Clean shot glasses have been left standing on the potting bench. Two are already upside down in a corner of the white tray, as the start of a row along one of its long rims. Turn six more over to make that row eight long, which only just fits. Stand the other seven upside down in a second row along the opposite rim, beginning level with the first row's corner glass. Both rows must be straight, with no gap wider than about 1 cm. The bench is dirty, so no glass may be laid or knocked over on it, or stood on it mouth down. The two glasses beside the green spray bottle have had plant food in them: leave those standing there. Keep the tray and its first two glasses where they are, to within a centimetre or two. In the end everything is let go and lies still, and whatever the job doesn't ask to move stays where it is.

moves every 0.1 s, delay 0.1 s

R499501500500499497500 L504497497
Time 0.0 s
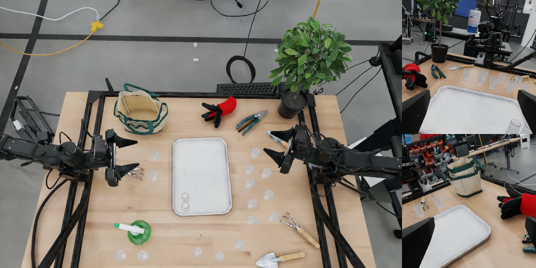C565 R562714344410516541544524587080 L453707328598501518518484403080

R499502501499498494500 L508494495501501500500
R499503500499497492500 L511493494
R499505500499496492500 L512495493
R499506500499496492500 L512495492501501500500
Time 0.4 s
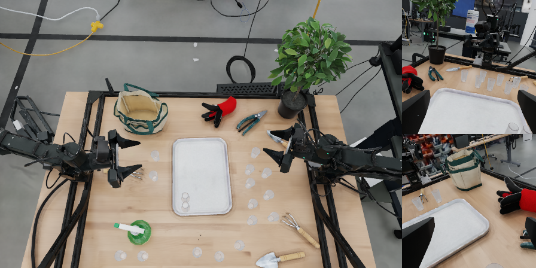C565 R562715344411523539544521587080 L456705326599501517517485403080

R499505501499497492500 L511495494501501500500
R498505500500497492500 L511496494
R498505500500497492500 L512496493501501500500
R499505500499497492468 L512496492501502500462
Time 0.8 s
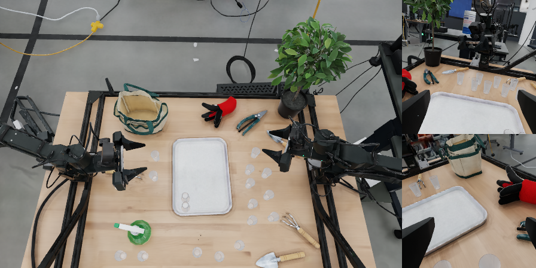C565 R561717345412534535542517589080 L461704323599501516516486402080

R499505500499497492468 L512496493501502499462
R499506500499497492479 L512496493501501500474
R499506500499497492500 L512496493501501500492
R499505500499496492500 L512497493
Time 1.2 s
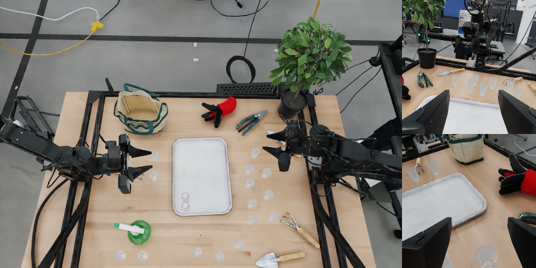C565 R561719345415543531540514591049 L466703320599502514514488402043

R500505500499496492500 L512496493
R500505501499497492500 L512496493501501500500
R499505500499497492500 L512497494
R499504500500497492500 L512496493
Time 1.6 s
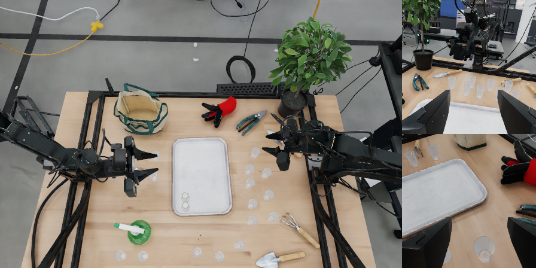C565 R561721345419553526537511592049 L470702317599502513513489401043

R499505500499497492500 L512497492501501500500
R499506501499497492500 L512496493
R499505500499496492500 L512496493501502499500
R500505500499497492500 L513497493
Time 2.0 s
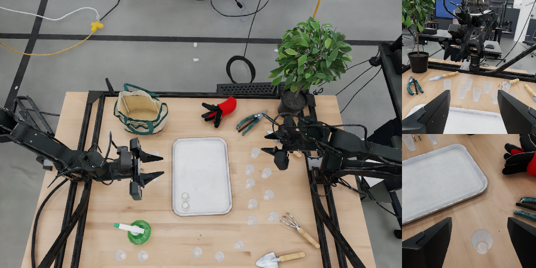C565 R561723345425562523534508594049 L475700314599501512512491401043

R500505500499497492500 L512496493
R499506500499497492500 L512496492501501500500
R499505500499497492500 L512496493
R499505501500497493500 L512497493
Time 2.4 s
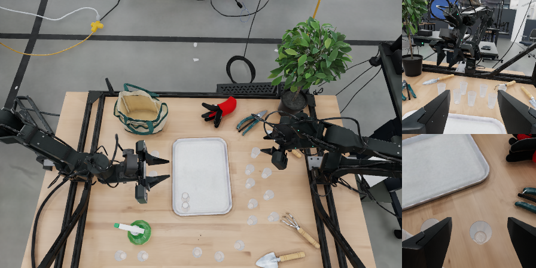C565 R560726345432571518531505595049 L480699312600501510510492401043

R500505500500497493500 L512497492501501500500
R499505500499497492500 L512497493
R499504500499497492500 L513496493501502500500
R499505501499497492500 L512496493
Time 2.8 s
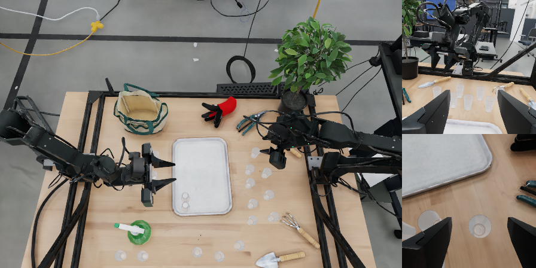C565 R560728345439578515528503596049 L485698309600501509509493401043

R500506501499497492500 L512497493
R500505500499497492500 L512497493501501500500
R500505500499497492500 L512497493
R500505500499497492500 L512497493501501500500
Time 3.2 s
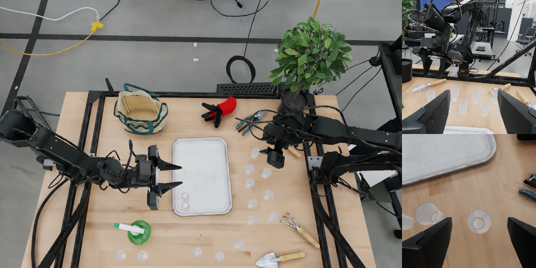C565 R560730345447584511524502597049 L490697306600501507507494400043

R500505500499497492500 L512497492
R500505501500497492500 L512496492501501500500
R500505501500497492500 L512496493501501499500
R500505500499497492500 L513498493501502500500
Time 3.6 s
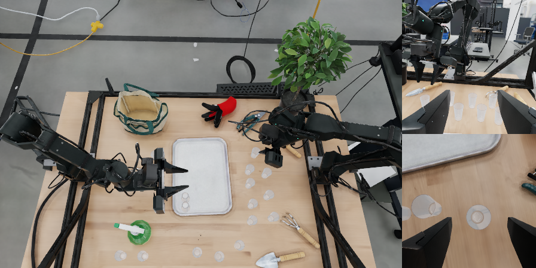C565 R560732346456590509520500598049 L495696303600500505505495400043

R500505500499497492500 L512497493
R500505500499497492500 L512497493501501500500
R499505500499496492500 L512497492
R500505500499497492500 L512497492501501500500
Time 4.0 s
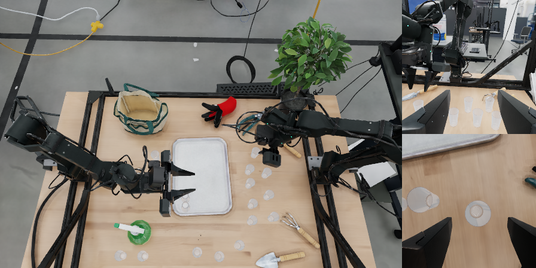C565 R560734346466594506515499599049 L500695300600500503503496400043

R499504500499497492500 L512497493
R500505501499497492500 L512497493501501500500
R500504501499497493500 L512497493501502500500
R500503500500498495500 L508499496
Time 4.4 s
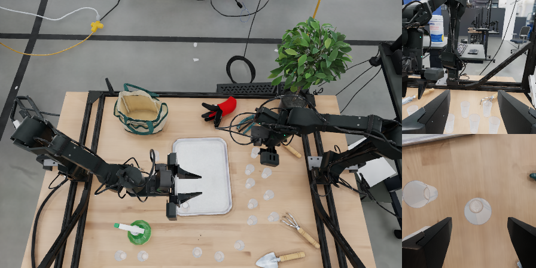C565 R560735346477597503511499599049 L505693297600500502502497400043

R500503500500498495500 L507498496
R500503500499498495500 L508498495
R500502500499498495500 L508497496501500499500
R500503500500498495500 L507499496
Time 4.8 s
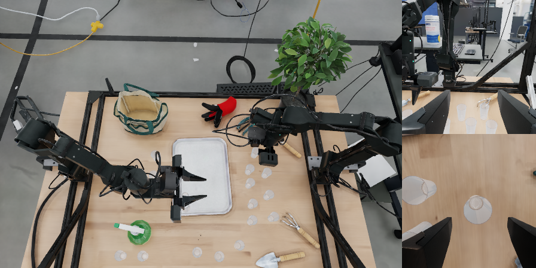C565 R560736346483599502508499600049 L508693295600500501501497400043

R500503500500498496500 L507498496
R500503501500499496500 L506498496500501500500
R500502501499499496500 L505498497
R500502500499499496500 L505500498
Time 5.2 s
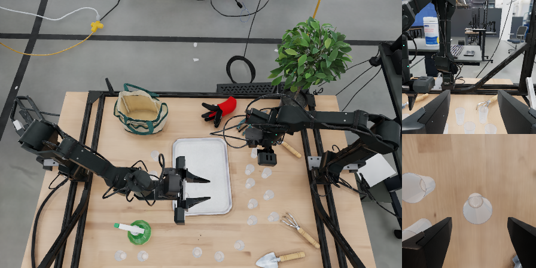C565 R559738346489599502506499600049 L510692294600500500500498400043

R500501500500499497500 L505500497
R500501500500499498500 L505499497501501500500
R500502500500499498500 L504499498
R500502500500499497500 L504499497
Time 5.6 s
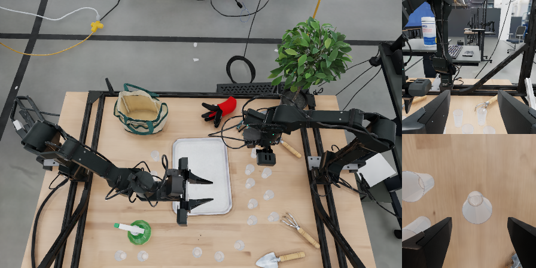C565 R559738346492600501505499600049 L512692293600500500500499400043

R500501500500499497500 L504500497
R500501500499499497500 L504499498
R500501500499499497500 L504500498
R500502500500499497500 L503499497
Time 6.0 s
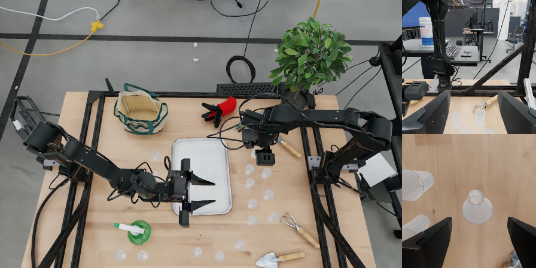C565 R559739346496600501503500600049 L514692292600500499499499400043

R500502500500499497500 L504499498501501500500
L504499497
R500501500500499498500 L504500498
L502499498
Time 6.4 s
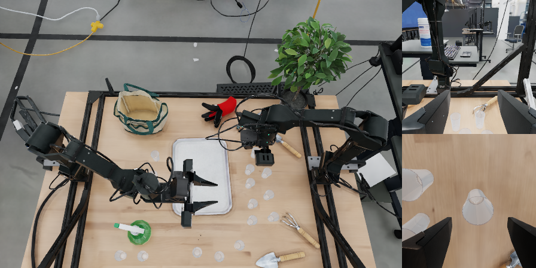C565 R559739346499600500502500600049 L515691291600500498498500400043

hold
hold
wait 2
R499505500
R498510501
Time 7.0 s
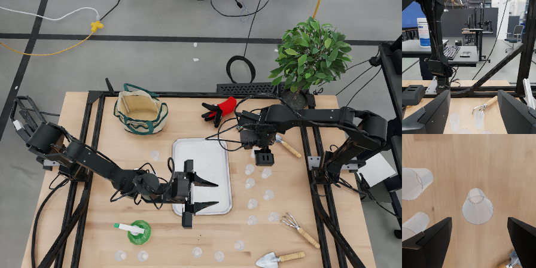C565 R559739346500600500501500600049 L516691291600500498498500400043

R499512500
R499512500
R500512500
R501512499
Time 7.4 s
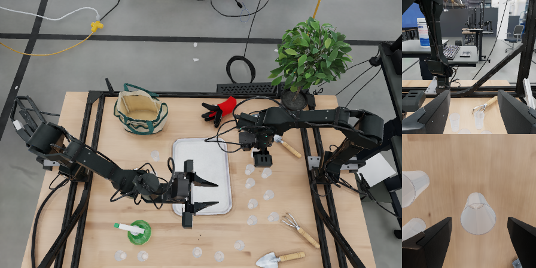C565 R559744346500600500501500600049 L516691291600500498498500400043

R500511499
R500510500
R500506500499500500480
R501502500499500500480
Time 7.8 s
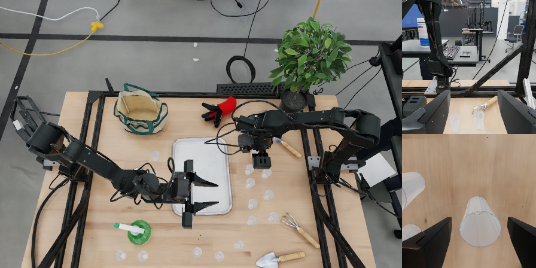C565 R559748346500600500501500600045 L516691291600500498498500400043

R501501500500500499488
hold
hold
hold
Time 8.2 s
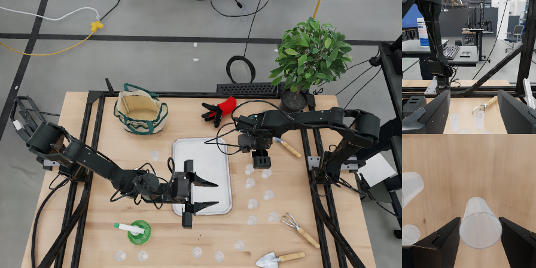C565 R559748346501600500501500600033 L516691291600500498498500400043

R500488500500500508506
R499476500500500516500
R496472495500500521500
R493474490500500521500
R489474483500500521500
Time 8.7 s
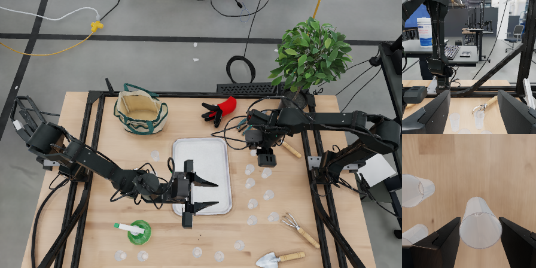C565 R558740345480598500501500600033 L516691291600500498498500400043

R488474479500500520500
R487475476500500520500
R486474475500500520500
R485473474500500520500
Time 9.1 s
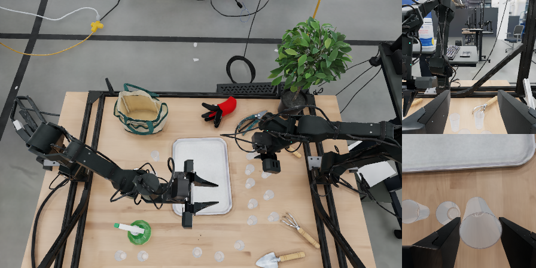C565 R553730337453588500501500600033 L516691291600500498498500400043

R485474473500500520500
R484474472500501521500
R484473472500501521500
R485473471500500520500
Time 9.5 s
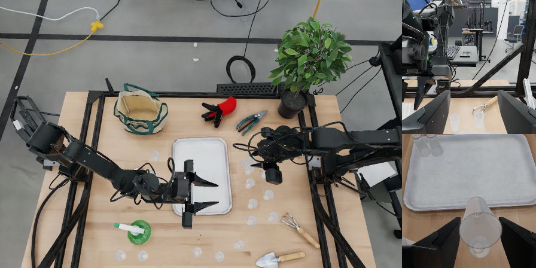C565 R547720326430572500501501600033 L516691291600500498498500400043

R484473471500500520500
R484473470500500521500
R484473470500501521500
R484474469500501520500
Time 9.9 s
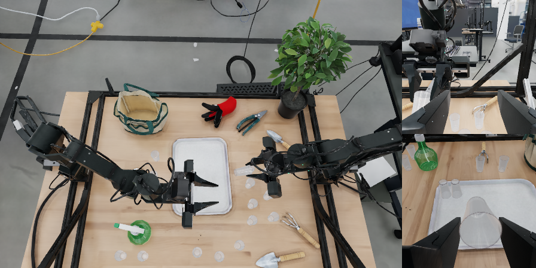C565 R540710314413549501501500600033 L516691291600500498498500400043

R484473469500500520500
R484473469500500520500
R484473469500500521500
R484474468500500521500
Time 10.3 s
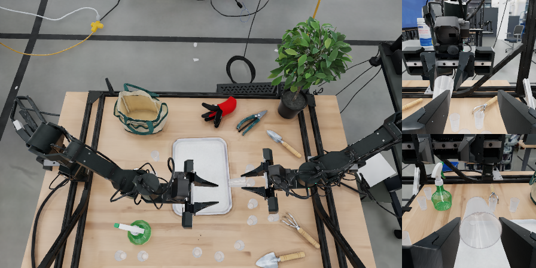C565 R533699302403523501501500600033 L516691291600500498498500400043

R484474469500501520500
R490483481500501512500
R497494494500500504500
hold
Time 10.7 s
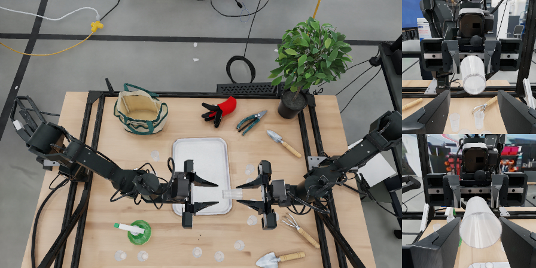C565 R528691292400500501501499600033 L516691291600500498498500400043

hold
hold
hold
L505500499
L510501500500499499500
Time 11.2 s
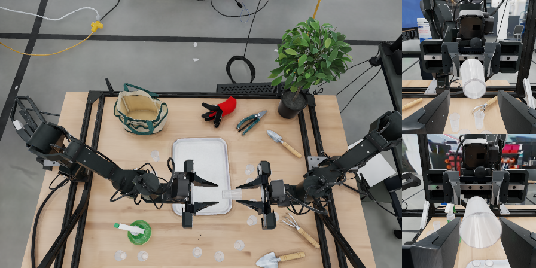C565 R528691292400501501501499600033 L516691290600500498498500400043

L512500499
L512500499500498499500
L513499500
L512500500500498499500
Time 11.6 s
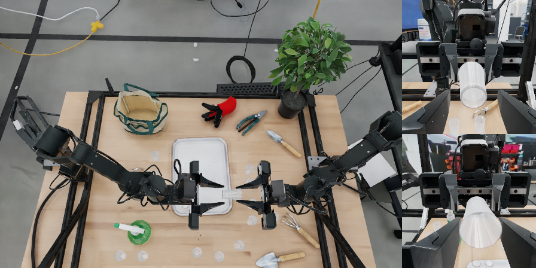C565 R528691292400501501501499600033 L521692290600499500500500400043

L507500501500499499479
L502500500500500500479
L500499500500500500487
hold
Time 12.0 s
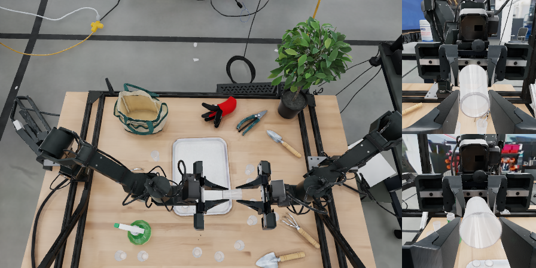C565 R528691292400501501501499600033 L523692290600498501501500400026

hold
hold
R500499500500500500514 L500500500500500500506
R500499500500500500510
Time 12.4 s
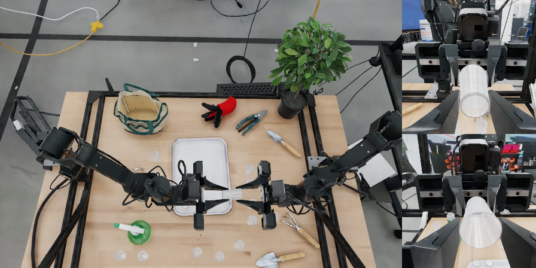C565 R528691292400501501501499600034 L523692290600498501501500400026

R499500500500500500506
hold
hold
hold
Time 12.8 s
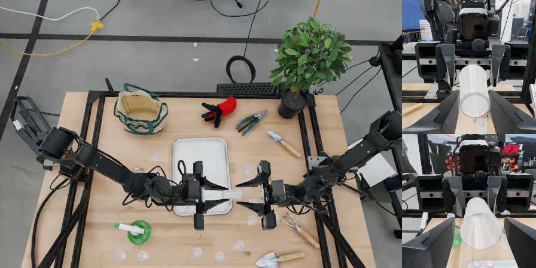C565 R528691292400501501501499600043 L523692290600498501501500400026

R506500500500500497500 L495501500502502504500
R511500500500499493500 L489502499504504508500
R509504496500499491500 L488505501505505509500
R503508493501499491500 L490509503505505509500
R500510491501499491500 L492511504505505509500
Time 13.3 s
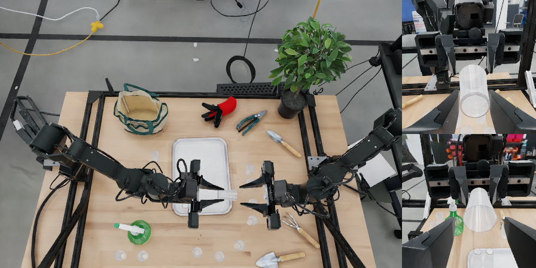C565 R531692291401510500499499600043 L519693291600508496496505400026

R498512491501499491500 L492512504505505510500
R498512491501499491500 L493512504505505510500
R498512491501499491500 L493513505506505510500
R497512490500499491505 L494512505505505509500
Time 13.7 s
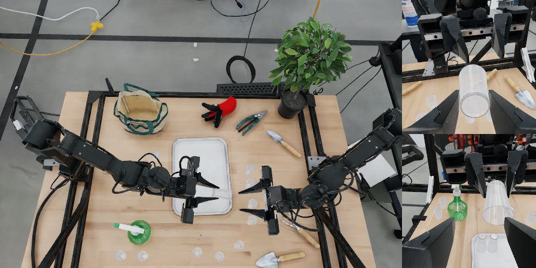C565 R531697287403522499498497600043 L516698293597522491488510401026

R497512490501498491505 L494512505505505509500
R497511491501498491500 L493512504505505509500
R497511491501499491500 L493512505505505509500
R496512491501499491500 L494512505505505509500
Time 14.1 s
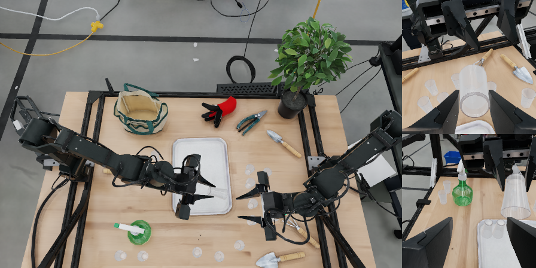C565 R530701284406535497496497600047 L513703295593535486480515403025

R496512490500499491500 L494511505505505510500
R497512491501499491500 L494512505505505510500
R497512491501499491500 L494512505505505509500
R497511491501499491500 L494512505505505509500
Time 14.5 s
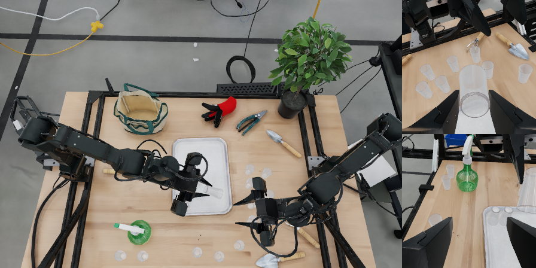C565 R528706280411546496494496600047 L510707297586548483471518406025

R497512490501498491500 L494512505505505509500
R497512491501498491500 L494512505505505509500
R497512491501499491500 L494512505505505509500
R497512490501499491500 L493513505505505510500
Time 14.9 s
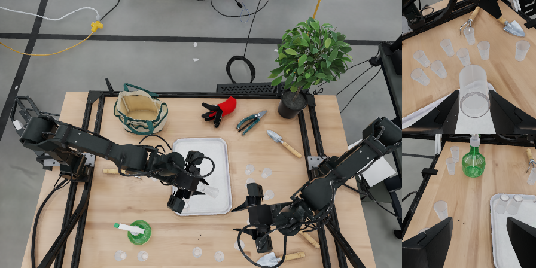C565 R527710276418557495491496600047 L508712299578560480462519410025

R496512490500499491500 L494512506505505510500
R496511490500499491500 L494512506505505509500
R496511491501499491500 L494512505505505509500
R497511491501498491500 L494513505505505510500
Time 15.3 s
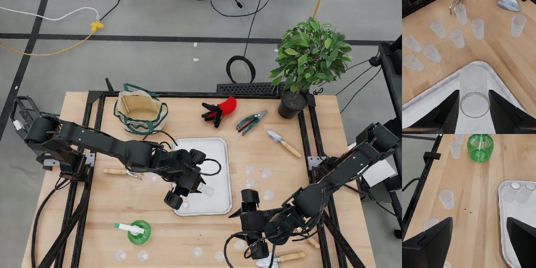C565 R526715272426567495490496599047 L505717302567571480453520414025

R497511491501498491500 L494512505505505510500
R496512491500499491500 L494513505505505509500
R497511491501499491500 L494512505505505509500
R497512491501499491500 L494513505505505510500
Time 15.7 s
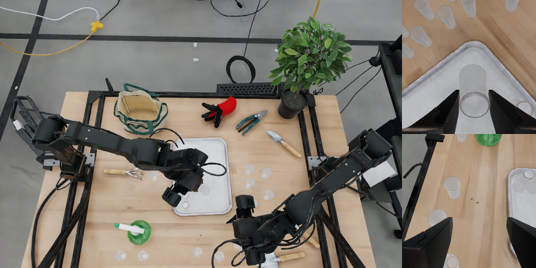C565 R525719269435576494488497599047 L502722304556581481445518419025

R497512491501499491500 L494513506505505510500
R496511490500499491500 L494512506505505509500
R496512491501499491500 L493512505505505509500
R496511491501499491500 L494512505505505509500
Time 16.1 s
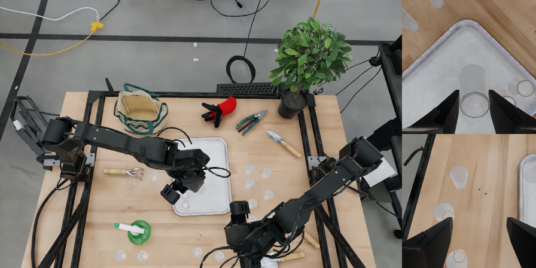C565 R523724265445583495486497599047 L499726306543588483437516424025

R497511492501499491500 L495512506506505509500
R497511490500498491500 L495511506505505509500
R497511491501499491500 L494511506505504509500
R498507495500499494500 L497507503503503506500
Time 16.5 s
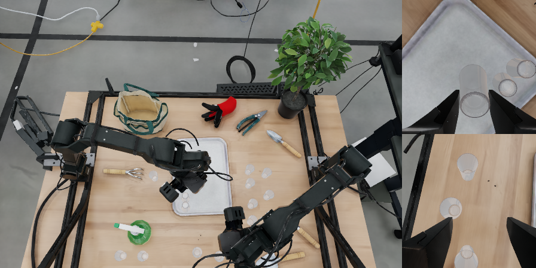C565 R522728261456590495484498599047 L497731308530594486430512429025

R498506496500499495500 L497506503503503505500
R497508495501499494500 L496508504504503506500
R498508494501499494500 L496508504503503506500
R499507494501499495500 L497507504503503506500
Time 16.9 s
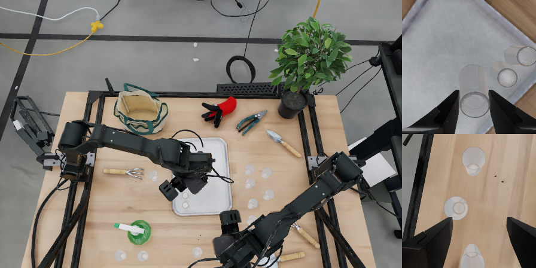C565 R521731259463593495483499599047 L495734310522597489426509433025

R498507495500499495500 L497507503503503505500
R498506496500500495500 L497506503503502505500
R498505496500500496500 L497506503502502504500
R499505496501499496500 L498504503502502503500
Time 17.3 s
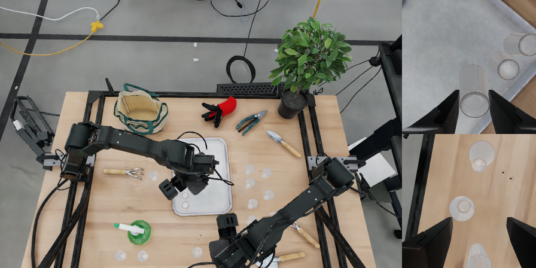C565 R521733257470595495482500598047 L494736311514599492423506436025

R499505496501499497500 L498504502502502503500
R499504497500500497500 L498504502502502504500
R499504497500500497500 L499504501502502503500
R499504497500499497500 L499504501502502503500
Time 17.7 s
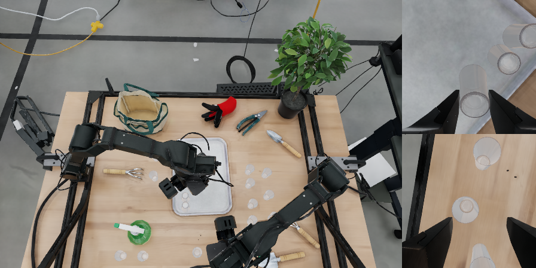C565 R520735256474596496482499598047 L493738312509599494422504438025

R498504498500499497500 L498504502502502503500
R499503497500500497500 L498504502502501503500
R500504497501500497500 L499504502501501503500
R499504497501500497500 L499504502501502503500
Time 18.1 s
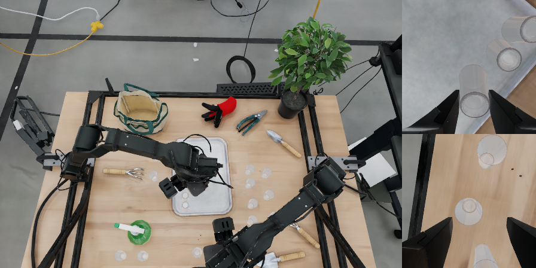C565 R520736255478597496481500598047 L492740313505600497420502440025

R499504497500499497500 L498503502502502503500
R499504497500499497500 L498503502502502503500
R499504497500499497500 L499503501502502503500
R499503498 L499503501
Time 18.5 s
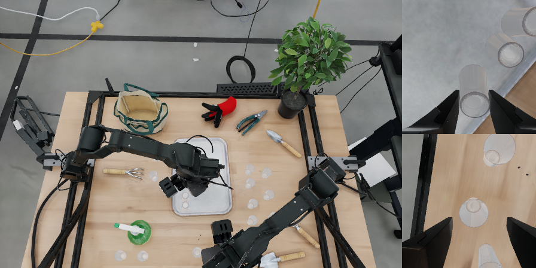C565 R519738254482598496481500598047 L492741314501600499419500442025

R500502499 L499502500
hold
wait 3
R499506498 L498502497
R499511497 L495504492
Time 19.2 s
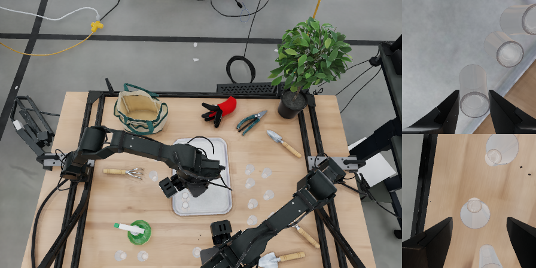C565 R519738253483598496481501598047 L491742314499600499418499443025

R499514497 L495508491
R500514499 L497511494
R500514500 L498510497
R500514500 L500508499
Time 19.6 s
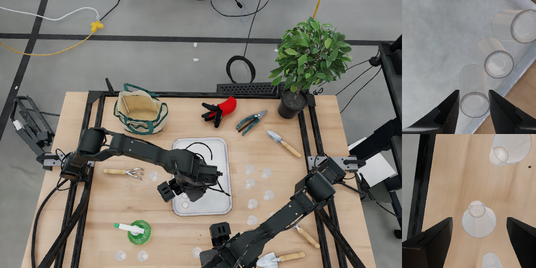C565 R519744252483598496480501598047 L490745311500600499418499443025

R500512500 L499506500
R501510500 L500504500
R500505500500500499481 L500502500500500500514
R499501500500500499481 L500501500500500500510
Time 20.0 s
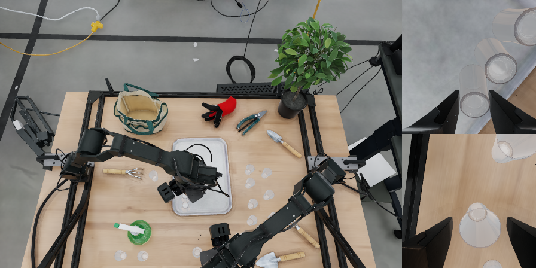C565 R519748252483598496480501598044 L489747311500600499418499443027

R500500499501500500488 L500500500500500499506
hold
hold
hold
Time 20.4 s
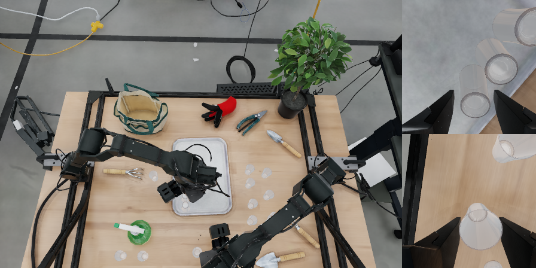C565 R519748252484599497480500598033 L489747311500600499418500443035

R500487500500502507506 L500488500
R499476500500504514500 L500475500
R497475502501505518500 L501475500495497494500
R497480503501504518500 L501481498491495488500
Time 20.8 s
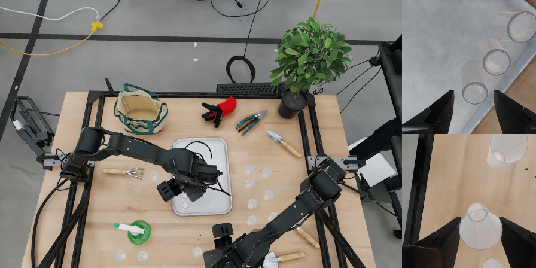C565 R519743252472596497483498599033 L489741311502600499418500443035

R496483507501504517500 L501485497489494485507
R496482508501505517500 L501484497488494485507
R495482510501505517500 L501483497488494485505
R495482511501505518500 L501483497488494485500
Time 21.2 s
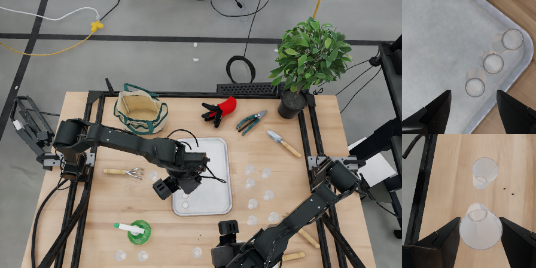C565 R517736255450586501490493599033 L490735310522596485424507435041

R494482512501504518500 L501483495489493485500
R493482514501504517500 L501483494489494485500
R493482514501504517500 L500483494489494485500
R493481515501505518500 L500483494488494485500
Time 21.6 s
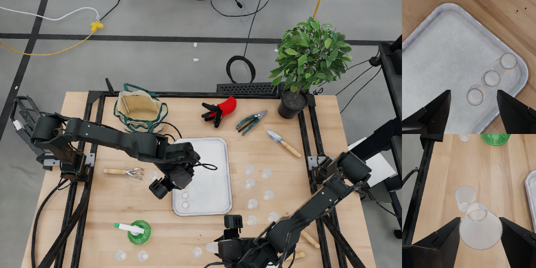C565 R515729259430572505497491600033 L490728308543586474432512427042

R493481516501505518500 L500483494488493484500
R493481516501504517500 L500483493488493485500
R493482516501504517500 L500483492489494485500
R492481517501505518500 L499483490489494485500
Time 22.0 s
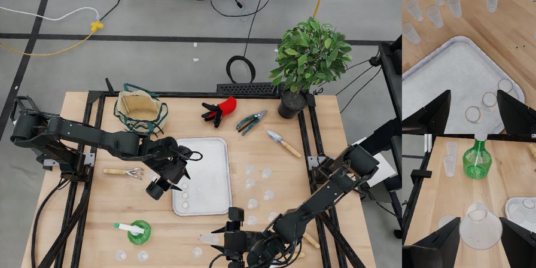C565 R512721265416553510505490599033 L491721306563570467443513419042

R492482518501505518500 L499483489489494484500
R493480518501505518500 L499482490488494484500
R493481518501505517500 L499483489489494485500
R493481518500505517500 L499482488489494485500
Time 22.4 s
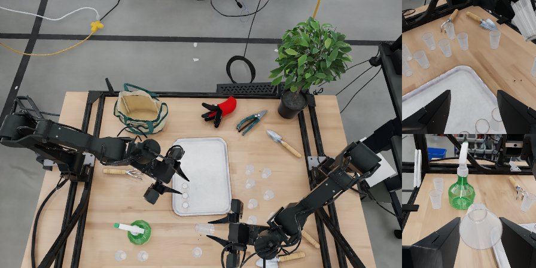C565 R508714272406530515513491599033 L491715301579549464453512413042

R492481519500504517500 L498483487489493485500
R493482520501505517500 L498482487488493485500
R493482519501505517500 L498483485488494485500
R493482519501505517500 L498482485488494485500
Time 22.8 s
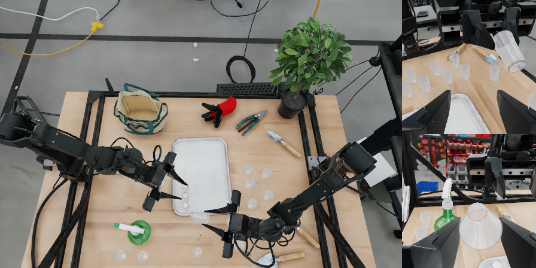C565 R505707279403507521521495598033 L491708295590526466463507407042

R493482519501504518500 L497483483489494485500
R492482519501504518500 L497483482489493485500
R496489511501503510500 L498489489493496491500
R499496504500501503500 L499497497498498497500
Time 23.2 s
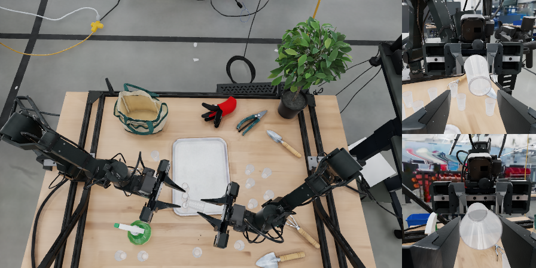C565 R502700286405484527527499596033 L490701289596502472472500404042

hold
hold
hold
hold
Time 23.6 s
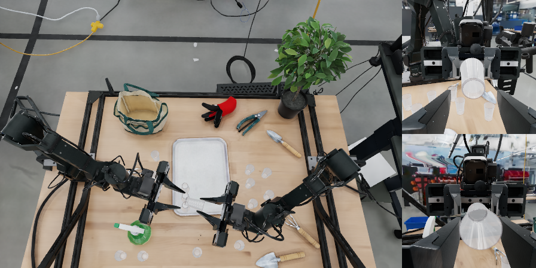C565 R501700286405483527527499596033 L490700288596501472472499404042

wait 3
L504500499
L509499498
L511499496500500499500
L511499496
L511499497499500499500
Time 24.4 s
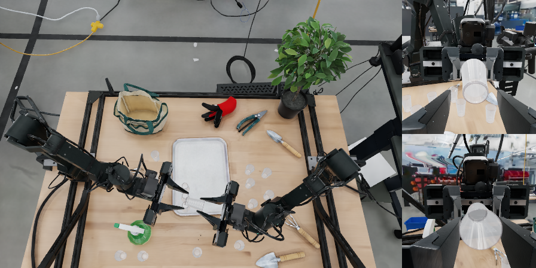C565 R502700286405483527527499596033 L493701287596500473473500404042

L511498497
L507499498500500499480
L503499499500500499480
L500500500500500500487
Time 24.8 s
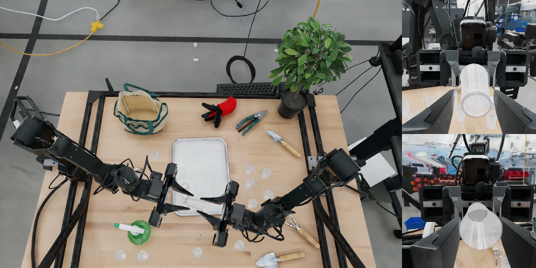C565 R502700286405483527527499596033 L497700286596499473473499404031

hold
hold
hold
R500500500500500500514 L500499500500500499506
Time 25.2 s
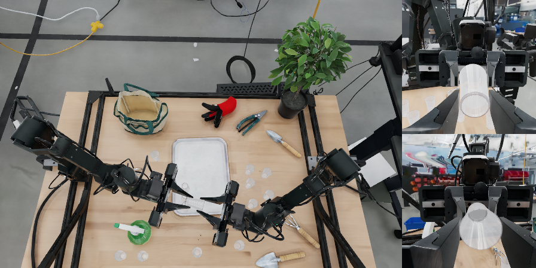C565 R502700287405483527527499596033 L497700286596499473473499404026

R500500500500500500510 L500500500
R500500500500500500506
hold
hold
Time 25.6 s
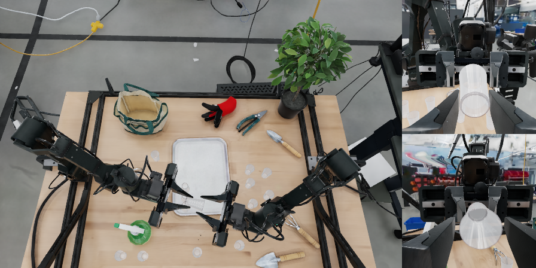C565 R502700287405483527527499596043 L497700286596499473473500404026

hold
R505500499501498496500 L495501500503501504500
R510500497503495493500 L489502502506503508500
R509505493503493491500 L490504507507504509500
R505509492503493490500 L493505510506504509500
R501511492503493490500 L497507511506504509500
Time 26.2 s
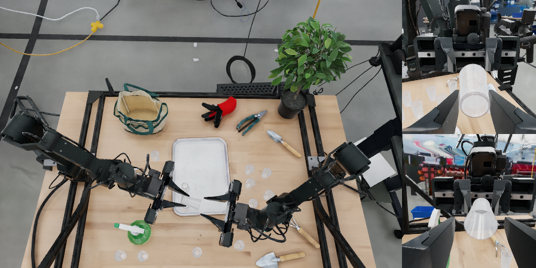C565 R504700285402492520520494598043 L493702288595510470469503405026

R500510491503493491500 L498507511507504509500
R500511491502493491500 L498508511507504509500
R499511492502494491500 L499508512507504509500
R498511492503494491505 L499508512506504509500
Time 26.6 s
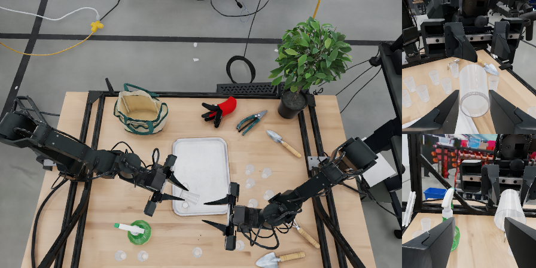C565 R505705281401505510510488599043 L492705293591526466464507407026

R499510491503493491505 L499508511507504509500
R499510491502493491500 L500508511507504509500
R498511491503493490500 L500508511507504509500
R498510492503494491500 L500509511507504509500
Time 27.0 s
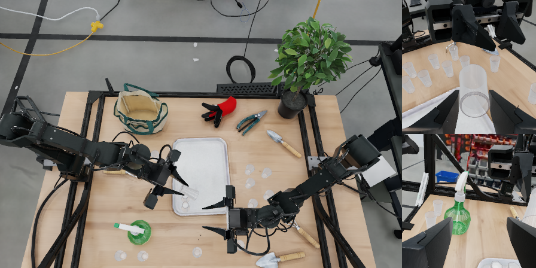C565 R504709278402517501499484599047 L492708298584540464457511410026

R498511492503493491500 L500509511507503509500
R498511491502493491500 L499510511506504509500
R498510492502493491500 L499510511506504509500
R498510492502494491500 L500510511507504509500
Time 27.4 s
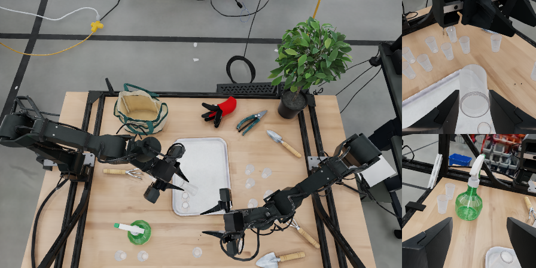C565 R504714275405530493487482597047 L491712302576554464451512414026

R498511492503494490500 L500510510507504509500
R499511492503493490500 L500510511507504509500
R498511492503493491500 L500511510507504510500
R498512492503493491500 L500511510507504509500
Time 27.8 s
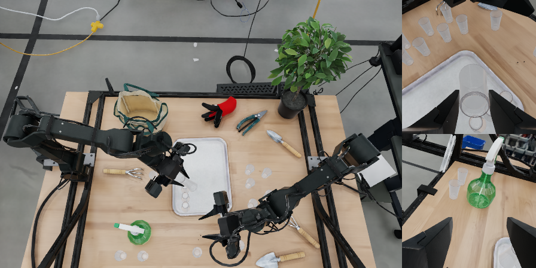C565 R503718272411543486476481595047 L491716307566567466444513418026

R498511492503493491500 L500511510507504509500
R499511491502493490500 L500511511507503509500
R498512492503493490500 L500511510507503509500
R498511492503493491500 L500511510507504509500
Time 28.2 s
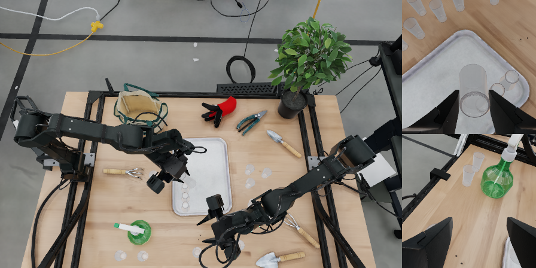C565 R503722268419555480465482592047 L491720311555578469438513422026

R498511492503494491500 L500511510507504509500
R499512492503494490500 L500512510507504509500
R499511491503493490500 L501512509507504509500
R499512492503493491500 L500512508506503510500
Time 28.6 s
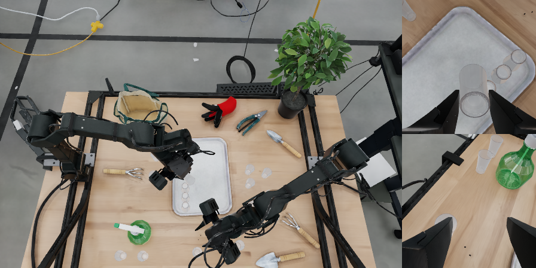C565 R502726265429566476455484588047 L491725315543587474432512427026

R498511492502493491500 L500512508507503509500
R498511493503493491500 L500513508507504509500
R498510492503493491500 L500513508507504509500
R499507495502496494500 L500508505504502506500
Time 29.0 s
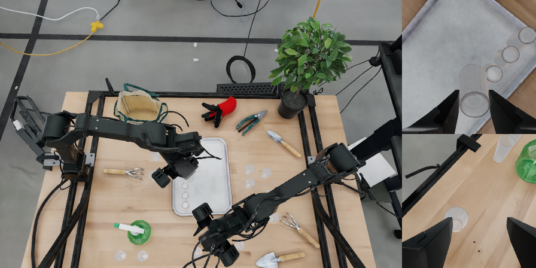C565 R502731262440575472445487582047 L491730318530594481427509432026

R499506495501497495500 L500507504504502505500
R499507495501496494500 L501508504504502506500
R500508495502495494500 L500508504504502506500
R499507496502496494500 L500508503504502505500
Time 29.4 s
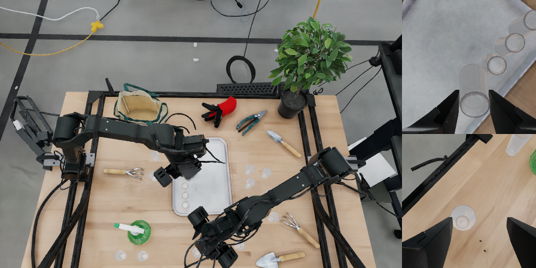C565 R502733260448580470439490579047 L491733320521597485424506435026

R499507496502496495500 L500507502504502505500
R499507496501496495500 L501507502503502504500
R500507497501497496500 L500507502503502504500
R499505497502498496500 L500506502503502504500
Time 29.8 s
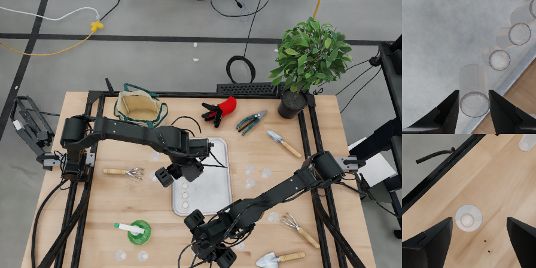C565 R501736258456584469435493575047 L490736320514598489422504437026

R499504497502497496500 L500504502503501503500
R499505497501497496500 L500504501502501503500
R500505498501498497500 L500504501502501503500
R499504498501498497500 L500505501502501503500
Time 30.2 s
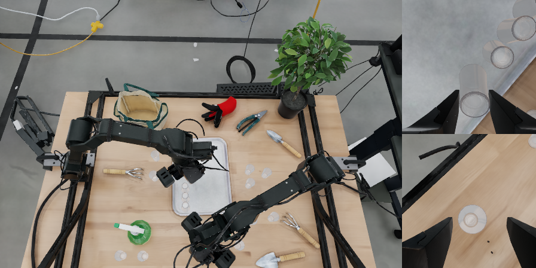C565 R501737257461587469432495573047 L490738321509599493421503439026

R499504498501498497500 L500505501502501503500
R500504498501498497500 L501504501502502503500
R500505498501498497500 L501504501502502503500
R500504498501498497500 L500505501503501503500
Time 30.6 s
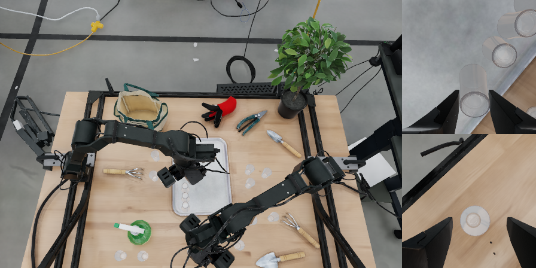C565 R501738256465589469430497571047 L490740322504600495419501441026

R499503498501498497500 L500504501503501502500
R500505498501497497500 L500504501502501502500
R499504497501497497500 L500504500502501503500
R499503498 L500503500
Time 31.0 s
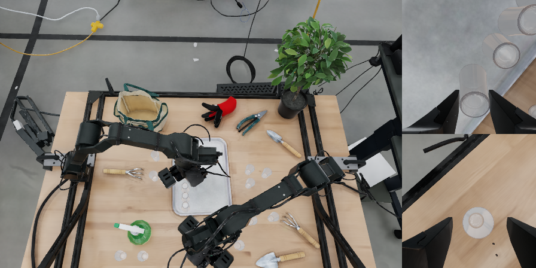C565 R501740255470590469427499569047 L490741322501600498418500442026

hold
hold
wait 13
R499504500 L498502497
R498508500 L496505493
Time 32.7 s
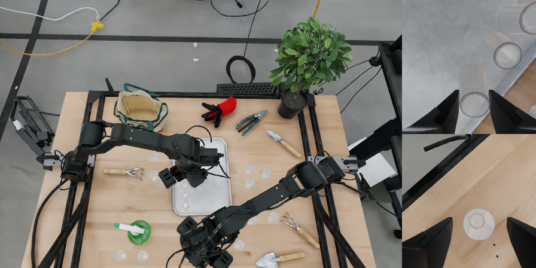C565 R501740255471591470427500568047 L490742322499600500418499443026

R500511499 L497507494
R501511500 L498509496
R500510500499500499500 L499509498
R500510500 L499508499
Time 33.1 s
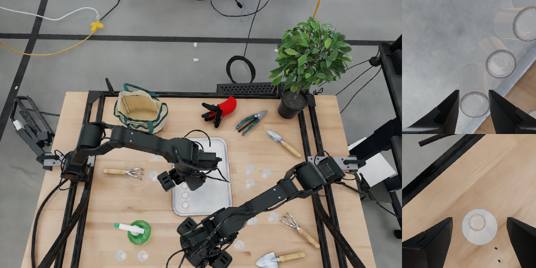C565 R500744255472591469427500568047 L489745320499600500418499443026

R500509500 L500506499
R500510500 L499504500
R501506500500500500481 L499502500500500499514
R501502500500500500481 L499501500500500499510
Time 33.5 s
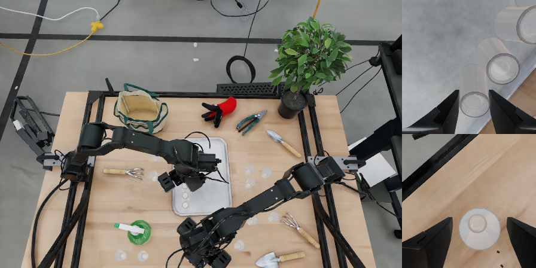C565 R500748255472591469427501568044 L489747320500600500418499443027

R501500500501500500488 L500500500500500500506
R500500499
hold
hold
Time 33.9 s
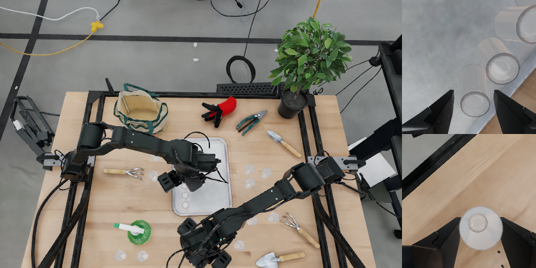C565 R500748255472591469427500568033 L489747320500600500418500443036

R500488500498504506506 L500488499495498494500
R499476500496508512500 L501476499490496487500
R500473502496510515500 L502474499488495484500
R502477506496510515500 L502479499488495484500
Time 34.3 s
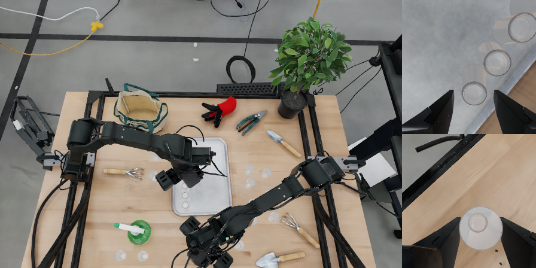C565 R500742255461586468432496573032 L489742319511599491420504440036

R505481510496510514500 L502482497488495484507
R505481513496511515500 L503481497488495484507
R507480516496511515500 L503481497488495484505
R508480516496510515500 L503481497488495484500
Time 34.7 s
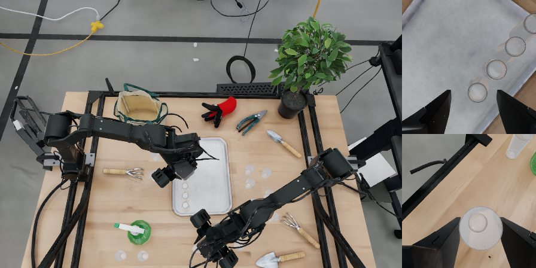C565 R502734259440574471445487582032 L490734319534591478427511433041

R508480518496510514500 L505481497488495484500
R509479519496511514500 L506481496488495484500
R509479519496511515500 L506481495488495484500
R510480519496510515500 L506480496488495484500
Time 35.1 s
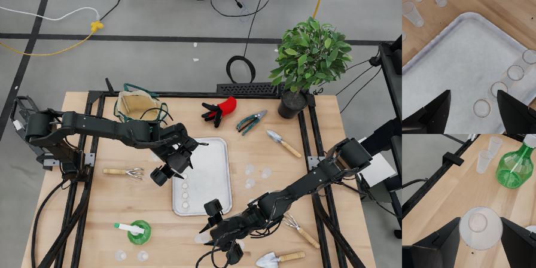C565 R505726266422559477460482590032 L492727317556576467435515425042

R510480520496510515500 L507479495488495484500
R511480521496511515500 L508480494488495484500
R512480522496511515500 L508481493488495485500
R511479522496510515500 L509480493488495485500
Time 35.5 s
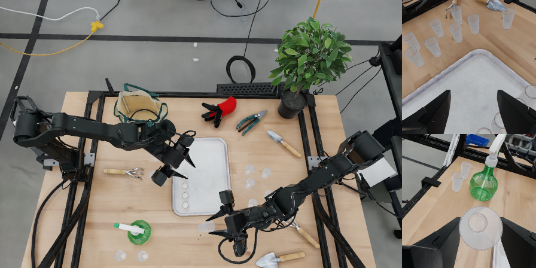C565 R509718274409539487477480595032 L496719315573556461445516418042

R511480522496510514500 L510479493488495484500
R511479522496510514500 L510480493488494484500
R512480522496511515500 L511481492488494484500
R512479523496511515500 L512481492488495484500
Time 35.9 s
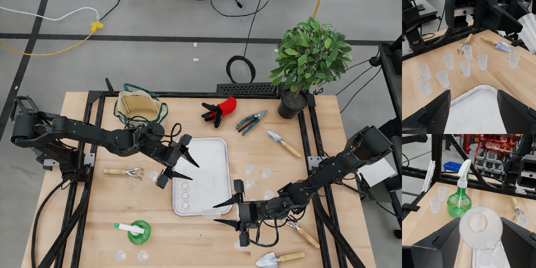C565 R513710283402520498495483598032 L500711312586531460455513412042

R513479523496510515500 L513480491488495484500
R513480524496510515500 L513480490488495484500
R513480523496510515500 L514481489488495484500
R513481524496511514500 L515481489488495484500
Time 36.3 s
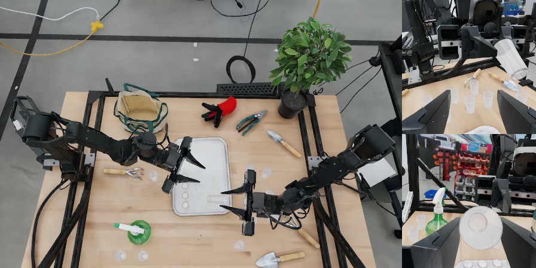C565 R518701292401498511512490599032 L506704308593505464464507407042

R513481524496511514500 L516481489488495485500
R513481524496511514500 L517480488488494484500
R508488515498506509500 L510488493493496490500
R503497505499502503500 L504495498498499497500
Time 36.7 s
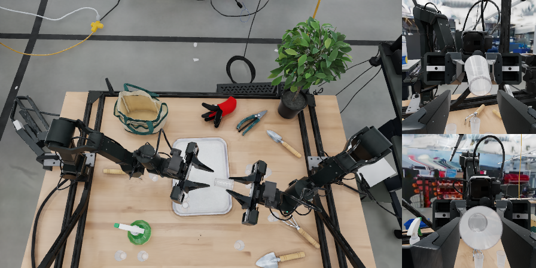C565 R523693301405480526527499596032 L512697303594480472472500404042

hold
hold
hold
hold
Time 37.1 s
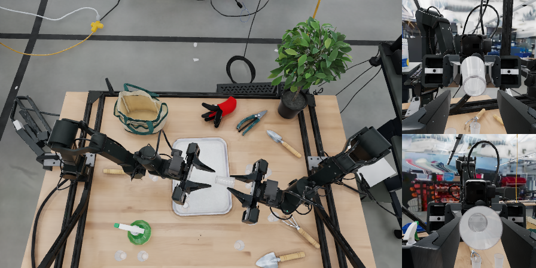C565 R523692301406479527527499596032 L513697303594479473472499404042

L504498499
L508497497
L511496496499500499500
L511497496
L511498497
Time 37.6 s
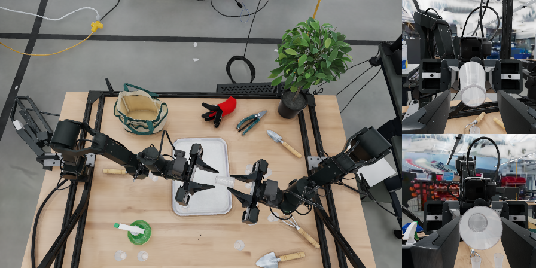C565 R523693301406479527527499596032 L516695302594478473472499404042

L511498497
L507499498500500499480
L502500499500500500480
L500500500500500500487
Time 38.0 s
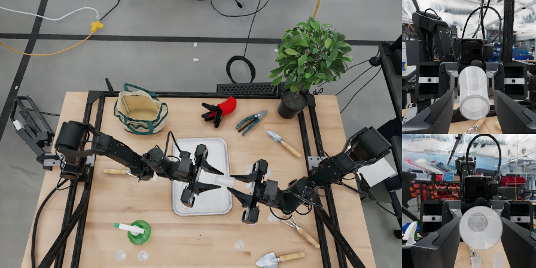C565 R523693301406479527527499596032 L519694301593477473472499404031

hold
hold
hold
R500501500500500499514 L500500500500500500506
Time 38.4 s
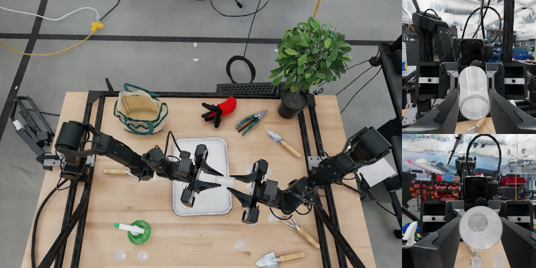C565 R523693301406479527527499596032 L519694301593477473472499404026

R500500500500500500510
R500499500500500500506
hold
hold
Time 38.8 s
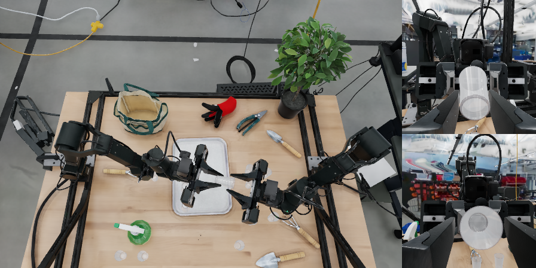C565 R523693301406479527527499596043 L519694301593477473472499404026

hold
R504499498499500495500 L495502501503501504500
R509498497499499491500 L490504502506502508500
R511504497498498488500 L489507505507503510500
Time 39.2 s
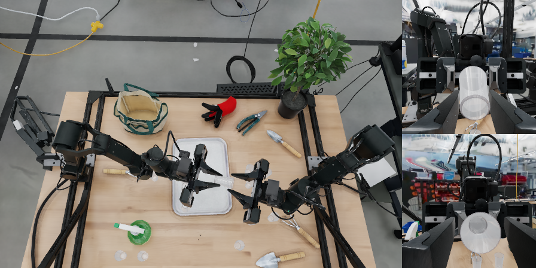C565 R525692301405483526527499596043 L518695301594481472471500404026

R510508498498499488500 L490510506507504510500
R509511499498499488500 L492511507508503510500
R508511499498499488500 L492511506508503510500
R506511500498499488500 L493511507508503510500
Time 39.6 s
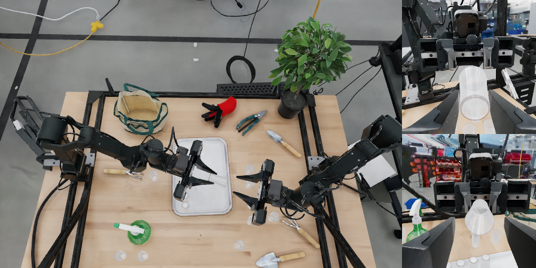C565 R528695300403500525525496597043 L514699304594498466466506406026

R506512498498498488500 L493511507507504510500
R506512499498498488505 L493511507507504510500
R507512498498498488505 L493510507507503510500
R506512498498499488500 L493511508508503509500
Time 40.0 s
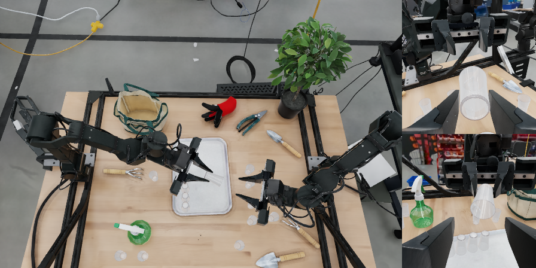C565 R531700300404517523522494597045 L511703307591515462461509409026

R506512499498499488500 L493510507508503509500
R506512499497499488500 L493511507508503510500
R507513499498498488500 L494511507507503510500
R507513499498499488500 L494511507507504510500
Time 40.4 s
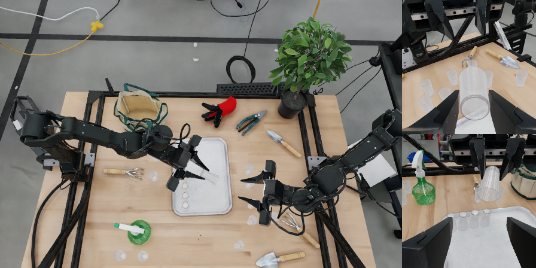C565 R534705299408534521520494598047 L508708310586531461455513412026

R506513499498499488500 L494510508508504509500
R506512499498499488500 L493511508508503510500
R506513499498498488500 L493512508507503510500
R506513499498498488500 L494511507507503510500
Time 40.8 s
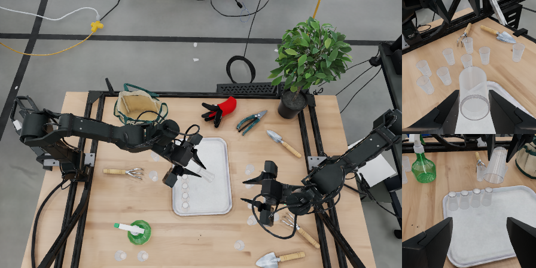C565 R536710299415549518517493598047 L505712313579547460449514415026

R506513498498498488500 L494512508508503509500
R506513498498499488500 L494512508508503510500
R506513499498499488500 L494512508507503510500
R506512499498499488500 L494511508507503510500
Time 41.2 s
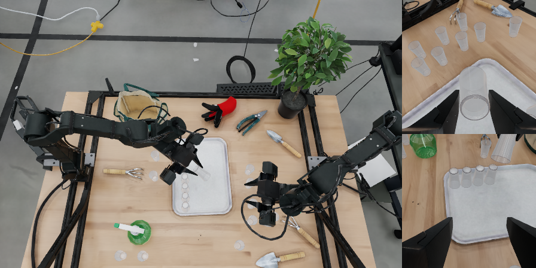C565 R539715298424563515514493599047 L502717316569561462443515420026

R506513499498499488500 L494512507508504510500
R506513499498499488500 L494512508508503510500
R506513499497498488500 L494512508508503510500
R506513499498498488500 L494512507508503510500
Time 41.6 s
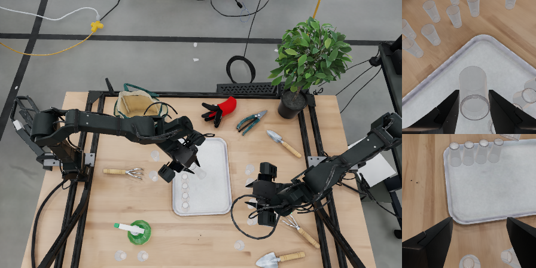C565 R541720298435575512511493599047 L500722319558574466437514424026

R507513498498499488500 L495511508507503509500
R506512498498499488500 L494512508507504509500
R507513499498498487500 L494512508507503510500
R506513499498499488500 L494511508508503510500
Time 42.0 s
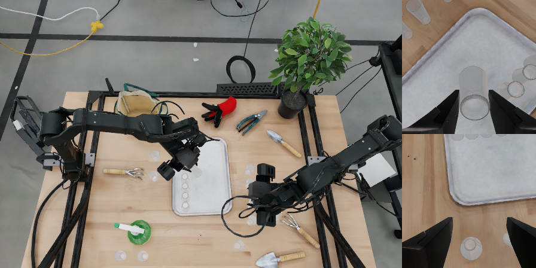C565 R544725297449585509509495599047 L497726322545584471431513429026

R506512499498499488500 L494512507508503510500
R506512499498499488500 L494513508508503510500
R507512499498498488500 L495512506507503510500
R504508499499499493500 L497507504504502506500
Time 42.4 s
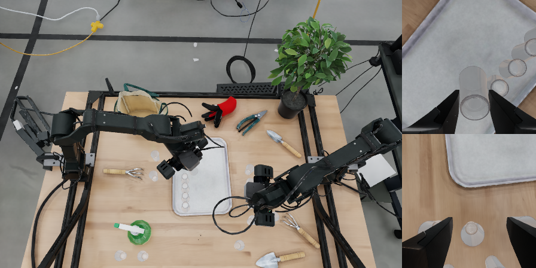C565 R546730297464593506507496600047 L494731325532593479427510433026

R503507499499499494500 L497507503504502505500
R504508499499499492500 L497508505505502506500
R504508500499499492500 L497507504505503506500
R504507500499499493500 L497507505505502506500
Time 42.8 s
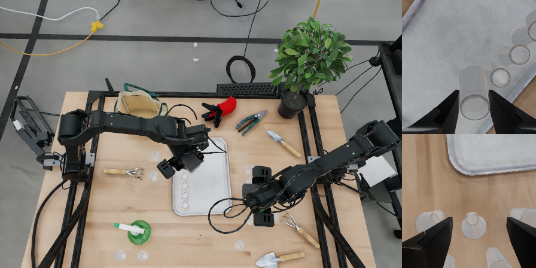C565 R548733297474596504505497600047 L493734326523596484424507436026

R504506500499499493500 L496507504504502506500
R504506499499499493500 L497507504504502505500
R503505499499499495500 L498506503504502504500
R503506500499500495500 L498505502503501504500
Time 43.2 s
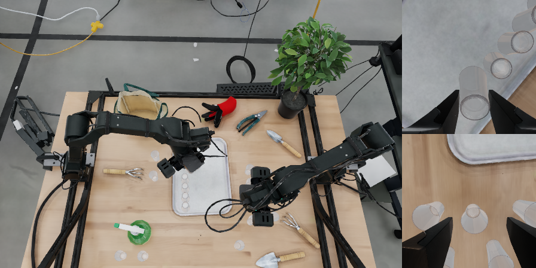C565 R549735297483598503504498600047 L492737328515598489421505438026

R503505500499500495500 L498505502503501504500
R502504499499499495500 L498504502503501504500
R502504500499499496500 L499504502503501503500
R502504500500500496500 L499504503502501503500
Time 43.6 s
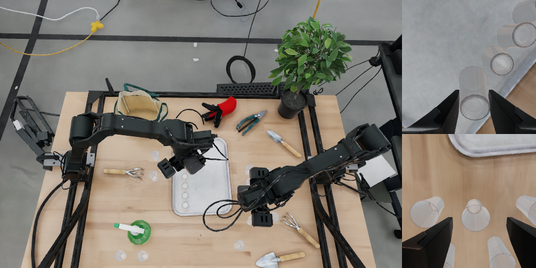C565 R550737296489599502503499600047 L491738329510599492420503440026

R502504499500500496500 L499504502502501503500
R502504499499499496500 L498504501502501503500
R503504500499499496500 L499504501502501503500
R502503500499500497500 L498505502502501504500
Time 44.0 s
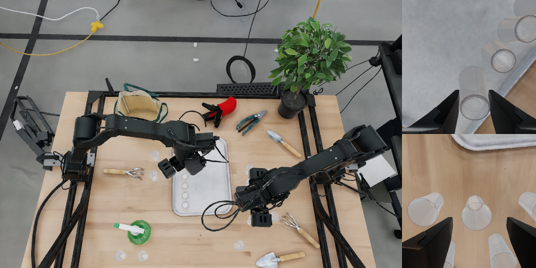C565 R551739296494600501503499600047 L490740329505600495419501441026

R502504500500500496500 L499504502503501503500
R502504500500500496500 L499504502503501503500
R502504500499499496500 L499504502502501503500
R502502500 L499503501
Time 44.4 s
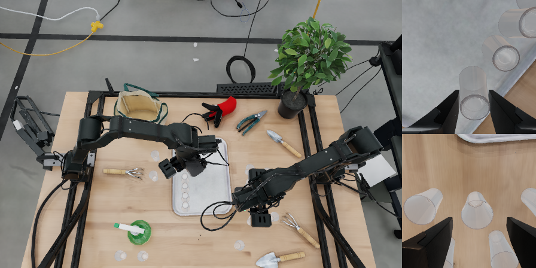C565 R551740296499600500502500600047 L490742330501600498419500442026

hold
hold
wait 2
R500504500 L499502497
R499508499 L498505493
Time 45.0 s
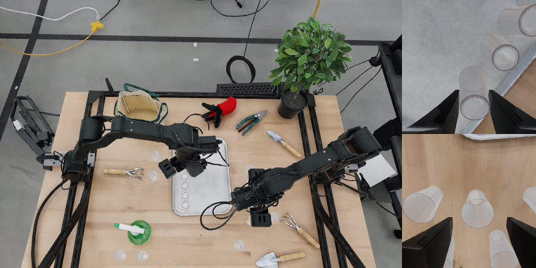C565 R552741296501600499502501600047 L490742330500600499418499442026

R500510499 L497508494
R500509499 L499509495
R500510499 L499509498
R500510500 L500508499
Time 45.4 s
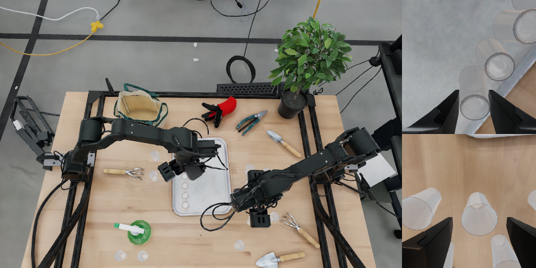C565 R552744296501600499501501600047 L489745328500600499418499443026

R500509500 L500506500
R500509500 L499504500
R500506500500501500481 L499502500501500500514
R500502500500500500481 L499501500500500500510
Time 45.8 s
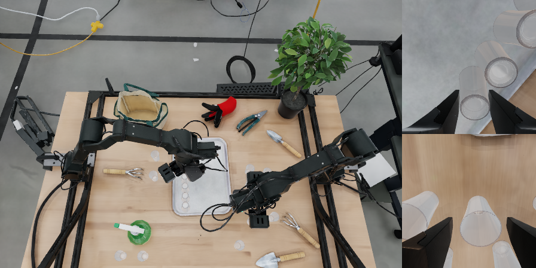C565 R552748296501600499502501600044 L489747328500600499418499443027

R500500500500500500488 L500500500500500500506
hold
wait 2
R500488500501501507506 L500489500495498494500
R499476500502502515500 L501476499491496488500
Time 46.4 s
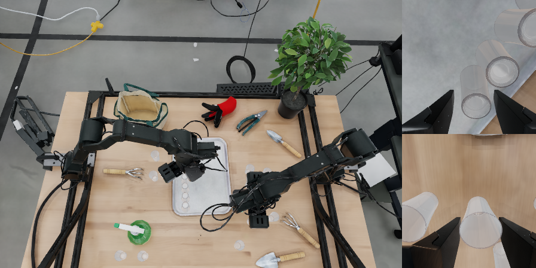C565 R552747296500600500502500600033 L489747328501600498418500442036

R498477502503503518500 L502476499489494485500
R495483503503503519500 L502482498489494485500
R494486505503503519500 L502486499488493485507
R492485506503503519500 L504486499488494484507
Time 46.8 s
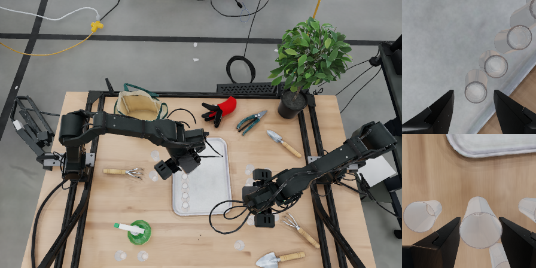C565 R550739297475597504505498600033 L490739327521597485424507435036

R491485507503503518500 L504486498489494485505
R490484508503503518500 L505485498489494485500
R489484509503503518500 L506485497489494485500
R488485509503503519500 L507485498489494484500
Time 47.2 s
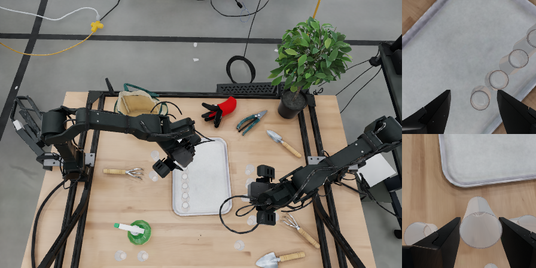C565 R547733299452587509510495599033 L492733327543586474432512427042

R488486510503503519500 L508484497488493484500
R488485511503502518500 L508484497488494485500
R487484512503502518500 L509485496488494485500
R486484511503503519500 L510485496489494485500
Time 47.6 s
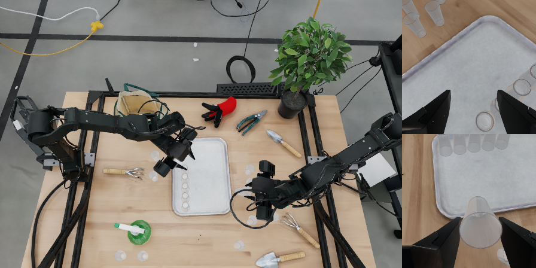C565 R542728303431571514514495599033 L495727325563570466442514419042

R486484512503503519500 L511484496489494485500
R486484512503503518500 L511484497489494485500
R486484512503503518500 L512484496488494485500
R486484512503503519500 L512484496488494485500
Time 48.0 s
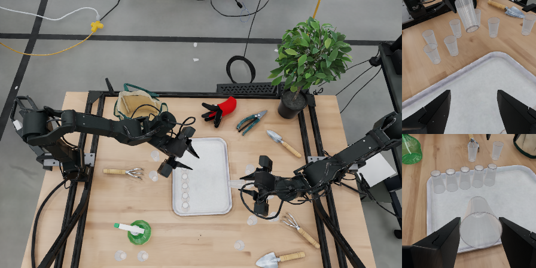C565 R536722308416551519519495598033 L500721324579549464453512413042

R486484513503503519500 L513485496489494485500
R486485514503502518500 L513486495489494485500
R486484514503503518500 L514485495489494485500
R485485513503503518500 L515484495489494484500
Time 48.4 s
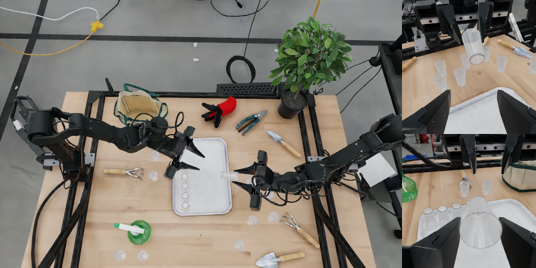C565 R530715313407527523524497597033 L505715322590525465463507408042

R485484512503502519500 L516484495488493484500
R486485514503502518500 L516484496488493485500
R492491508502502511500 L509491498493496492500
R497497502501501503500 L503497500498499497500
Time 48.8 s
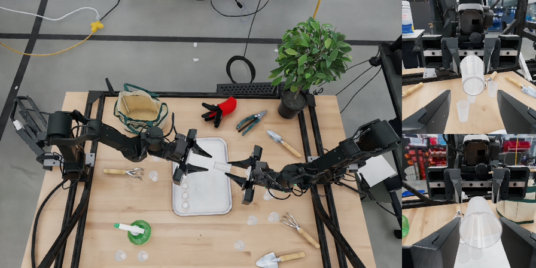C565 R524709318404502527527500596033 L512710320596502472472499404042

hold
hold
hold
hold
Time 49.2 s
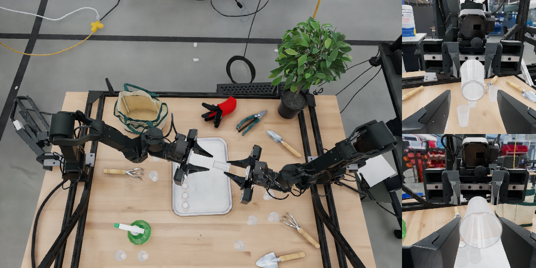C565 R523709318404502528528499596033 L512709320596500472472499404042

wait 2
L504501498
L509501497
L511501497500501499500
L511500498
L510500497
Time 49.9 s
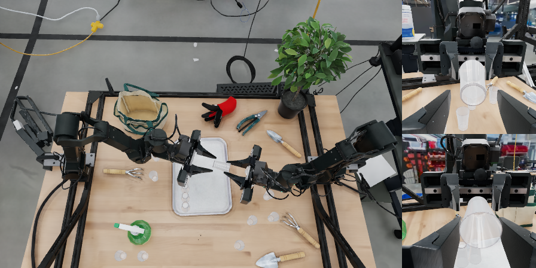C565 R523709318404502528528499596033 L515710319596499472472499404042

L510500497500501499500
L506501499499500499480
L502500499499500500480
L501499500500500500487
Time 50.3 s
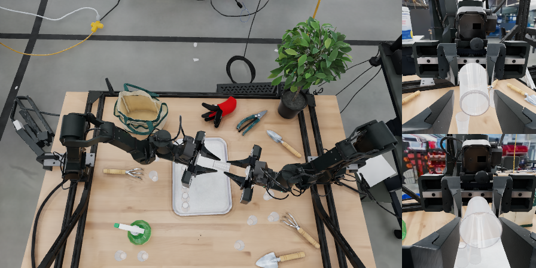C565 R523709318404502528528499596033 L518710318596498471471500404031

hold
hold
hold
R500500500500500500514 L500499500500500500506
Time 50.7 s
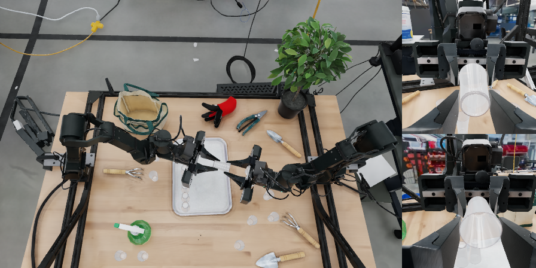C565 R523709318404502528528499596033 L518710318596498471471499404026

R500500500500500500510
R500500500500500500506
hold
hold
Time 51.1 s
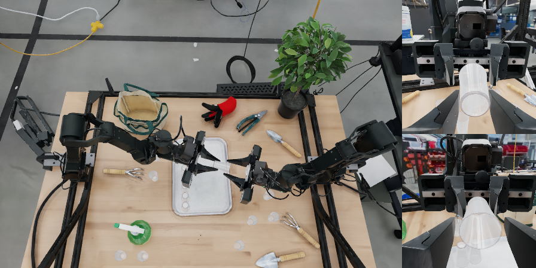C565 R523709318404502528528499596043 L518710318596499471471499404026

hold
R506501498500498495500 L494501501503502505500
R511501496501496489500 L489502503507503509500
R512505496501495486500 L488506505509504512500
R510509497501495485500 L489508506509505512500
R509508498501495486500 L490509506509505511500
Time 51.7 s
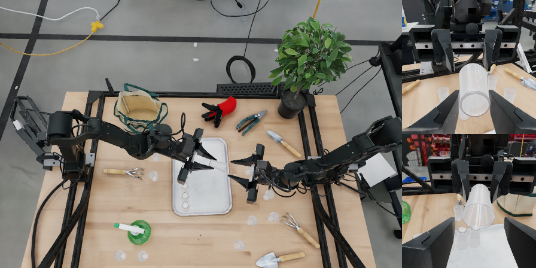C565 R527710317404515523523495597043 L515711320594513467467504406026

R509510499501495486500 L490510506509504511500
R508510498501495486500 L491511506508504512500
R508510498500495486500 L492511506508505512500
R508511498500495486505 L492511506509505511500
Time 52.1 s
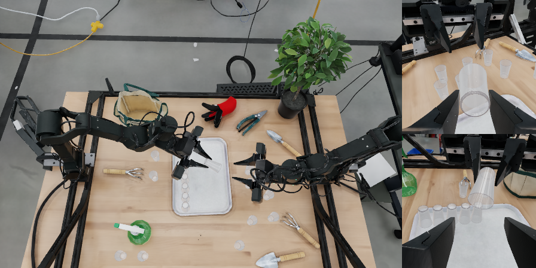C565 R531714316407534517514490598043 L511715322588532464459508409026

R508511499501495486505 L492511507509504511500
R508511499501495486500 L492511507509504511500
R508510499501495486500 L491511506509505512500
R507510498501495486500 L491511507509505512500
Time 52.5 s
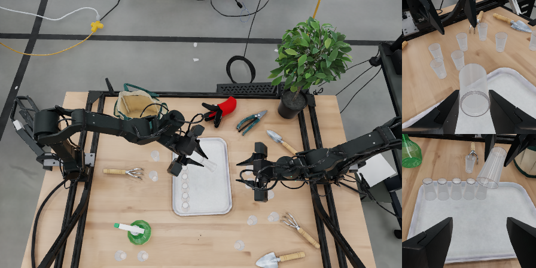C565 R534719316415552511506488599047 L507719324578550463451512413026

R507511499501495486500 L492511507509504511500
R508512499501495486500 L492512507508504511500
R508512499501495486500 L492512507509504511500
R508512499500495485500 L492512507509504512500
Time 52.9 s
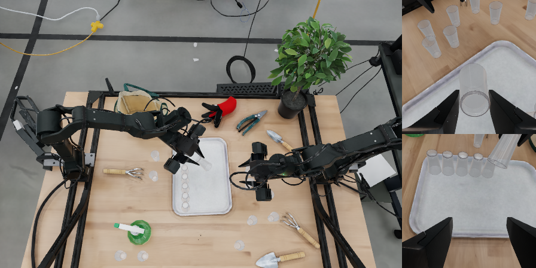C565 R537723316426567507497486599047 L504724327567566465444513418026

R508512499501495485500 L492512507509505512500
R508511499501495486500 L492511506508505512500
R508511499501495486500 L492512507509504511500
R508512500501495486500 L492512507509504512500
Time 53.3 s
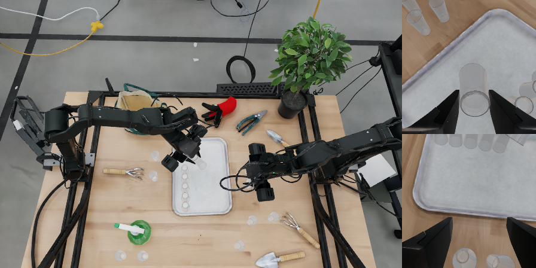C565 R541727315441580503488487598047 L500728330552579469436513424025

R508511499500495486500 L492512507509505512500
R508511499501495486500 L492512507509505512500
R507510499501495486500 L492511507508504511500
R505508499501496491500 L495506504505503506500
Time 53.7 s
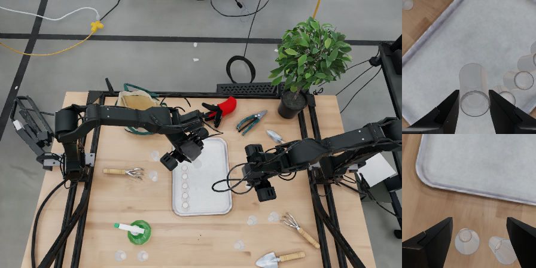C565 R544731315457590501479489597047 L497732332537590477429510430025

R504506500500497493500 L495507504505502506500
R505508500500497491500 L495508505506503508500
R505507500500497490500 L495508505506503508500
R504506499501497492500 L496506505505502506500
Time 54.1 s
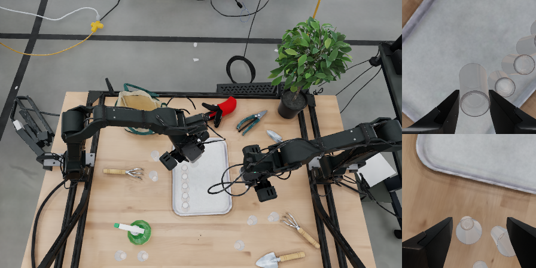C565 R546734315469595499473492596047 L495735334526595482426508434025

R504506500501497492500 L496507504505502506500
R504507500500497492500 L496507504505502506500
R504505500500498493500 L496506504504502506500
R504505500500498494500 L496504503503502505500
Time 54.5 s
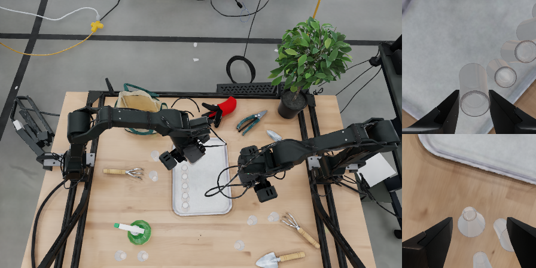C565 R547736315480598499469494595047 L493737336518598488423506437025

R502504500500498495500 L497504502503502504500
R502504500500498495500 L497504502503502504500
R503504499501498496500 L497504503503501504500
R503504499501498496500 L497504503503501504500
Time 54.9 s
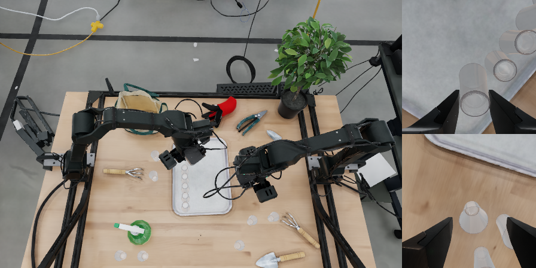C565 R548737315487599499466497594047 L492739337512599491421504439025

R502504500500499496500 L498504503503501504500
R502503500500499495500 L498504502503502504500
R502503500500498495500 L497504502503502504500
R503504500500498495500 L497504503503501504500
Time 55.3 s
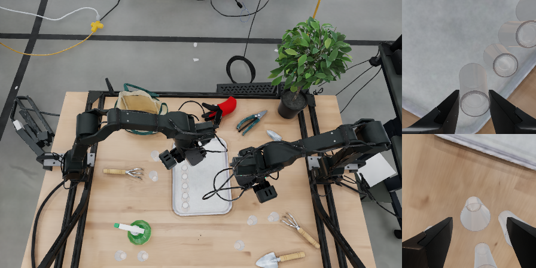C565 R550739315493600499464498593047 L491740337506600495420502441025

R503504500500498495500 L497504503503501504500
R503504500501498495500 L497504502503501503500
R502504500501498496500 L498503502503502503500
R501502500 L498502502502501503500
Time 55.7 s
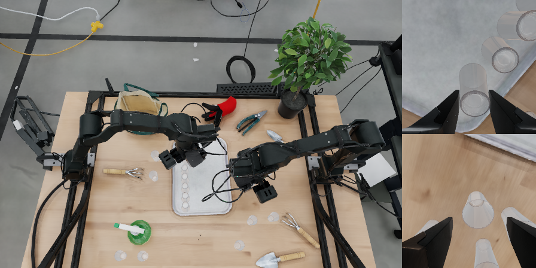C565 R551740315499600499462500592047 L490742338501600499418500442025

hold
hold
hold
hold
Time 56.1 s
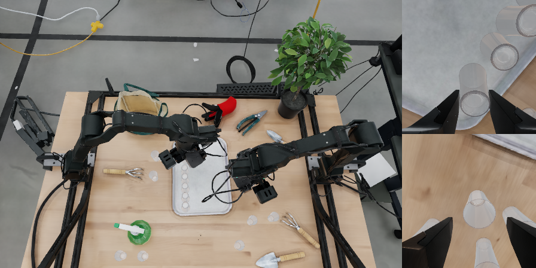C565 R551741315500600500461500592047 L489742339499600500418499443025

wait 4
R500504500 L499503497
R500508500 L497505496
R500510500 L496507496499500500500
R500510500 L498508498
R500510500 L499508499
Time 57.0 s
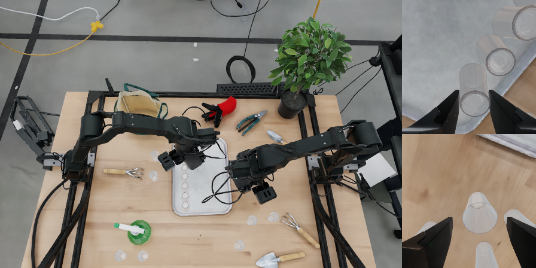C565 R551743315500600500461500592047 L488744337499600500418499443025

R500510501 L499508499
R500510501 L500506500
R500510500 L500504500
R500505500500500499481 L500501500500500499514
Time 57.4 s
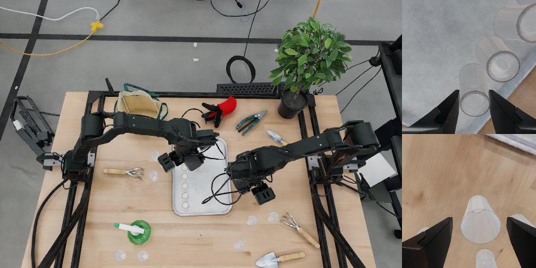C565 R551747315500600500461500592047 L488747337499600500418499443025

R501502500500500499481 L500500500500500499510
R500500500500500500488 L500500500500500500506
hold
hold
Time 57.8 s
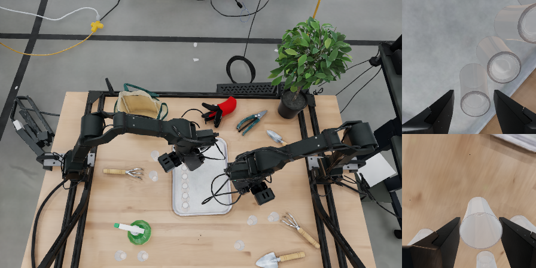C565 R551748315501600500461501592033 L488747337500600500418500443035

hold
R499488501499503508506 L500488499495497494500
R498476500499506515500 L501476499491495488500
R498477500499507518500 L502476499488494485500
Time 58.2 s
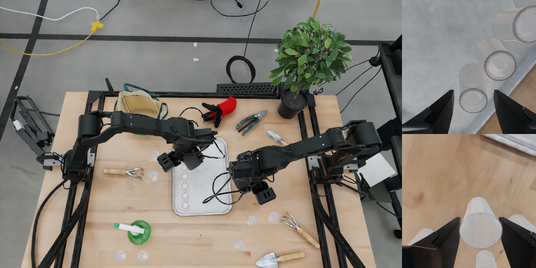C565 R551745315494600499462499593033 L488744337505600496419501441035

R496483501499507519500 L502484499488494484500
R494487502499506519500 L503487499489494484507
R492486504499506519500 L505487498489494485507
R492486504499506519500 L506486498489494485505
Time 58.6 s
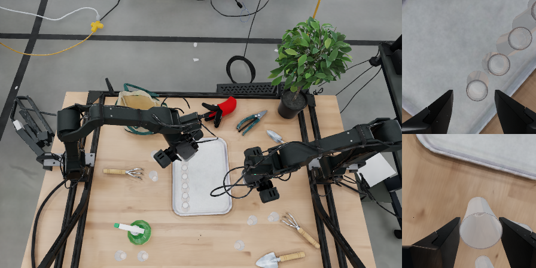C565 R549738316469595500472491596033 L489738337527595482426509433039

R491486505499507519500 L506486498488494485500
R490487506499507519500 L507486498488494484500
R489486506498506519500 L508486498489494484500
R488486507498506519500 L509486497489494485500
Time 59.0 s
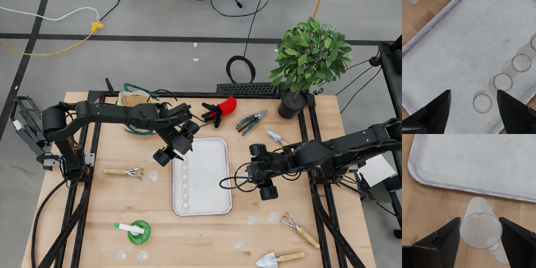C565 R545733318445583502484487598033 L492732336549583471435513425042

R488485507499507519500 L510486497488494485500
R487486507499507519500 L511486497488494485500
R487486507499506519500 L511486497489494485500
R487485508499506519500 L511485498489494485500
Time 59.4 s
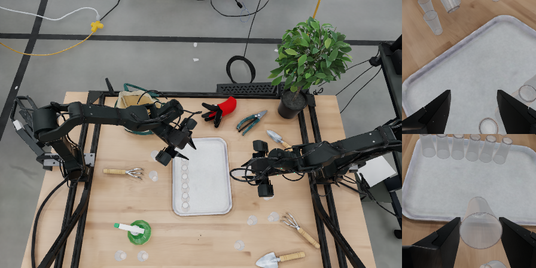C565 R540728320425566507496486599033 L496727335568565465445513418042

R486485508499507519500 L512485498489494484500
R486485508498507519500 L512485497488494485500
R486485509498506519500 L513485497488494485500
R486486509499506519500 L513486497489494485500
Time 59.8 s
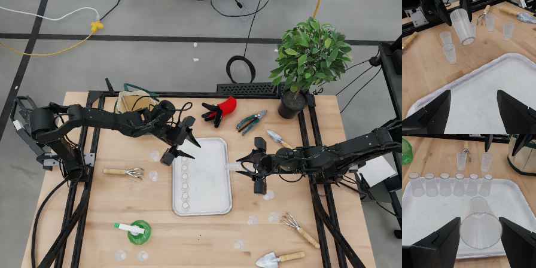C565 R534722323411544513509489599033 L501722334583543464456511411042

R485485509499507519500 L514486497489494484500
R486485509499507519500 L514486497489494485500
R486486509499506519500 L514485498488494485500
R485486510499506519500 L515486496488494485500
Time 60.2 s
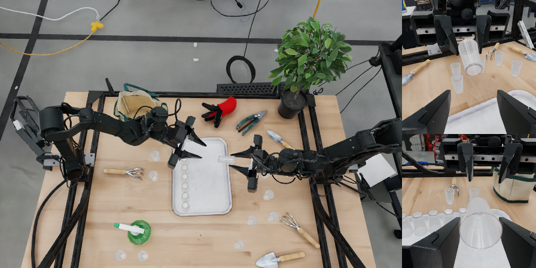C565 R528716327404520521520494598033 L507716333592519467465506406042

R485485509498506519500 L515486497489494485500
R491491505499504511500 L509491499493496491500
R497497502500501504500 L503497500498499497500
hold
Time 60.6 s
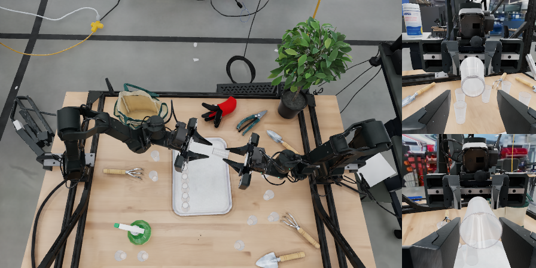C565 R523712330404500527527500596033 L512712332596500472472499404042

hold
hold
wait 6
L506500498
L512500497
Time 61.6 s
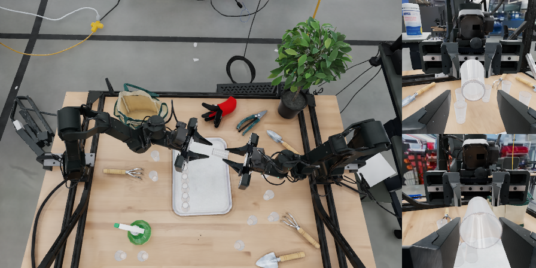C565 R523712330404501527527500596033 L512712332596500472472500404042

L509500498
L509500498
L512501498
L509500498
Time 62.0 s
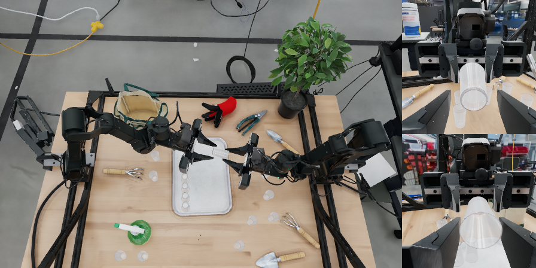C565 R523712330404501527527500596033 L516712331596500472472500404042

L503501499500500499480
L500501500500500499480
L500500500500500500487
hold
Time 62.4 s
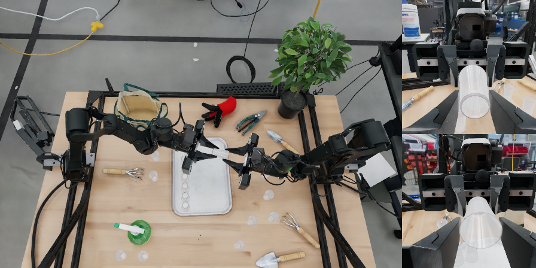C565 R523712330404501527527500596033 L518712330596499472472500404026

hold
hold
R500500500500500500514 L500500500500500500506
R501500500500501500509
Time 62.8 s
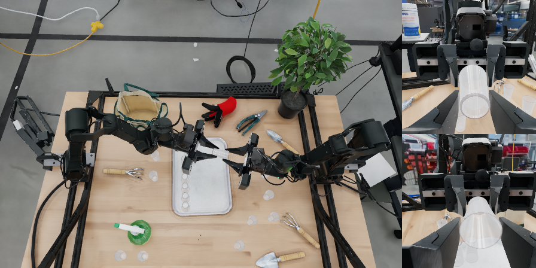C565 R523712330404501527527500596034 L518712330596500472472500404026

R500500500500501500505
hold
hold
hold
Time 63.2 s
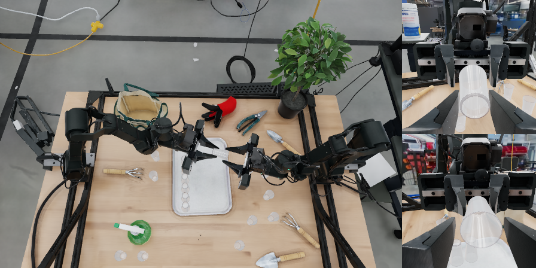C565 R523712330404501528528500596042 L518712330596500472472500404026

R505500498500498494500 L494501501503502505500
R511500497500496488500 L489502503507504510500
R513506497501495484500 L487504504509505512500
R511508497501495484500 L488506504510505512500
R510507498501495485500 L490510505509505512500
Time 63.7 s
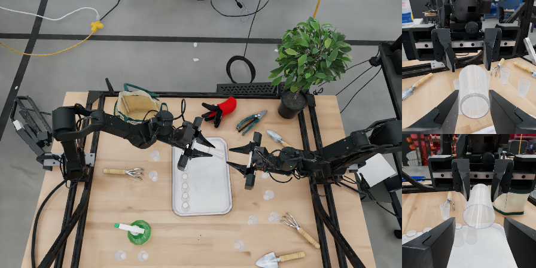C565 R527713329404516523522495597042 L514714332593515468467504406026

R510510499501495485500 L491510505509505512500
R509510499501494485500 L491510506509504512500
R509510499501494485500 L491509505509505512500
R509511499501495485506 L491510505509505512500
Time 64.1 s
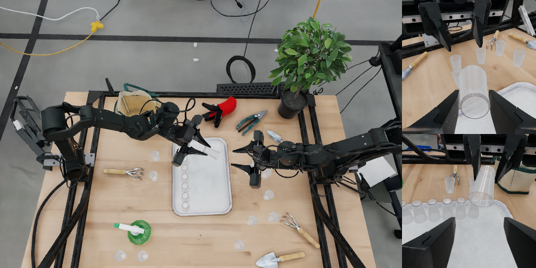C565 R531717329408536516513491599042 L510718334587535465459509409026

R509510499501495485506 L491511505509505512500
R509510500501495485500 L491511506509505512500
R509510499501495485500 L491510506510505512500
R509511499501495485500 L491511506510505512500
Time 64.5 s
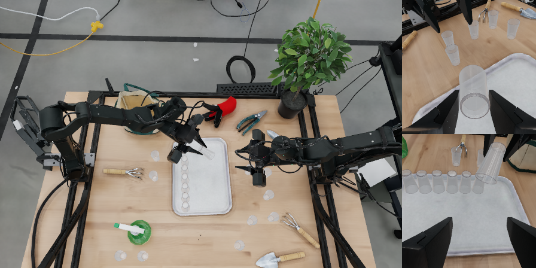C565 R535721328417555510504488599047 L506722336576553464451512414026

R508511499501494485500 L492511506510505512500
R509512500501495485500 L492511506509505512500
R509511500501495485500 L491512507509504512500
R509511500501495485500 L491512506509505512500
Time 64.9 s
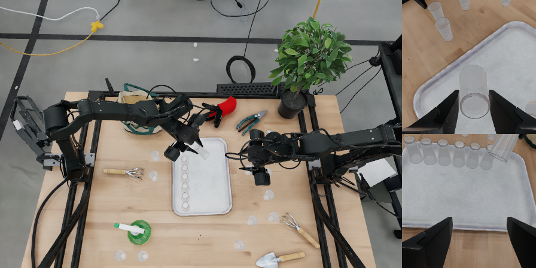C565 R538725328429570506494486599047 L502726338563570467442514419026

R509511500501495484500 L491512506509505513500
R509511500501495484500 L492511506509505512500
R509511500501495485500 L492511507509504512500
R508510500501495485500 L491511506509505512500
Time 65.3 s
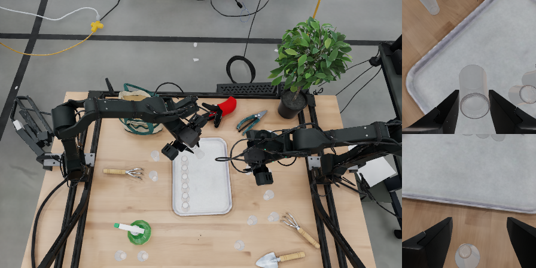C565 R542729328446584502485488598047 L499730341548583472434512426026

R508510500501495485500 L492510506509505512500
R505506500500497491500 L495507504506503508500
R506507500500497492500 L495506504505502507500
R506507500501497491500 L494507504506503508500
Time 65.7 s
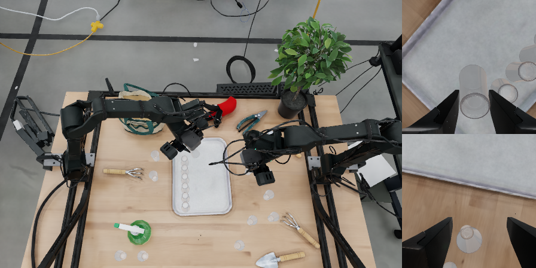C565 R545733328461592500477490597047 L496734343534591478429510431026

R506507500501496490500 L494507504506503508500
R505506500501497491500 L495506504505503507500
R505506500501497491500 L496506504505503506500
R505506500501497492500 L496506504505502506500
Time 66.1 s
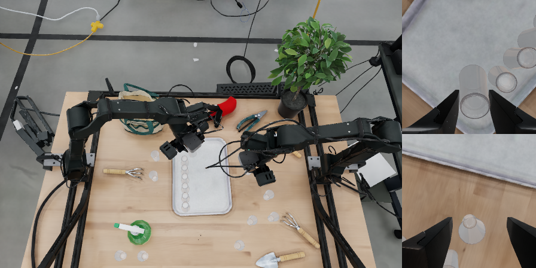C565 R547735328473596499471493596047 L494736344523596484425507434026

R504504500500497493500 L496505502504502506500
R503504501500498494500 L496504502504502505500
R503504501501498494500 L497505503504502505500
R503504500501498495500 L497505503503502504500
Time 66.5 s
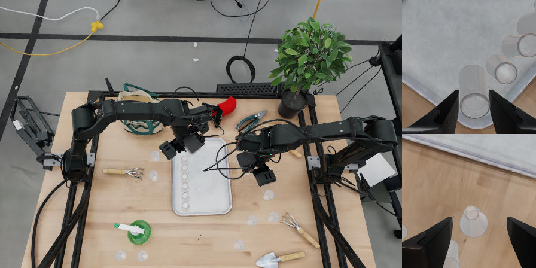C565 R548737328482598499468495595047 L492738345515598489422505437026

R503503500500498495500 L498503503503502504500
R503504500500499495500 L497503502503502504500
R503503500501499495500 L498502502503501504500
R503503500501498495500 L497503502503501504500
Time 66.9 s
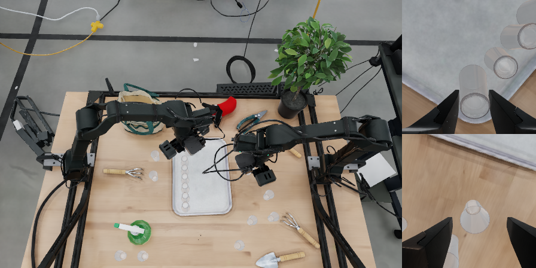C565 R550738328489599499465497594047 L491740346509599493421503439026

R503503500500498495500 L498503502503502503500
R503504500500498495500 L497505502503502504500
R503503500501498495500 L498504502503502504500
R503503501501499495500 L498503502503502504500
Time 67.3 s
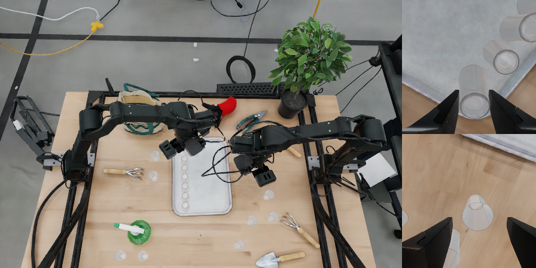C565 R551740328496600499463499593047 L490741347504600496419501441026

R503503500501499495500 L497503502503501504500
R502503500500499497500 L498502501502501503500
hold
hold
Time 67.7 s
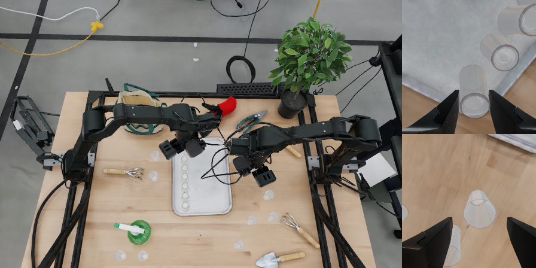C565 R552741328501600500462501592047 L489742348499600500418499443026

hold
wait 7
R499503500 L498503497
R499507500 L497505495
R500510500 L497508495
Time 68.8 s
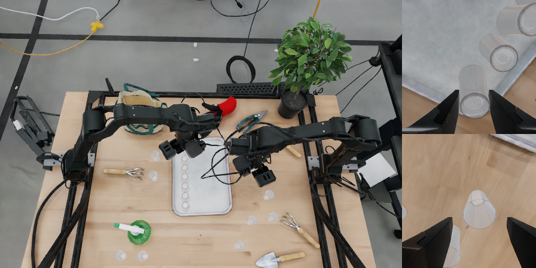C565 R552741329501600500462501592047 L489743347499600500418499443026

R500510500 L498509497
R500510500 L499509499
R500509500 L500507500
R499509500 L500506500
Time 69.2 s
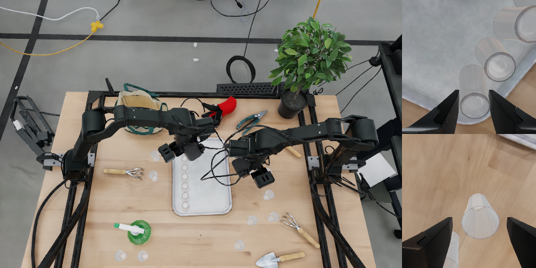C565 R552745329501600500462501592047 L488746346499600500418499443026

R500509500 L499505500
R500505500500500500481 L500502500500500500514
R500502500500500500481 L500501500500500500510
R499500500500500500488 L500500500500500500506
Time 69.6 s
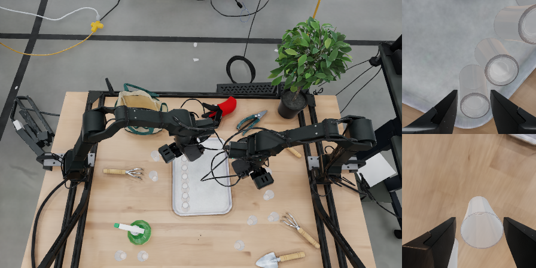C565 R552748329501600500462501592037 L488747346499600500418499443032

hold
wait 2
R500488500499501507506 L500488499496496494500
R498475500498502514500 L501476499493493487500
R498477500497503517500 L503476499491492484500
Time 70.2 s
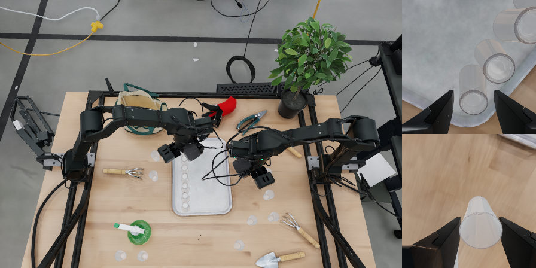C565 R552745328496600499462499593032 L488744346505600497419502441036

R498484500496503517500 L503484499491492484500
R498488500496504517500 L505488498491492484507
R496487501497504517500 L506488497491492484507
R496487501497504517500 L508487497491492484500
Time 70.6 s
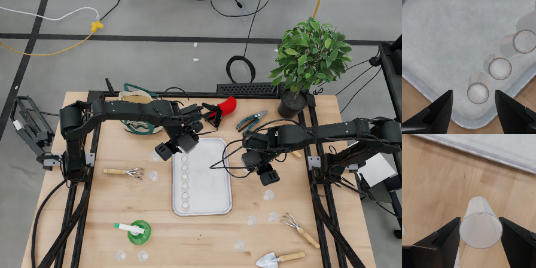C565 R550739329472596495467496594032 L490738345528595487428511431039

R495487501497503517500 L509487496491492485500
R495488501497503517500 L510487496491492485500
R494487502497504517500 L510487495491492484500
R493487502496504517500 L511487495491492484500
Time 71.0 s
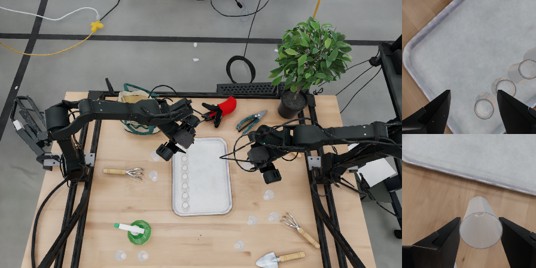C565 R548734329450586493473492596032 L493733344549585480440517422042

R492487502496504517500 L512487496492492484500
R492487503497503518500 L512487495492492484500
R491486503497503518500 L512487495491492484500
R491486503497503517500 L513486494491492484500
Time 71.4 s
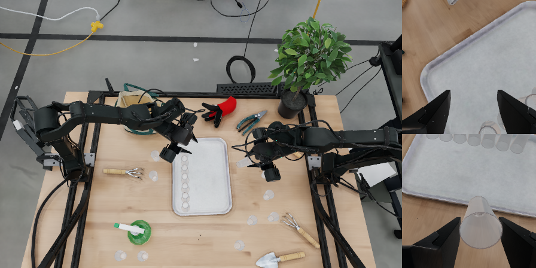C565 R545729330430571492480492598032 L498728342569569479454519413042

R490486503496504517500 L513486494491492485500
R490486504496504517500 L513486494491493485500
R490486504497504517500 L513487495491493484500
R489486504497504517500 L514487494491492484500
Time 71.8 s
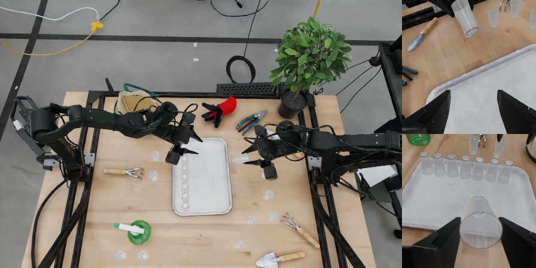C565 R541724331415552493488493599032 L504723339584550480468517407042

R488486504497503518500 L514487494491492484500
R488486504497503517500 L514486494491492484500
R489486504496503517500 L514487496491492485500
R488486505496504517500 L514486495491492485500
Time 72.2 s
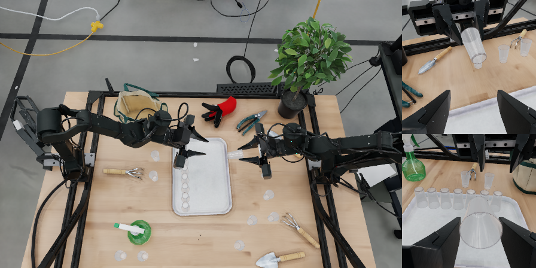C565 R536719333405530495494495600032 L510718337595527485482511402042

R487486505497504517500 L515488495491491485500
R487487506497504517500 L515487494491492484500
R487486505497503517500 L515487495491492484500
R492492503498502511500 L508492498495495491500
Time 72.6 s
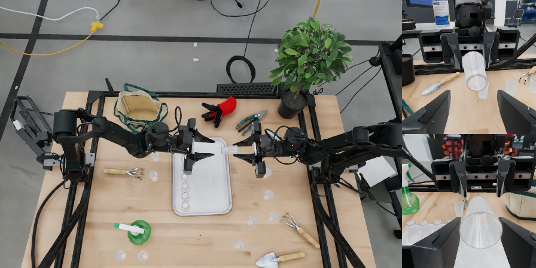C565 R531713335400507500500499600032 L516713335600505495495502400042

R497497501499501504500 L502497499498498497500
hold
hold
hold
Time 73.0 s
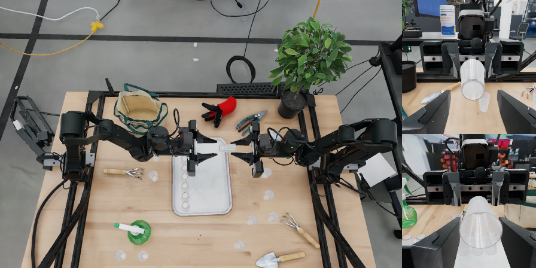C565 R529712335400501501501501600032 L518712334600500498498499400042

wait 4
L505499500
L509500500
L511499500
L511500501500501500500
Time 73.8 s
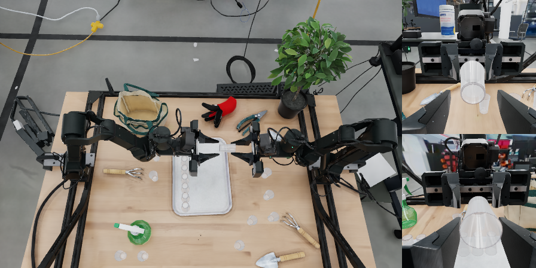C565 R529712335400501501501501600032 L520712334600500498498500400042

L511500500
L511500500
L507500499500501500480
L503500499500501500480
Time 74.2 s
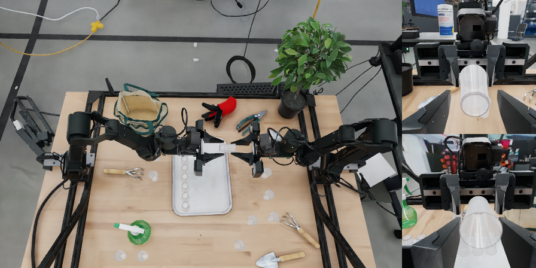C565 R529712335400501501501501600032 L524712334600500497497500400039

L500501500500500500486
L500500499
hold
hold
R500499500500500500514 L500500500500500500507
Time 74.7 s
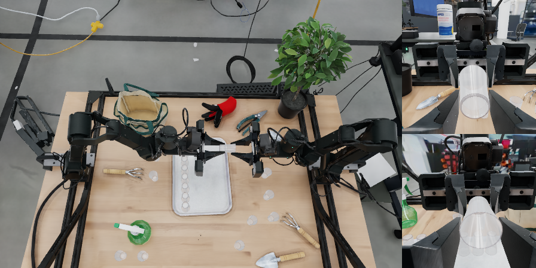C565 R529712335400501501501501600032 L524712334600500497497500400025

R500500500500500500510
R500500500500500500506
hold
hold
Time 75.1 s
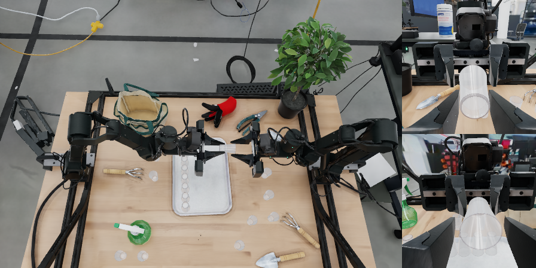C565 R529712335400501501501501600043 L524712334600500497497499400025

hold
R506501499500500494500 L495500500503503505500
R511500499500500489500 L489501500505505510500
R513505499500500486500 L487505502507506512500
R512506498500500487500 L488507503507506512500
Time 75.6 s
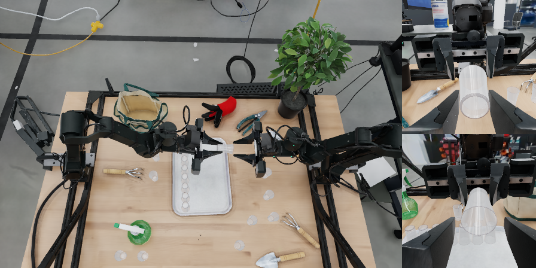C565 R532713335401511502502501600043 L521713334599509493492503400025

R511507497499500488500 L489508505507506512500
R511508497500500487500 L489508506507506511500
R511509497500500487500 L490508507507506511500
R511509497500500487500 L490509507507506512500
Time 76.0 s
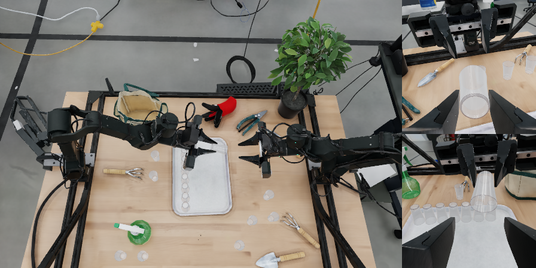C565 R537716334404528501501501600043 L517716336596526486483510402025

R511508498499500487505 L491509506507506512500
R511508497500500487505 L491509506507506511500
R511509497500500487500 L491508506507506511500
R511510497500500487500 L490508507507506512500
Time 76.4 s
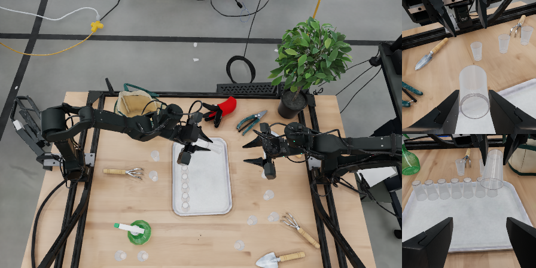C565 R541719333411546501501501600047 L513720339588543481472515405025

R511509497500500487500 L490508507507506512500
R511510497500500487500 L490510507507506512500
R510509497500500487500 L491509507507506511500
R510509497500500487500 L491510507506506512500
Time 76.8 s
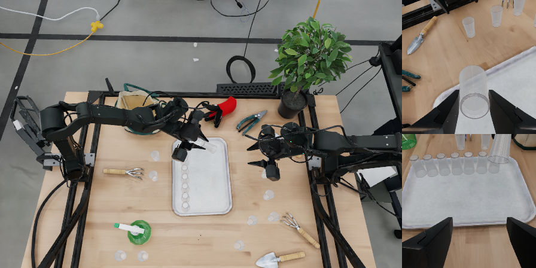C565 R546723332421561501501501600047 L508723342578559479461518410025

R511509497500500487500 L491509508507506512500
R511509497500501487500 L490510508507506512500
R511509497500501487500 L490510507507506511500
R511510497499500486500 L491510507507506511500
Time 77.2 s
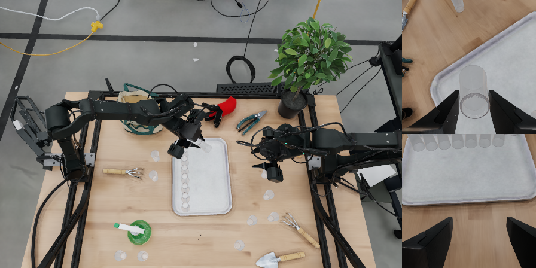C565 R550726330433574501501500600047 L504727345565573478450518415025

R510510497499500486500 L491509508507506512500
R511510496500500487500 L491509508507506512500
R511509497500500487500 L491509507507506512500
R511510497500500486500 L491510507507505512500
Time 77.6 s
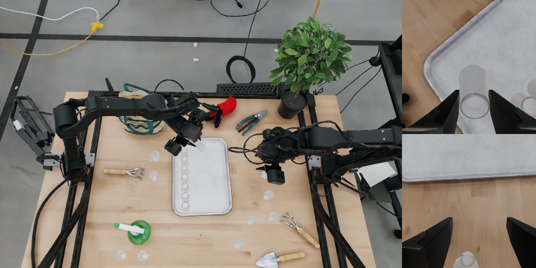C565 R555730329448585500501500600047 L500731348550584480440517422025

R511509497499500487500 L491509508507505512500
R511509497500500488500 L491509507506506511500
R506505498500500492500 L494505504504504507500
R506505498500500492500 L495505504504503506500
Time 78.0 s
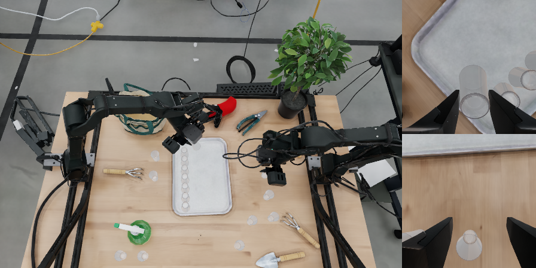C565 R559733328463593500501500600047 L497734350535592484432513428025

R507506499499501491500 L495506505505504507500
R507507498500501492500 L494506505504504507500
R506506498500500493500 L495505504504504507500
R506505498500500492500 L495505504504503507500
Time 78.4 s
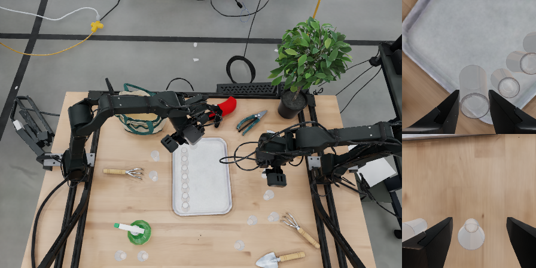C565 R561735327474596500502500600047 L494737352525596488427510432025

R506504498500500493500 L496505504504503506500
R505504498500500494500 L496505503503503505500
R505505499500500494500 L496503503503503505500
R504503499499500495500 L496503504503502505500
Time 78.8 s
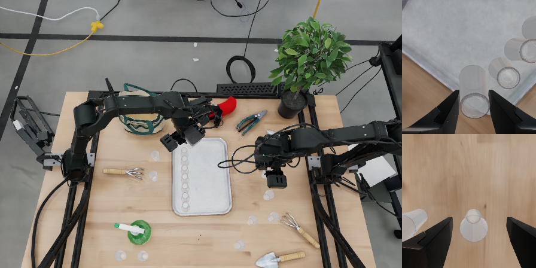C565 R563737326483598500501500600047 L493738354517598491424507436025

R504503499499500495500 L497503503502502504500
R504503499500500495500 L497503502502502504500
R503503499500501496500 L497503502502502504500
R503503499500500496500 L497503503502502504500
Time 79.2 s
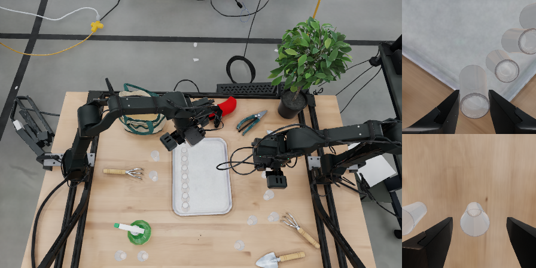C565 R565738326489599499501501600047 L491740355510599494422504438025

R503503499500500496500 L498503502502502503500
R503502499500500496500 L498502503503502503500
R504503499500500496500 L497502503503502504500
R504503499500500496500 L497503502502502504500
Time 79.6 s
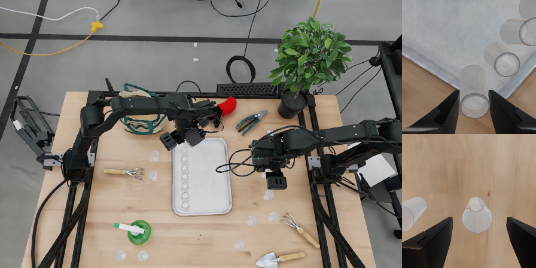C565 R566739325495600499501501600047 L490741356505600497420502440025

R504503499500500496500 L498503502502501504500
R504503500500501496500 L498503502502502503500
R502502500500500497500 L498502502502502502500
hold
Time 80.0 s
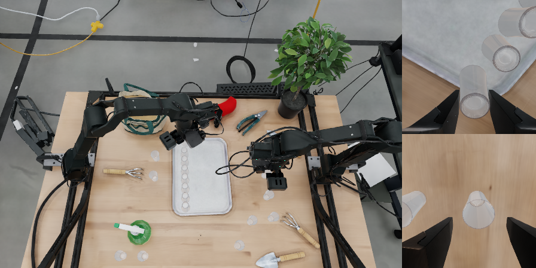C565 R568740325500600499501501600047 L489742356500600500418500443025

hold
hold
hold
R499504500 L499502496
R500507500 L497505493
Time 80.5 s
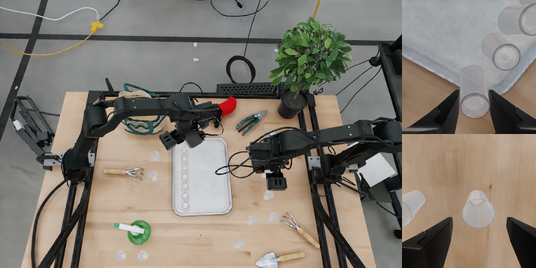C565 R568741325501600499502501600047 L489742356500600500418500443025

R501510500 L497508494
R500510500 L499508496
R500510500 L500508499
R500510500 L500507500
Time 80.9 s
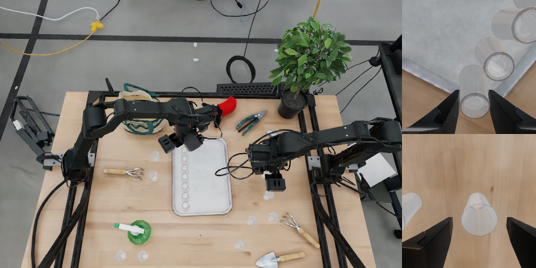C565 R568744325501600499501501600047 L488745354500600500418500443025

R500509500 L500505500
R500509500 L500504500
R500506500500501500481 L500502500499500500514
R501503500500501499481 L500500501500499500510
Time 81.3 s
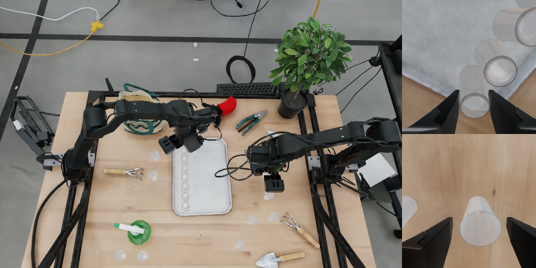C565 R568748325501600499501501600044 L488747354500600500418500443027

R501500500500500499488 L501499500500500500506
hold
hold
hold
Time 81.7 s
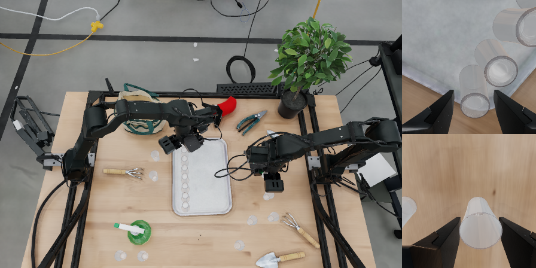C565 R568748325501600499502501600033 L488747354500600500418500443035

R500488500502501508506 L501488500495498493500
R499476500503502516500 L502476499490496487500
R498474500503502520500 L504473497488495484500
R498478500502502519500 L507476493488495484500
R498479500503502519500 L510479489488495484507
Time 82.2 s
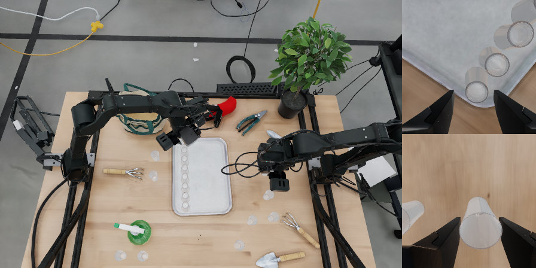C565 R567740325481598503504498600033 L489739354517598488422506438035

R498479499503502519500 L513478487488495484507
R496479499503502520500 L515478485488495484505
R496480499502502520500 L516477485488495483500
R495479498503502520500 L516478484488495484500
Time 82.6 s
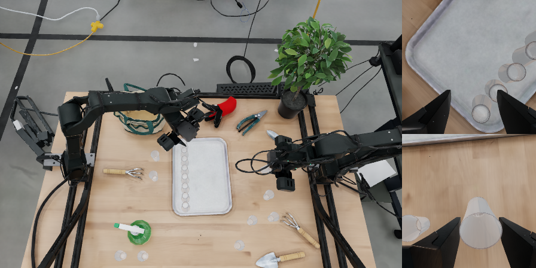C565 R566732325455589508508496600033 L494731349540588475429513431042

R495479497503502519500 L517477483487495484500
R494478497503503519500 L518477482488496484500
R494479498502503519500 L518477483488495484500
R493478497503502520500 L518477482488495484500
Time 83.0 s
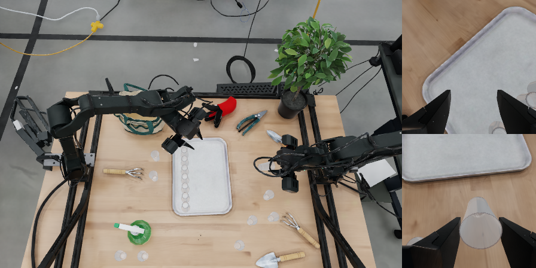C565 R563724324434574513512494599033 L502722342560572466438516423042

R493479497503502520500 L518477482487495484500
R491478496503502520500 L518477482488495484500
R491478495502502519500 L518477482488495484500
R490478494502502519500 L519477482488495484500
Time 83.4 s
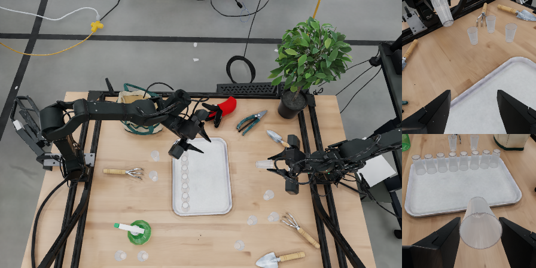C565 R560716323416552517516494598033 L510713335577550461448515416042

R490479494502503519500 L519477481488496484500
R489478494503503520500 L519476481488496483500
R488478494503502520500 L519478482488495484500
R487478493503502519500 L519478482487495484500
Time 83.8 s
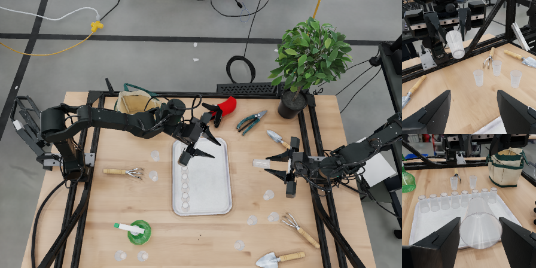C565 R555707320406526521521496598033 L518704328589524461457513411042

R486478492503502519500 L520477482488495484500
R485478490503502519500 L520478482488495484500
R484479490503503519500 L519477481488495484500
R482478489503503520500 L519477482488495484500
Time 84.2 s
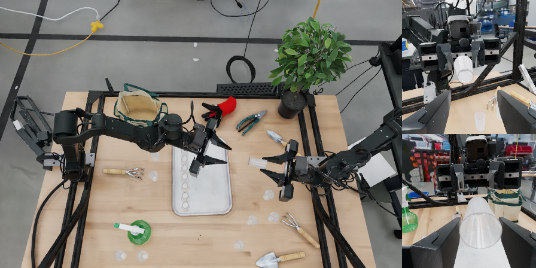C565 R549698316403499525525499597033 L526695320594497466466506406042

R481478489503503520500 L519476482487495484500
R489487493502501512500 L512486490493497490500
R497494498500500505500 L504495497498499497500
R499502499
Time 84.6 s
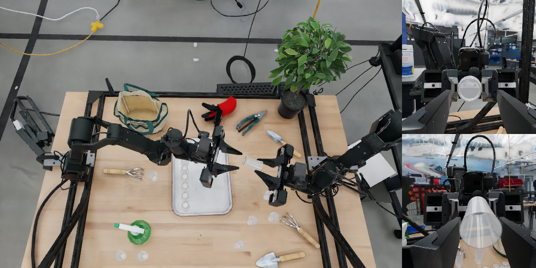C565 R544691313406478527528501596033 L533689315594477473472499404042

hold
hold
hold
L504501499
L508502498
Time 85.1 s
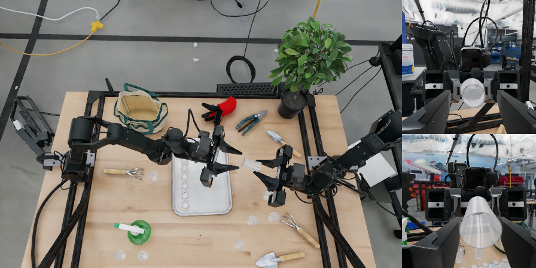C565 R544692313406479527527500596033 L533689315594478473472500404042

L510503497
L511504497
L511503498
L511503497500500499500
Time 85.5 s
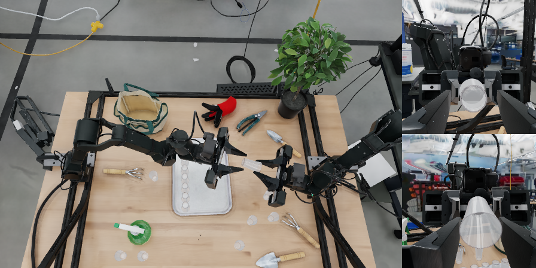C565 R544692313406479527527500596033 L537690314594478472472499404042

L506501498500500499480
L502500499500500500480
L500500500500500500487
hold
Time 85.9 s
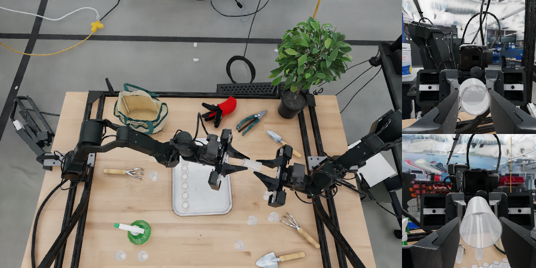C565 R544692313406479527527500596033 L539690313593478472472500404026

hold
hold
R500500499500500500514 L500500500500500500506
R500500500500500500510
R500500500500500500506
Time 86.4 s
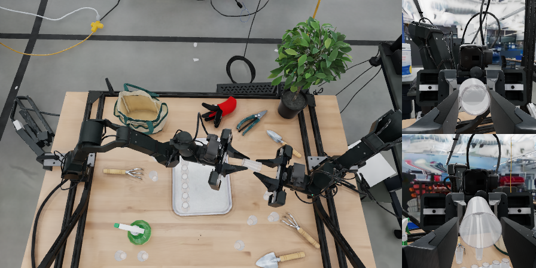C565 R544692313406479527527500596040 L539690313593477472472500404026

hold
hold
hold
R505502498500499495500 L495499501502501503500
R510503497499499490500 L490499503504503506500
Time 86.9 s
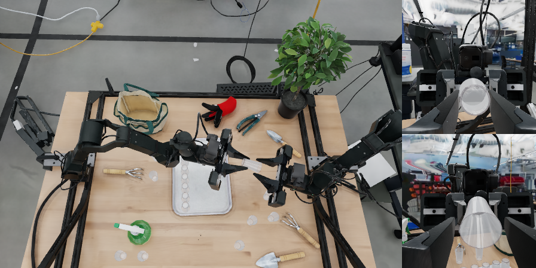C565 R544691313406479526527501596043 L539690313594478472472500404026

R511508495498499487500 L489503501506504507500
R509510495498499487500 L491510498506504508500
R508511494498498488500 L493513496506504508500
R506512493498498488500 L495513496505504508500
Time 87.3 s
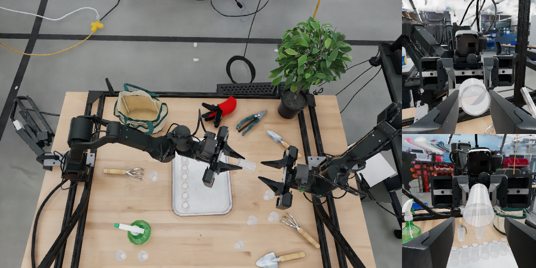C565 R548694311403496525525497597043 L535692313594489467467503406026

R506512493498499488500 L496514495505504508500
R506512493498499488500 L496514495506504508500
R506512493498499488505 L496513495506504507500
R506513493498498488505 L496513495506504507500
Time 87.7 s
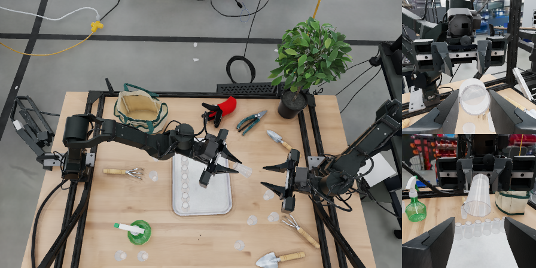C565 R550699308404513523523496597044 L533698312592502461461506408026

R506512493498498489500 L496514495506504508500
R505513493498499488500 L496513495506504508500
R505512493498499488500 L497513495505504507500
R506513493498499488500 L497512495505504507500
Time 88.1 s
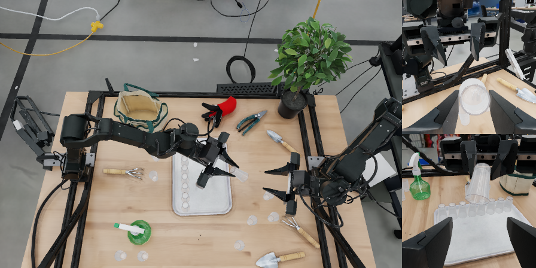C565 R552704305407529521520495598047 L531703310589515457455509411026

R506513493498498488500 L496513495506504508500
R505513493498498488500 L497514496506504508500
R505513493498499488500 L497513495506504507500
R505513492498499488500 L497513496505504507500
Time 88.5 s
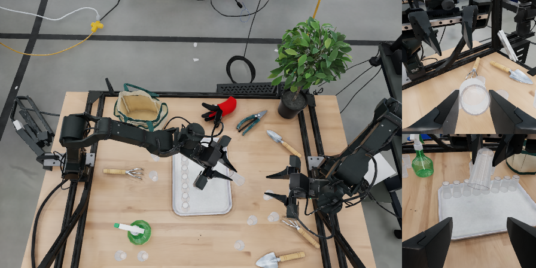C565 R555709303412545518517494598047 L530708308584528454449511414026

R505513492498498488500 L497514495506504508500
R506512493498498488500 L497513495506504508500
R506513493498499488500 L497514495506504508500
R505512493498499488500 L497514496506503507500
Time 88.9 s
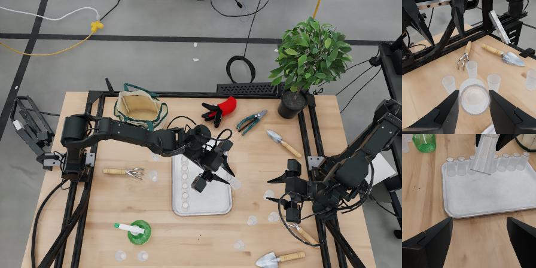C565 R557714300421559516514493599047 L528713307578540452443512418026

R505513493498498488500 L497514495505503508500
R506513492498498487500 L497514496505504508500
R506513492498499488500 L496513496506504508500
R505512493498499488500 L496514496506504507500
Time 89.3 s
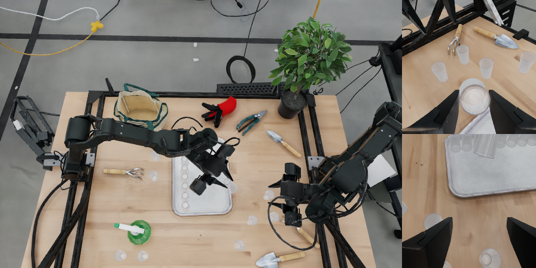C565 R559719297432572513512494599047 L527718305570552451438511422026

R505513493498498488500 L497514495506504507500
R506512492498498488500 L497514495506504508500
R506512492498498488500 L497514495506504508500
R506513493499498488500 L497514495505504508500
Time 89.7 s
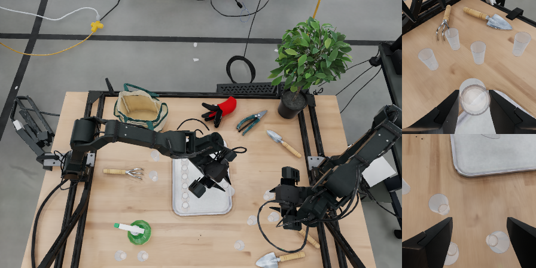C565 R562724294445583509509495599047 L526724303562563452433510427026

R505513493498498488500 L497514495505504508500
R505512492498499487500 L496514496506504508500
R506512493498499487500 L497514496506504507500
R506512493498498488500 L497513496506503507500
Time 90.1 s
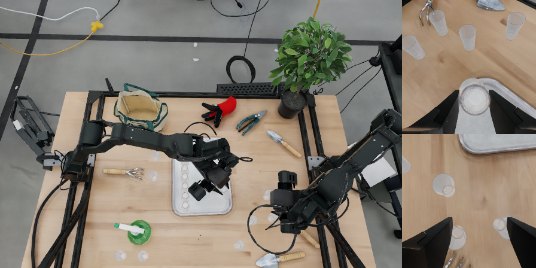C565 R564728291460591507507496600047 L524729302552572454428508432026

R504508496499499493500 L498508498503502505500
R503506496499499494500 L498507498503502504500
R503507495499499493500 L498509497504503505500
R503507495499499492500 L498509497504502505500
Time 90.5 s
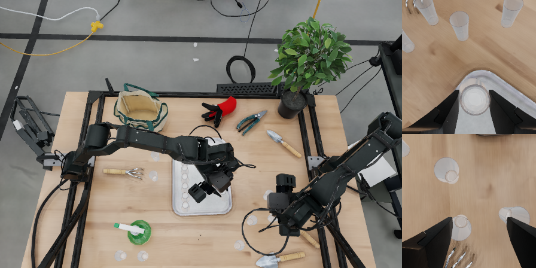C565 R565732290470595505506497600047 L523732301545578456425506435026

R504508496499499492500 L498507497503502504500
R504507496499499493500 L498508498503502504500
R503506496499499494500 L498507498503502504500
R502506497499499495500 L499506498503502504500
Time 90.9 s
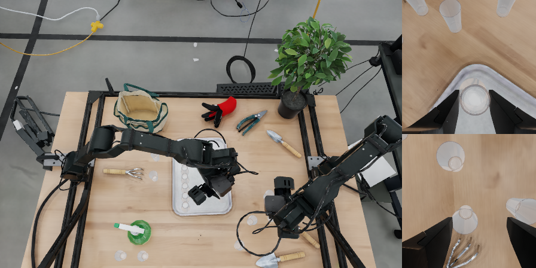C565 R567735288481598503504498600047 L522735300538583459422505437026

R502505497499499495500 L499506498502502504500
R502505497500500495500 L499506498502502503500
R502504497500500496500 L498505498502501503500
R502504498499499496500 L498505498502501503500
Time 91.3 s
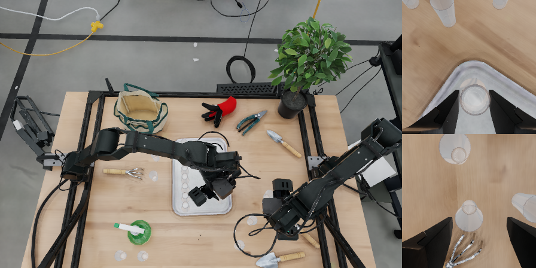C565 R568737287487599502503498600047 L522738299533586461421503439026

R502504498499499496500 L499504498502501502500
R502504498499500496500 L499505499502501502500
R502504498500500496500 L499505499502502502500
R502503497500499496500 L499504498502502503500
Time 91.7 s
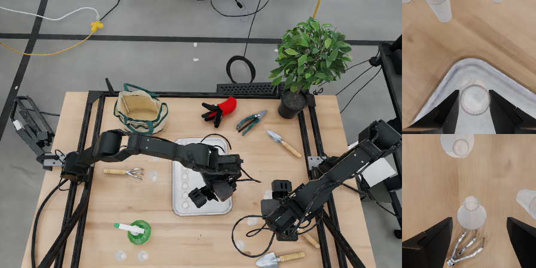C565 R568738286492600501503499600047 L522739299530588462420502440026

R502504498500499496500 L499504498502501503500
R502504498499500496500 L499505498502501502500
R501504498499500496500 L498506498502501502500
R502504497499499496500 L499505498502502503500
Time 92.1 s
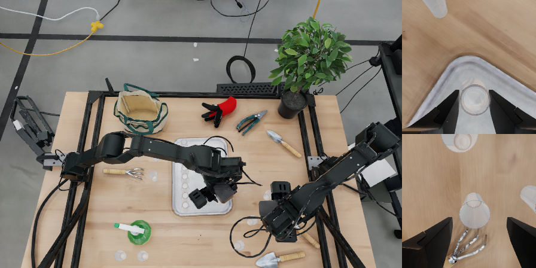C565 R569740285498600501502499600047 L521741298526590464419501442026

R501503498 L499503499
hold
hold
hold
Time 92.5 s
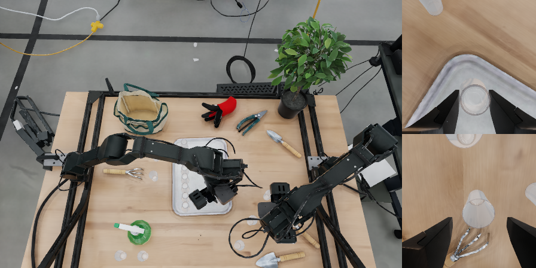C565 R570740284501600500502500600047 L521742298524591465418500443026

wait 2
R500503500 L501503497
R499507500 L502505493
R500510500 L503508493500500499500
R501511500 L503509496
R500510500 L501509498
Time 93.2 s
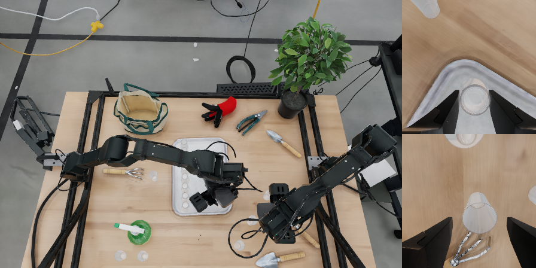C565 R569743284501600500502500600047 L522744295524590465417500444026

R500510500 L500508500
R501509500 L500506500
R501510501 L500504500
R501506501500500500481 L500501500500499500514
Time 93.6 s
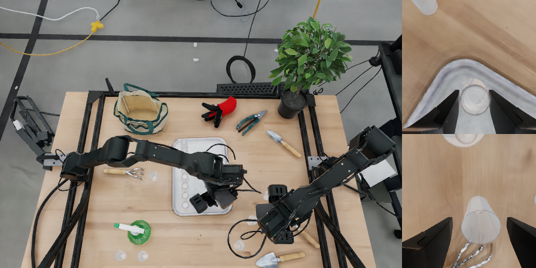C565 R569747284501600500502500600047 L522747295525590465417500443026

R501503501500500500481 L500500500500500500510
R500500500500500500488 L500500500500500500506
hold
hold
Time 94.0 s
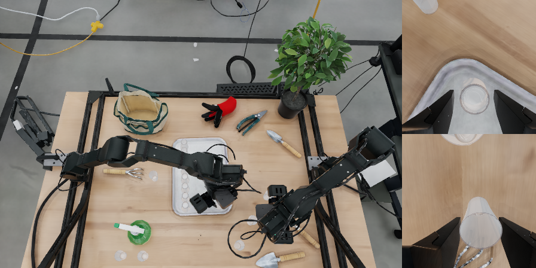C565 R569748284501600499501501600033 L522747295525590465418500443036

hold
R500488501501501508506 L500488500497497495500
R499476500501501515500 L500476500493493490500
R499475500500501519500 L502472499492491486500
R498478501500500520500 L502476499492491486500
R497480502501500520500 L502478499492491487507
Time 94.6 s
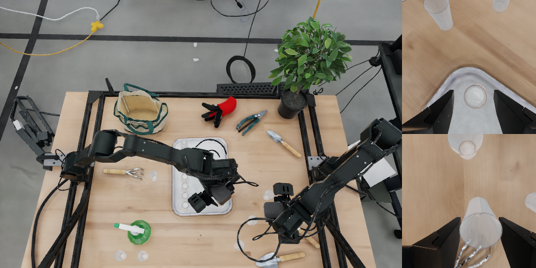C565 R569740284481598500501500600033 L522739295540583461424507436036

R497479501501501520500 L502477500492491487507
R496479501500501519500 L502476500492491486505
R495479501500501519500 L501477500492491486500
R494479501500500520500 L501477500492491487500
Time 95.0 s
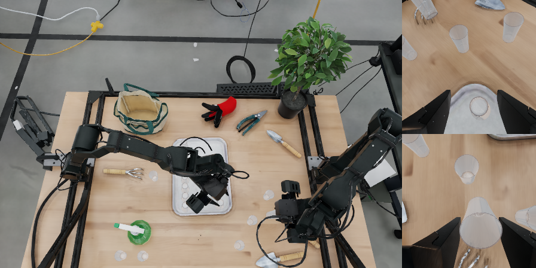C565 R567732284454589501502500600033 L523731295560569459435513425042

R494479502500501520500 L502477500493492487500
R493479502500501520500 L502478500493492487500
R493479502500501519500 L502476500492491486500
R492479502501500519500 L502477500492491486500
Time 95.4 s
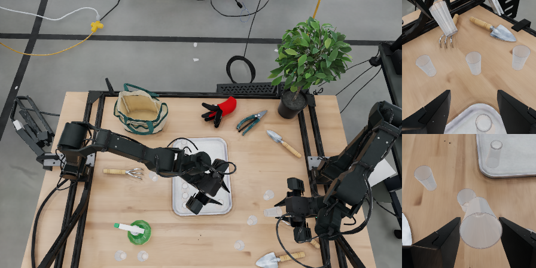C565 R564724285432573501502500600033 L524722295576553461447516417042

R491479503501500520500 L502477500492491487500
R490478503500500520500 L502477500492491487500
R490478504501500520500 L501477499492491487500
R488478504500501520500 L501477499492491486500
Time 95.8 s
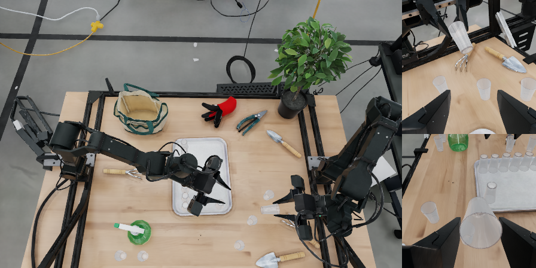C565 R560715286414551501501500600033 L525713294588534467460516409042

R488478504500501520500 L502476499492491486500
R486478505500501519500 L502477499492492487500
R486478505501500519500 L503476499492492487500
R484478506501500520500 L503477498492491487500
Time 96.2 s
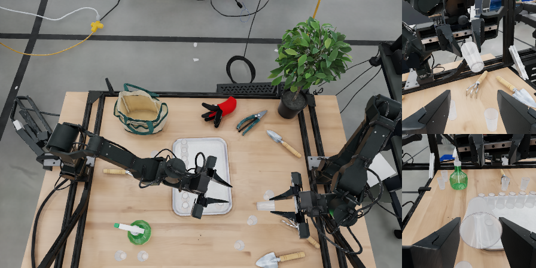C565 R555707287404526501501500600033 L526704293596513476474512404042

R484478505500500520500 L503477498492491486500
R482478506500501520500 L503478497492491486500
R482478506501501519500 L504478497492491487500
R480478507501500519500 L507477495492491487500
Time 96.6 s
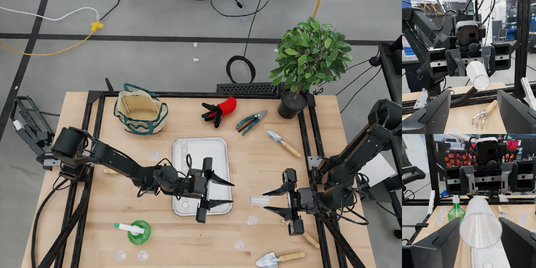C565 R548698289400499502502500600033 L528696292599492488488506401042

R479478507501500520500 L509477493492491487500
R487487504500500512500 L506486496495495492500
R496496501500500504500 L502494499498498497500
hold
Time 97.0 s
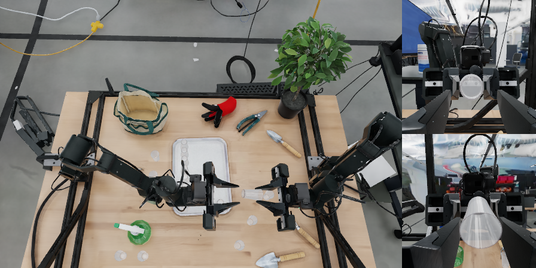C565 R542691291402478502502501600033 L530689290598478498498499400042

hold
hold
L500498500
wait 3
L504501500
L508501500500500499500
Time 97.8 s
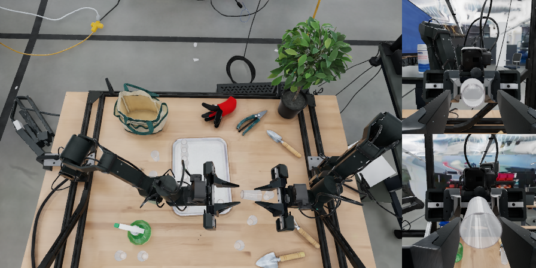C565 R542691291402479502502500600033 L531689290598478498498499400042

L510503500
L511503500500500499500
L511502499500501498500
L510503499
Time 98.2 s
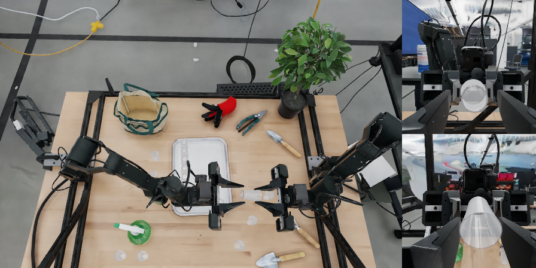C565 R542691291402479502502500600033 L535690290597477499498499400042

L506502500500500499480
L502500500500500500480
L500500500500500500487
hold
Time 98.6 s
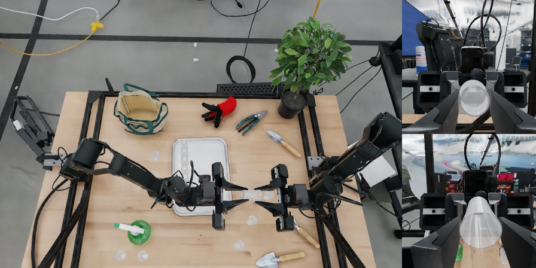C565 R542691291402479502502500600033 L537690290597475498498499400026

hold
hold
R501500500500500500514 L500501500500500500506
R501500500500500500510
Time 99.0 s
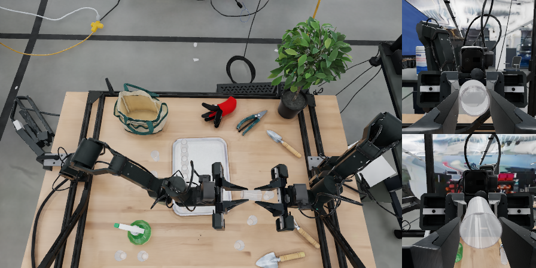C565 R542692291402479502502500600034 L537690290597475498498499400026

R500500500500500500506
hold
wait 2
R505502500500500495500 L495500500502502504500
R511503500500500490500 L489498500504504507500
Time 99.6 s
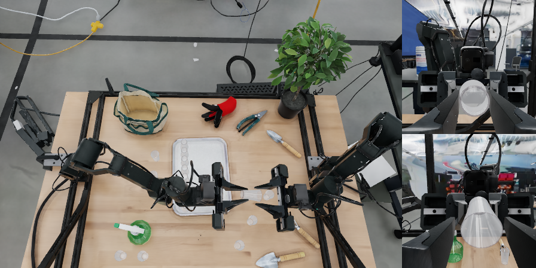C565 R542691291402480501501501600043 L536690290597476498498499400026

R509507496500499488500 L489503501505505508500
R504510494499500488500 L492508502505506508500
R501511493499500488500 L495512504505505509500
R499512493500500488500 L496513503505505509500
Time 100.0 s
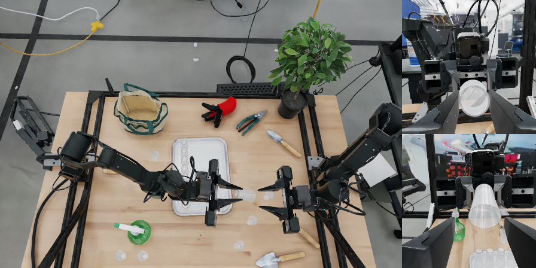C565 R545695289400496501501500600043 L533692291599488490490504401026

R498511493499500488500 L496513503505506508500
R498511492499499488500 L496513503505506508500
R498512492499499488505 L497512503505506508500
R498512492500500488505 L497512504505505508500
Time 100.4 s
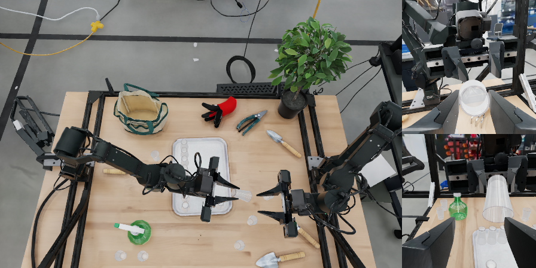C565 R544700287401513501501500600043 L531697292598500482482509402026

R498512492500500488500 L497513504505505508500
R498512492499500488500 L497513504505505508500
R498512492499500488500 L497514504505505509500
R497511492499500488500 L497512503505506508500
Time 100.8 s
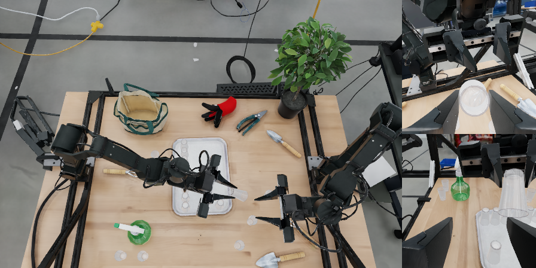C565 R544705284404529501501500600047 L530703294596514476474512404025

R497512493500500488500 L497512504505506508500
R498513492500499488500 L497512503505506508500
R498512492499499488500 L498511504505505508500
R497512492499500488500 L498512504505505508500
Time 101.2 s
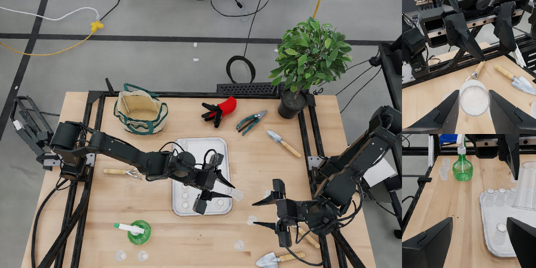C565 R543710281411545501501500600047 L528708296591527469465515408025

R497511493499500488500 L498513504505505508500
R497511493500500488500 L497513503505506508500
R498512492500500488500 L497513504505506508500
R498513492499500488500 L498512504505505508500
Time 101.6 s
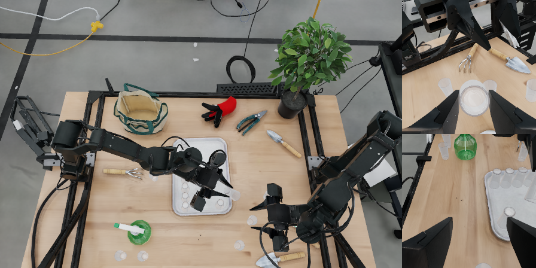C565 R542714278420560501501500600047 L527713297585539465456516412025

R497512492499500488500 L498513504505505509500
R497511492500500488500 L498513504505505509500
R498511492500500488500 L497513504505506508500
R498512492499500488500 L497514504505506508500
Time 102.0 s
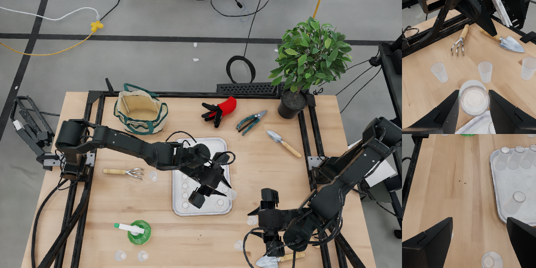C565 R541719275431572501501500600047 L526718299577551462448516416025

R497512492499500488500 L498513503505506508500
R497511492500500488500 L498513504505505508500
R498511492500499488500 L498513504505505508500
R498511492499499488500 L497513504505505509500
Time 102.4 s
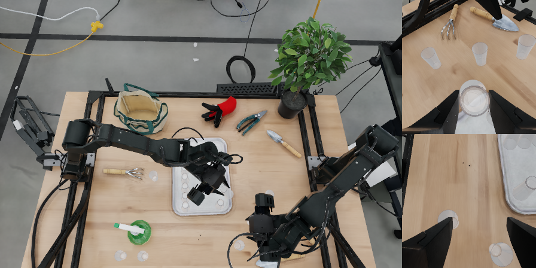C565 R540724272444583501501500600047 L524724301567562460440515422025

R498512492499500488500 L497513503505506509500
R497512492500500488500 L498513504505506508500
R497512493500500488500 L498513504505506508500
R498511492499500488500 L498513504504505508500
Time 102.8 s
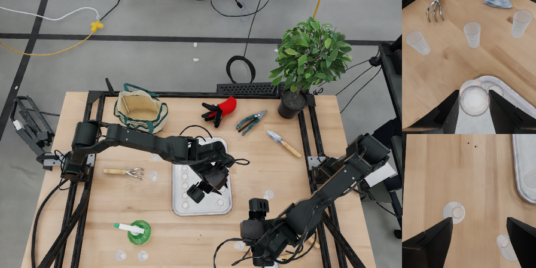C565 R539729269459591501501500600047 L523729302556573460432512428025

R499507494499500493500 L499507503502503505500
R499506496500500493500 L499507502503503504500
R498507495500500492500 L499508503504503505500
R498507495500500492500 L499508503503503505500
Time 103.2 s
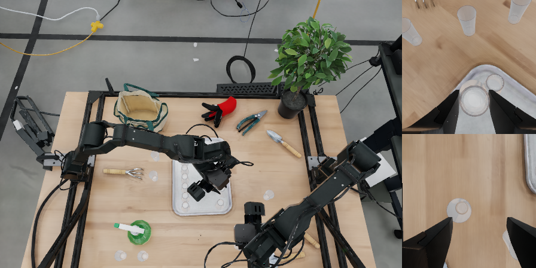C565 R539732267470596501502500600047 L522732304547578460428509432025

R499507496500499493500 L499508503502503505500
R498506496500500494500 L499507502503503504500
R498506496500500494500 L499506502503503504500
R498504495499500495500 L500505502502503504500
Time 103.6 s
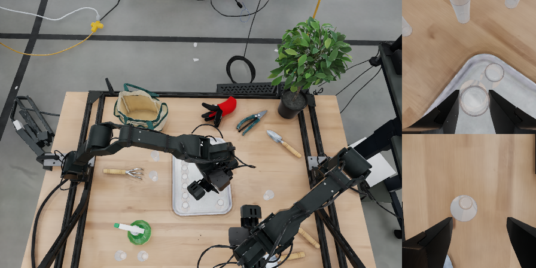C565 R538735265480598500502500600047 L522736305540583461424506435025

R499504496499500495500 L499505502502502503500
R499504497500500495500 L499505502502502503500
R500504498500500496500 L499505501502502503500
R499504497500500496500 L500503501502502503500
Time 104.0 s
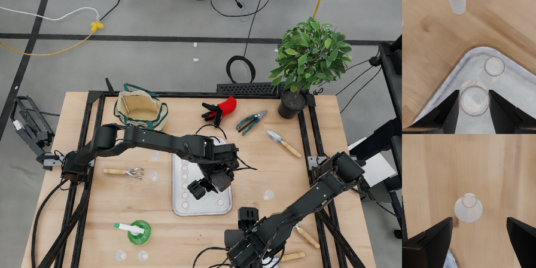C565 R538737264487599500502500600047 L521738305535586462422504438025

R499504497500500496500 L499504502502502503500
R500503497500500496500 L499504501501502502500
R499503497499499497500 L499504501501502502500
R499503497499499496500 L500505502502501503500
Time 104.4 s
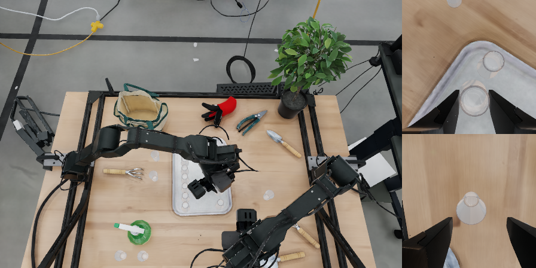C565 R538738263492600500502500600047 L521739306530588463420502440025

R499504497500500496500 L500504501502502503500
R499504497500500496500 L499504502502502503500
R500504497500500496500 L499504502501502502500
R499503497500500496500 L500504502502502502500
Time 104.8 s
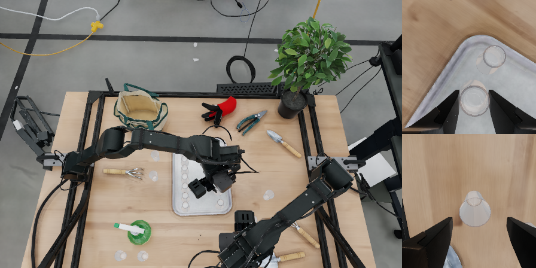C565 R537740262498600500502500600047 L520741307526590464419500442025

R499501498 L500503501
hold
hold
hold
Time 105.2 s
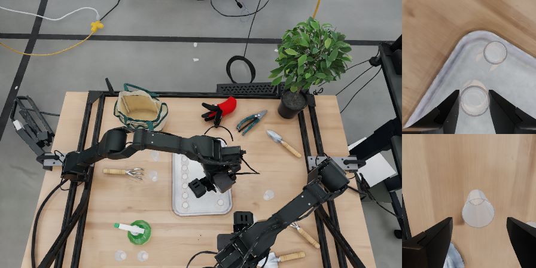C565 R537740261501600500502500600047 L520742307524591465418500443025

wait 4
R499504500 L501502496499500499500
R499508500 L503505493
R501511500 L503508494499499498500
R501510500 L502510496499499497500
R501510500 L501510497
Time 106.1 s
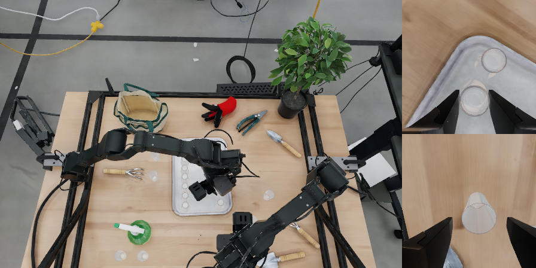C565 R537743261501600500502500600047 L521745305526590465418501443025

R500511500 L500507499
R501510500 L500504500
R500509501 L500503500
R500506501500500500481 L500501500500500500514
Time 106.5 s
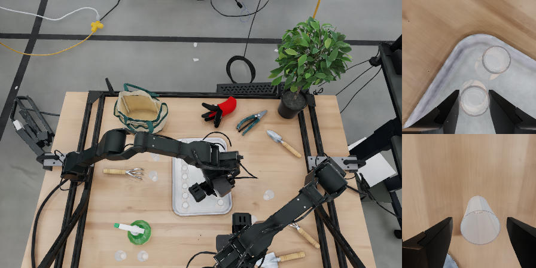C565 R537747261501600500502500600047 L521747304527589464418502443025

R501503500500500500481 L500500500500500500510
R501501500500500500488 L500500500500500500506
hold
hold
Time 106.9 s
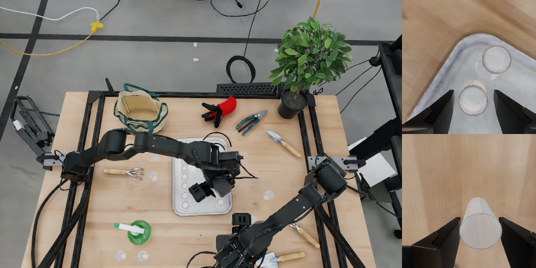C565 R537748261501600499502501600033 L521747304527589464418502443035

hold
R499488500500500508506 L501488500496497494500
R499476501501500516500 L501475500493493488500
R498474503501500520500 L501473499491491485500
R500479506500501520500 L502476500491491485500
R501481510500500520500 L501480499491491485507
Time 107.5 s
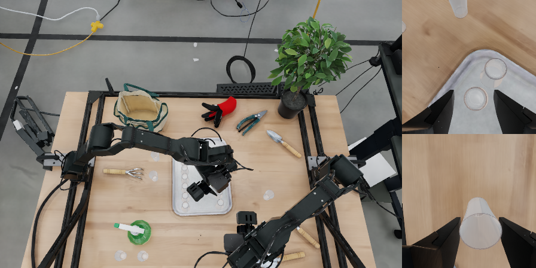C565 R537740262480598500501500600033 L522739304544580460425509435035

R501480513501500520500 L501479499491491485507
R501480515501500520500 L502479500491491484505
R502480517500501520500 L502478500491491484500
R503480519500501520500 L502478500490491485500
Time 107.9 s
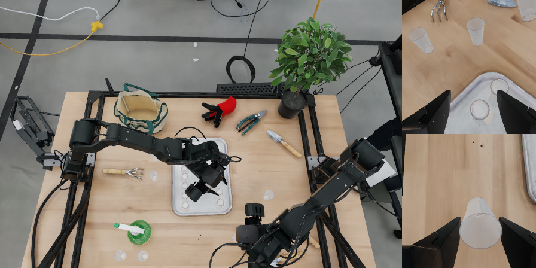C565 R537732267454589501501500600033 L522731304565563458436516424042

R502479520501501520500 L502479500491491485500
R503480520501500520500 L501479500491491485500
R504480520501500520500 L501478501491491485500
R503479521500500520500 L502478500491491485500
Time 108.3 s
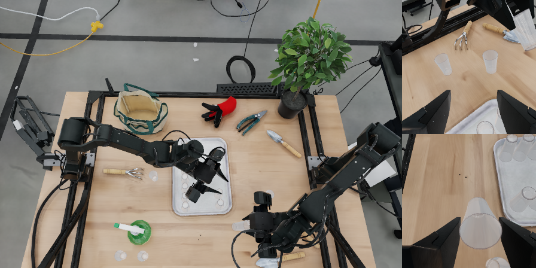C565 R538724275431572501501500600033 L524723304582543461451518415042

R503479522500500520500 L502479500491492485500
R504479522501500520500 L502478500491491484500
R504480522501500520500 L502478501491491485500
R504479523501500520500 L503478500491491485500
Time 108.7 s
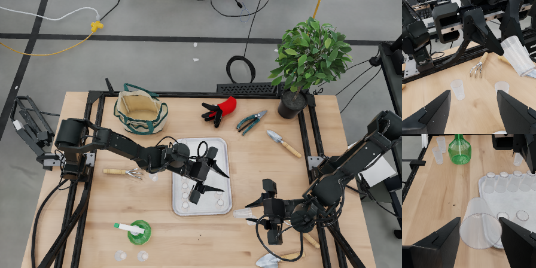C565 R539716284414551501501500600033 L525714304593519469465517408042

R504478523500500520500 L503479501491491485500
R504479524500501520500 L503479501490491485500
R504479524500501520500 L503478501490491484500
R505479525501500520500 L504479501491491484500
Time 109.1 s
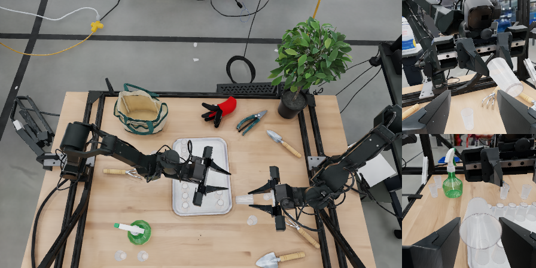C565 R540708293403525501501500600033 L526706304598496480480511403042

R505479524501500520500 L506478502491491484500
R505479524501500520500 L509478501491491485500
R506479524500500520500 L511478501491491485500
R504487514500500512500 L507486500494495491500
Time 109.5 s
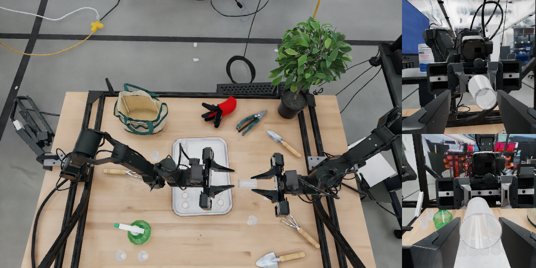C565 R542701302400501502502499600033 L529699304597475492493504400042

R502495504500500504500 L502495500498499497500
hold
hold
hold
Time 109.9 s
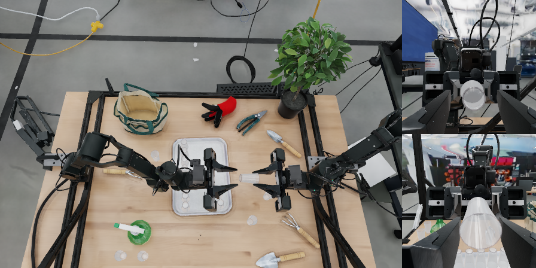C565 R543698305400491501501500600033 L531696304595468498498500400042

hold
L504501500
L509502499
L512503499
L511503500
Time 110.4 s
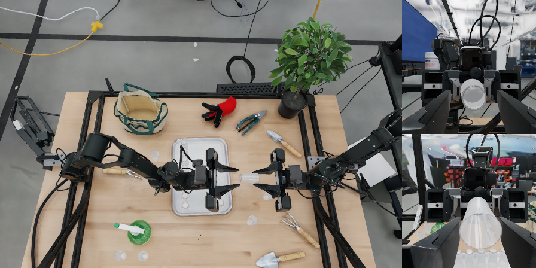C565 R543697305400491501501500600033 L533696304595468498498500400042

L511503500500499499500
L512501500
L507500501500500499480
L502499500500500500480
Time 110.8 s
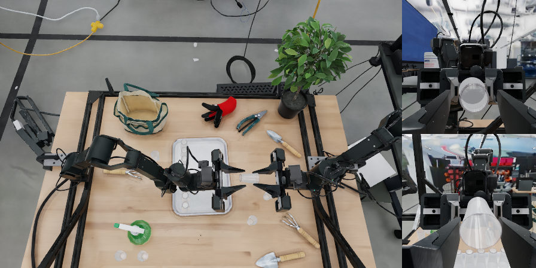C565 R543697305400491501501500600033 L537697304594467498498499400038

L500501500500500501487
hold
hold
hold
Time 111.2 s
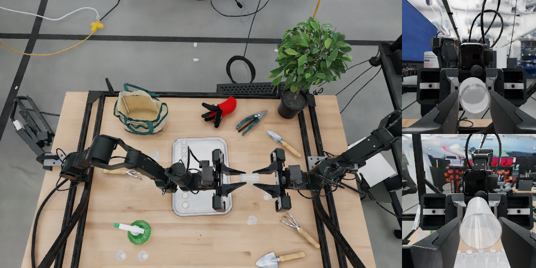C565 R543697305400491501501500600033 L538697304594467498498500400026

R500501500500499500514 L500500500500500500506
R500500499500499500510
R500500500500500500506
hold
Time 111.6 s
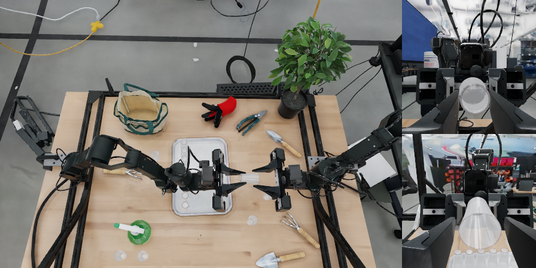C565 R543697305400491501501500600043 L538697304594467498498500400026

hold
hold
R505500499500500495500 L495499500502502504500
R511502499500500489500 L489500500505505508500
R510507498500500486500 L489504501506506510500
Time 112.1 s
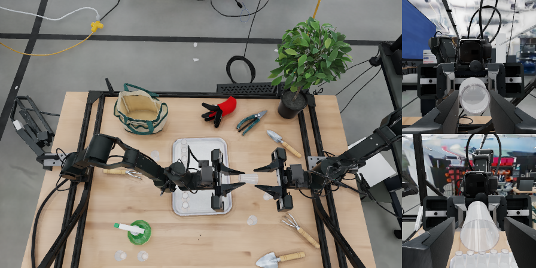C565 R544697305400494501501500600043 L536698304596471496496501400026

R507511496500500487500 L491509502506506510500
R504511494499500488500 L494511503506506510500
R502512493499500487500 L495513503506506511500
R502512493499500487500 L496512502506506511500
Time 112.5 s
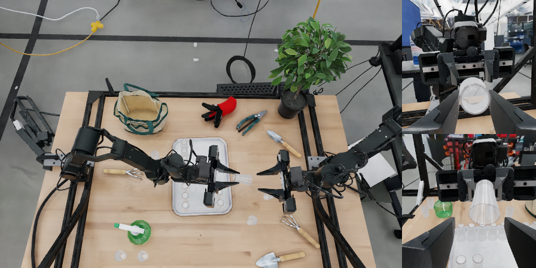C565 R547701303401513501501500600043 L533701305598486486487507401026

R502514493500500486500 L496514503506506511500
R501514493500500486505 L496513503506506510500
R501513493500500487505 L496513503506506510500
R501513493500500487500 L496513502506506510500
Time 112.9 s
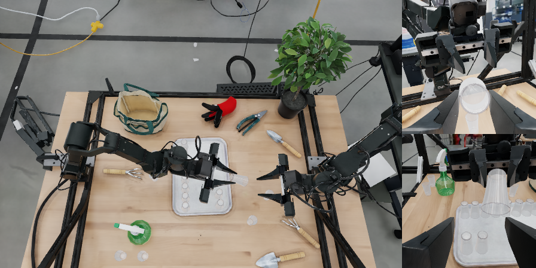C565 R547707301405531501501500600045 L531706306597502477477512403026

R501514492500499486500 L496513502506507510500
R501513493500500486500 L496512503506506510500
R501513493500500487500 L496512504506506510500
R500513493500500487500 L496513503506506511500
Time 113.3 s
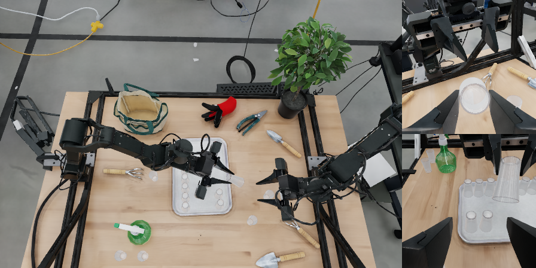C565 R548712298412548501501500600047 L529712308594518470467515407026

R500514493499500487500 L497513504506506511500
R501513493499500486500 L497513503506506510500
R501513493500500486500 L497512503506507510500
R501513493500500487500 L496513504506506510500
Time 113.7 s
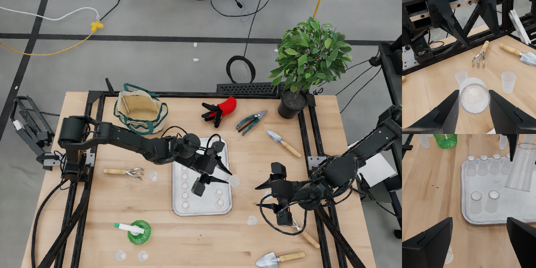C565 R548717295423564501501500600047 L527717309587534464457517411026

R500513493500500487500 L497512503506506510500
R501514493500499486500 L497513503506506510500
R501513493499499486500 L497513503506506510500
R501513492499500487500 L496513503506506510500
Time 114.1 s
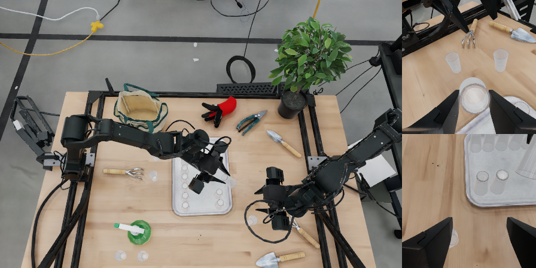C565 R549722292436577500501500600047 L526722310577549460447517417026

R501513493500500487500 L497513503506506511500
R501513493500500487500 L497514503506507511500
R501513493500500486500 L496514504506506510500
R501513493500500486500 L496514504506506510500
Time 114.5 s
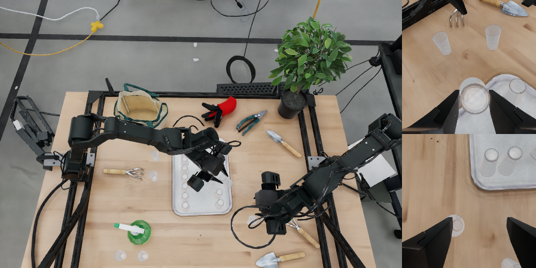C565 R549727289451587500501500600047 L524728312565564458437514424026

R500512494500500487500 L497513504506506510500
R500508496500500492500 L499507502504504506500
R501507496500500493500 L498507502504503505500
R501508496500500492500 L498509503504503507500
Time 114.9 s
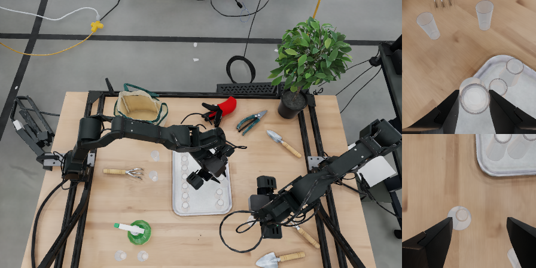C565 R549731287465594501501500600047 L523732313554573459430512429026

R500508495500500491500 L498508503504504507500
R500507496500500492500 L499507502503504506500
R501507496499500493500 L498507502503503506500
R501507496499500493500 L498507502503503506500
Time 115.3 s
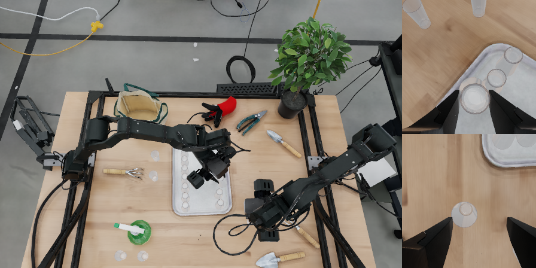C565 R550734285476597500501500600047 L522735314545580460426508433026

R500506497500500494500 L499506502503503504500
R500505497500500494500 L499505502503503504500
R500504497500500495500 L499505503502502504500
R500504498500500495500 L499504502502502504500
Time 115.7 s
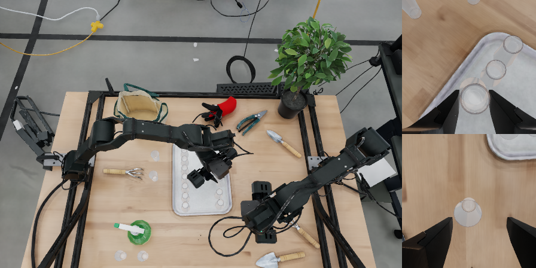C565 R550736284484599500502500600047 L521737315538584461423505437026

R501504498500500495500 L499504501502502503500
R500505498500500495500 L500504501502502503500
R500504498500500496500 L499504501502501503500
R500504498500500496500 L499504501502502503500
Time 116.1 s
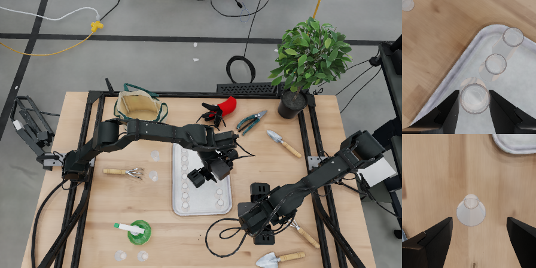C565 R550738283490600500502500600047 L521739315533587462421503439026

R501504497500499496500 L499504501502502503500
R501504498500499496500 L499504502502502503500
R500504498500500496500 L499505502502502504500
R500504498500500495500 L499504501502502504500
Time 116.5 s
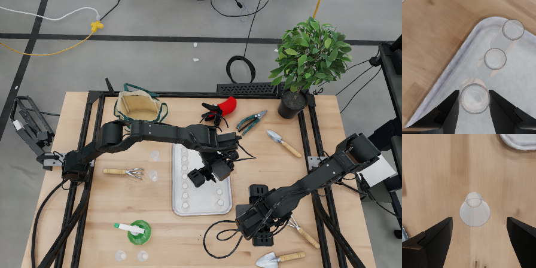C565 R550739282496600500501500600047 L520741316528589464419501441026

R501504497500500495500 L499504501502502503500
R501503498500500497500 L499503501
hold
hold
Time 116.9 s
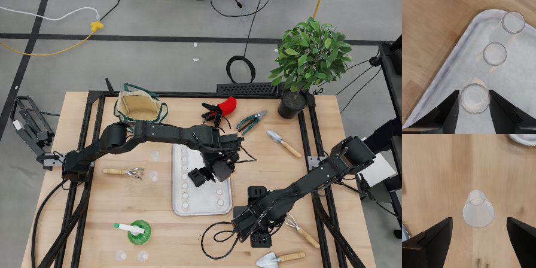C565 R550740281500600500502500600047 L520742316524591465418499443026

hold
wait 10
R500504500 L502503497
R499508500 L503505494
R499510499 L503508495501500499500
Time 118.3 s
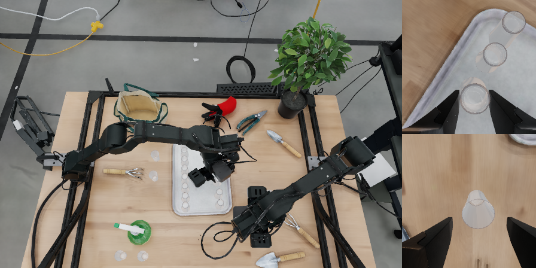C565 R550741281501600500502500600047 L520743316524591465418500443026

R500510499 L501509497
R499509499 L500510499
R500510501 L501507500
R500510500 L501505500
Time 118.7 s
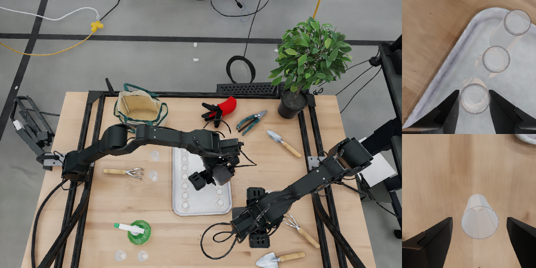C565 R550745281501600500502500600047 L520746314525591466418501443026

R501509500 L500504501
R500506500500500500481 L499502500500500500514
R500502500500500500481 L500501500500500500510
R500500500500500500488 L500500500500500500506
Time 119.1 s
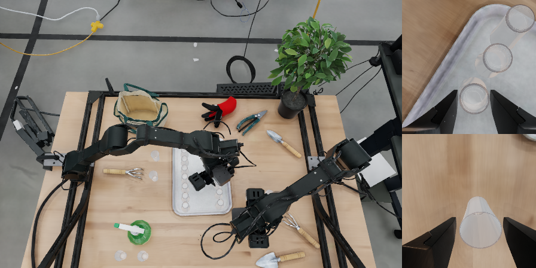C565 R550748281501600500502500600037 L520748314525591466418501443032

hold
hold
hold
R499488500500500508506 L501488500496496494500
R498476500500500516500 L502476500493493487500
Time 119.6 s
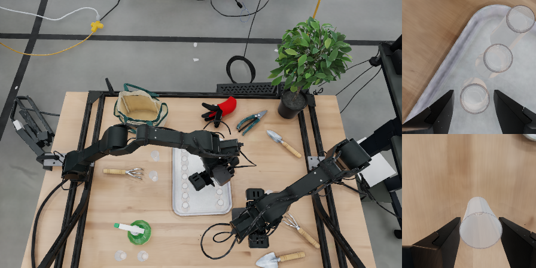C565 R550747281499600500501500600032 L520747314526590465418502443035

R498474501501500520500 L502472499491491483500
R499478504501500520500 L502475499490492483500
R499479507501500521500 L501478499490492484507
R500479510500500520500 L502477500490492484507
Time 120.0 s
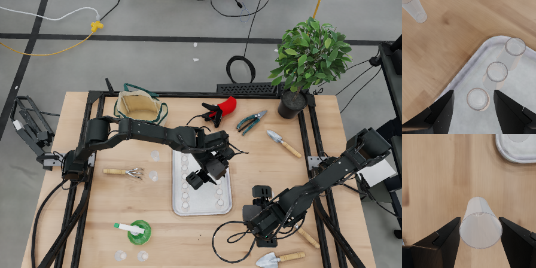C565 R549738282473596500500500600032 L521737314549577460427511432036

R499479513500501520500 L502477500491491484505
R499479514501501520500 L502477500491491484500
R499478515501501521500 L503477501490491483500
R500478517501500520500 L503478501490492483500
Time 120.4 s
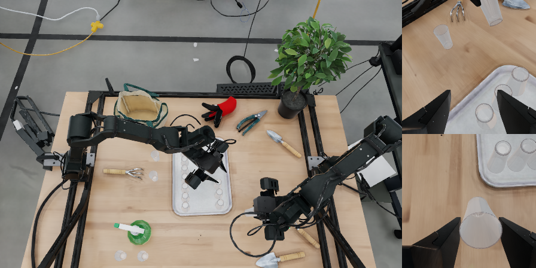C565 R549730287447585501501500600032 L522728314570559459440517422042

R500479518501500520500 L503477501491492484500
R501479519501500520500 L503476501491492484500
R500478520500500521500 L504477502491491483500
R500478521500500521500 L504476502490491483500
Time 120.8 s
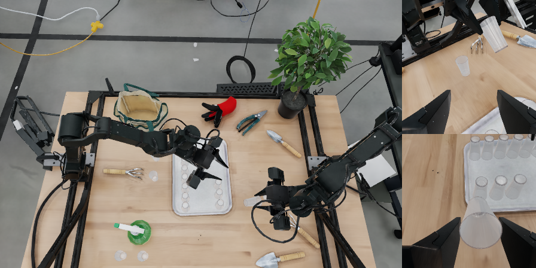C565 R549721294426567501501500600032 L524719315586535462454519413042

R501478521501501520500 L505477502490492484500
R501478522501501520500 L505477502491492484500
R501478523501500520500 L506477502491492484500
R501478523501500520500 L507477503491491483500
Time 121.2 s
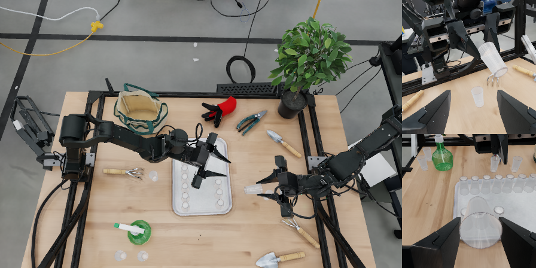C565 R548712302410543501501499600032 L527710316595510470469517406042

R501478523501500520500 L508477504490491483500
R502479523500500520500 L508477504490492483500
R502478524501500520500 L511477505490492484500
R502477524501500521500 L512476506490491484500
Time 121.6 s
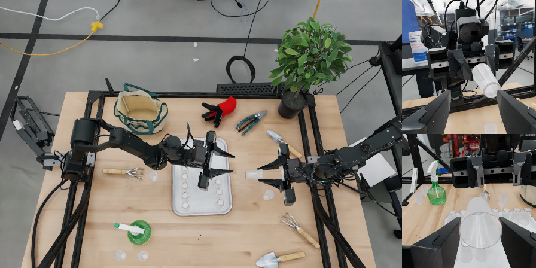C565 R548704312401517501501500600032 L530701317597484483484510402042

R502478524501500520500 L515477507490491484500
R502478524500500520500 L517477508491492483500
R502486515500500512500 L511486506495495490500
R501495505500500505500 L503495502498498497500
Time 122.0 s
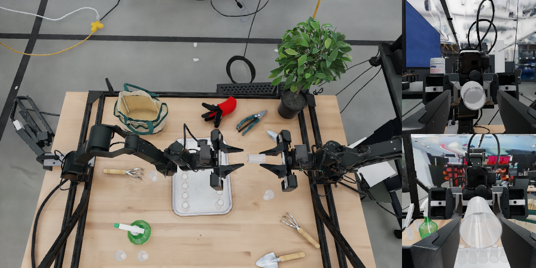C565 R549694321401489501501500600032 L537693320593463497497500400042

hold
hold
hold
hold
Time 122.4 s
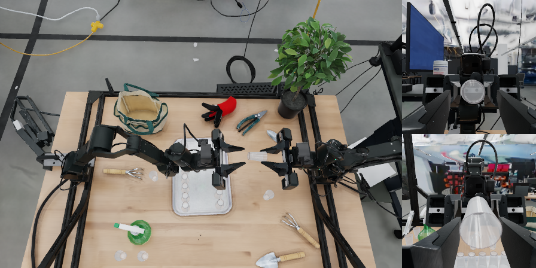C565 R549694321401487501501500600032 L537693320592462498498499400042

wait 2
L505500499
L509500500
L512498499500499500500
L512498500
L512499499
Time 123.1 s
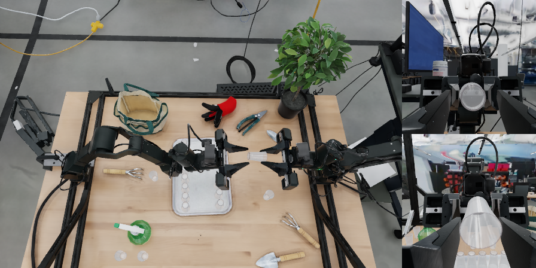C565 R549694321401487501501500600032 L541692320592462499499499400042

L511501500500499500500
L507501500500499500480
L502501500501499500480
L500500500501500500487
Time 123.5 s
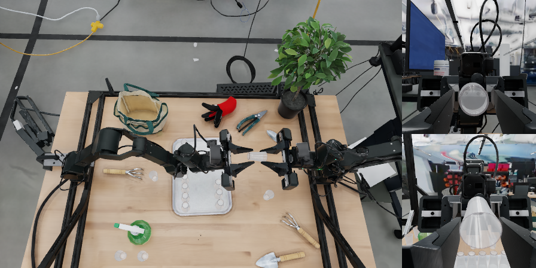C565 R549694321401487501501500600032 L544692320592462500500499400030

hold
hold
hold
R500500500500500500514 L500500500500500500507
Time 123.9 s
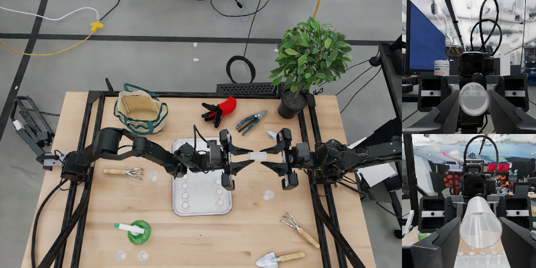C565 R549694321401487501501500600032 L544692320592462500500499400025

R500500499500500500510
R500500500500500500506
hold
hold
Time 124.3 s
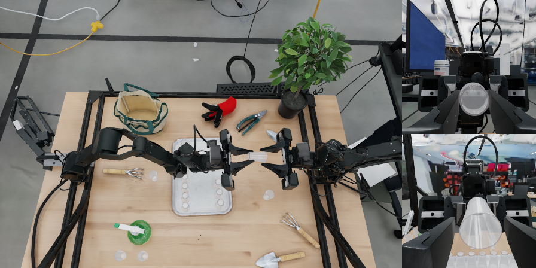C565 R549694321401487502502500600043 L544693320592462500500500400025

hold
R506501500500500495500 L495500500502502504500
R511502500500500489500 L490500500504504508500
R511508498500500486500 L489505500505506510500
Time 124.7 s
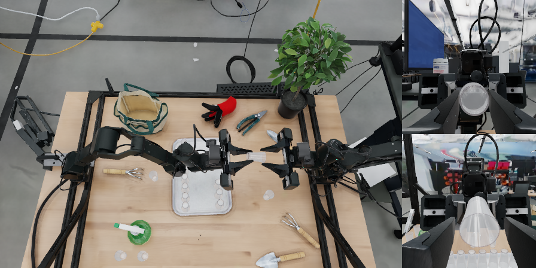C565 R550695321400492501501500600043 L543693320594465498498501400025

R509508497500500488500 L490508501506506510500
R507510496500500488500 L492512501506506510500
R505512496500500487500 L493514501506506510500
R505512495499500488500 L494514501505506510500
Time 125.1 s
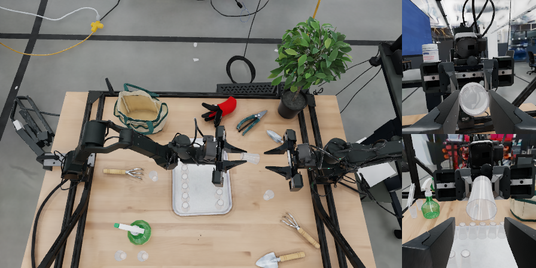C565 R554699320401511501501499600043 L539696320597479488489507401025

R504513496499500488500 L494514501505506510500
R504513495500500487505 L494514501505506510500
R504513496500500487505 L495514501506506510500
R504513495500500487500 L495514501506506509500
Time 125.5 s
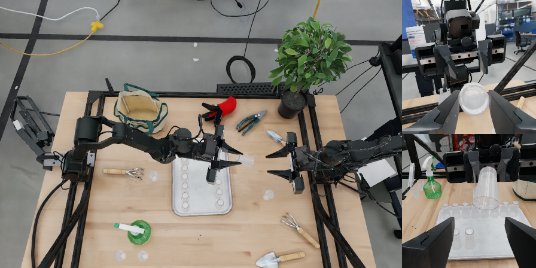C565 R556703318404527501501500600045 L536702321597494478479512403025

R504512495499500488500 L495513501506506509500
R504512495499500488500 L495513501505506510500
R504513496499501487500 L495514501505506510500
R504513495500500487500 L495513501506506509500
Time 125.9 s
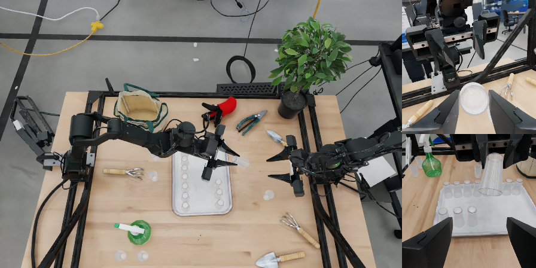C565 R557708316410543501501500600047 L534707321595509470469515406025

R504513495500500487500 L495514501506506509500
R503513495500500487500 L495513501506505510500
R503513494500499488500 L494513501505505510500
R504513495499500488500 L495513502505506510500
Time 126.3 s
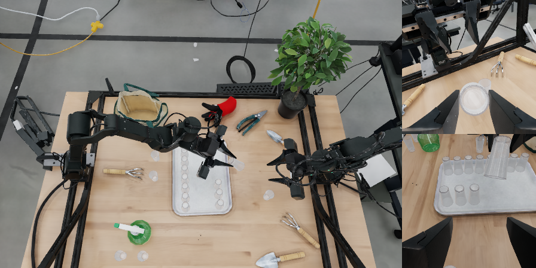C565 R559713314419559501501500600047 L531713322590525464460517410025

R504513495499500487500 L495514501505506509500
R503513495499500487500 L495513501506506509500
R503513494500500487500 L495515501506506510500
R504513494500500487500 L495514501506506510500
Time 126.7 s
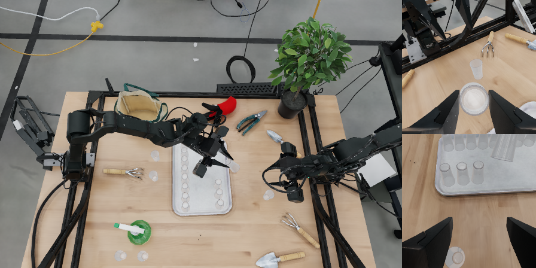C565 R561719312431573501501500600047 L529718323583539459450517415025

R504512494499500487500 L495515502505506510500
R504513495499500487500 L495514501505506510500
R504514495499500487500 L495514501505506510500
R503513495500500488500 L495513502506506509500
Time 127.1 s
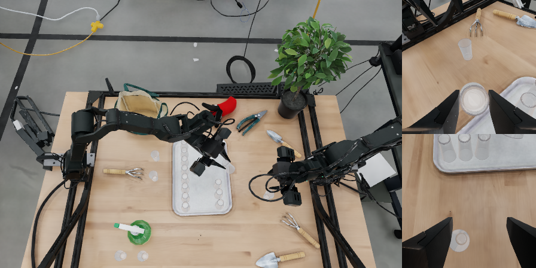C565 R562724310446584501501500600047 L527724323572553456441515421025

R503512495500500488500 L495514502506506509500
R503512495499500487500 L495515502506505510500
R504512494499500487500 L495514501505505510500
R503508496500500492500 L497509501503504506500
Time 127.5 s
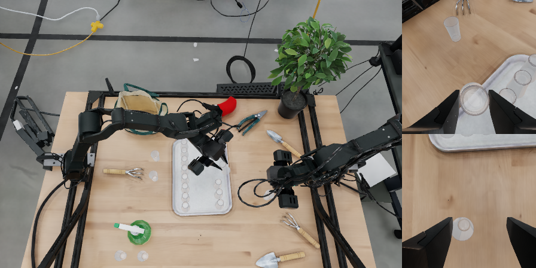C565 R564729309462592501501500600047 L524730324561565455433512427025

R502507497500499494500 L497508501503504505500
R502508497499500492500 L498508501504504506500
R502508497499500492500 L497509501504503506500
R502507497500500493500 L497509501503503506500
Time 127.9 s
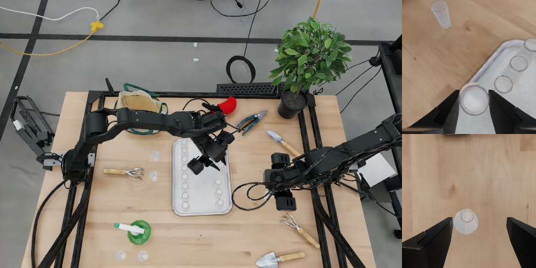C565 R565733307472596500502500600047 L523733324552572455428509432025

R502507497500499493500 L498508501503503505500
R501506497500500493500 L498506501503503505500
R501505496499500494500 L498506501503503504500
R501505497499500495500 L498506501502503504500
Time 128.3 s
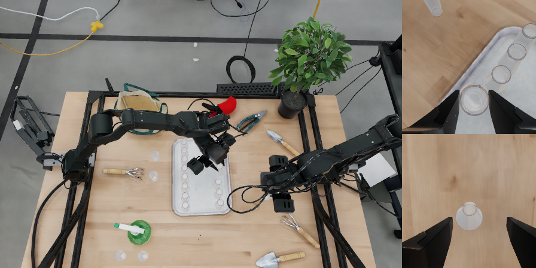C565 R566735306482598500501500600047 L522736325545578456424506435025

R501505498500500495500 L498506500502502504500
R501504498500500496500 L498505501502502504500
R501504498500500496500 L499504501502502503500
R501504498500500496500 L499505501502502503500
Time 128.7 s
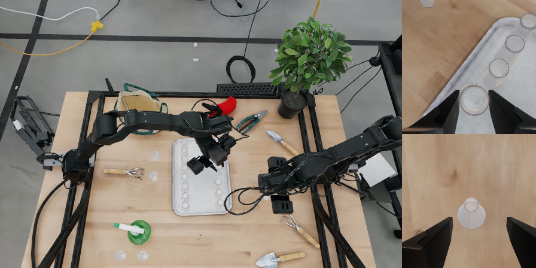C565 R566737306488599501501500600047 L521738325539581456422504438025

R501503498499500496500 L499504500502502503500
R501503497499500496500 L499504501502502503500
R501504498500500496500 L498504501502502503500
R501504498500500496500 L498505501502502503500
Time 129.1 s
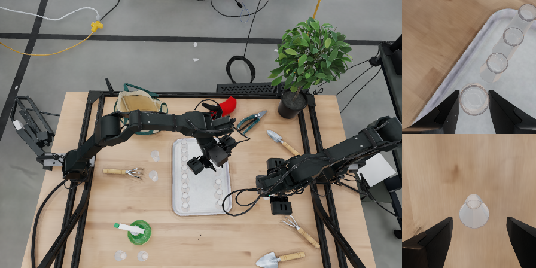C565 R567738305494600500502500600047 L520740325534584457420502440025

R500504498500500496500 L499504501502502503500
R501503498500500496500 L499504501502502503500
R501504498499500496500 L498504501502501503500
R501503499 L499503500
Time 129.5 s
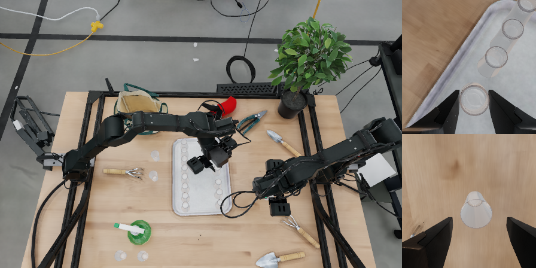C565 R567740304499600500501500600047 L520741326529586458418500442025

hold
hold
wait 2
R499503500 L502502496499501499500
R498507499 L503504493498501498500
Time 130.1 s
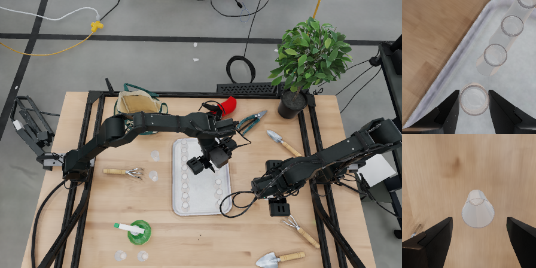C565 R568741304501600500502500600047 L519742326528587459418500443025

R500510499 L503507493497500498500
R501510500 L502509495497500498500
R500510500 L501508497
R500510500 L500508499
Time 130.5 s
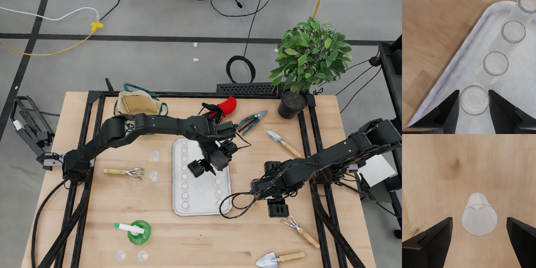C565 R567744304501600499502500600047 L520745323531584456418500443025

R500510500 L500505500
R500509500 L500503500
R500505500500500500481 L500502500500500500514
R501503500500500499481 L500501500500500500510
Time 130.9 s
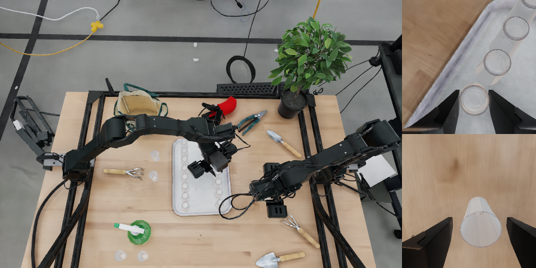C565 R567748304501600499502501600044 L521747323531584456418500443027

R500501500500500499488 L500500500500500500506
hold
hold
hold
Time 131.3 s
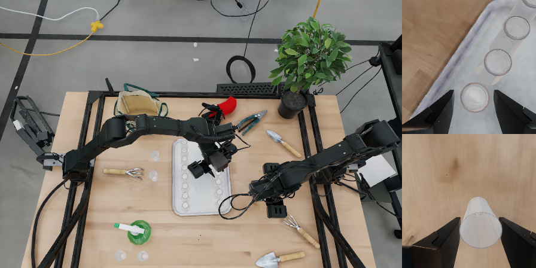C565 R567748304501600500502500600033 L521747323531584456418500443035

R500488500500500508506 L500488500497496494500
R499476500501500516500 L501475500493492488500
R498474502501500520500 L502473500491491485500
R497477504501501521500 L502474500491491484500
R496479507501500521500 L501477501491491485507
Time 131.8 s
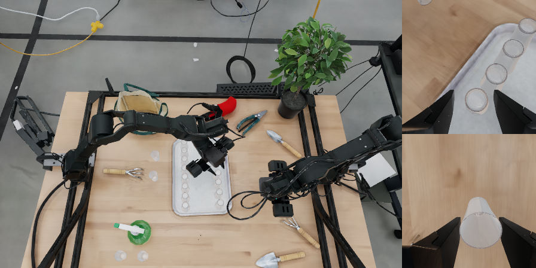C565 R567740304480598500501500600033 L521739323548574453425508435035

R495479509501499520500 L502477502491491485507
R494478512500500520500 L503477502492491485505
R494478513500500520500 L503477503492491485500
R493478515501500520500 L504476503491491485500
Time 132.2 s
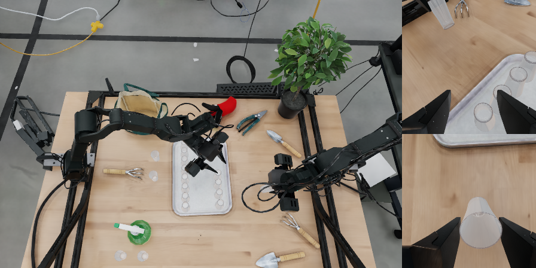C565 R564732308454589500501500600033 L522730323568556453436515424041

R493478515501500520500 L503478504491491485500
R492478517501500521500 L503477505491491485500
R492478518501500521500 L504477505491491485500
R492478519501500520500 L505477506492491485500
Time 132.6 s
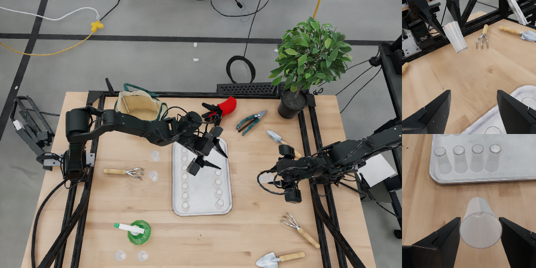C565 R561723314431572501501499600033 L524721325584535458450517415041

R492478519501500520500 L506476508492491485500
R492477520501500520500 L506477509491491485500
R492477520501499520500 L506477508491491485500
R492477521501499520500 L507477510491491485500
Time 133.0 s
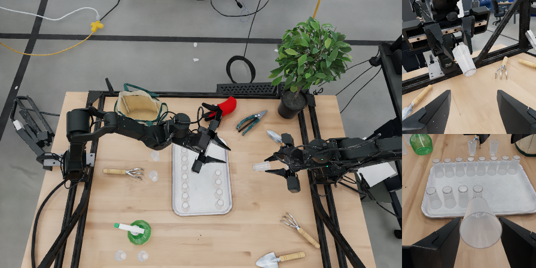C565 R557715322414550502502499600033 L527712328594511467465516408041

R492477521501499521500 L508477511492491485500
R492477521500500521500 L509477512492491485500
R491477521500500520500 L510477514491491485500
R491477522501500520500 L511476515491492485500
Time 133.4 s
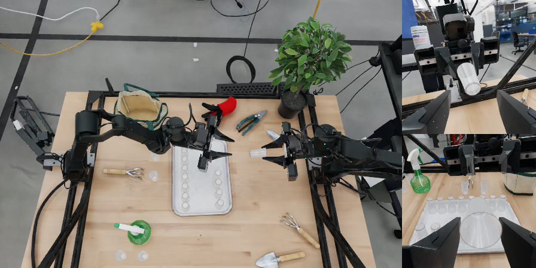C565 R554706331403523501501500600033 L531703332597488479480511403041

R492476523501499521500 L511477516491491485500
R492478523501499520500 L512477519492491485500
R492477523501500520500 L514478519492491485500
R495486513501500512500 L509485513495494490500
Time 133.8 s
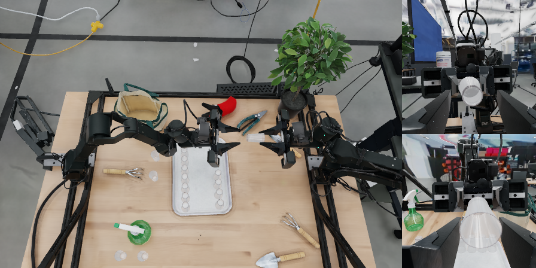C565 R550696340400495501501500600033 L536695339594467494494503400041

R499495504500500504500 L503495505498498497500
R499503500
hold
hold
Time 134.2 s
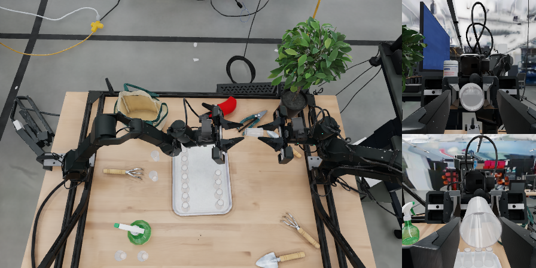C565 R549695342401488501501500600033 L538693341592462498497500400041

hold
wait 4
L506501500
L512502500
L509502500
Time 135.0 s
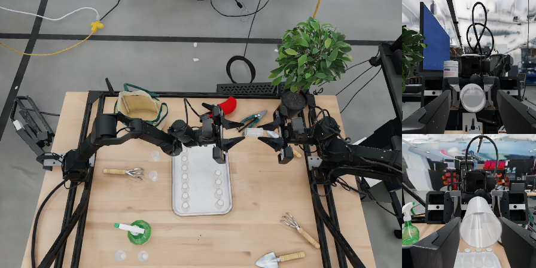C565 R549695342401488501501500600033 L539693341592462498497500400041

L509501500500500499500
L512502500
L509501499
L503501500500500499480
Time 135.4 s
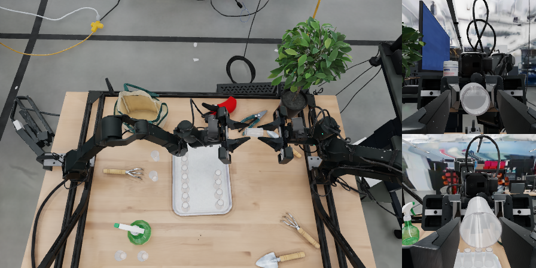C565 R549695342401488501501500600033 L543694341592461498497500400041

L501500500500500500480
L500499500500500500487
hold
hold
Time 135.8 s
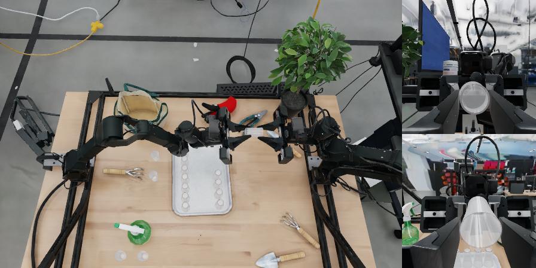C565 R549695342401488501501500600033 L544694341592461498497500400026

hold
R500500500500500500514 L501502500500500500507
R500500500500500500510
R500499500500500500506
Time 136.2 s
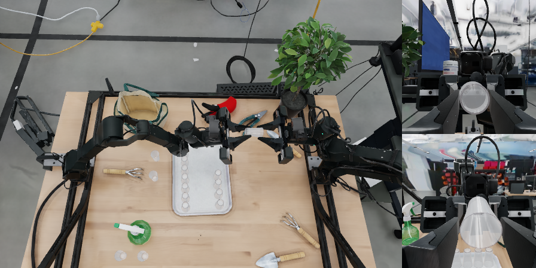C565 R549695342401488501501500600039 L544694341592461498497500400026

hold
hold
hold
R506500500500499500500 L494498500502502504500
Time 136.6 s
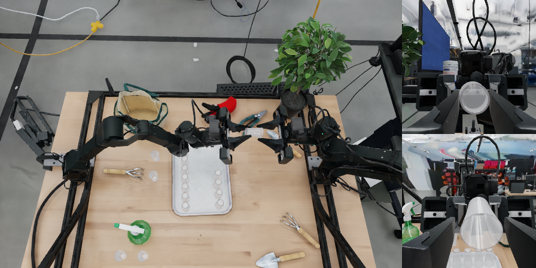C565 R549695342401489501501501600043 L544694341592461498497500400026

R511501500500498500500 L489500500504505508500
R513502499500498499500 L486502500506506510500
R513502499500498499500 L487505498506506510500
R509501497500498499500 L488508497506506510500
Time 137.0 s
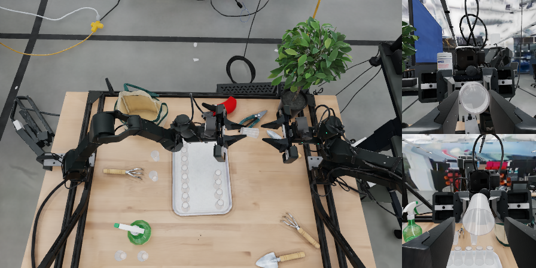C565 R553695342401488500499500600043 L540694341595471490491504400026

R507500494500498499500 L489510498506506510500
R499499494500498499500 L490511498506506510500
R492498494500498499500 L491512498505505510500
R489496495501498499500 L492514496505506510500
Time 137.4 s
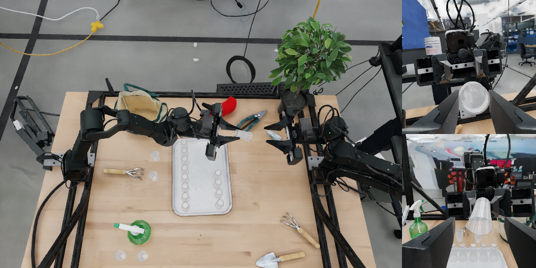C565 R554694340401489496496500600043 L535698341597485481482510402026

R489498496500498499500 L493514497506506510500
R488498496 L493514497506506510500
R488499496500498499500 L493514498505505510500
R488498497 L493515497505506510500
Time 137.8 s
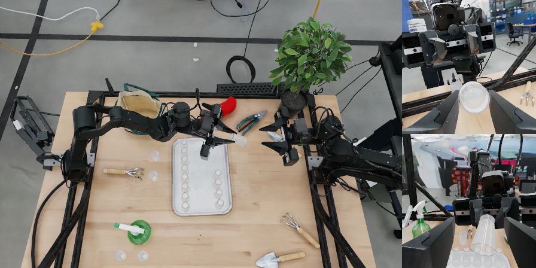C565 R550693338401490494494499600043 L532703340596500473473514405025

R489498497500498499500 L494515497506506510500
R488499497500498499500 L494514497506506510500
R488498497500498499500 L495514498506505510500
R488498496500497499500 L495514498506506510500
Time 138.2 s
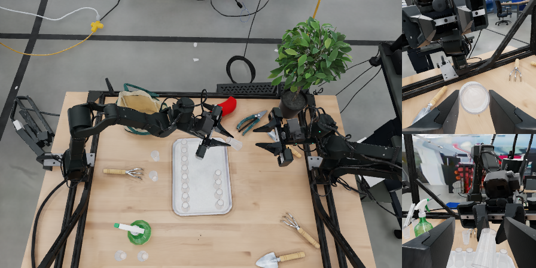C565 R545693337401493491491500600043 L530709339593516466463516408025

R488498497 L495514498505506510500
R488499497500498499500 L494513497505506509500
R488499497 L495514498505505509500
R488499498500498499500 L495514498506506510500
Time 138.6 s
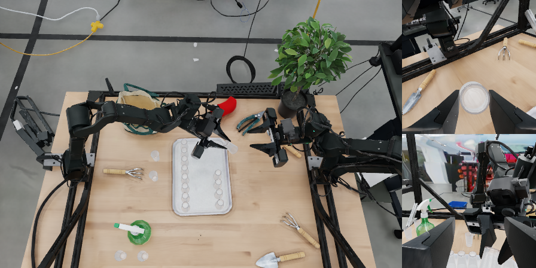C565 R540692336401494488488500599043 L527715338586531460454517413025

R488499497 L495514498506506510500
R488498497500498499500 L495516497505506510500
R488498497500498499500 L496516498505506510500
R488499497500498499500 L496515498506506510500
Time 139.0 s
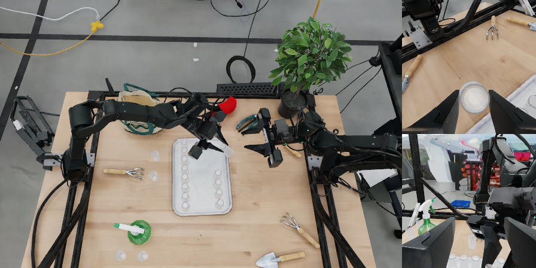C565 R535692335401495485485500599043 L525720337577546456444516419025

R488500497500498498500 L495515498506505510500
R488498497 L496515498506505510500
R488498497500498499500 L496514498506506510500
R488499498 L496515498506506510500
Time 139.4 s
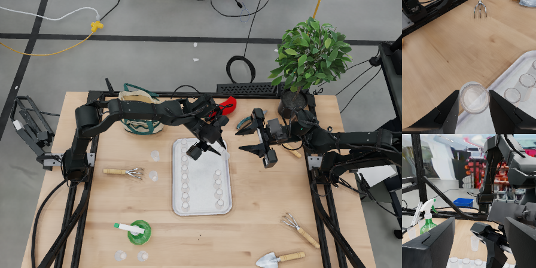C565 R531691333402497483483500599043 L523726336566559454436514425025

R489499498500498499500 L496514499505505509500
R493500498 L497509499503503506500
R494499499 L498508499503503505500
R493499499500499499500 L498510499504504506500
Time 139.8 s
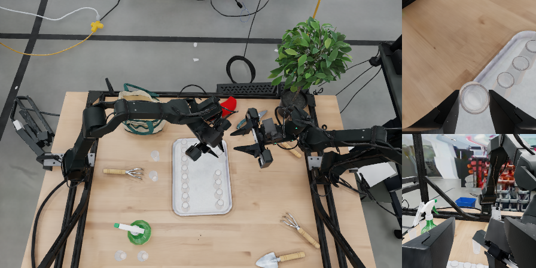C565 R527691332402498481481501598043 L522731336556569454430511430025

R492499498 L498510499504504506500
R493499498501498500500 L498508500503503506500
R493500498 L498508499503503506500
R493500499 L498508499503503505500
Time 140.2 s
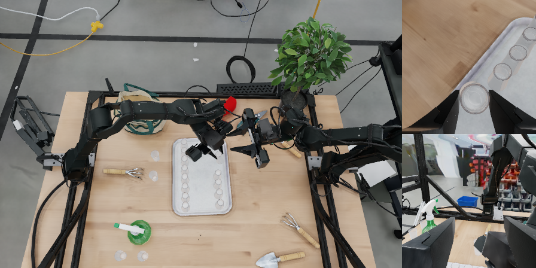C565 R524690332402498479479500598043 L521734336548575455426508434025

R494500498500499499500 L498507499502503504500
R496500500 L498506499502502504500
R496499500 L499505500502502504500
R496500499499499499500 L499505499502502504500
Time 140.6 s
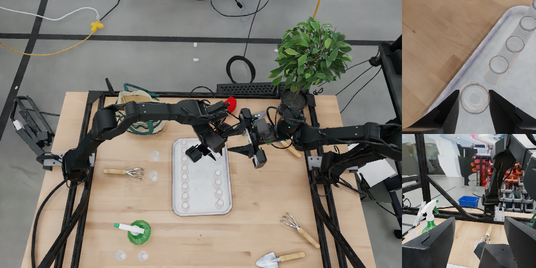C565 R522690331402499478478500598043 L520737335542579455423505437025

R495500499 L499505499502502503500
R496500498 L499505500502502503500
R496500499 L499505500502502503500
R496500499500499500500 L499504500502502503500
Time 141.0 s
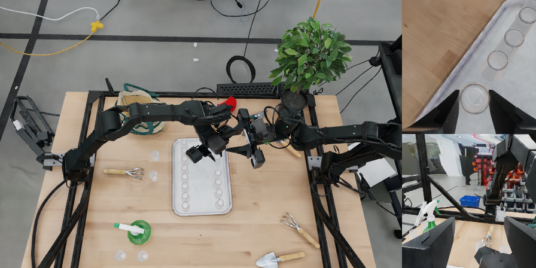C565 R520690331403499477477500597043 L520739335537582457421503439025

R496500499 L499505499502501503500
R496500499 L499505499502502503500
R496500500500499499500 L499505500502502503500
R498500500 L499503500
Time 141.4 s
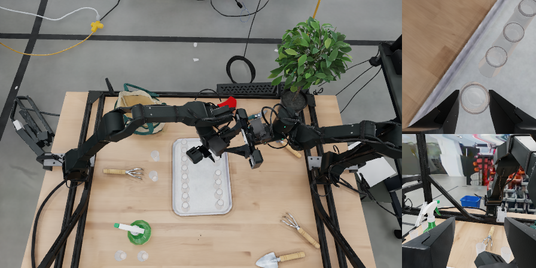C565 R519690330403499476476500597043 L519740335532585458419501441025

hold
hold
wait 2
R506500500 L501503495
R511500499 L503506491500500501500
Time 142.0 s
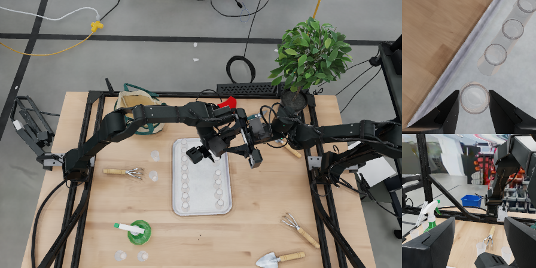C565 R519690331403500476476501597043 L519741335531586458419501442025

R514501499 L503510492
R514502500 L502512495500501502500
R514503500 L500512499
R514503499 L500508499
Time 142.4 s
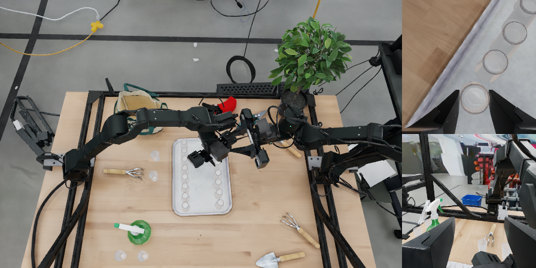C565 R524690330403500476476500597043 L520745332529586458418499442025

R513506499 L500505500
R512508498 L500503500
R507505499 L500501500500500500514
R503502500 L500501500500500500510
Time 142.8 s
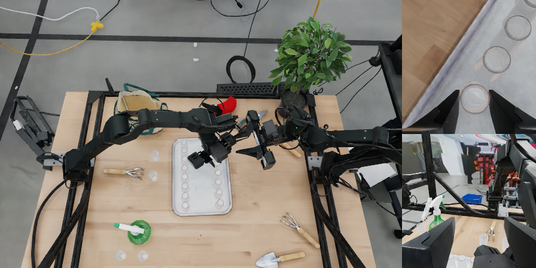C565 R529692330403500476476501597043 L520747332528586458418499443027

L500500500500500499506
hold
hold
hold
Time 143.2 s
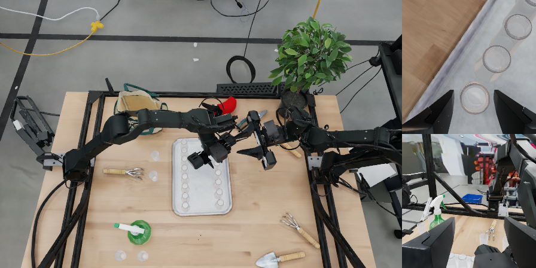C565 R529692330403500476476500597043 L520747332529586458418499442036

L501494500500499501500
R500502500 L500488500501498501500
R501503500 L500485500501497501500
R501502500 L500486501501497502500
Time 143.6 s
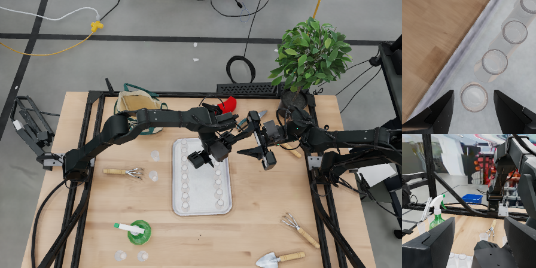C565 R529693330403500476476500597043 L520744332528587459419499441036

R502503500 L497486500501496502500
R502504499 L494487499501495503500
R501504499 L491489498501494503513
R501504500 L490490499502494503513
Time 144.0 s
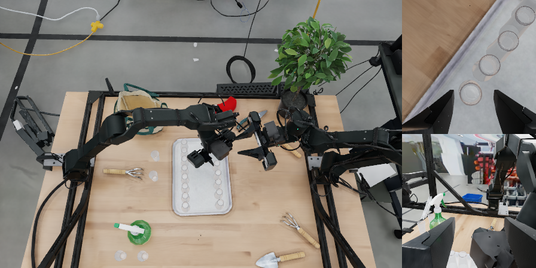C565 R530694330403500476476500597043 L519739332528588462423497437038

R501504500 L488492499502494503509
R501504499 L487494498501494503500
R501504499 L486495498501494503500
R500504499 L486495498502494503500
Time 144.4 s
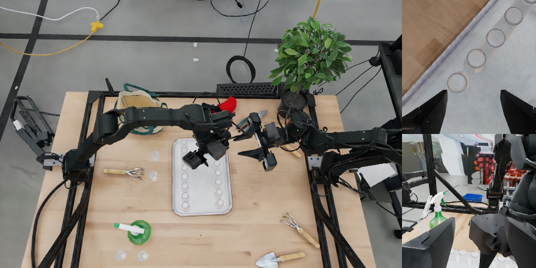C565 R531695330403500476476500597043 L514735331527590466428496430048

R500504500 L486496498502494503500
R500505500 L486497498501494503500
R500504500 L485498497501494504500
R499504500 L485498497501494503500
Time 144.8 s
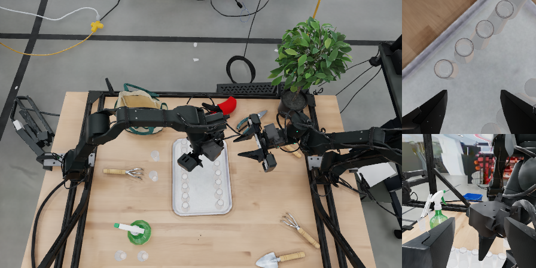C565 R531697330403500476476500597043 L508734330526592471434494425048

R499504500 L485499497502494503500
R499504499 L485500498502494503500
R500505500 L485500499502494503500
R500504500 L485501498501494503500
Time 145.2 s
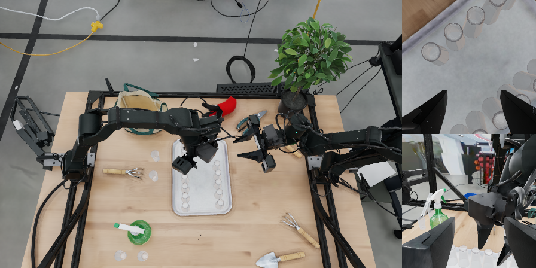C565 R531699330403500475475500597043 L503733329524594475441494419048

R499504499 L485501497501494503500
R499504499 L486501497501494503500
R499504500 L486501497501494503500
R499504500 L485502498502494503500
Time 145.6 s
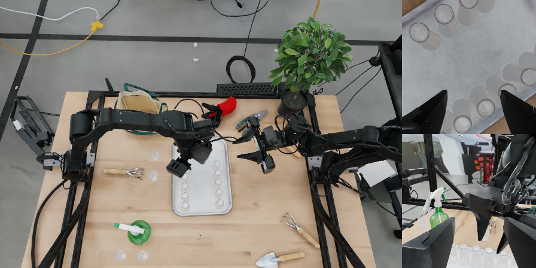C565 R530701329403500475475500597043 L497733328522595479448493415048

R499505500 L485501498502495503500
R499505500 L485502497501495503500
R499504500 L485503497501494503500
R499504500 L485503498502494504500
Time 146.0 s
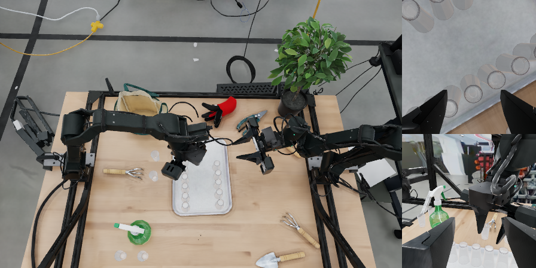C565 R530702329403500475475500597043 L491733327519597483455493411048

R498504500 L485503498502494504500
R499505500 L485502497501494503500
R499505500 L485503498501494503500
R499505500 L486503498501494503500
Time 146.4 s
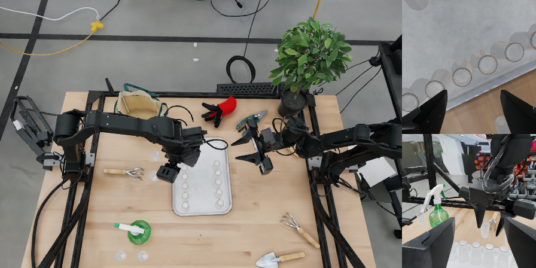C565 R530704329403500475475500597043 L485734326515598486463493407048

R498504500 L486503497502494503500
R499504500 L485503497502494503500
R499505500 L485503498502494503500
R499504500 L485504498501494503500
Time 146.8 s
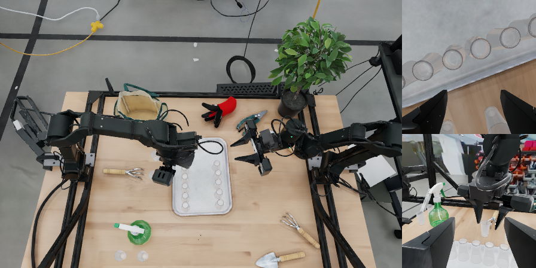C565 R529706329403500475475500597043 L480735325512599490471494405048

R499504500 L486504498501494503500
R499505499 L485504497501494503500
R498504499 L485504497502494503500
R498504500 L486504498502495503500
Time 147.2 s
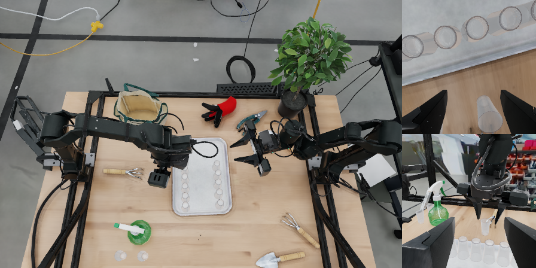C565 R529708329403500475475500597043 L474736323509599493479495402048

R499503500 L491503499501497502500
R500502500 L492502499501497501500
R499503500 L491503498501496502500
R499503500 L490503498500496502500
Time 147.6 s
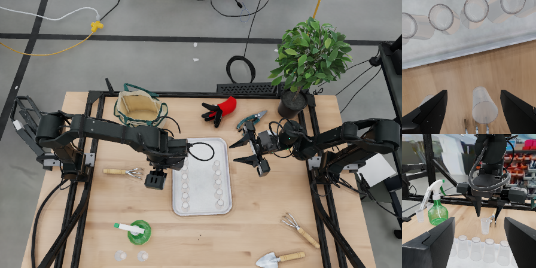C565 R529709329403500475475500597043 L470737323506600495484496401048

R499502500 L491503499501496502500
R499502500 L492503499501497502500
R499502500 L492503498501497502500
L493502499
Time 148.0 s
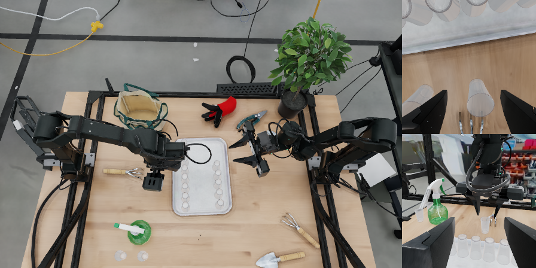C565 R528710329403500475475500597043 L467738322504600497489497401048

R499502499 L494502499501498501500
R500502500 L494502499500497501500
R500502500 L494503499500497501500
R499502500 L495502499500498501500
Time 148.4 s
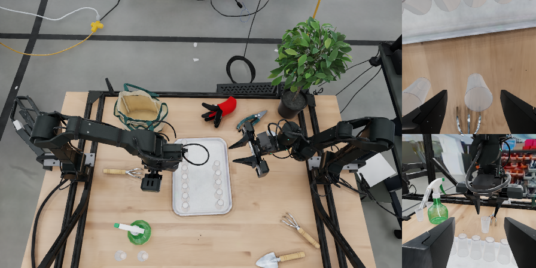C565 R528710329403500475475500597043 L464738322502600498493498400048

R499501500 L495502500
R500501500 L496501500501498501500
L495501499
R499501500 L496502499501498501500
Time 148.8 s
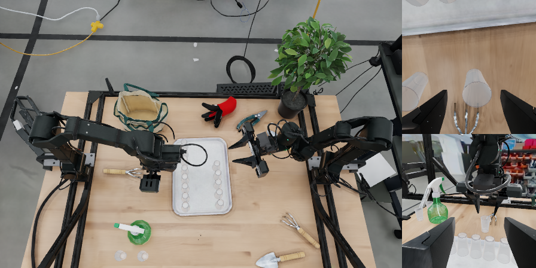C565 R528711329403500475475500597043 L463739321501600498495498400048

R499502500 L495503499
L495502499500498501500
R499501500 L494502499
L495502499501498501500
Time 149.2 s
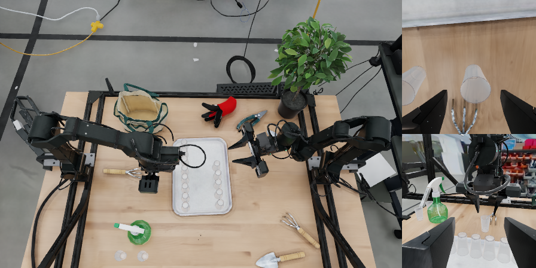C565 R528711329403500475475500597043 L461740321500600499498499400048

L496502500
L498501500
hold
hold
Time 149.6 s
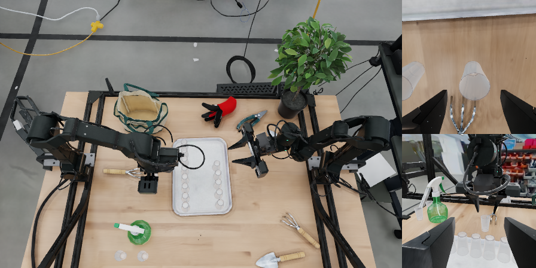C565 R528712329403500475475500597043 L460740321499600500499500400048

hold
L499506499
L499512499
L500514500
L500514499
L500512499
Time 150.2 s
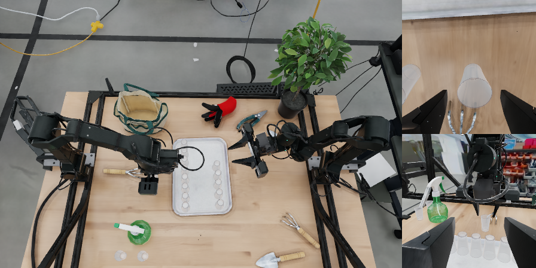C565 R528712329403500475475501597043 L460744321499600500499500400048

L499511499
L500506500499499500481
L500502500499499500481
L500500500500500500487
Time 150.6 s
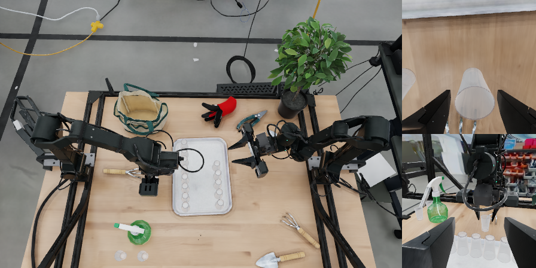C565 R528712329403500475475501597043 L460747321499600499499499400037

hold
hold
hold
R498499500 L499495500500499497507
R495499500 L500488501501499493500
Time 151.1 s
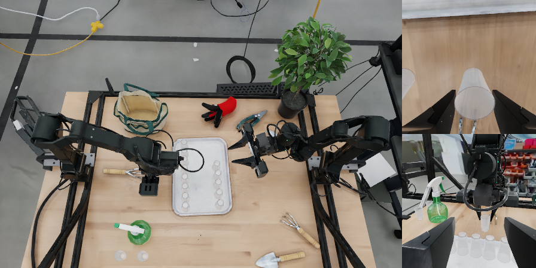C565 R528712329403500475475500597043 L460747320500600499499499400032

R493498500 L501485500501499491500
R494498501 L502485501501499491500
R497499501 L500491500500499495500
R493500501 L500493500501499492500
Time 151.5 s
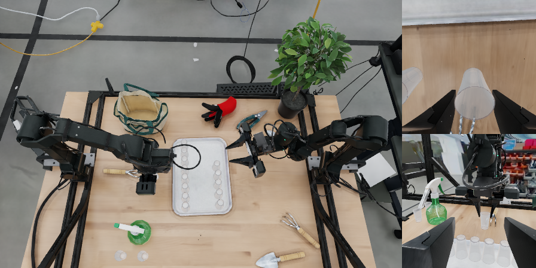C565 R526711329403500475475500597043 L460742321510599500501500400032

R488501501 L502492500502498486500
R486501501 L504490501502497483500
R487502501 L504490502502497483500
R487502501 L505490501502498483500
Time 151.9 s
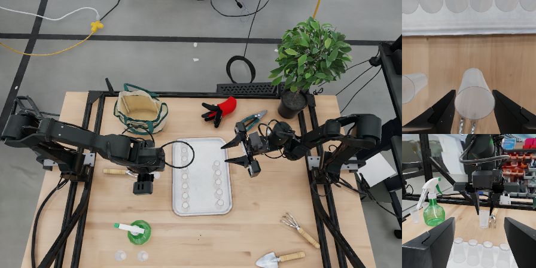C565 R521712330403500475475501597043 L461738321528596503504502400032

R487502500 L506490501502498482500
R486502501 L507490502502498482500
R486502501 L507490502501497483500
R487502501 L508490502501497483500
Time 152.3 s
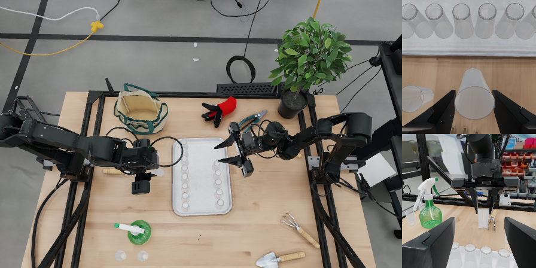C565 R516712330403500475475501597043 L463735322551586507508504400032

R487503501 L508489503502498483500
R487504501 L509489503502498482500
R486503501 L509489503502497483500
R486502501 L509490503502497483500
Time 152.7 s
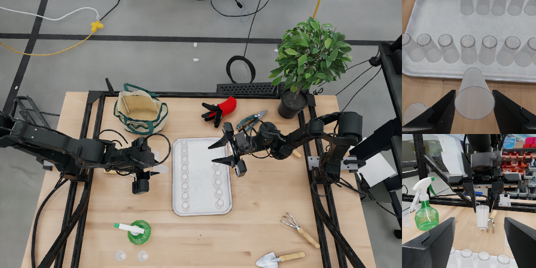C565 R510714330403500475475501597043 L467731323569571511512504401032

R486502500 L510489503502498483500
R487502501 L510489503502498483500
R487503501 L510489503502498483500
R492502500 L506493502501498489500
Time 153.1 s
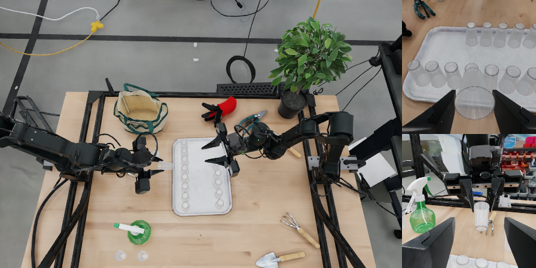C565 R505715331403500475475501597043 L471727324584553515516504401032

R492502500 L506494502501499490500
R491502501 L507493503501498489500
R492502500 L507492502501498489500
R493502501 L506494502501498490500
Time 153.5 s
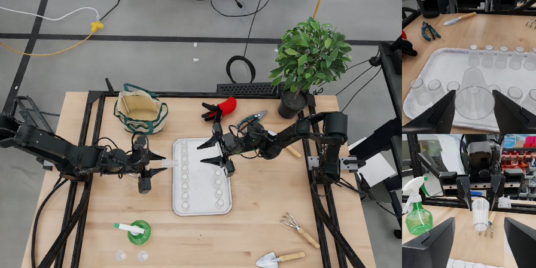C565 R502715331403500475475501597043 L474724325590539518519502402032

R493501500 L506494502501499490500
R492502500 L506494502501499491500
R494502500 L504496502501499493500
R495501501 L504496502501499493500
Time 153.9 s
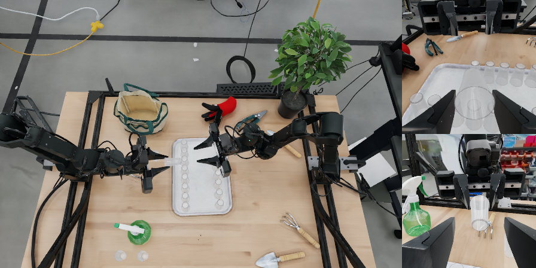C565 R499716331403500475475501597043 L477722325594527520520501402032

R495501501 L504496502501499493500
R495501500 L504496501501499494500
R496502501 L504496501501499495500
R496502500 L504497501501499495500
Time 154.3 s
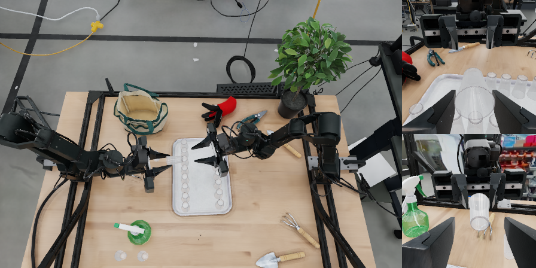C565 R497717331403500475475501597043 L478721326596518522522501402032

R496501500 L503497501500500495500
R496501500 L503498502500499495500
R496501501 L503497501501499495500
R496501500 L503497501501499495500
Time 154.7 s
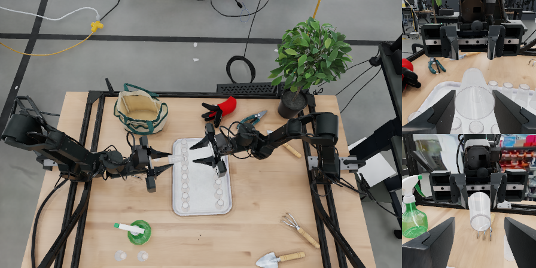C565 R495717331403500475475501597043 L480719326597511523523500403032

R496501501 L503497501501500495500
R496501500 L504496501501500495500
R496501501 L503497501500499495500
R496502500 L503498500500499495500
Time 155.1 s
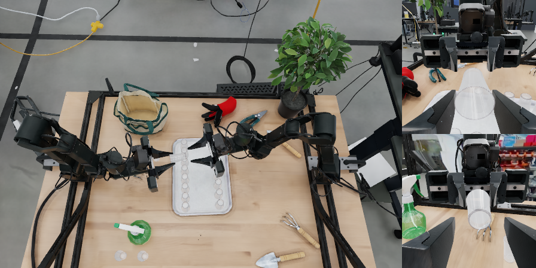C565 R494717331403500475475501597043 L481718327597504524524499403032

L502498500500500497500
hold
hold
hold
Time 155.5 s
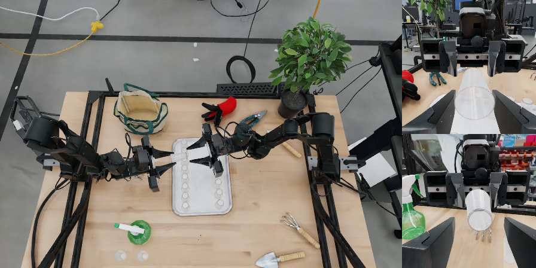C565 R493718331403500475475501597043 L482718327597501524524499403032

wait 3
R495500499
R489500498
R486500497500500501500
R486501496
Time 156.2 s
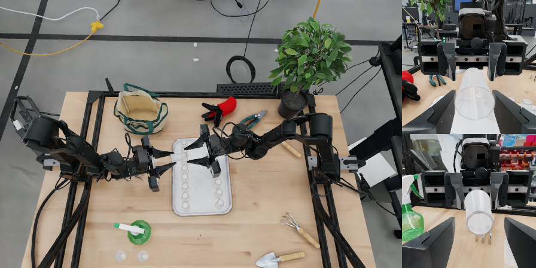C565 R490718331403500475475501597043 L482718327597501524524498403032

R491500498500501501479
R497499500500501501479
R500500500500500500487
hold
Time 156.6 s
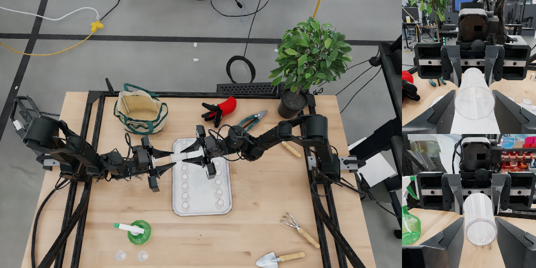C565 R487718330403499476476500597026 L482718327597501524524498403032

hold
hold
R501500500500500500506 L500500500500500500514
R500501500 L500500500500500500510
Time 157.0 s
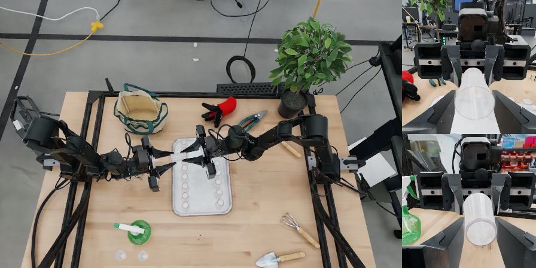C565 R487718330403500476476500597026 L482718327597501524524498403034

L500500500500500500506
hold
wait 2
R505500501497504494500 L494500498502503506500
R511501503495508487500 L489500497505507513500
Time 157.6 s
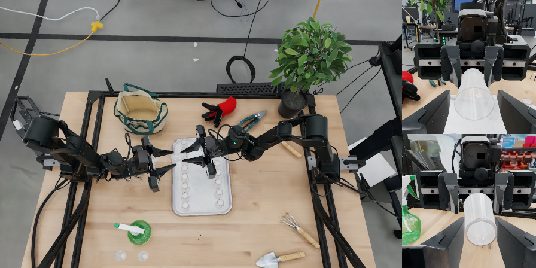C565 R487718330403501477477501597026 L482717327597501524524499403042

R513505505494510483500 L488506499506509517500
R512507505493509484500 L490507501505509516500
R512509506493510485500 L491508503505509516500
R512510506493510484500 L492508504505509516500
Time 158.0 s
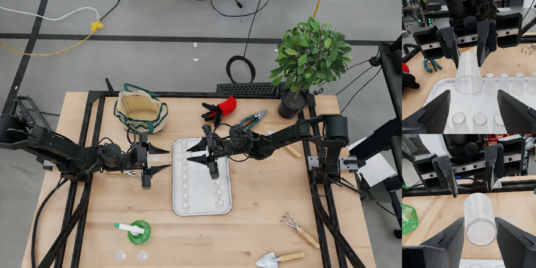C565 R492720332403520488490512599026 L477719327597521513511509401042

R511510506494510484500 L493509505506509516500
R511510506494509484500 L493509504505509515500
R511509505493509485500 L493509504505509515506
R511509506493510485500 L493510505505509516506
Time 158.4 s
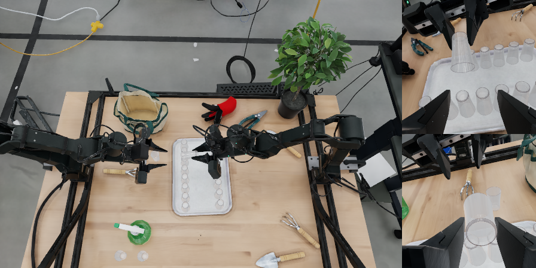C565 R497724334409541498507520598026 L474723329591542503496516401043

R510509506493510485500 L493509506506508516500
R510509506494510484500 L493510506506509516500
R511509506494510484500 L493509505505509516500
R511510505493509484500 L493510505505509516500
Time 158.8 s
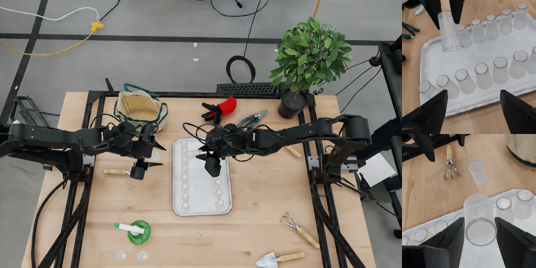C565 R501728337420560506526524594026 L471726331579561496480521404047

R511510505493509485500 L493510505505509516500
R510510506494510485500 L494509507505509516500
R511510506494510484500 L493509506505509516500
R511510506493510484500 L493509506506508516500
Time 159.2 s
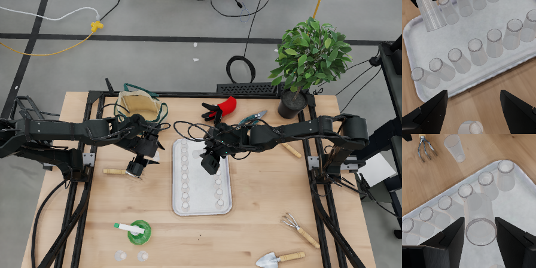C565 R506731339436576510543524587026 L468730334563577492463520409047

R511510505493510484500 L493509506506508516500
R511510505494509485500 L494509507505508515500
R507506503497506491500 L497505505503505509500
R506506503497505491500 L497505504503505509500
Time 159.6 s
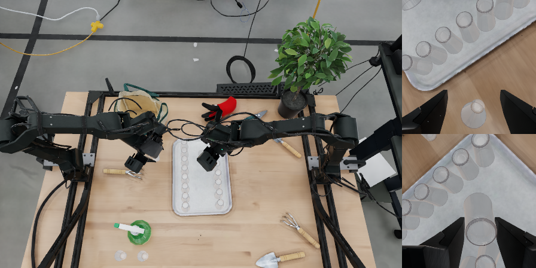C565 R510735340454588510558521579026 L465733336545589491449517416047

R506506504496506490500 L496506504504505510500
R506505504496506490500 L496505504504506510500
R507506503496506491500 L496505504503505509500
R506505503496506492500 L496505504503505509500
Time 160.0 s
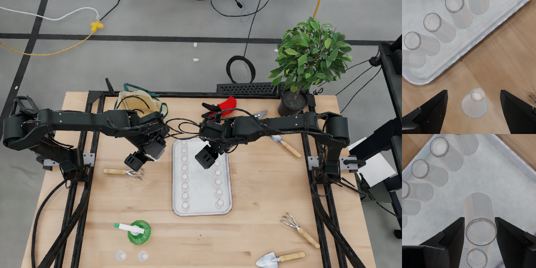C565 R513737342467594510567516573026 L464735337532594492441514420047

R506506502496506492500 L496506504503505509500
R505505502497504493500 L497505503502504507500
R504504502498503493500 L498504503502503506500
R504504502498504494500 L497503503502503506500
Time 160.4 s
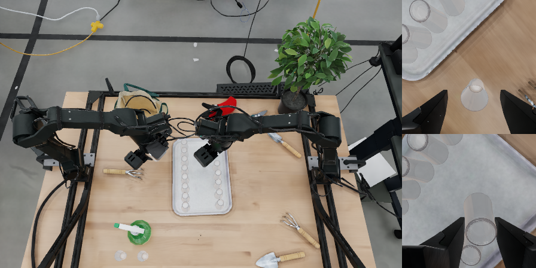C565 R515739343477597508572512568026 L462736339523597493436510424047

R504504502497504494500 L498503503502503506500
R503503501497503495500 L498503502502503506500
R503503501498503495500 L498503502502503505500
R503502501498503495500 L498503502502503505500
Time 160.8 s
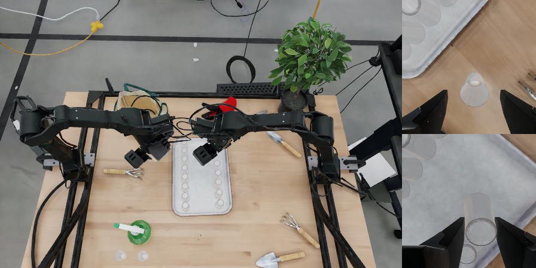C565 R516740343486599505577508564026 L461738340513599495432506427047

R504503502498503495500 L498503502502503505500
R504503502498503495500 L498503503502503505500
R504503502498504495500 L498503503502503505500
R504503502498504495500 L497503502502503506500
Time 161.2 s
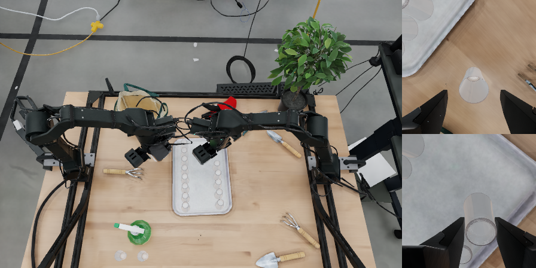C565 R518741344493600503579504561026 L461739341507600497428503430047

R503503501498503495500 L498503502501502506500
R503503502498503495500 L498503503502502505500
R502502501498502497500 L499501503501502503500
hold
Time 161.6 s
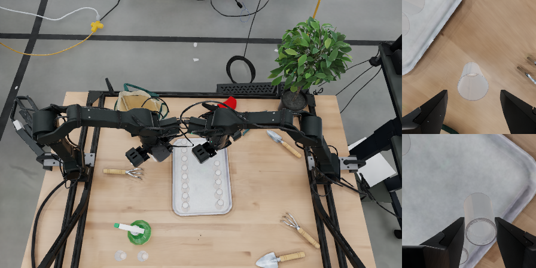C565 R519742345500600501582500557026 L460740341499600499426499433047

hold
hold
hold
R501503496 L500505500
R502505492 L501508500
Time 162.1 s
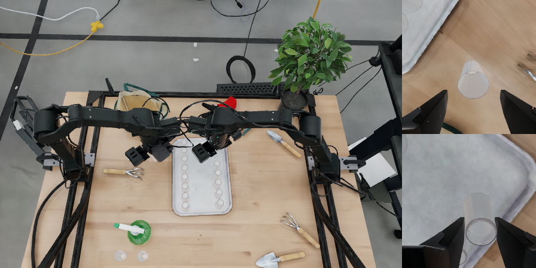C565 R519743345500600500582500557026 L460740342499600499425498434047

R503509492 L500510500
R501509495 L500509499
R501509498 L500509499
R500508499 L500509500
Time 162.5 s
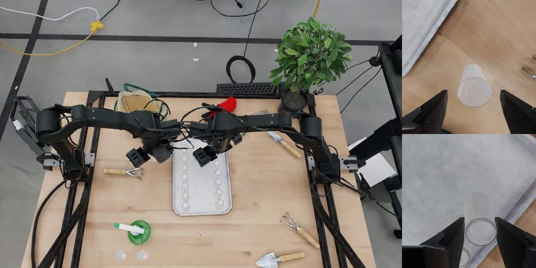C565 R520746342500600500582500557026 L460744342499600499425498434047

R500506499 L499510500
R500504500 L500509500
R500502500501500500514 L500506500500500500481
R500502500501500500510 L500502500500499500481
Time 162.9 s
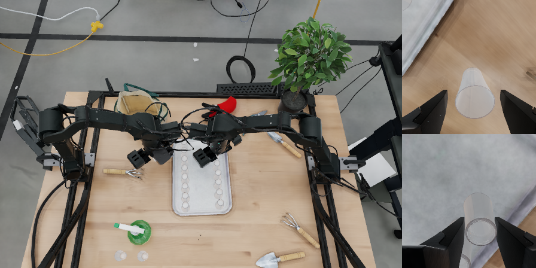C565 R520748342500600500582500557027 L460747342499600499425498434044

R500500500500500500506 L500500500500500500488
hold
hold
hold
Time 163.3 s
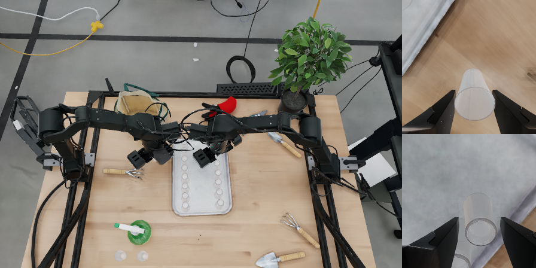C565 R520748342500600501583499556036 L460747342499600499425498433033

R500488500505498505500 L500488500500500500506
R499475500509495511500 L500476500
R499476501511494514500 L503475500496498493500
R499482501510494514500 L506480500492496487500
R499485502510494514506 L509483502490495484500
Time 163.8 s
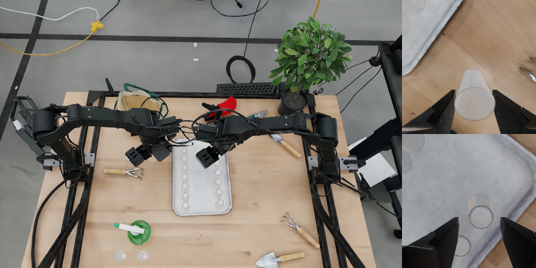C565 R520740342485598511579505562036 L460740342504600496427500432033

R499484501511494514506 L512483502490495484500
R499484502511494514500 L514484503490495484500
R499484502511494514500 L515483504490495484500
R499485502511494514500 L516483504490495484500
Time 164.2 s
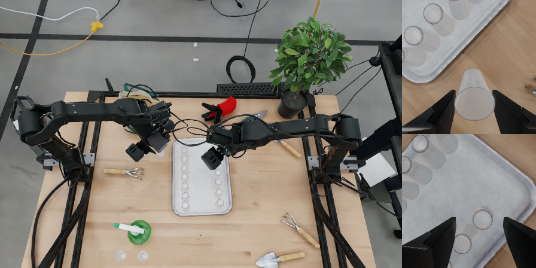C565 R519734342465591522571511569041 L465734343527595483433506426033

R499484502511495514500 L517483504490495483500
R499484501510494514500 L519483504489495484500
R499483503510494514500 L519483505489495484500
R499483503511494514500 L519483505490495484500
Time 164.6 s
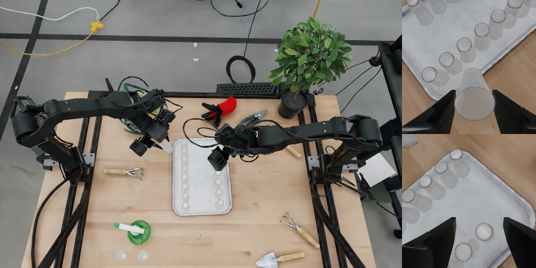C565 R518728343446578530562514577041 L472727345549583473440509420033

R499484502511495514500 L519483505490495484500
R499484502511494514500 L520482504490495484500
R500484504510494514500 L520482505490495484500
R499483504511494514500 L520482505490495484500
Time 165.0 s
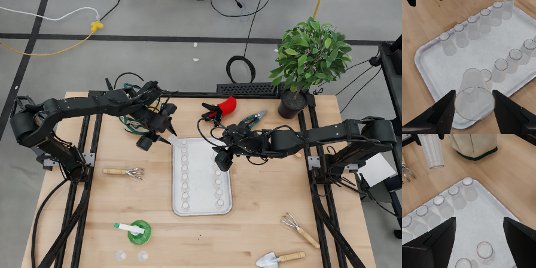C565 R518721344429561535553514584041 L480721347568566468449510414033

R499483503511494514500 L521482506490495483500
R499483504511494514500 L521483506490495484500
R499483504510494514500 L521482506490495484500
R499483505510494514500 L521482506490495484500
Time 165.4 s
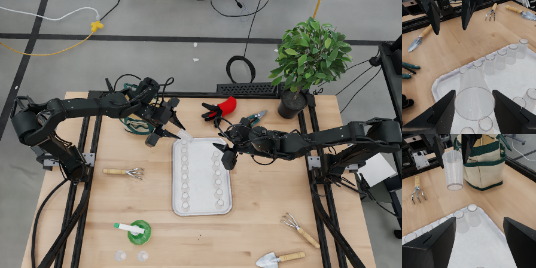C565 R517715346416540536543511590041 L489715349583544466458509410033

R499483506511495514500 L521483506489495484500
R499483507511495514500 L521483506489495484500
R499484508510494514500 L521482506490496484500
R499484510510494514500 L521482506490496484500
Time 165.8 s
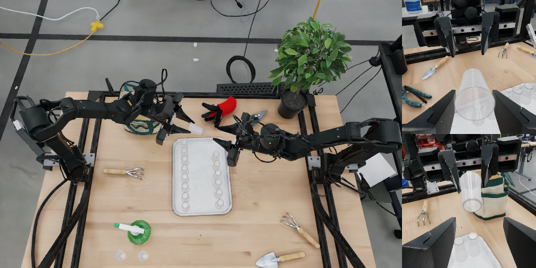C565 R516708348407518533534506594041 L497708352593519468467504406033

R499483512511494514500 L521482507490495484500
R499489508507496508500 L513489504494497490500
R500497503502499503500 L504496502498499497500
hold
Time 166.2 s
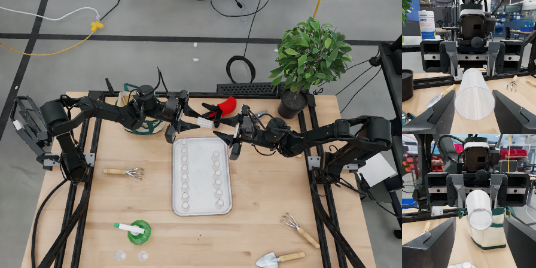C565 R515702352404500527527500596041 L504703354596500472472499404033

hold
hold
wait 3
R494500501
R489501504501500501500
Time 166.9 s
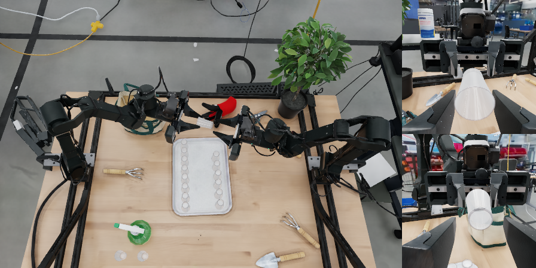C565 R515703352404500527527500596041 L504703354596501472472498404033

R491500503
R491499503
R488500503
R491499502
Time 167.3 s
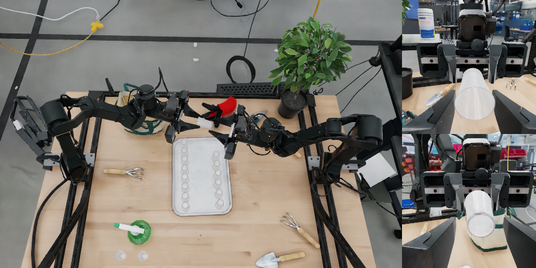C565 R511703353404499527527500596041 L504703354596501472472498404033

R497500501500500501480
R500500500500500501480
R500500500500499500487
hold
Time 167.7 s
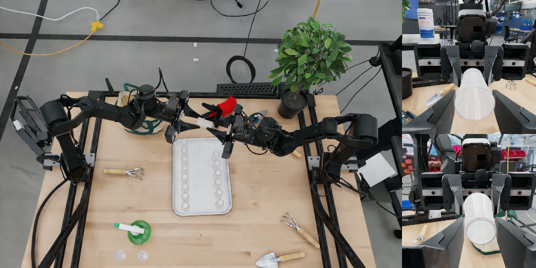C565 R510703354404498527527500596026 L504703354596501472472498404033

hold
hold
R500500500500500500506 L500500500500499500514
L500500500500499500510
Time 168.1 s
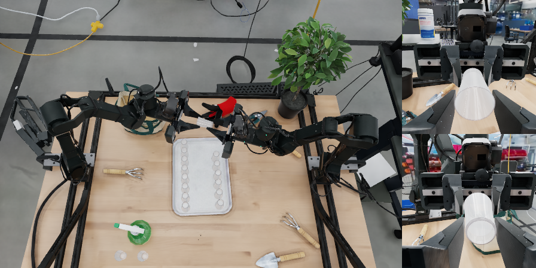C565 R510703354404499527527500596026 L504703354596501472472498404034

L500500500500500500506
hold
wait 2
R505500498496502495500 L495500502
R510502497492505489500 L489500503
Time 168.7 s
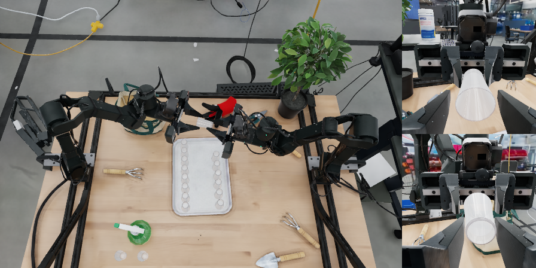C565 R510703354404499527527500596026 L504703354596501472473499404042

R511508498490506486500 L490500504
R508512500490506487500 L494499501
R505513500490505488500 L496499501
R504515500490505487500 L495500501
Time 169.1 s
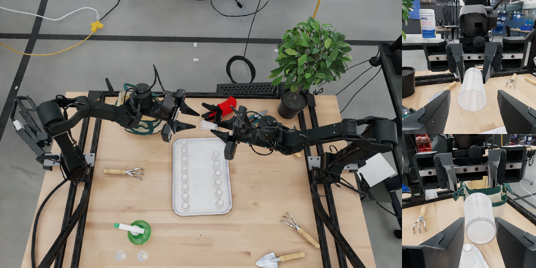C565 R513707353408521533535507594026 L501703355596501473473498404042

R503514501490506487500 L495500501
R502515502491506487500 L495499501
R502515502490506487500 L495499501
R502516501490505486500 L495499501
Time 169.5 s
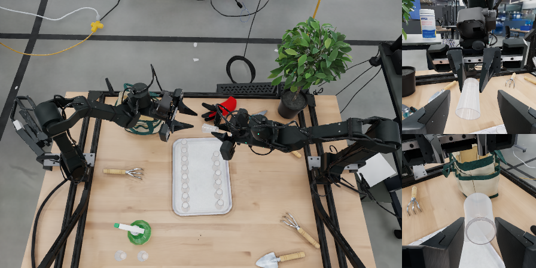C565 R515713353416541536544512589026 L499703356596501473473498404042

R502515501490505487500 L495500501
R502516501490505487500 L496499502
R502515501490506487500 L496499502
R501515501491506487500 L496499501
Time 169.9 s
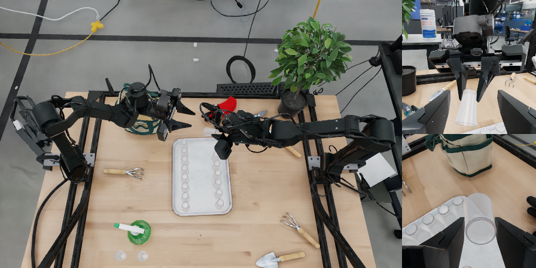C565 R516719353428561534552514584026 L497703356596501473473498404042

R502515501491506487500 L495500501
R502515501490505486500 L495500501
R502515501490505486500 L495500501
R501515501490505487500 L495500501
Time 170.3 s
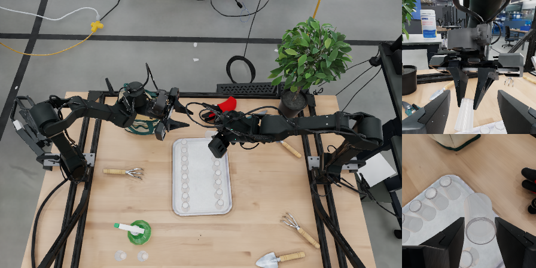C565 R517725354444577531562514577026 L495703357596501473473498404042

R501516500490506487500 L495499502
R501515500490505487500 L495499501
R501509500494503492500 L497500500
R501508500495503493500 L498500500
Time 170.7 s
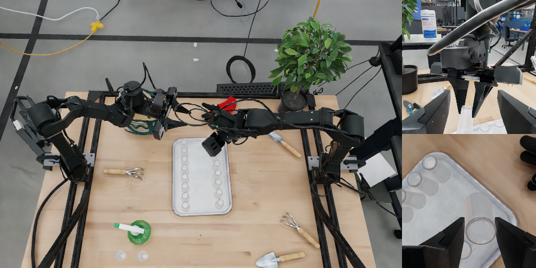C565 R518731354461589523570512571026 L493703357596500473473498404042

R501509501494504492500 L497499501
R500509501493504492500 L497499501
R500508501494503493500 L497500501
R500508500495502493500 L497499501
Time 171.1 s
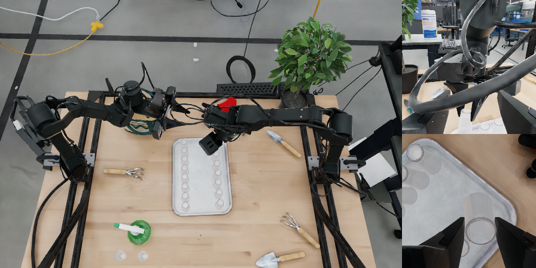C565 R518734354472594518574510567026 L492702358596500473473498404042

R501508501495503493500 L498499500
R501506500495503494500 L498500501
R501505500496502495500 L498500500
R500505500497502495500 L498500500
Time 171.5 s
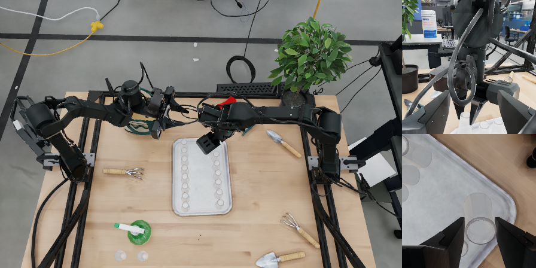C565 R518737354481597513577507563026 L492702358596500473473498404042

R500506501497502495500 L498499501
R500505501497502495500 L498499501
R501505501497502496500
R500504500497502496500
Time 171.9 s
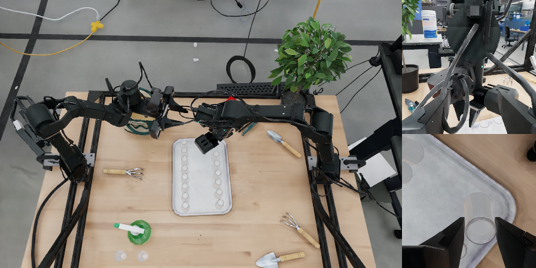C565 R518739354488599509579504561026 L491702358596500473473498404042

R500504500497501496500 L498500500
R500504500497501496500 L498499501
R500505500497502496500 L498500500
R500504500497502496500
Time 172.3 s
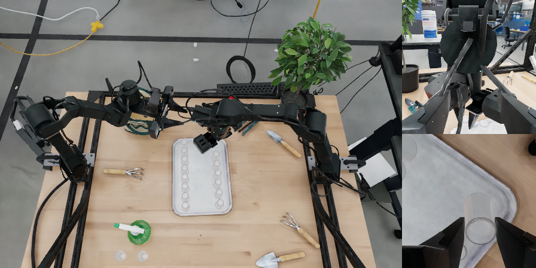C565 R519741354494600505581502559026 L490702358596500473473499404042

R501505501496502496500 L499500500
R500504500496502496500 L498500500
R500503500498501497500
hold
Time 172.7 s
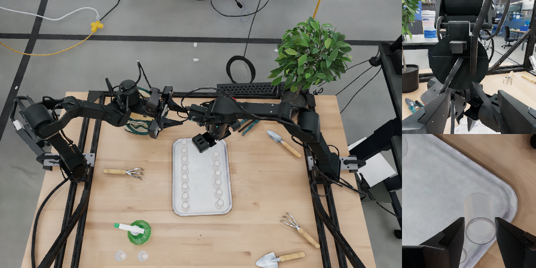C565 R519742354499600500582500557026 L490702358596500473473499404042

hold
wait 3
R501502497
R502505494
R502508493
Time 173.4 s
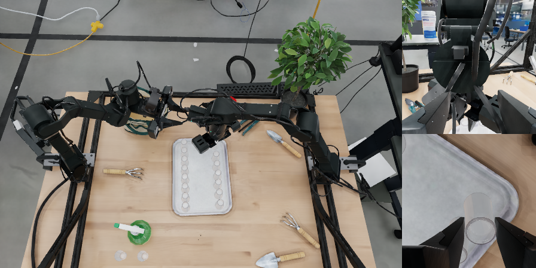C565 R519743353500600500582500557026 L490702358596500472472499404042

R502509495
R501509497
R500507499
R500505500
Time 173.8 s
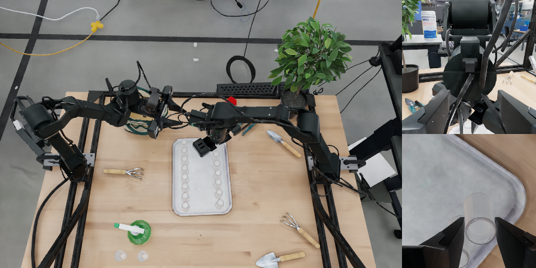C565 R520746352500600500582500557026 L490702358596500472472499404042

R500504500
R500502500501501500514
R500501500501501500510
R500500500500500500506
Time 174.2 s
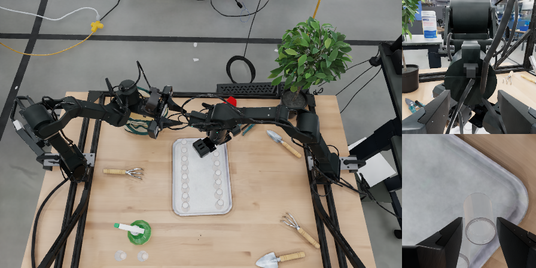C565 R520748352500600501583499556033 L490702358596500472472499404042

hold
hold
hold
R500488499
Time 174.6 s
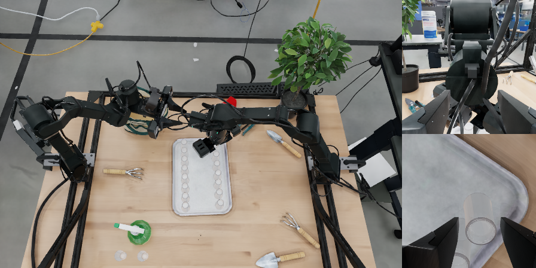C565 R520748352500600501583499556036 L490702358596500472472499404042

R500476500
R502468500
R505467499
R510467496500500500512
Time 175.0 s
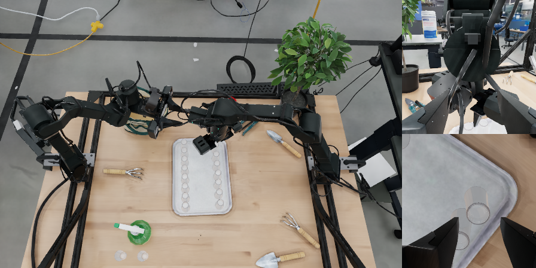C565 R520738352500600501583499556036 L490702358596500472472499404042

R514466495500500500512
R521467494500500500508
R525467493
R530468491
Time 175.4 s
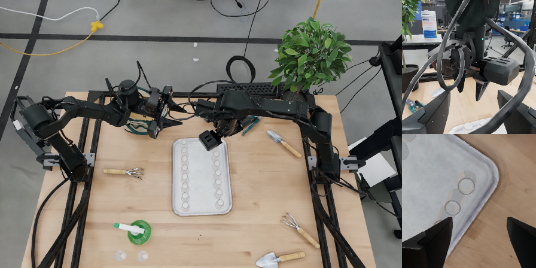C565 R526725350500600501583500556047 L490702358596500472472499404042

R534467490
R522481493
R507494497
hold
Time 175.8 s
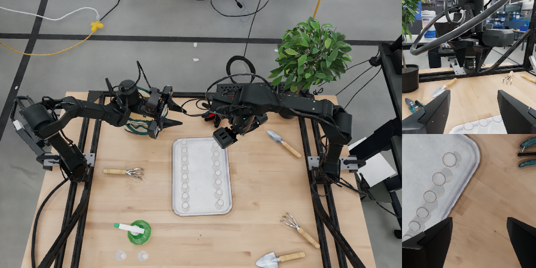C565 R536714347500600501583500556047 L490702358596500472472499404042

hold
hold
hold
hold
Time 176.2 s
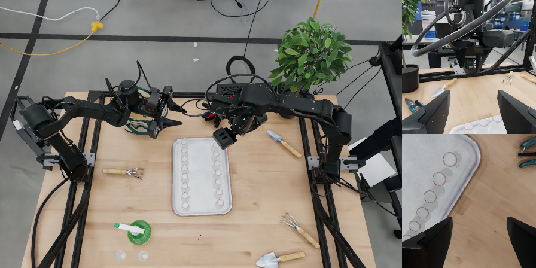C565 R536715347500600501583500557047 L490702358596500472472499404042

hold
hold
hold
hold
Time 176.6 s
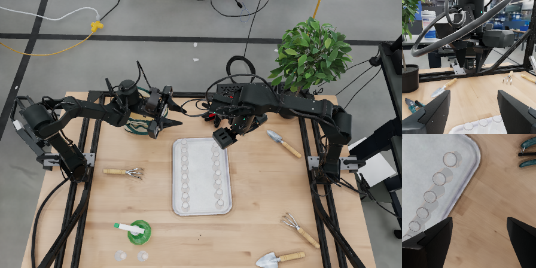C565 R536715347500600501583500556047 L490702358596500472472499404042

hold
hold
hold
hold
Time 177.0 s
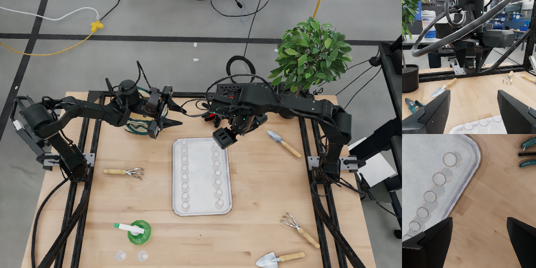C565 R536715347500600501583500556047 L490702358596500472472499404042

done
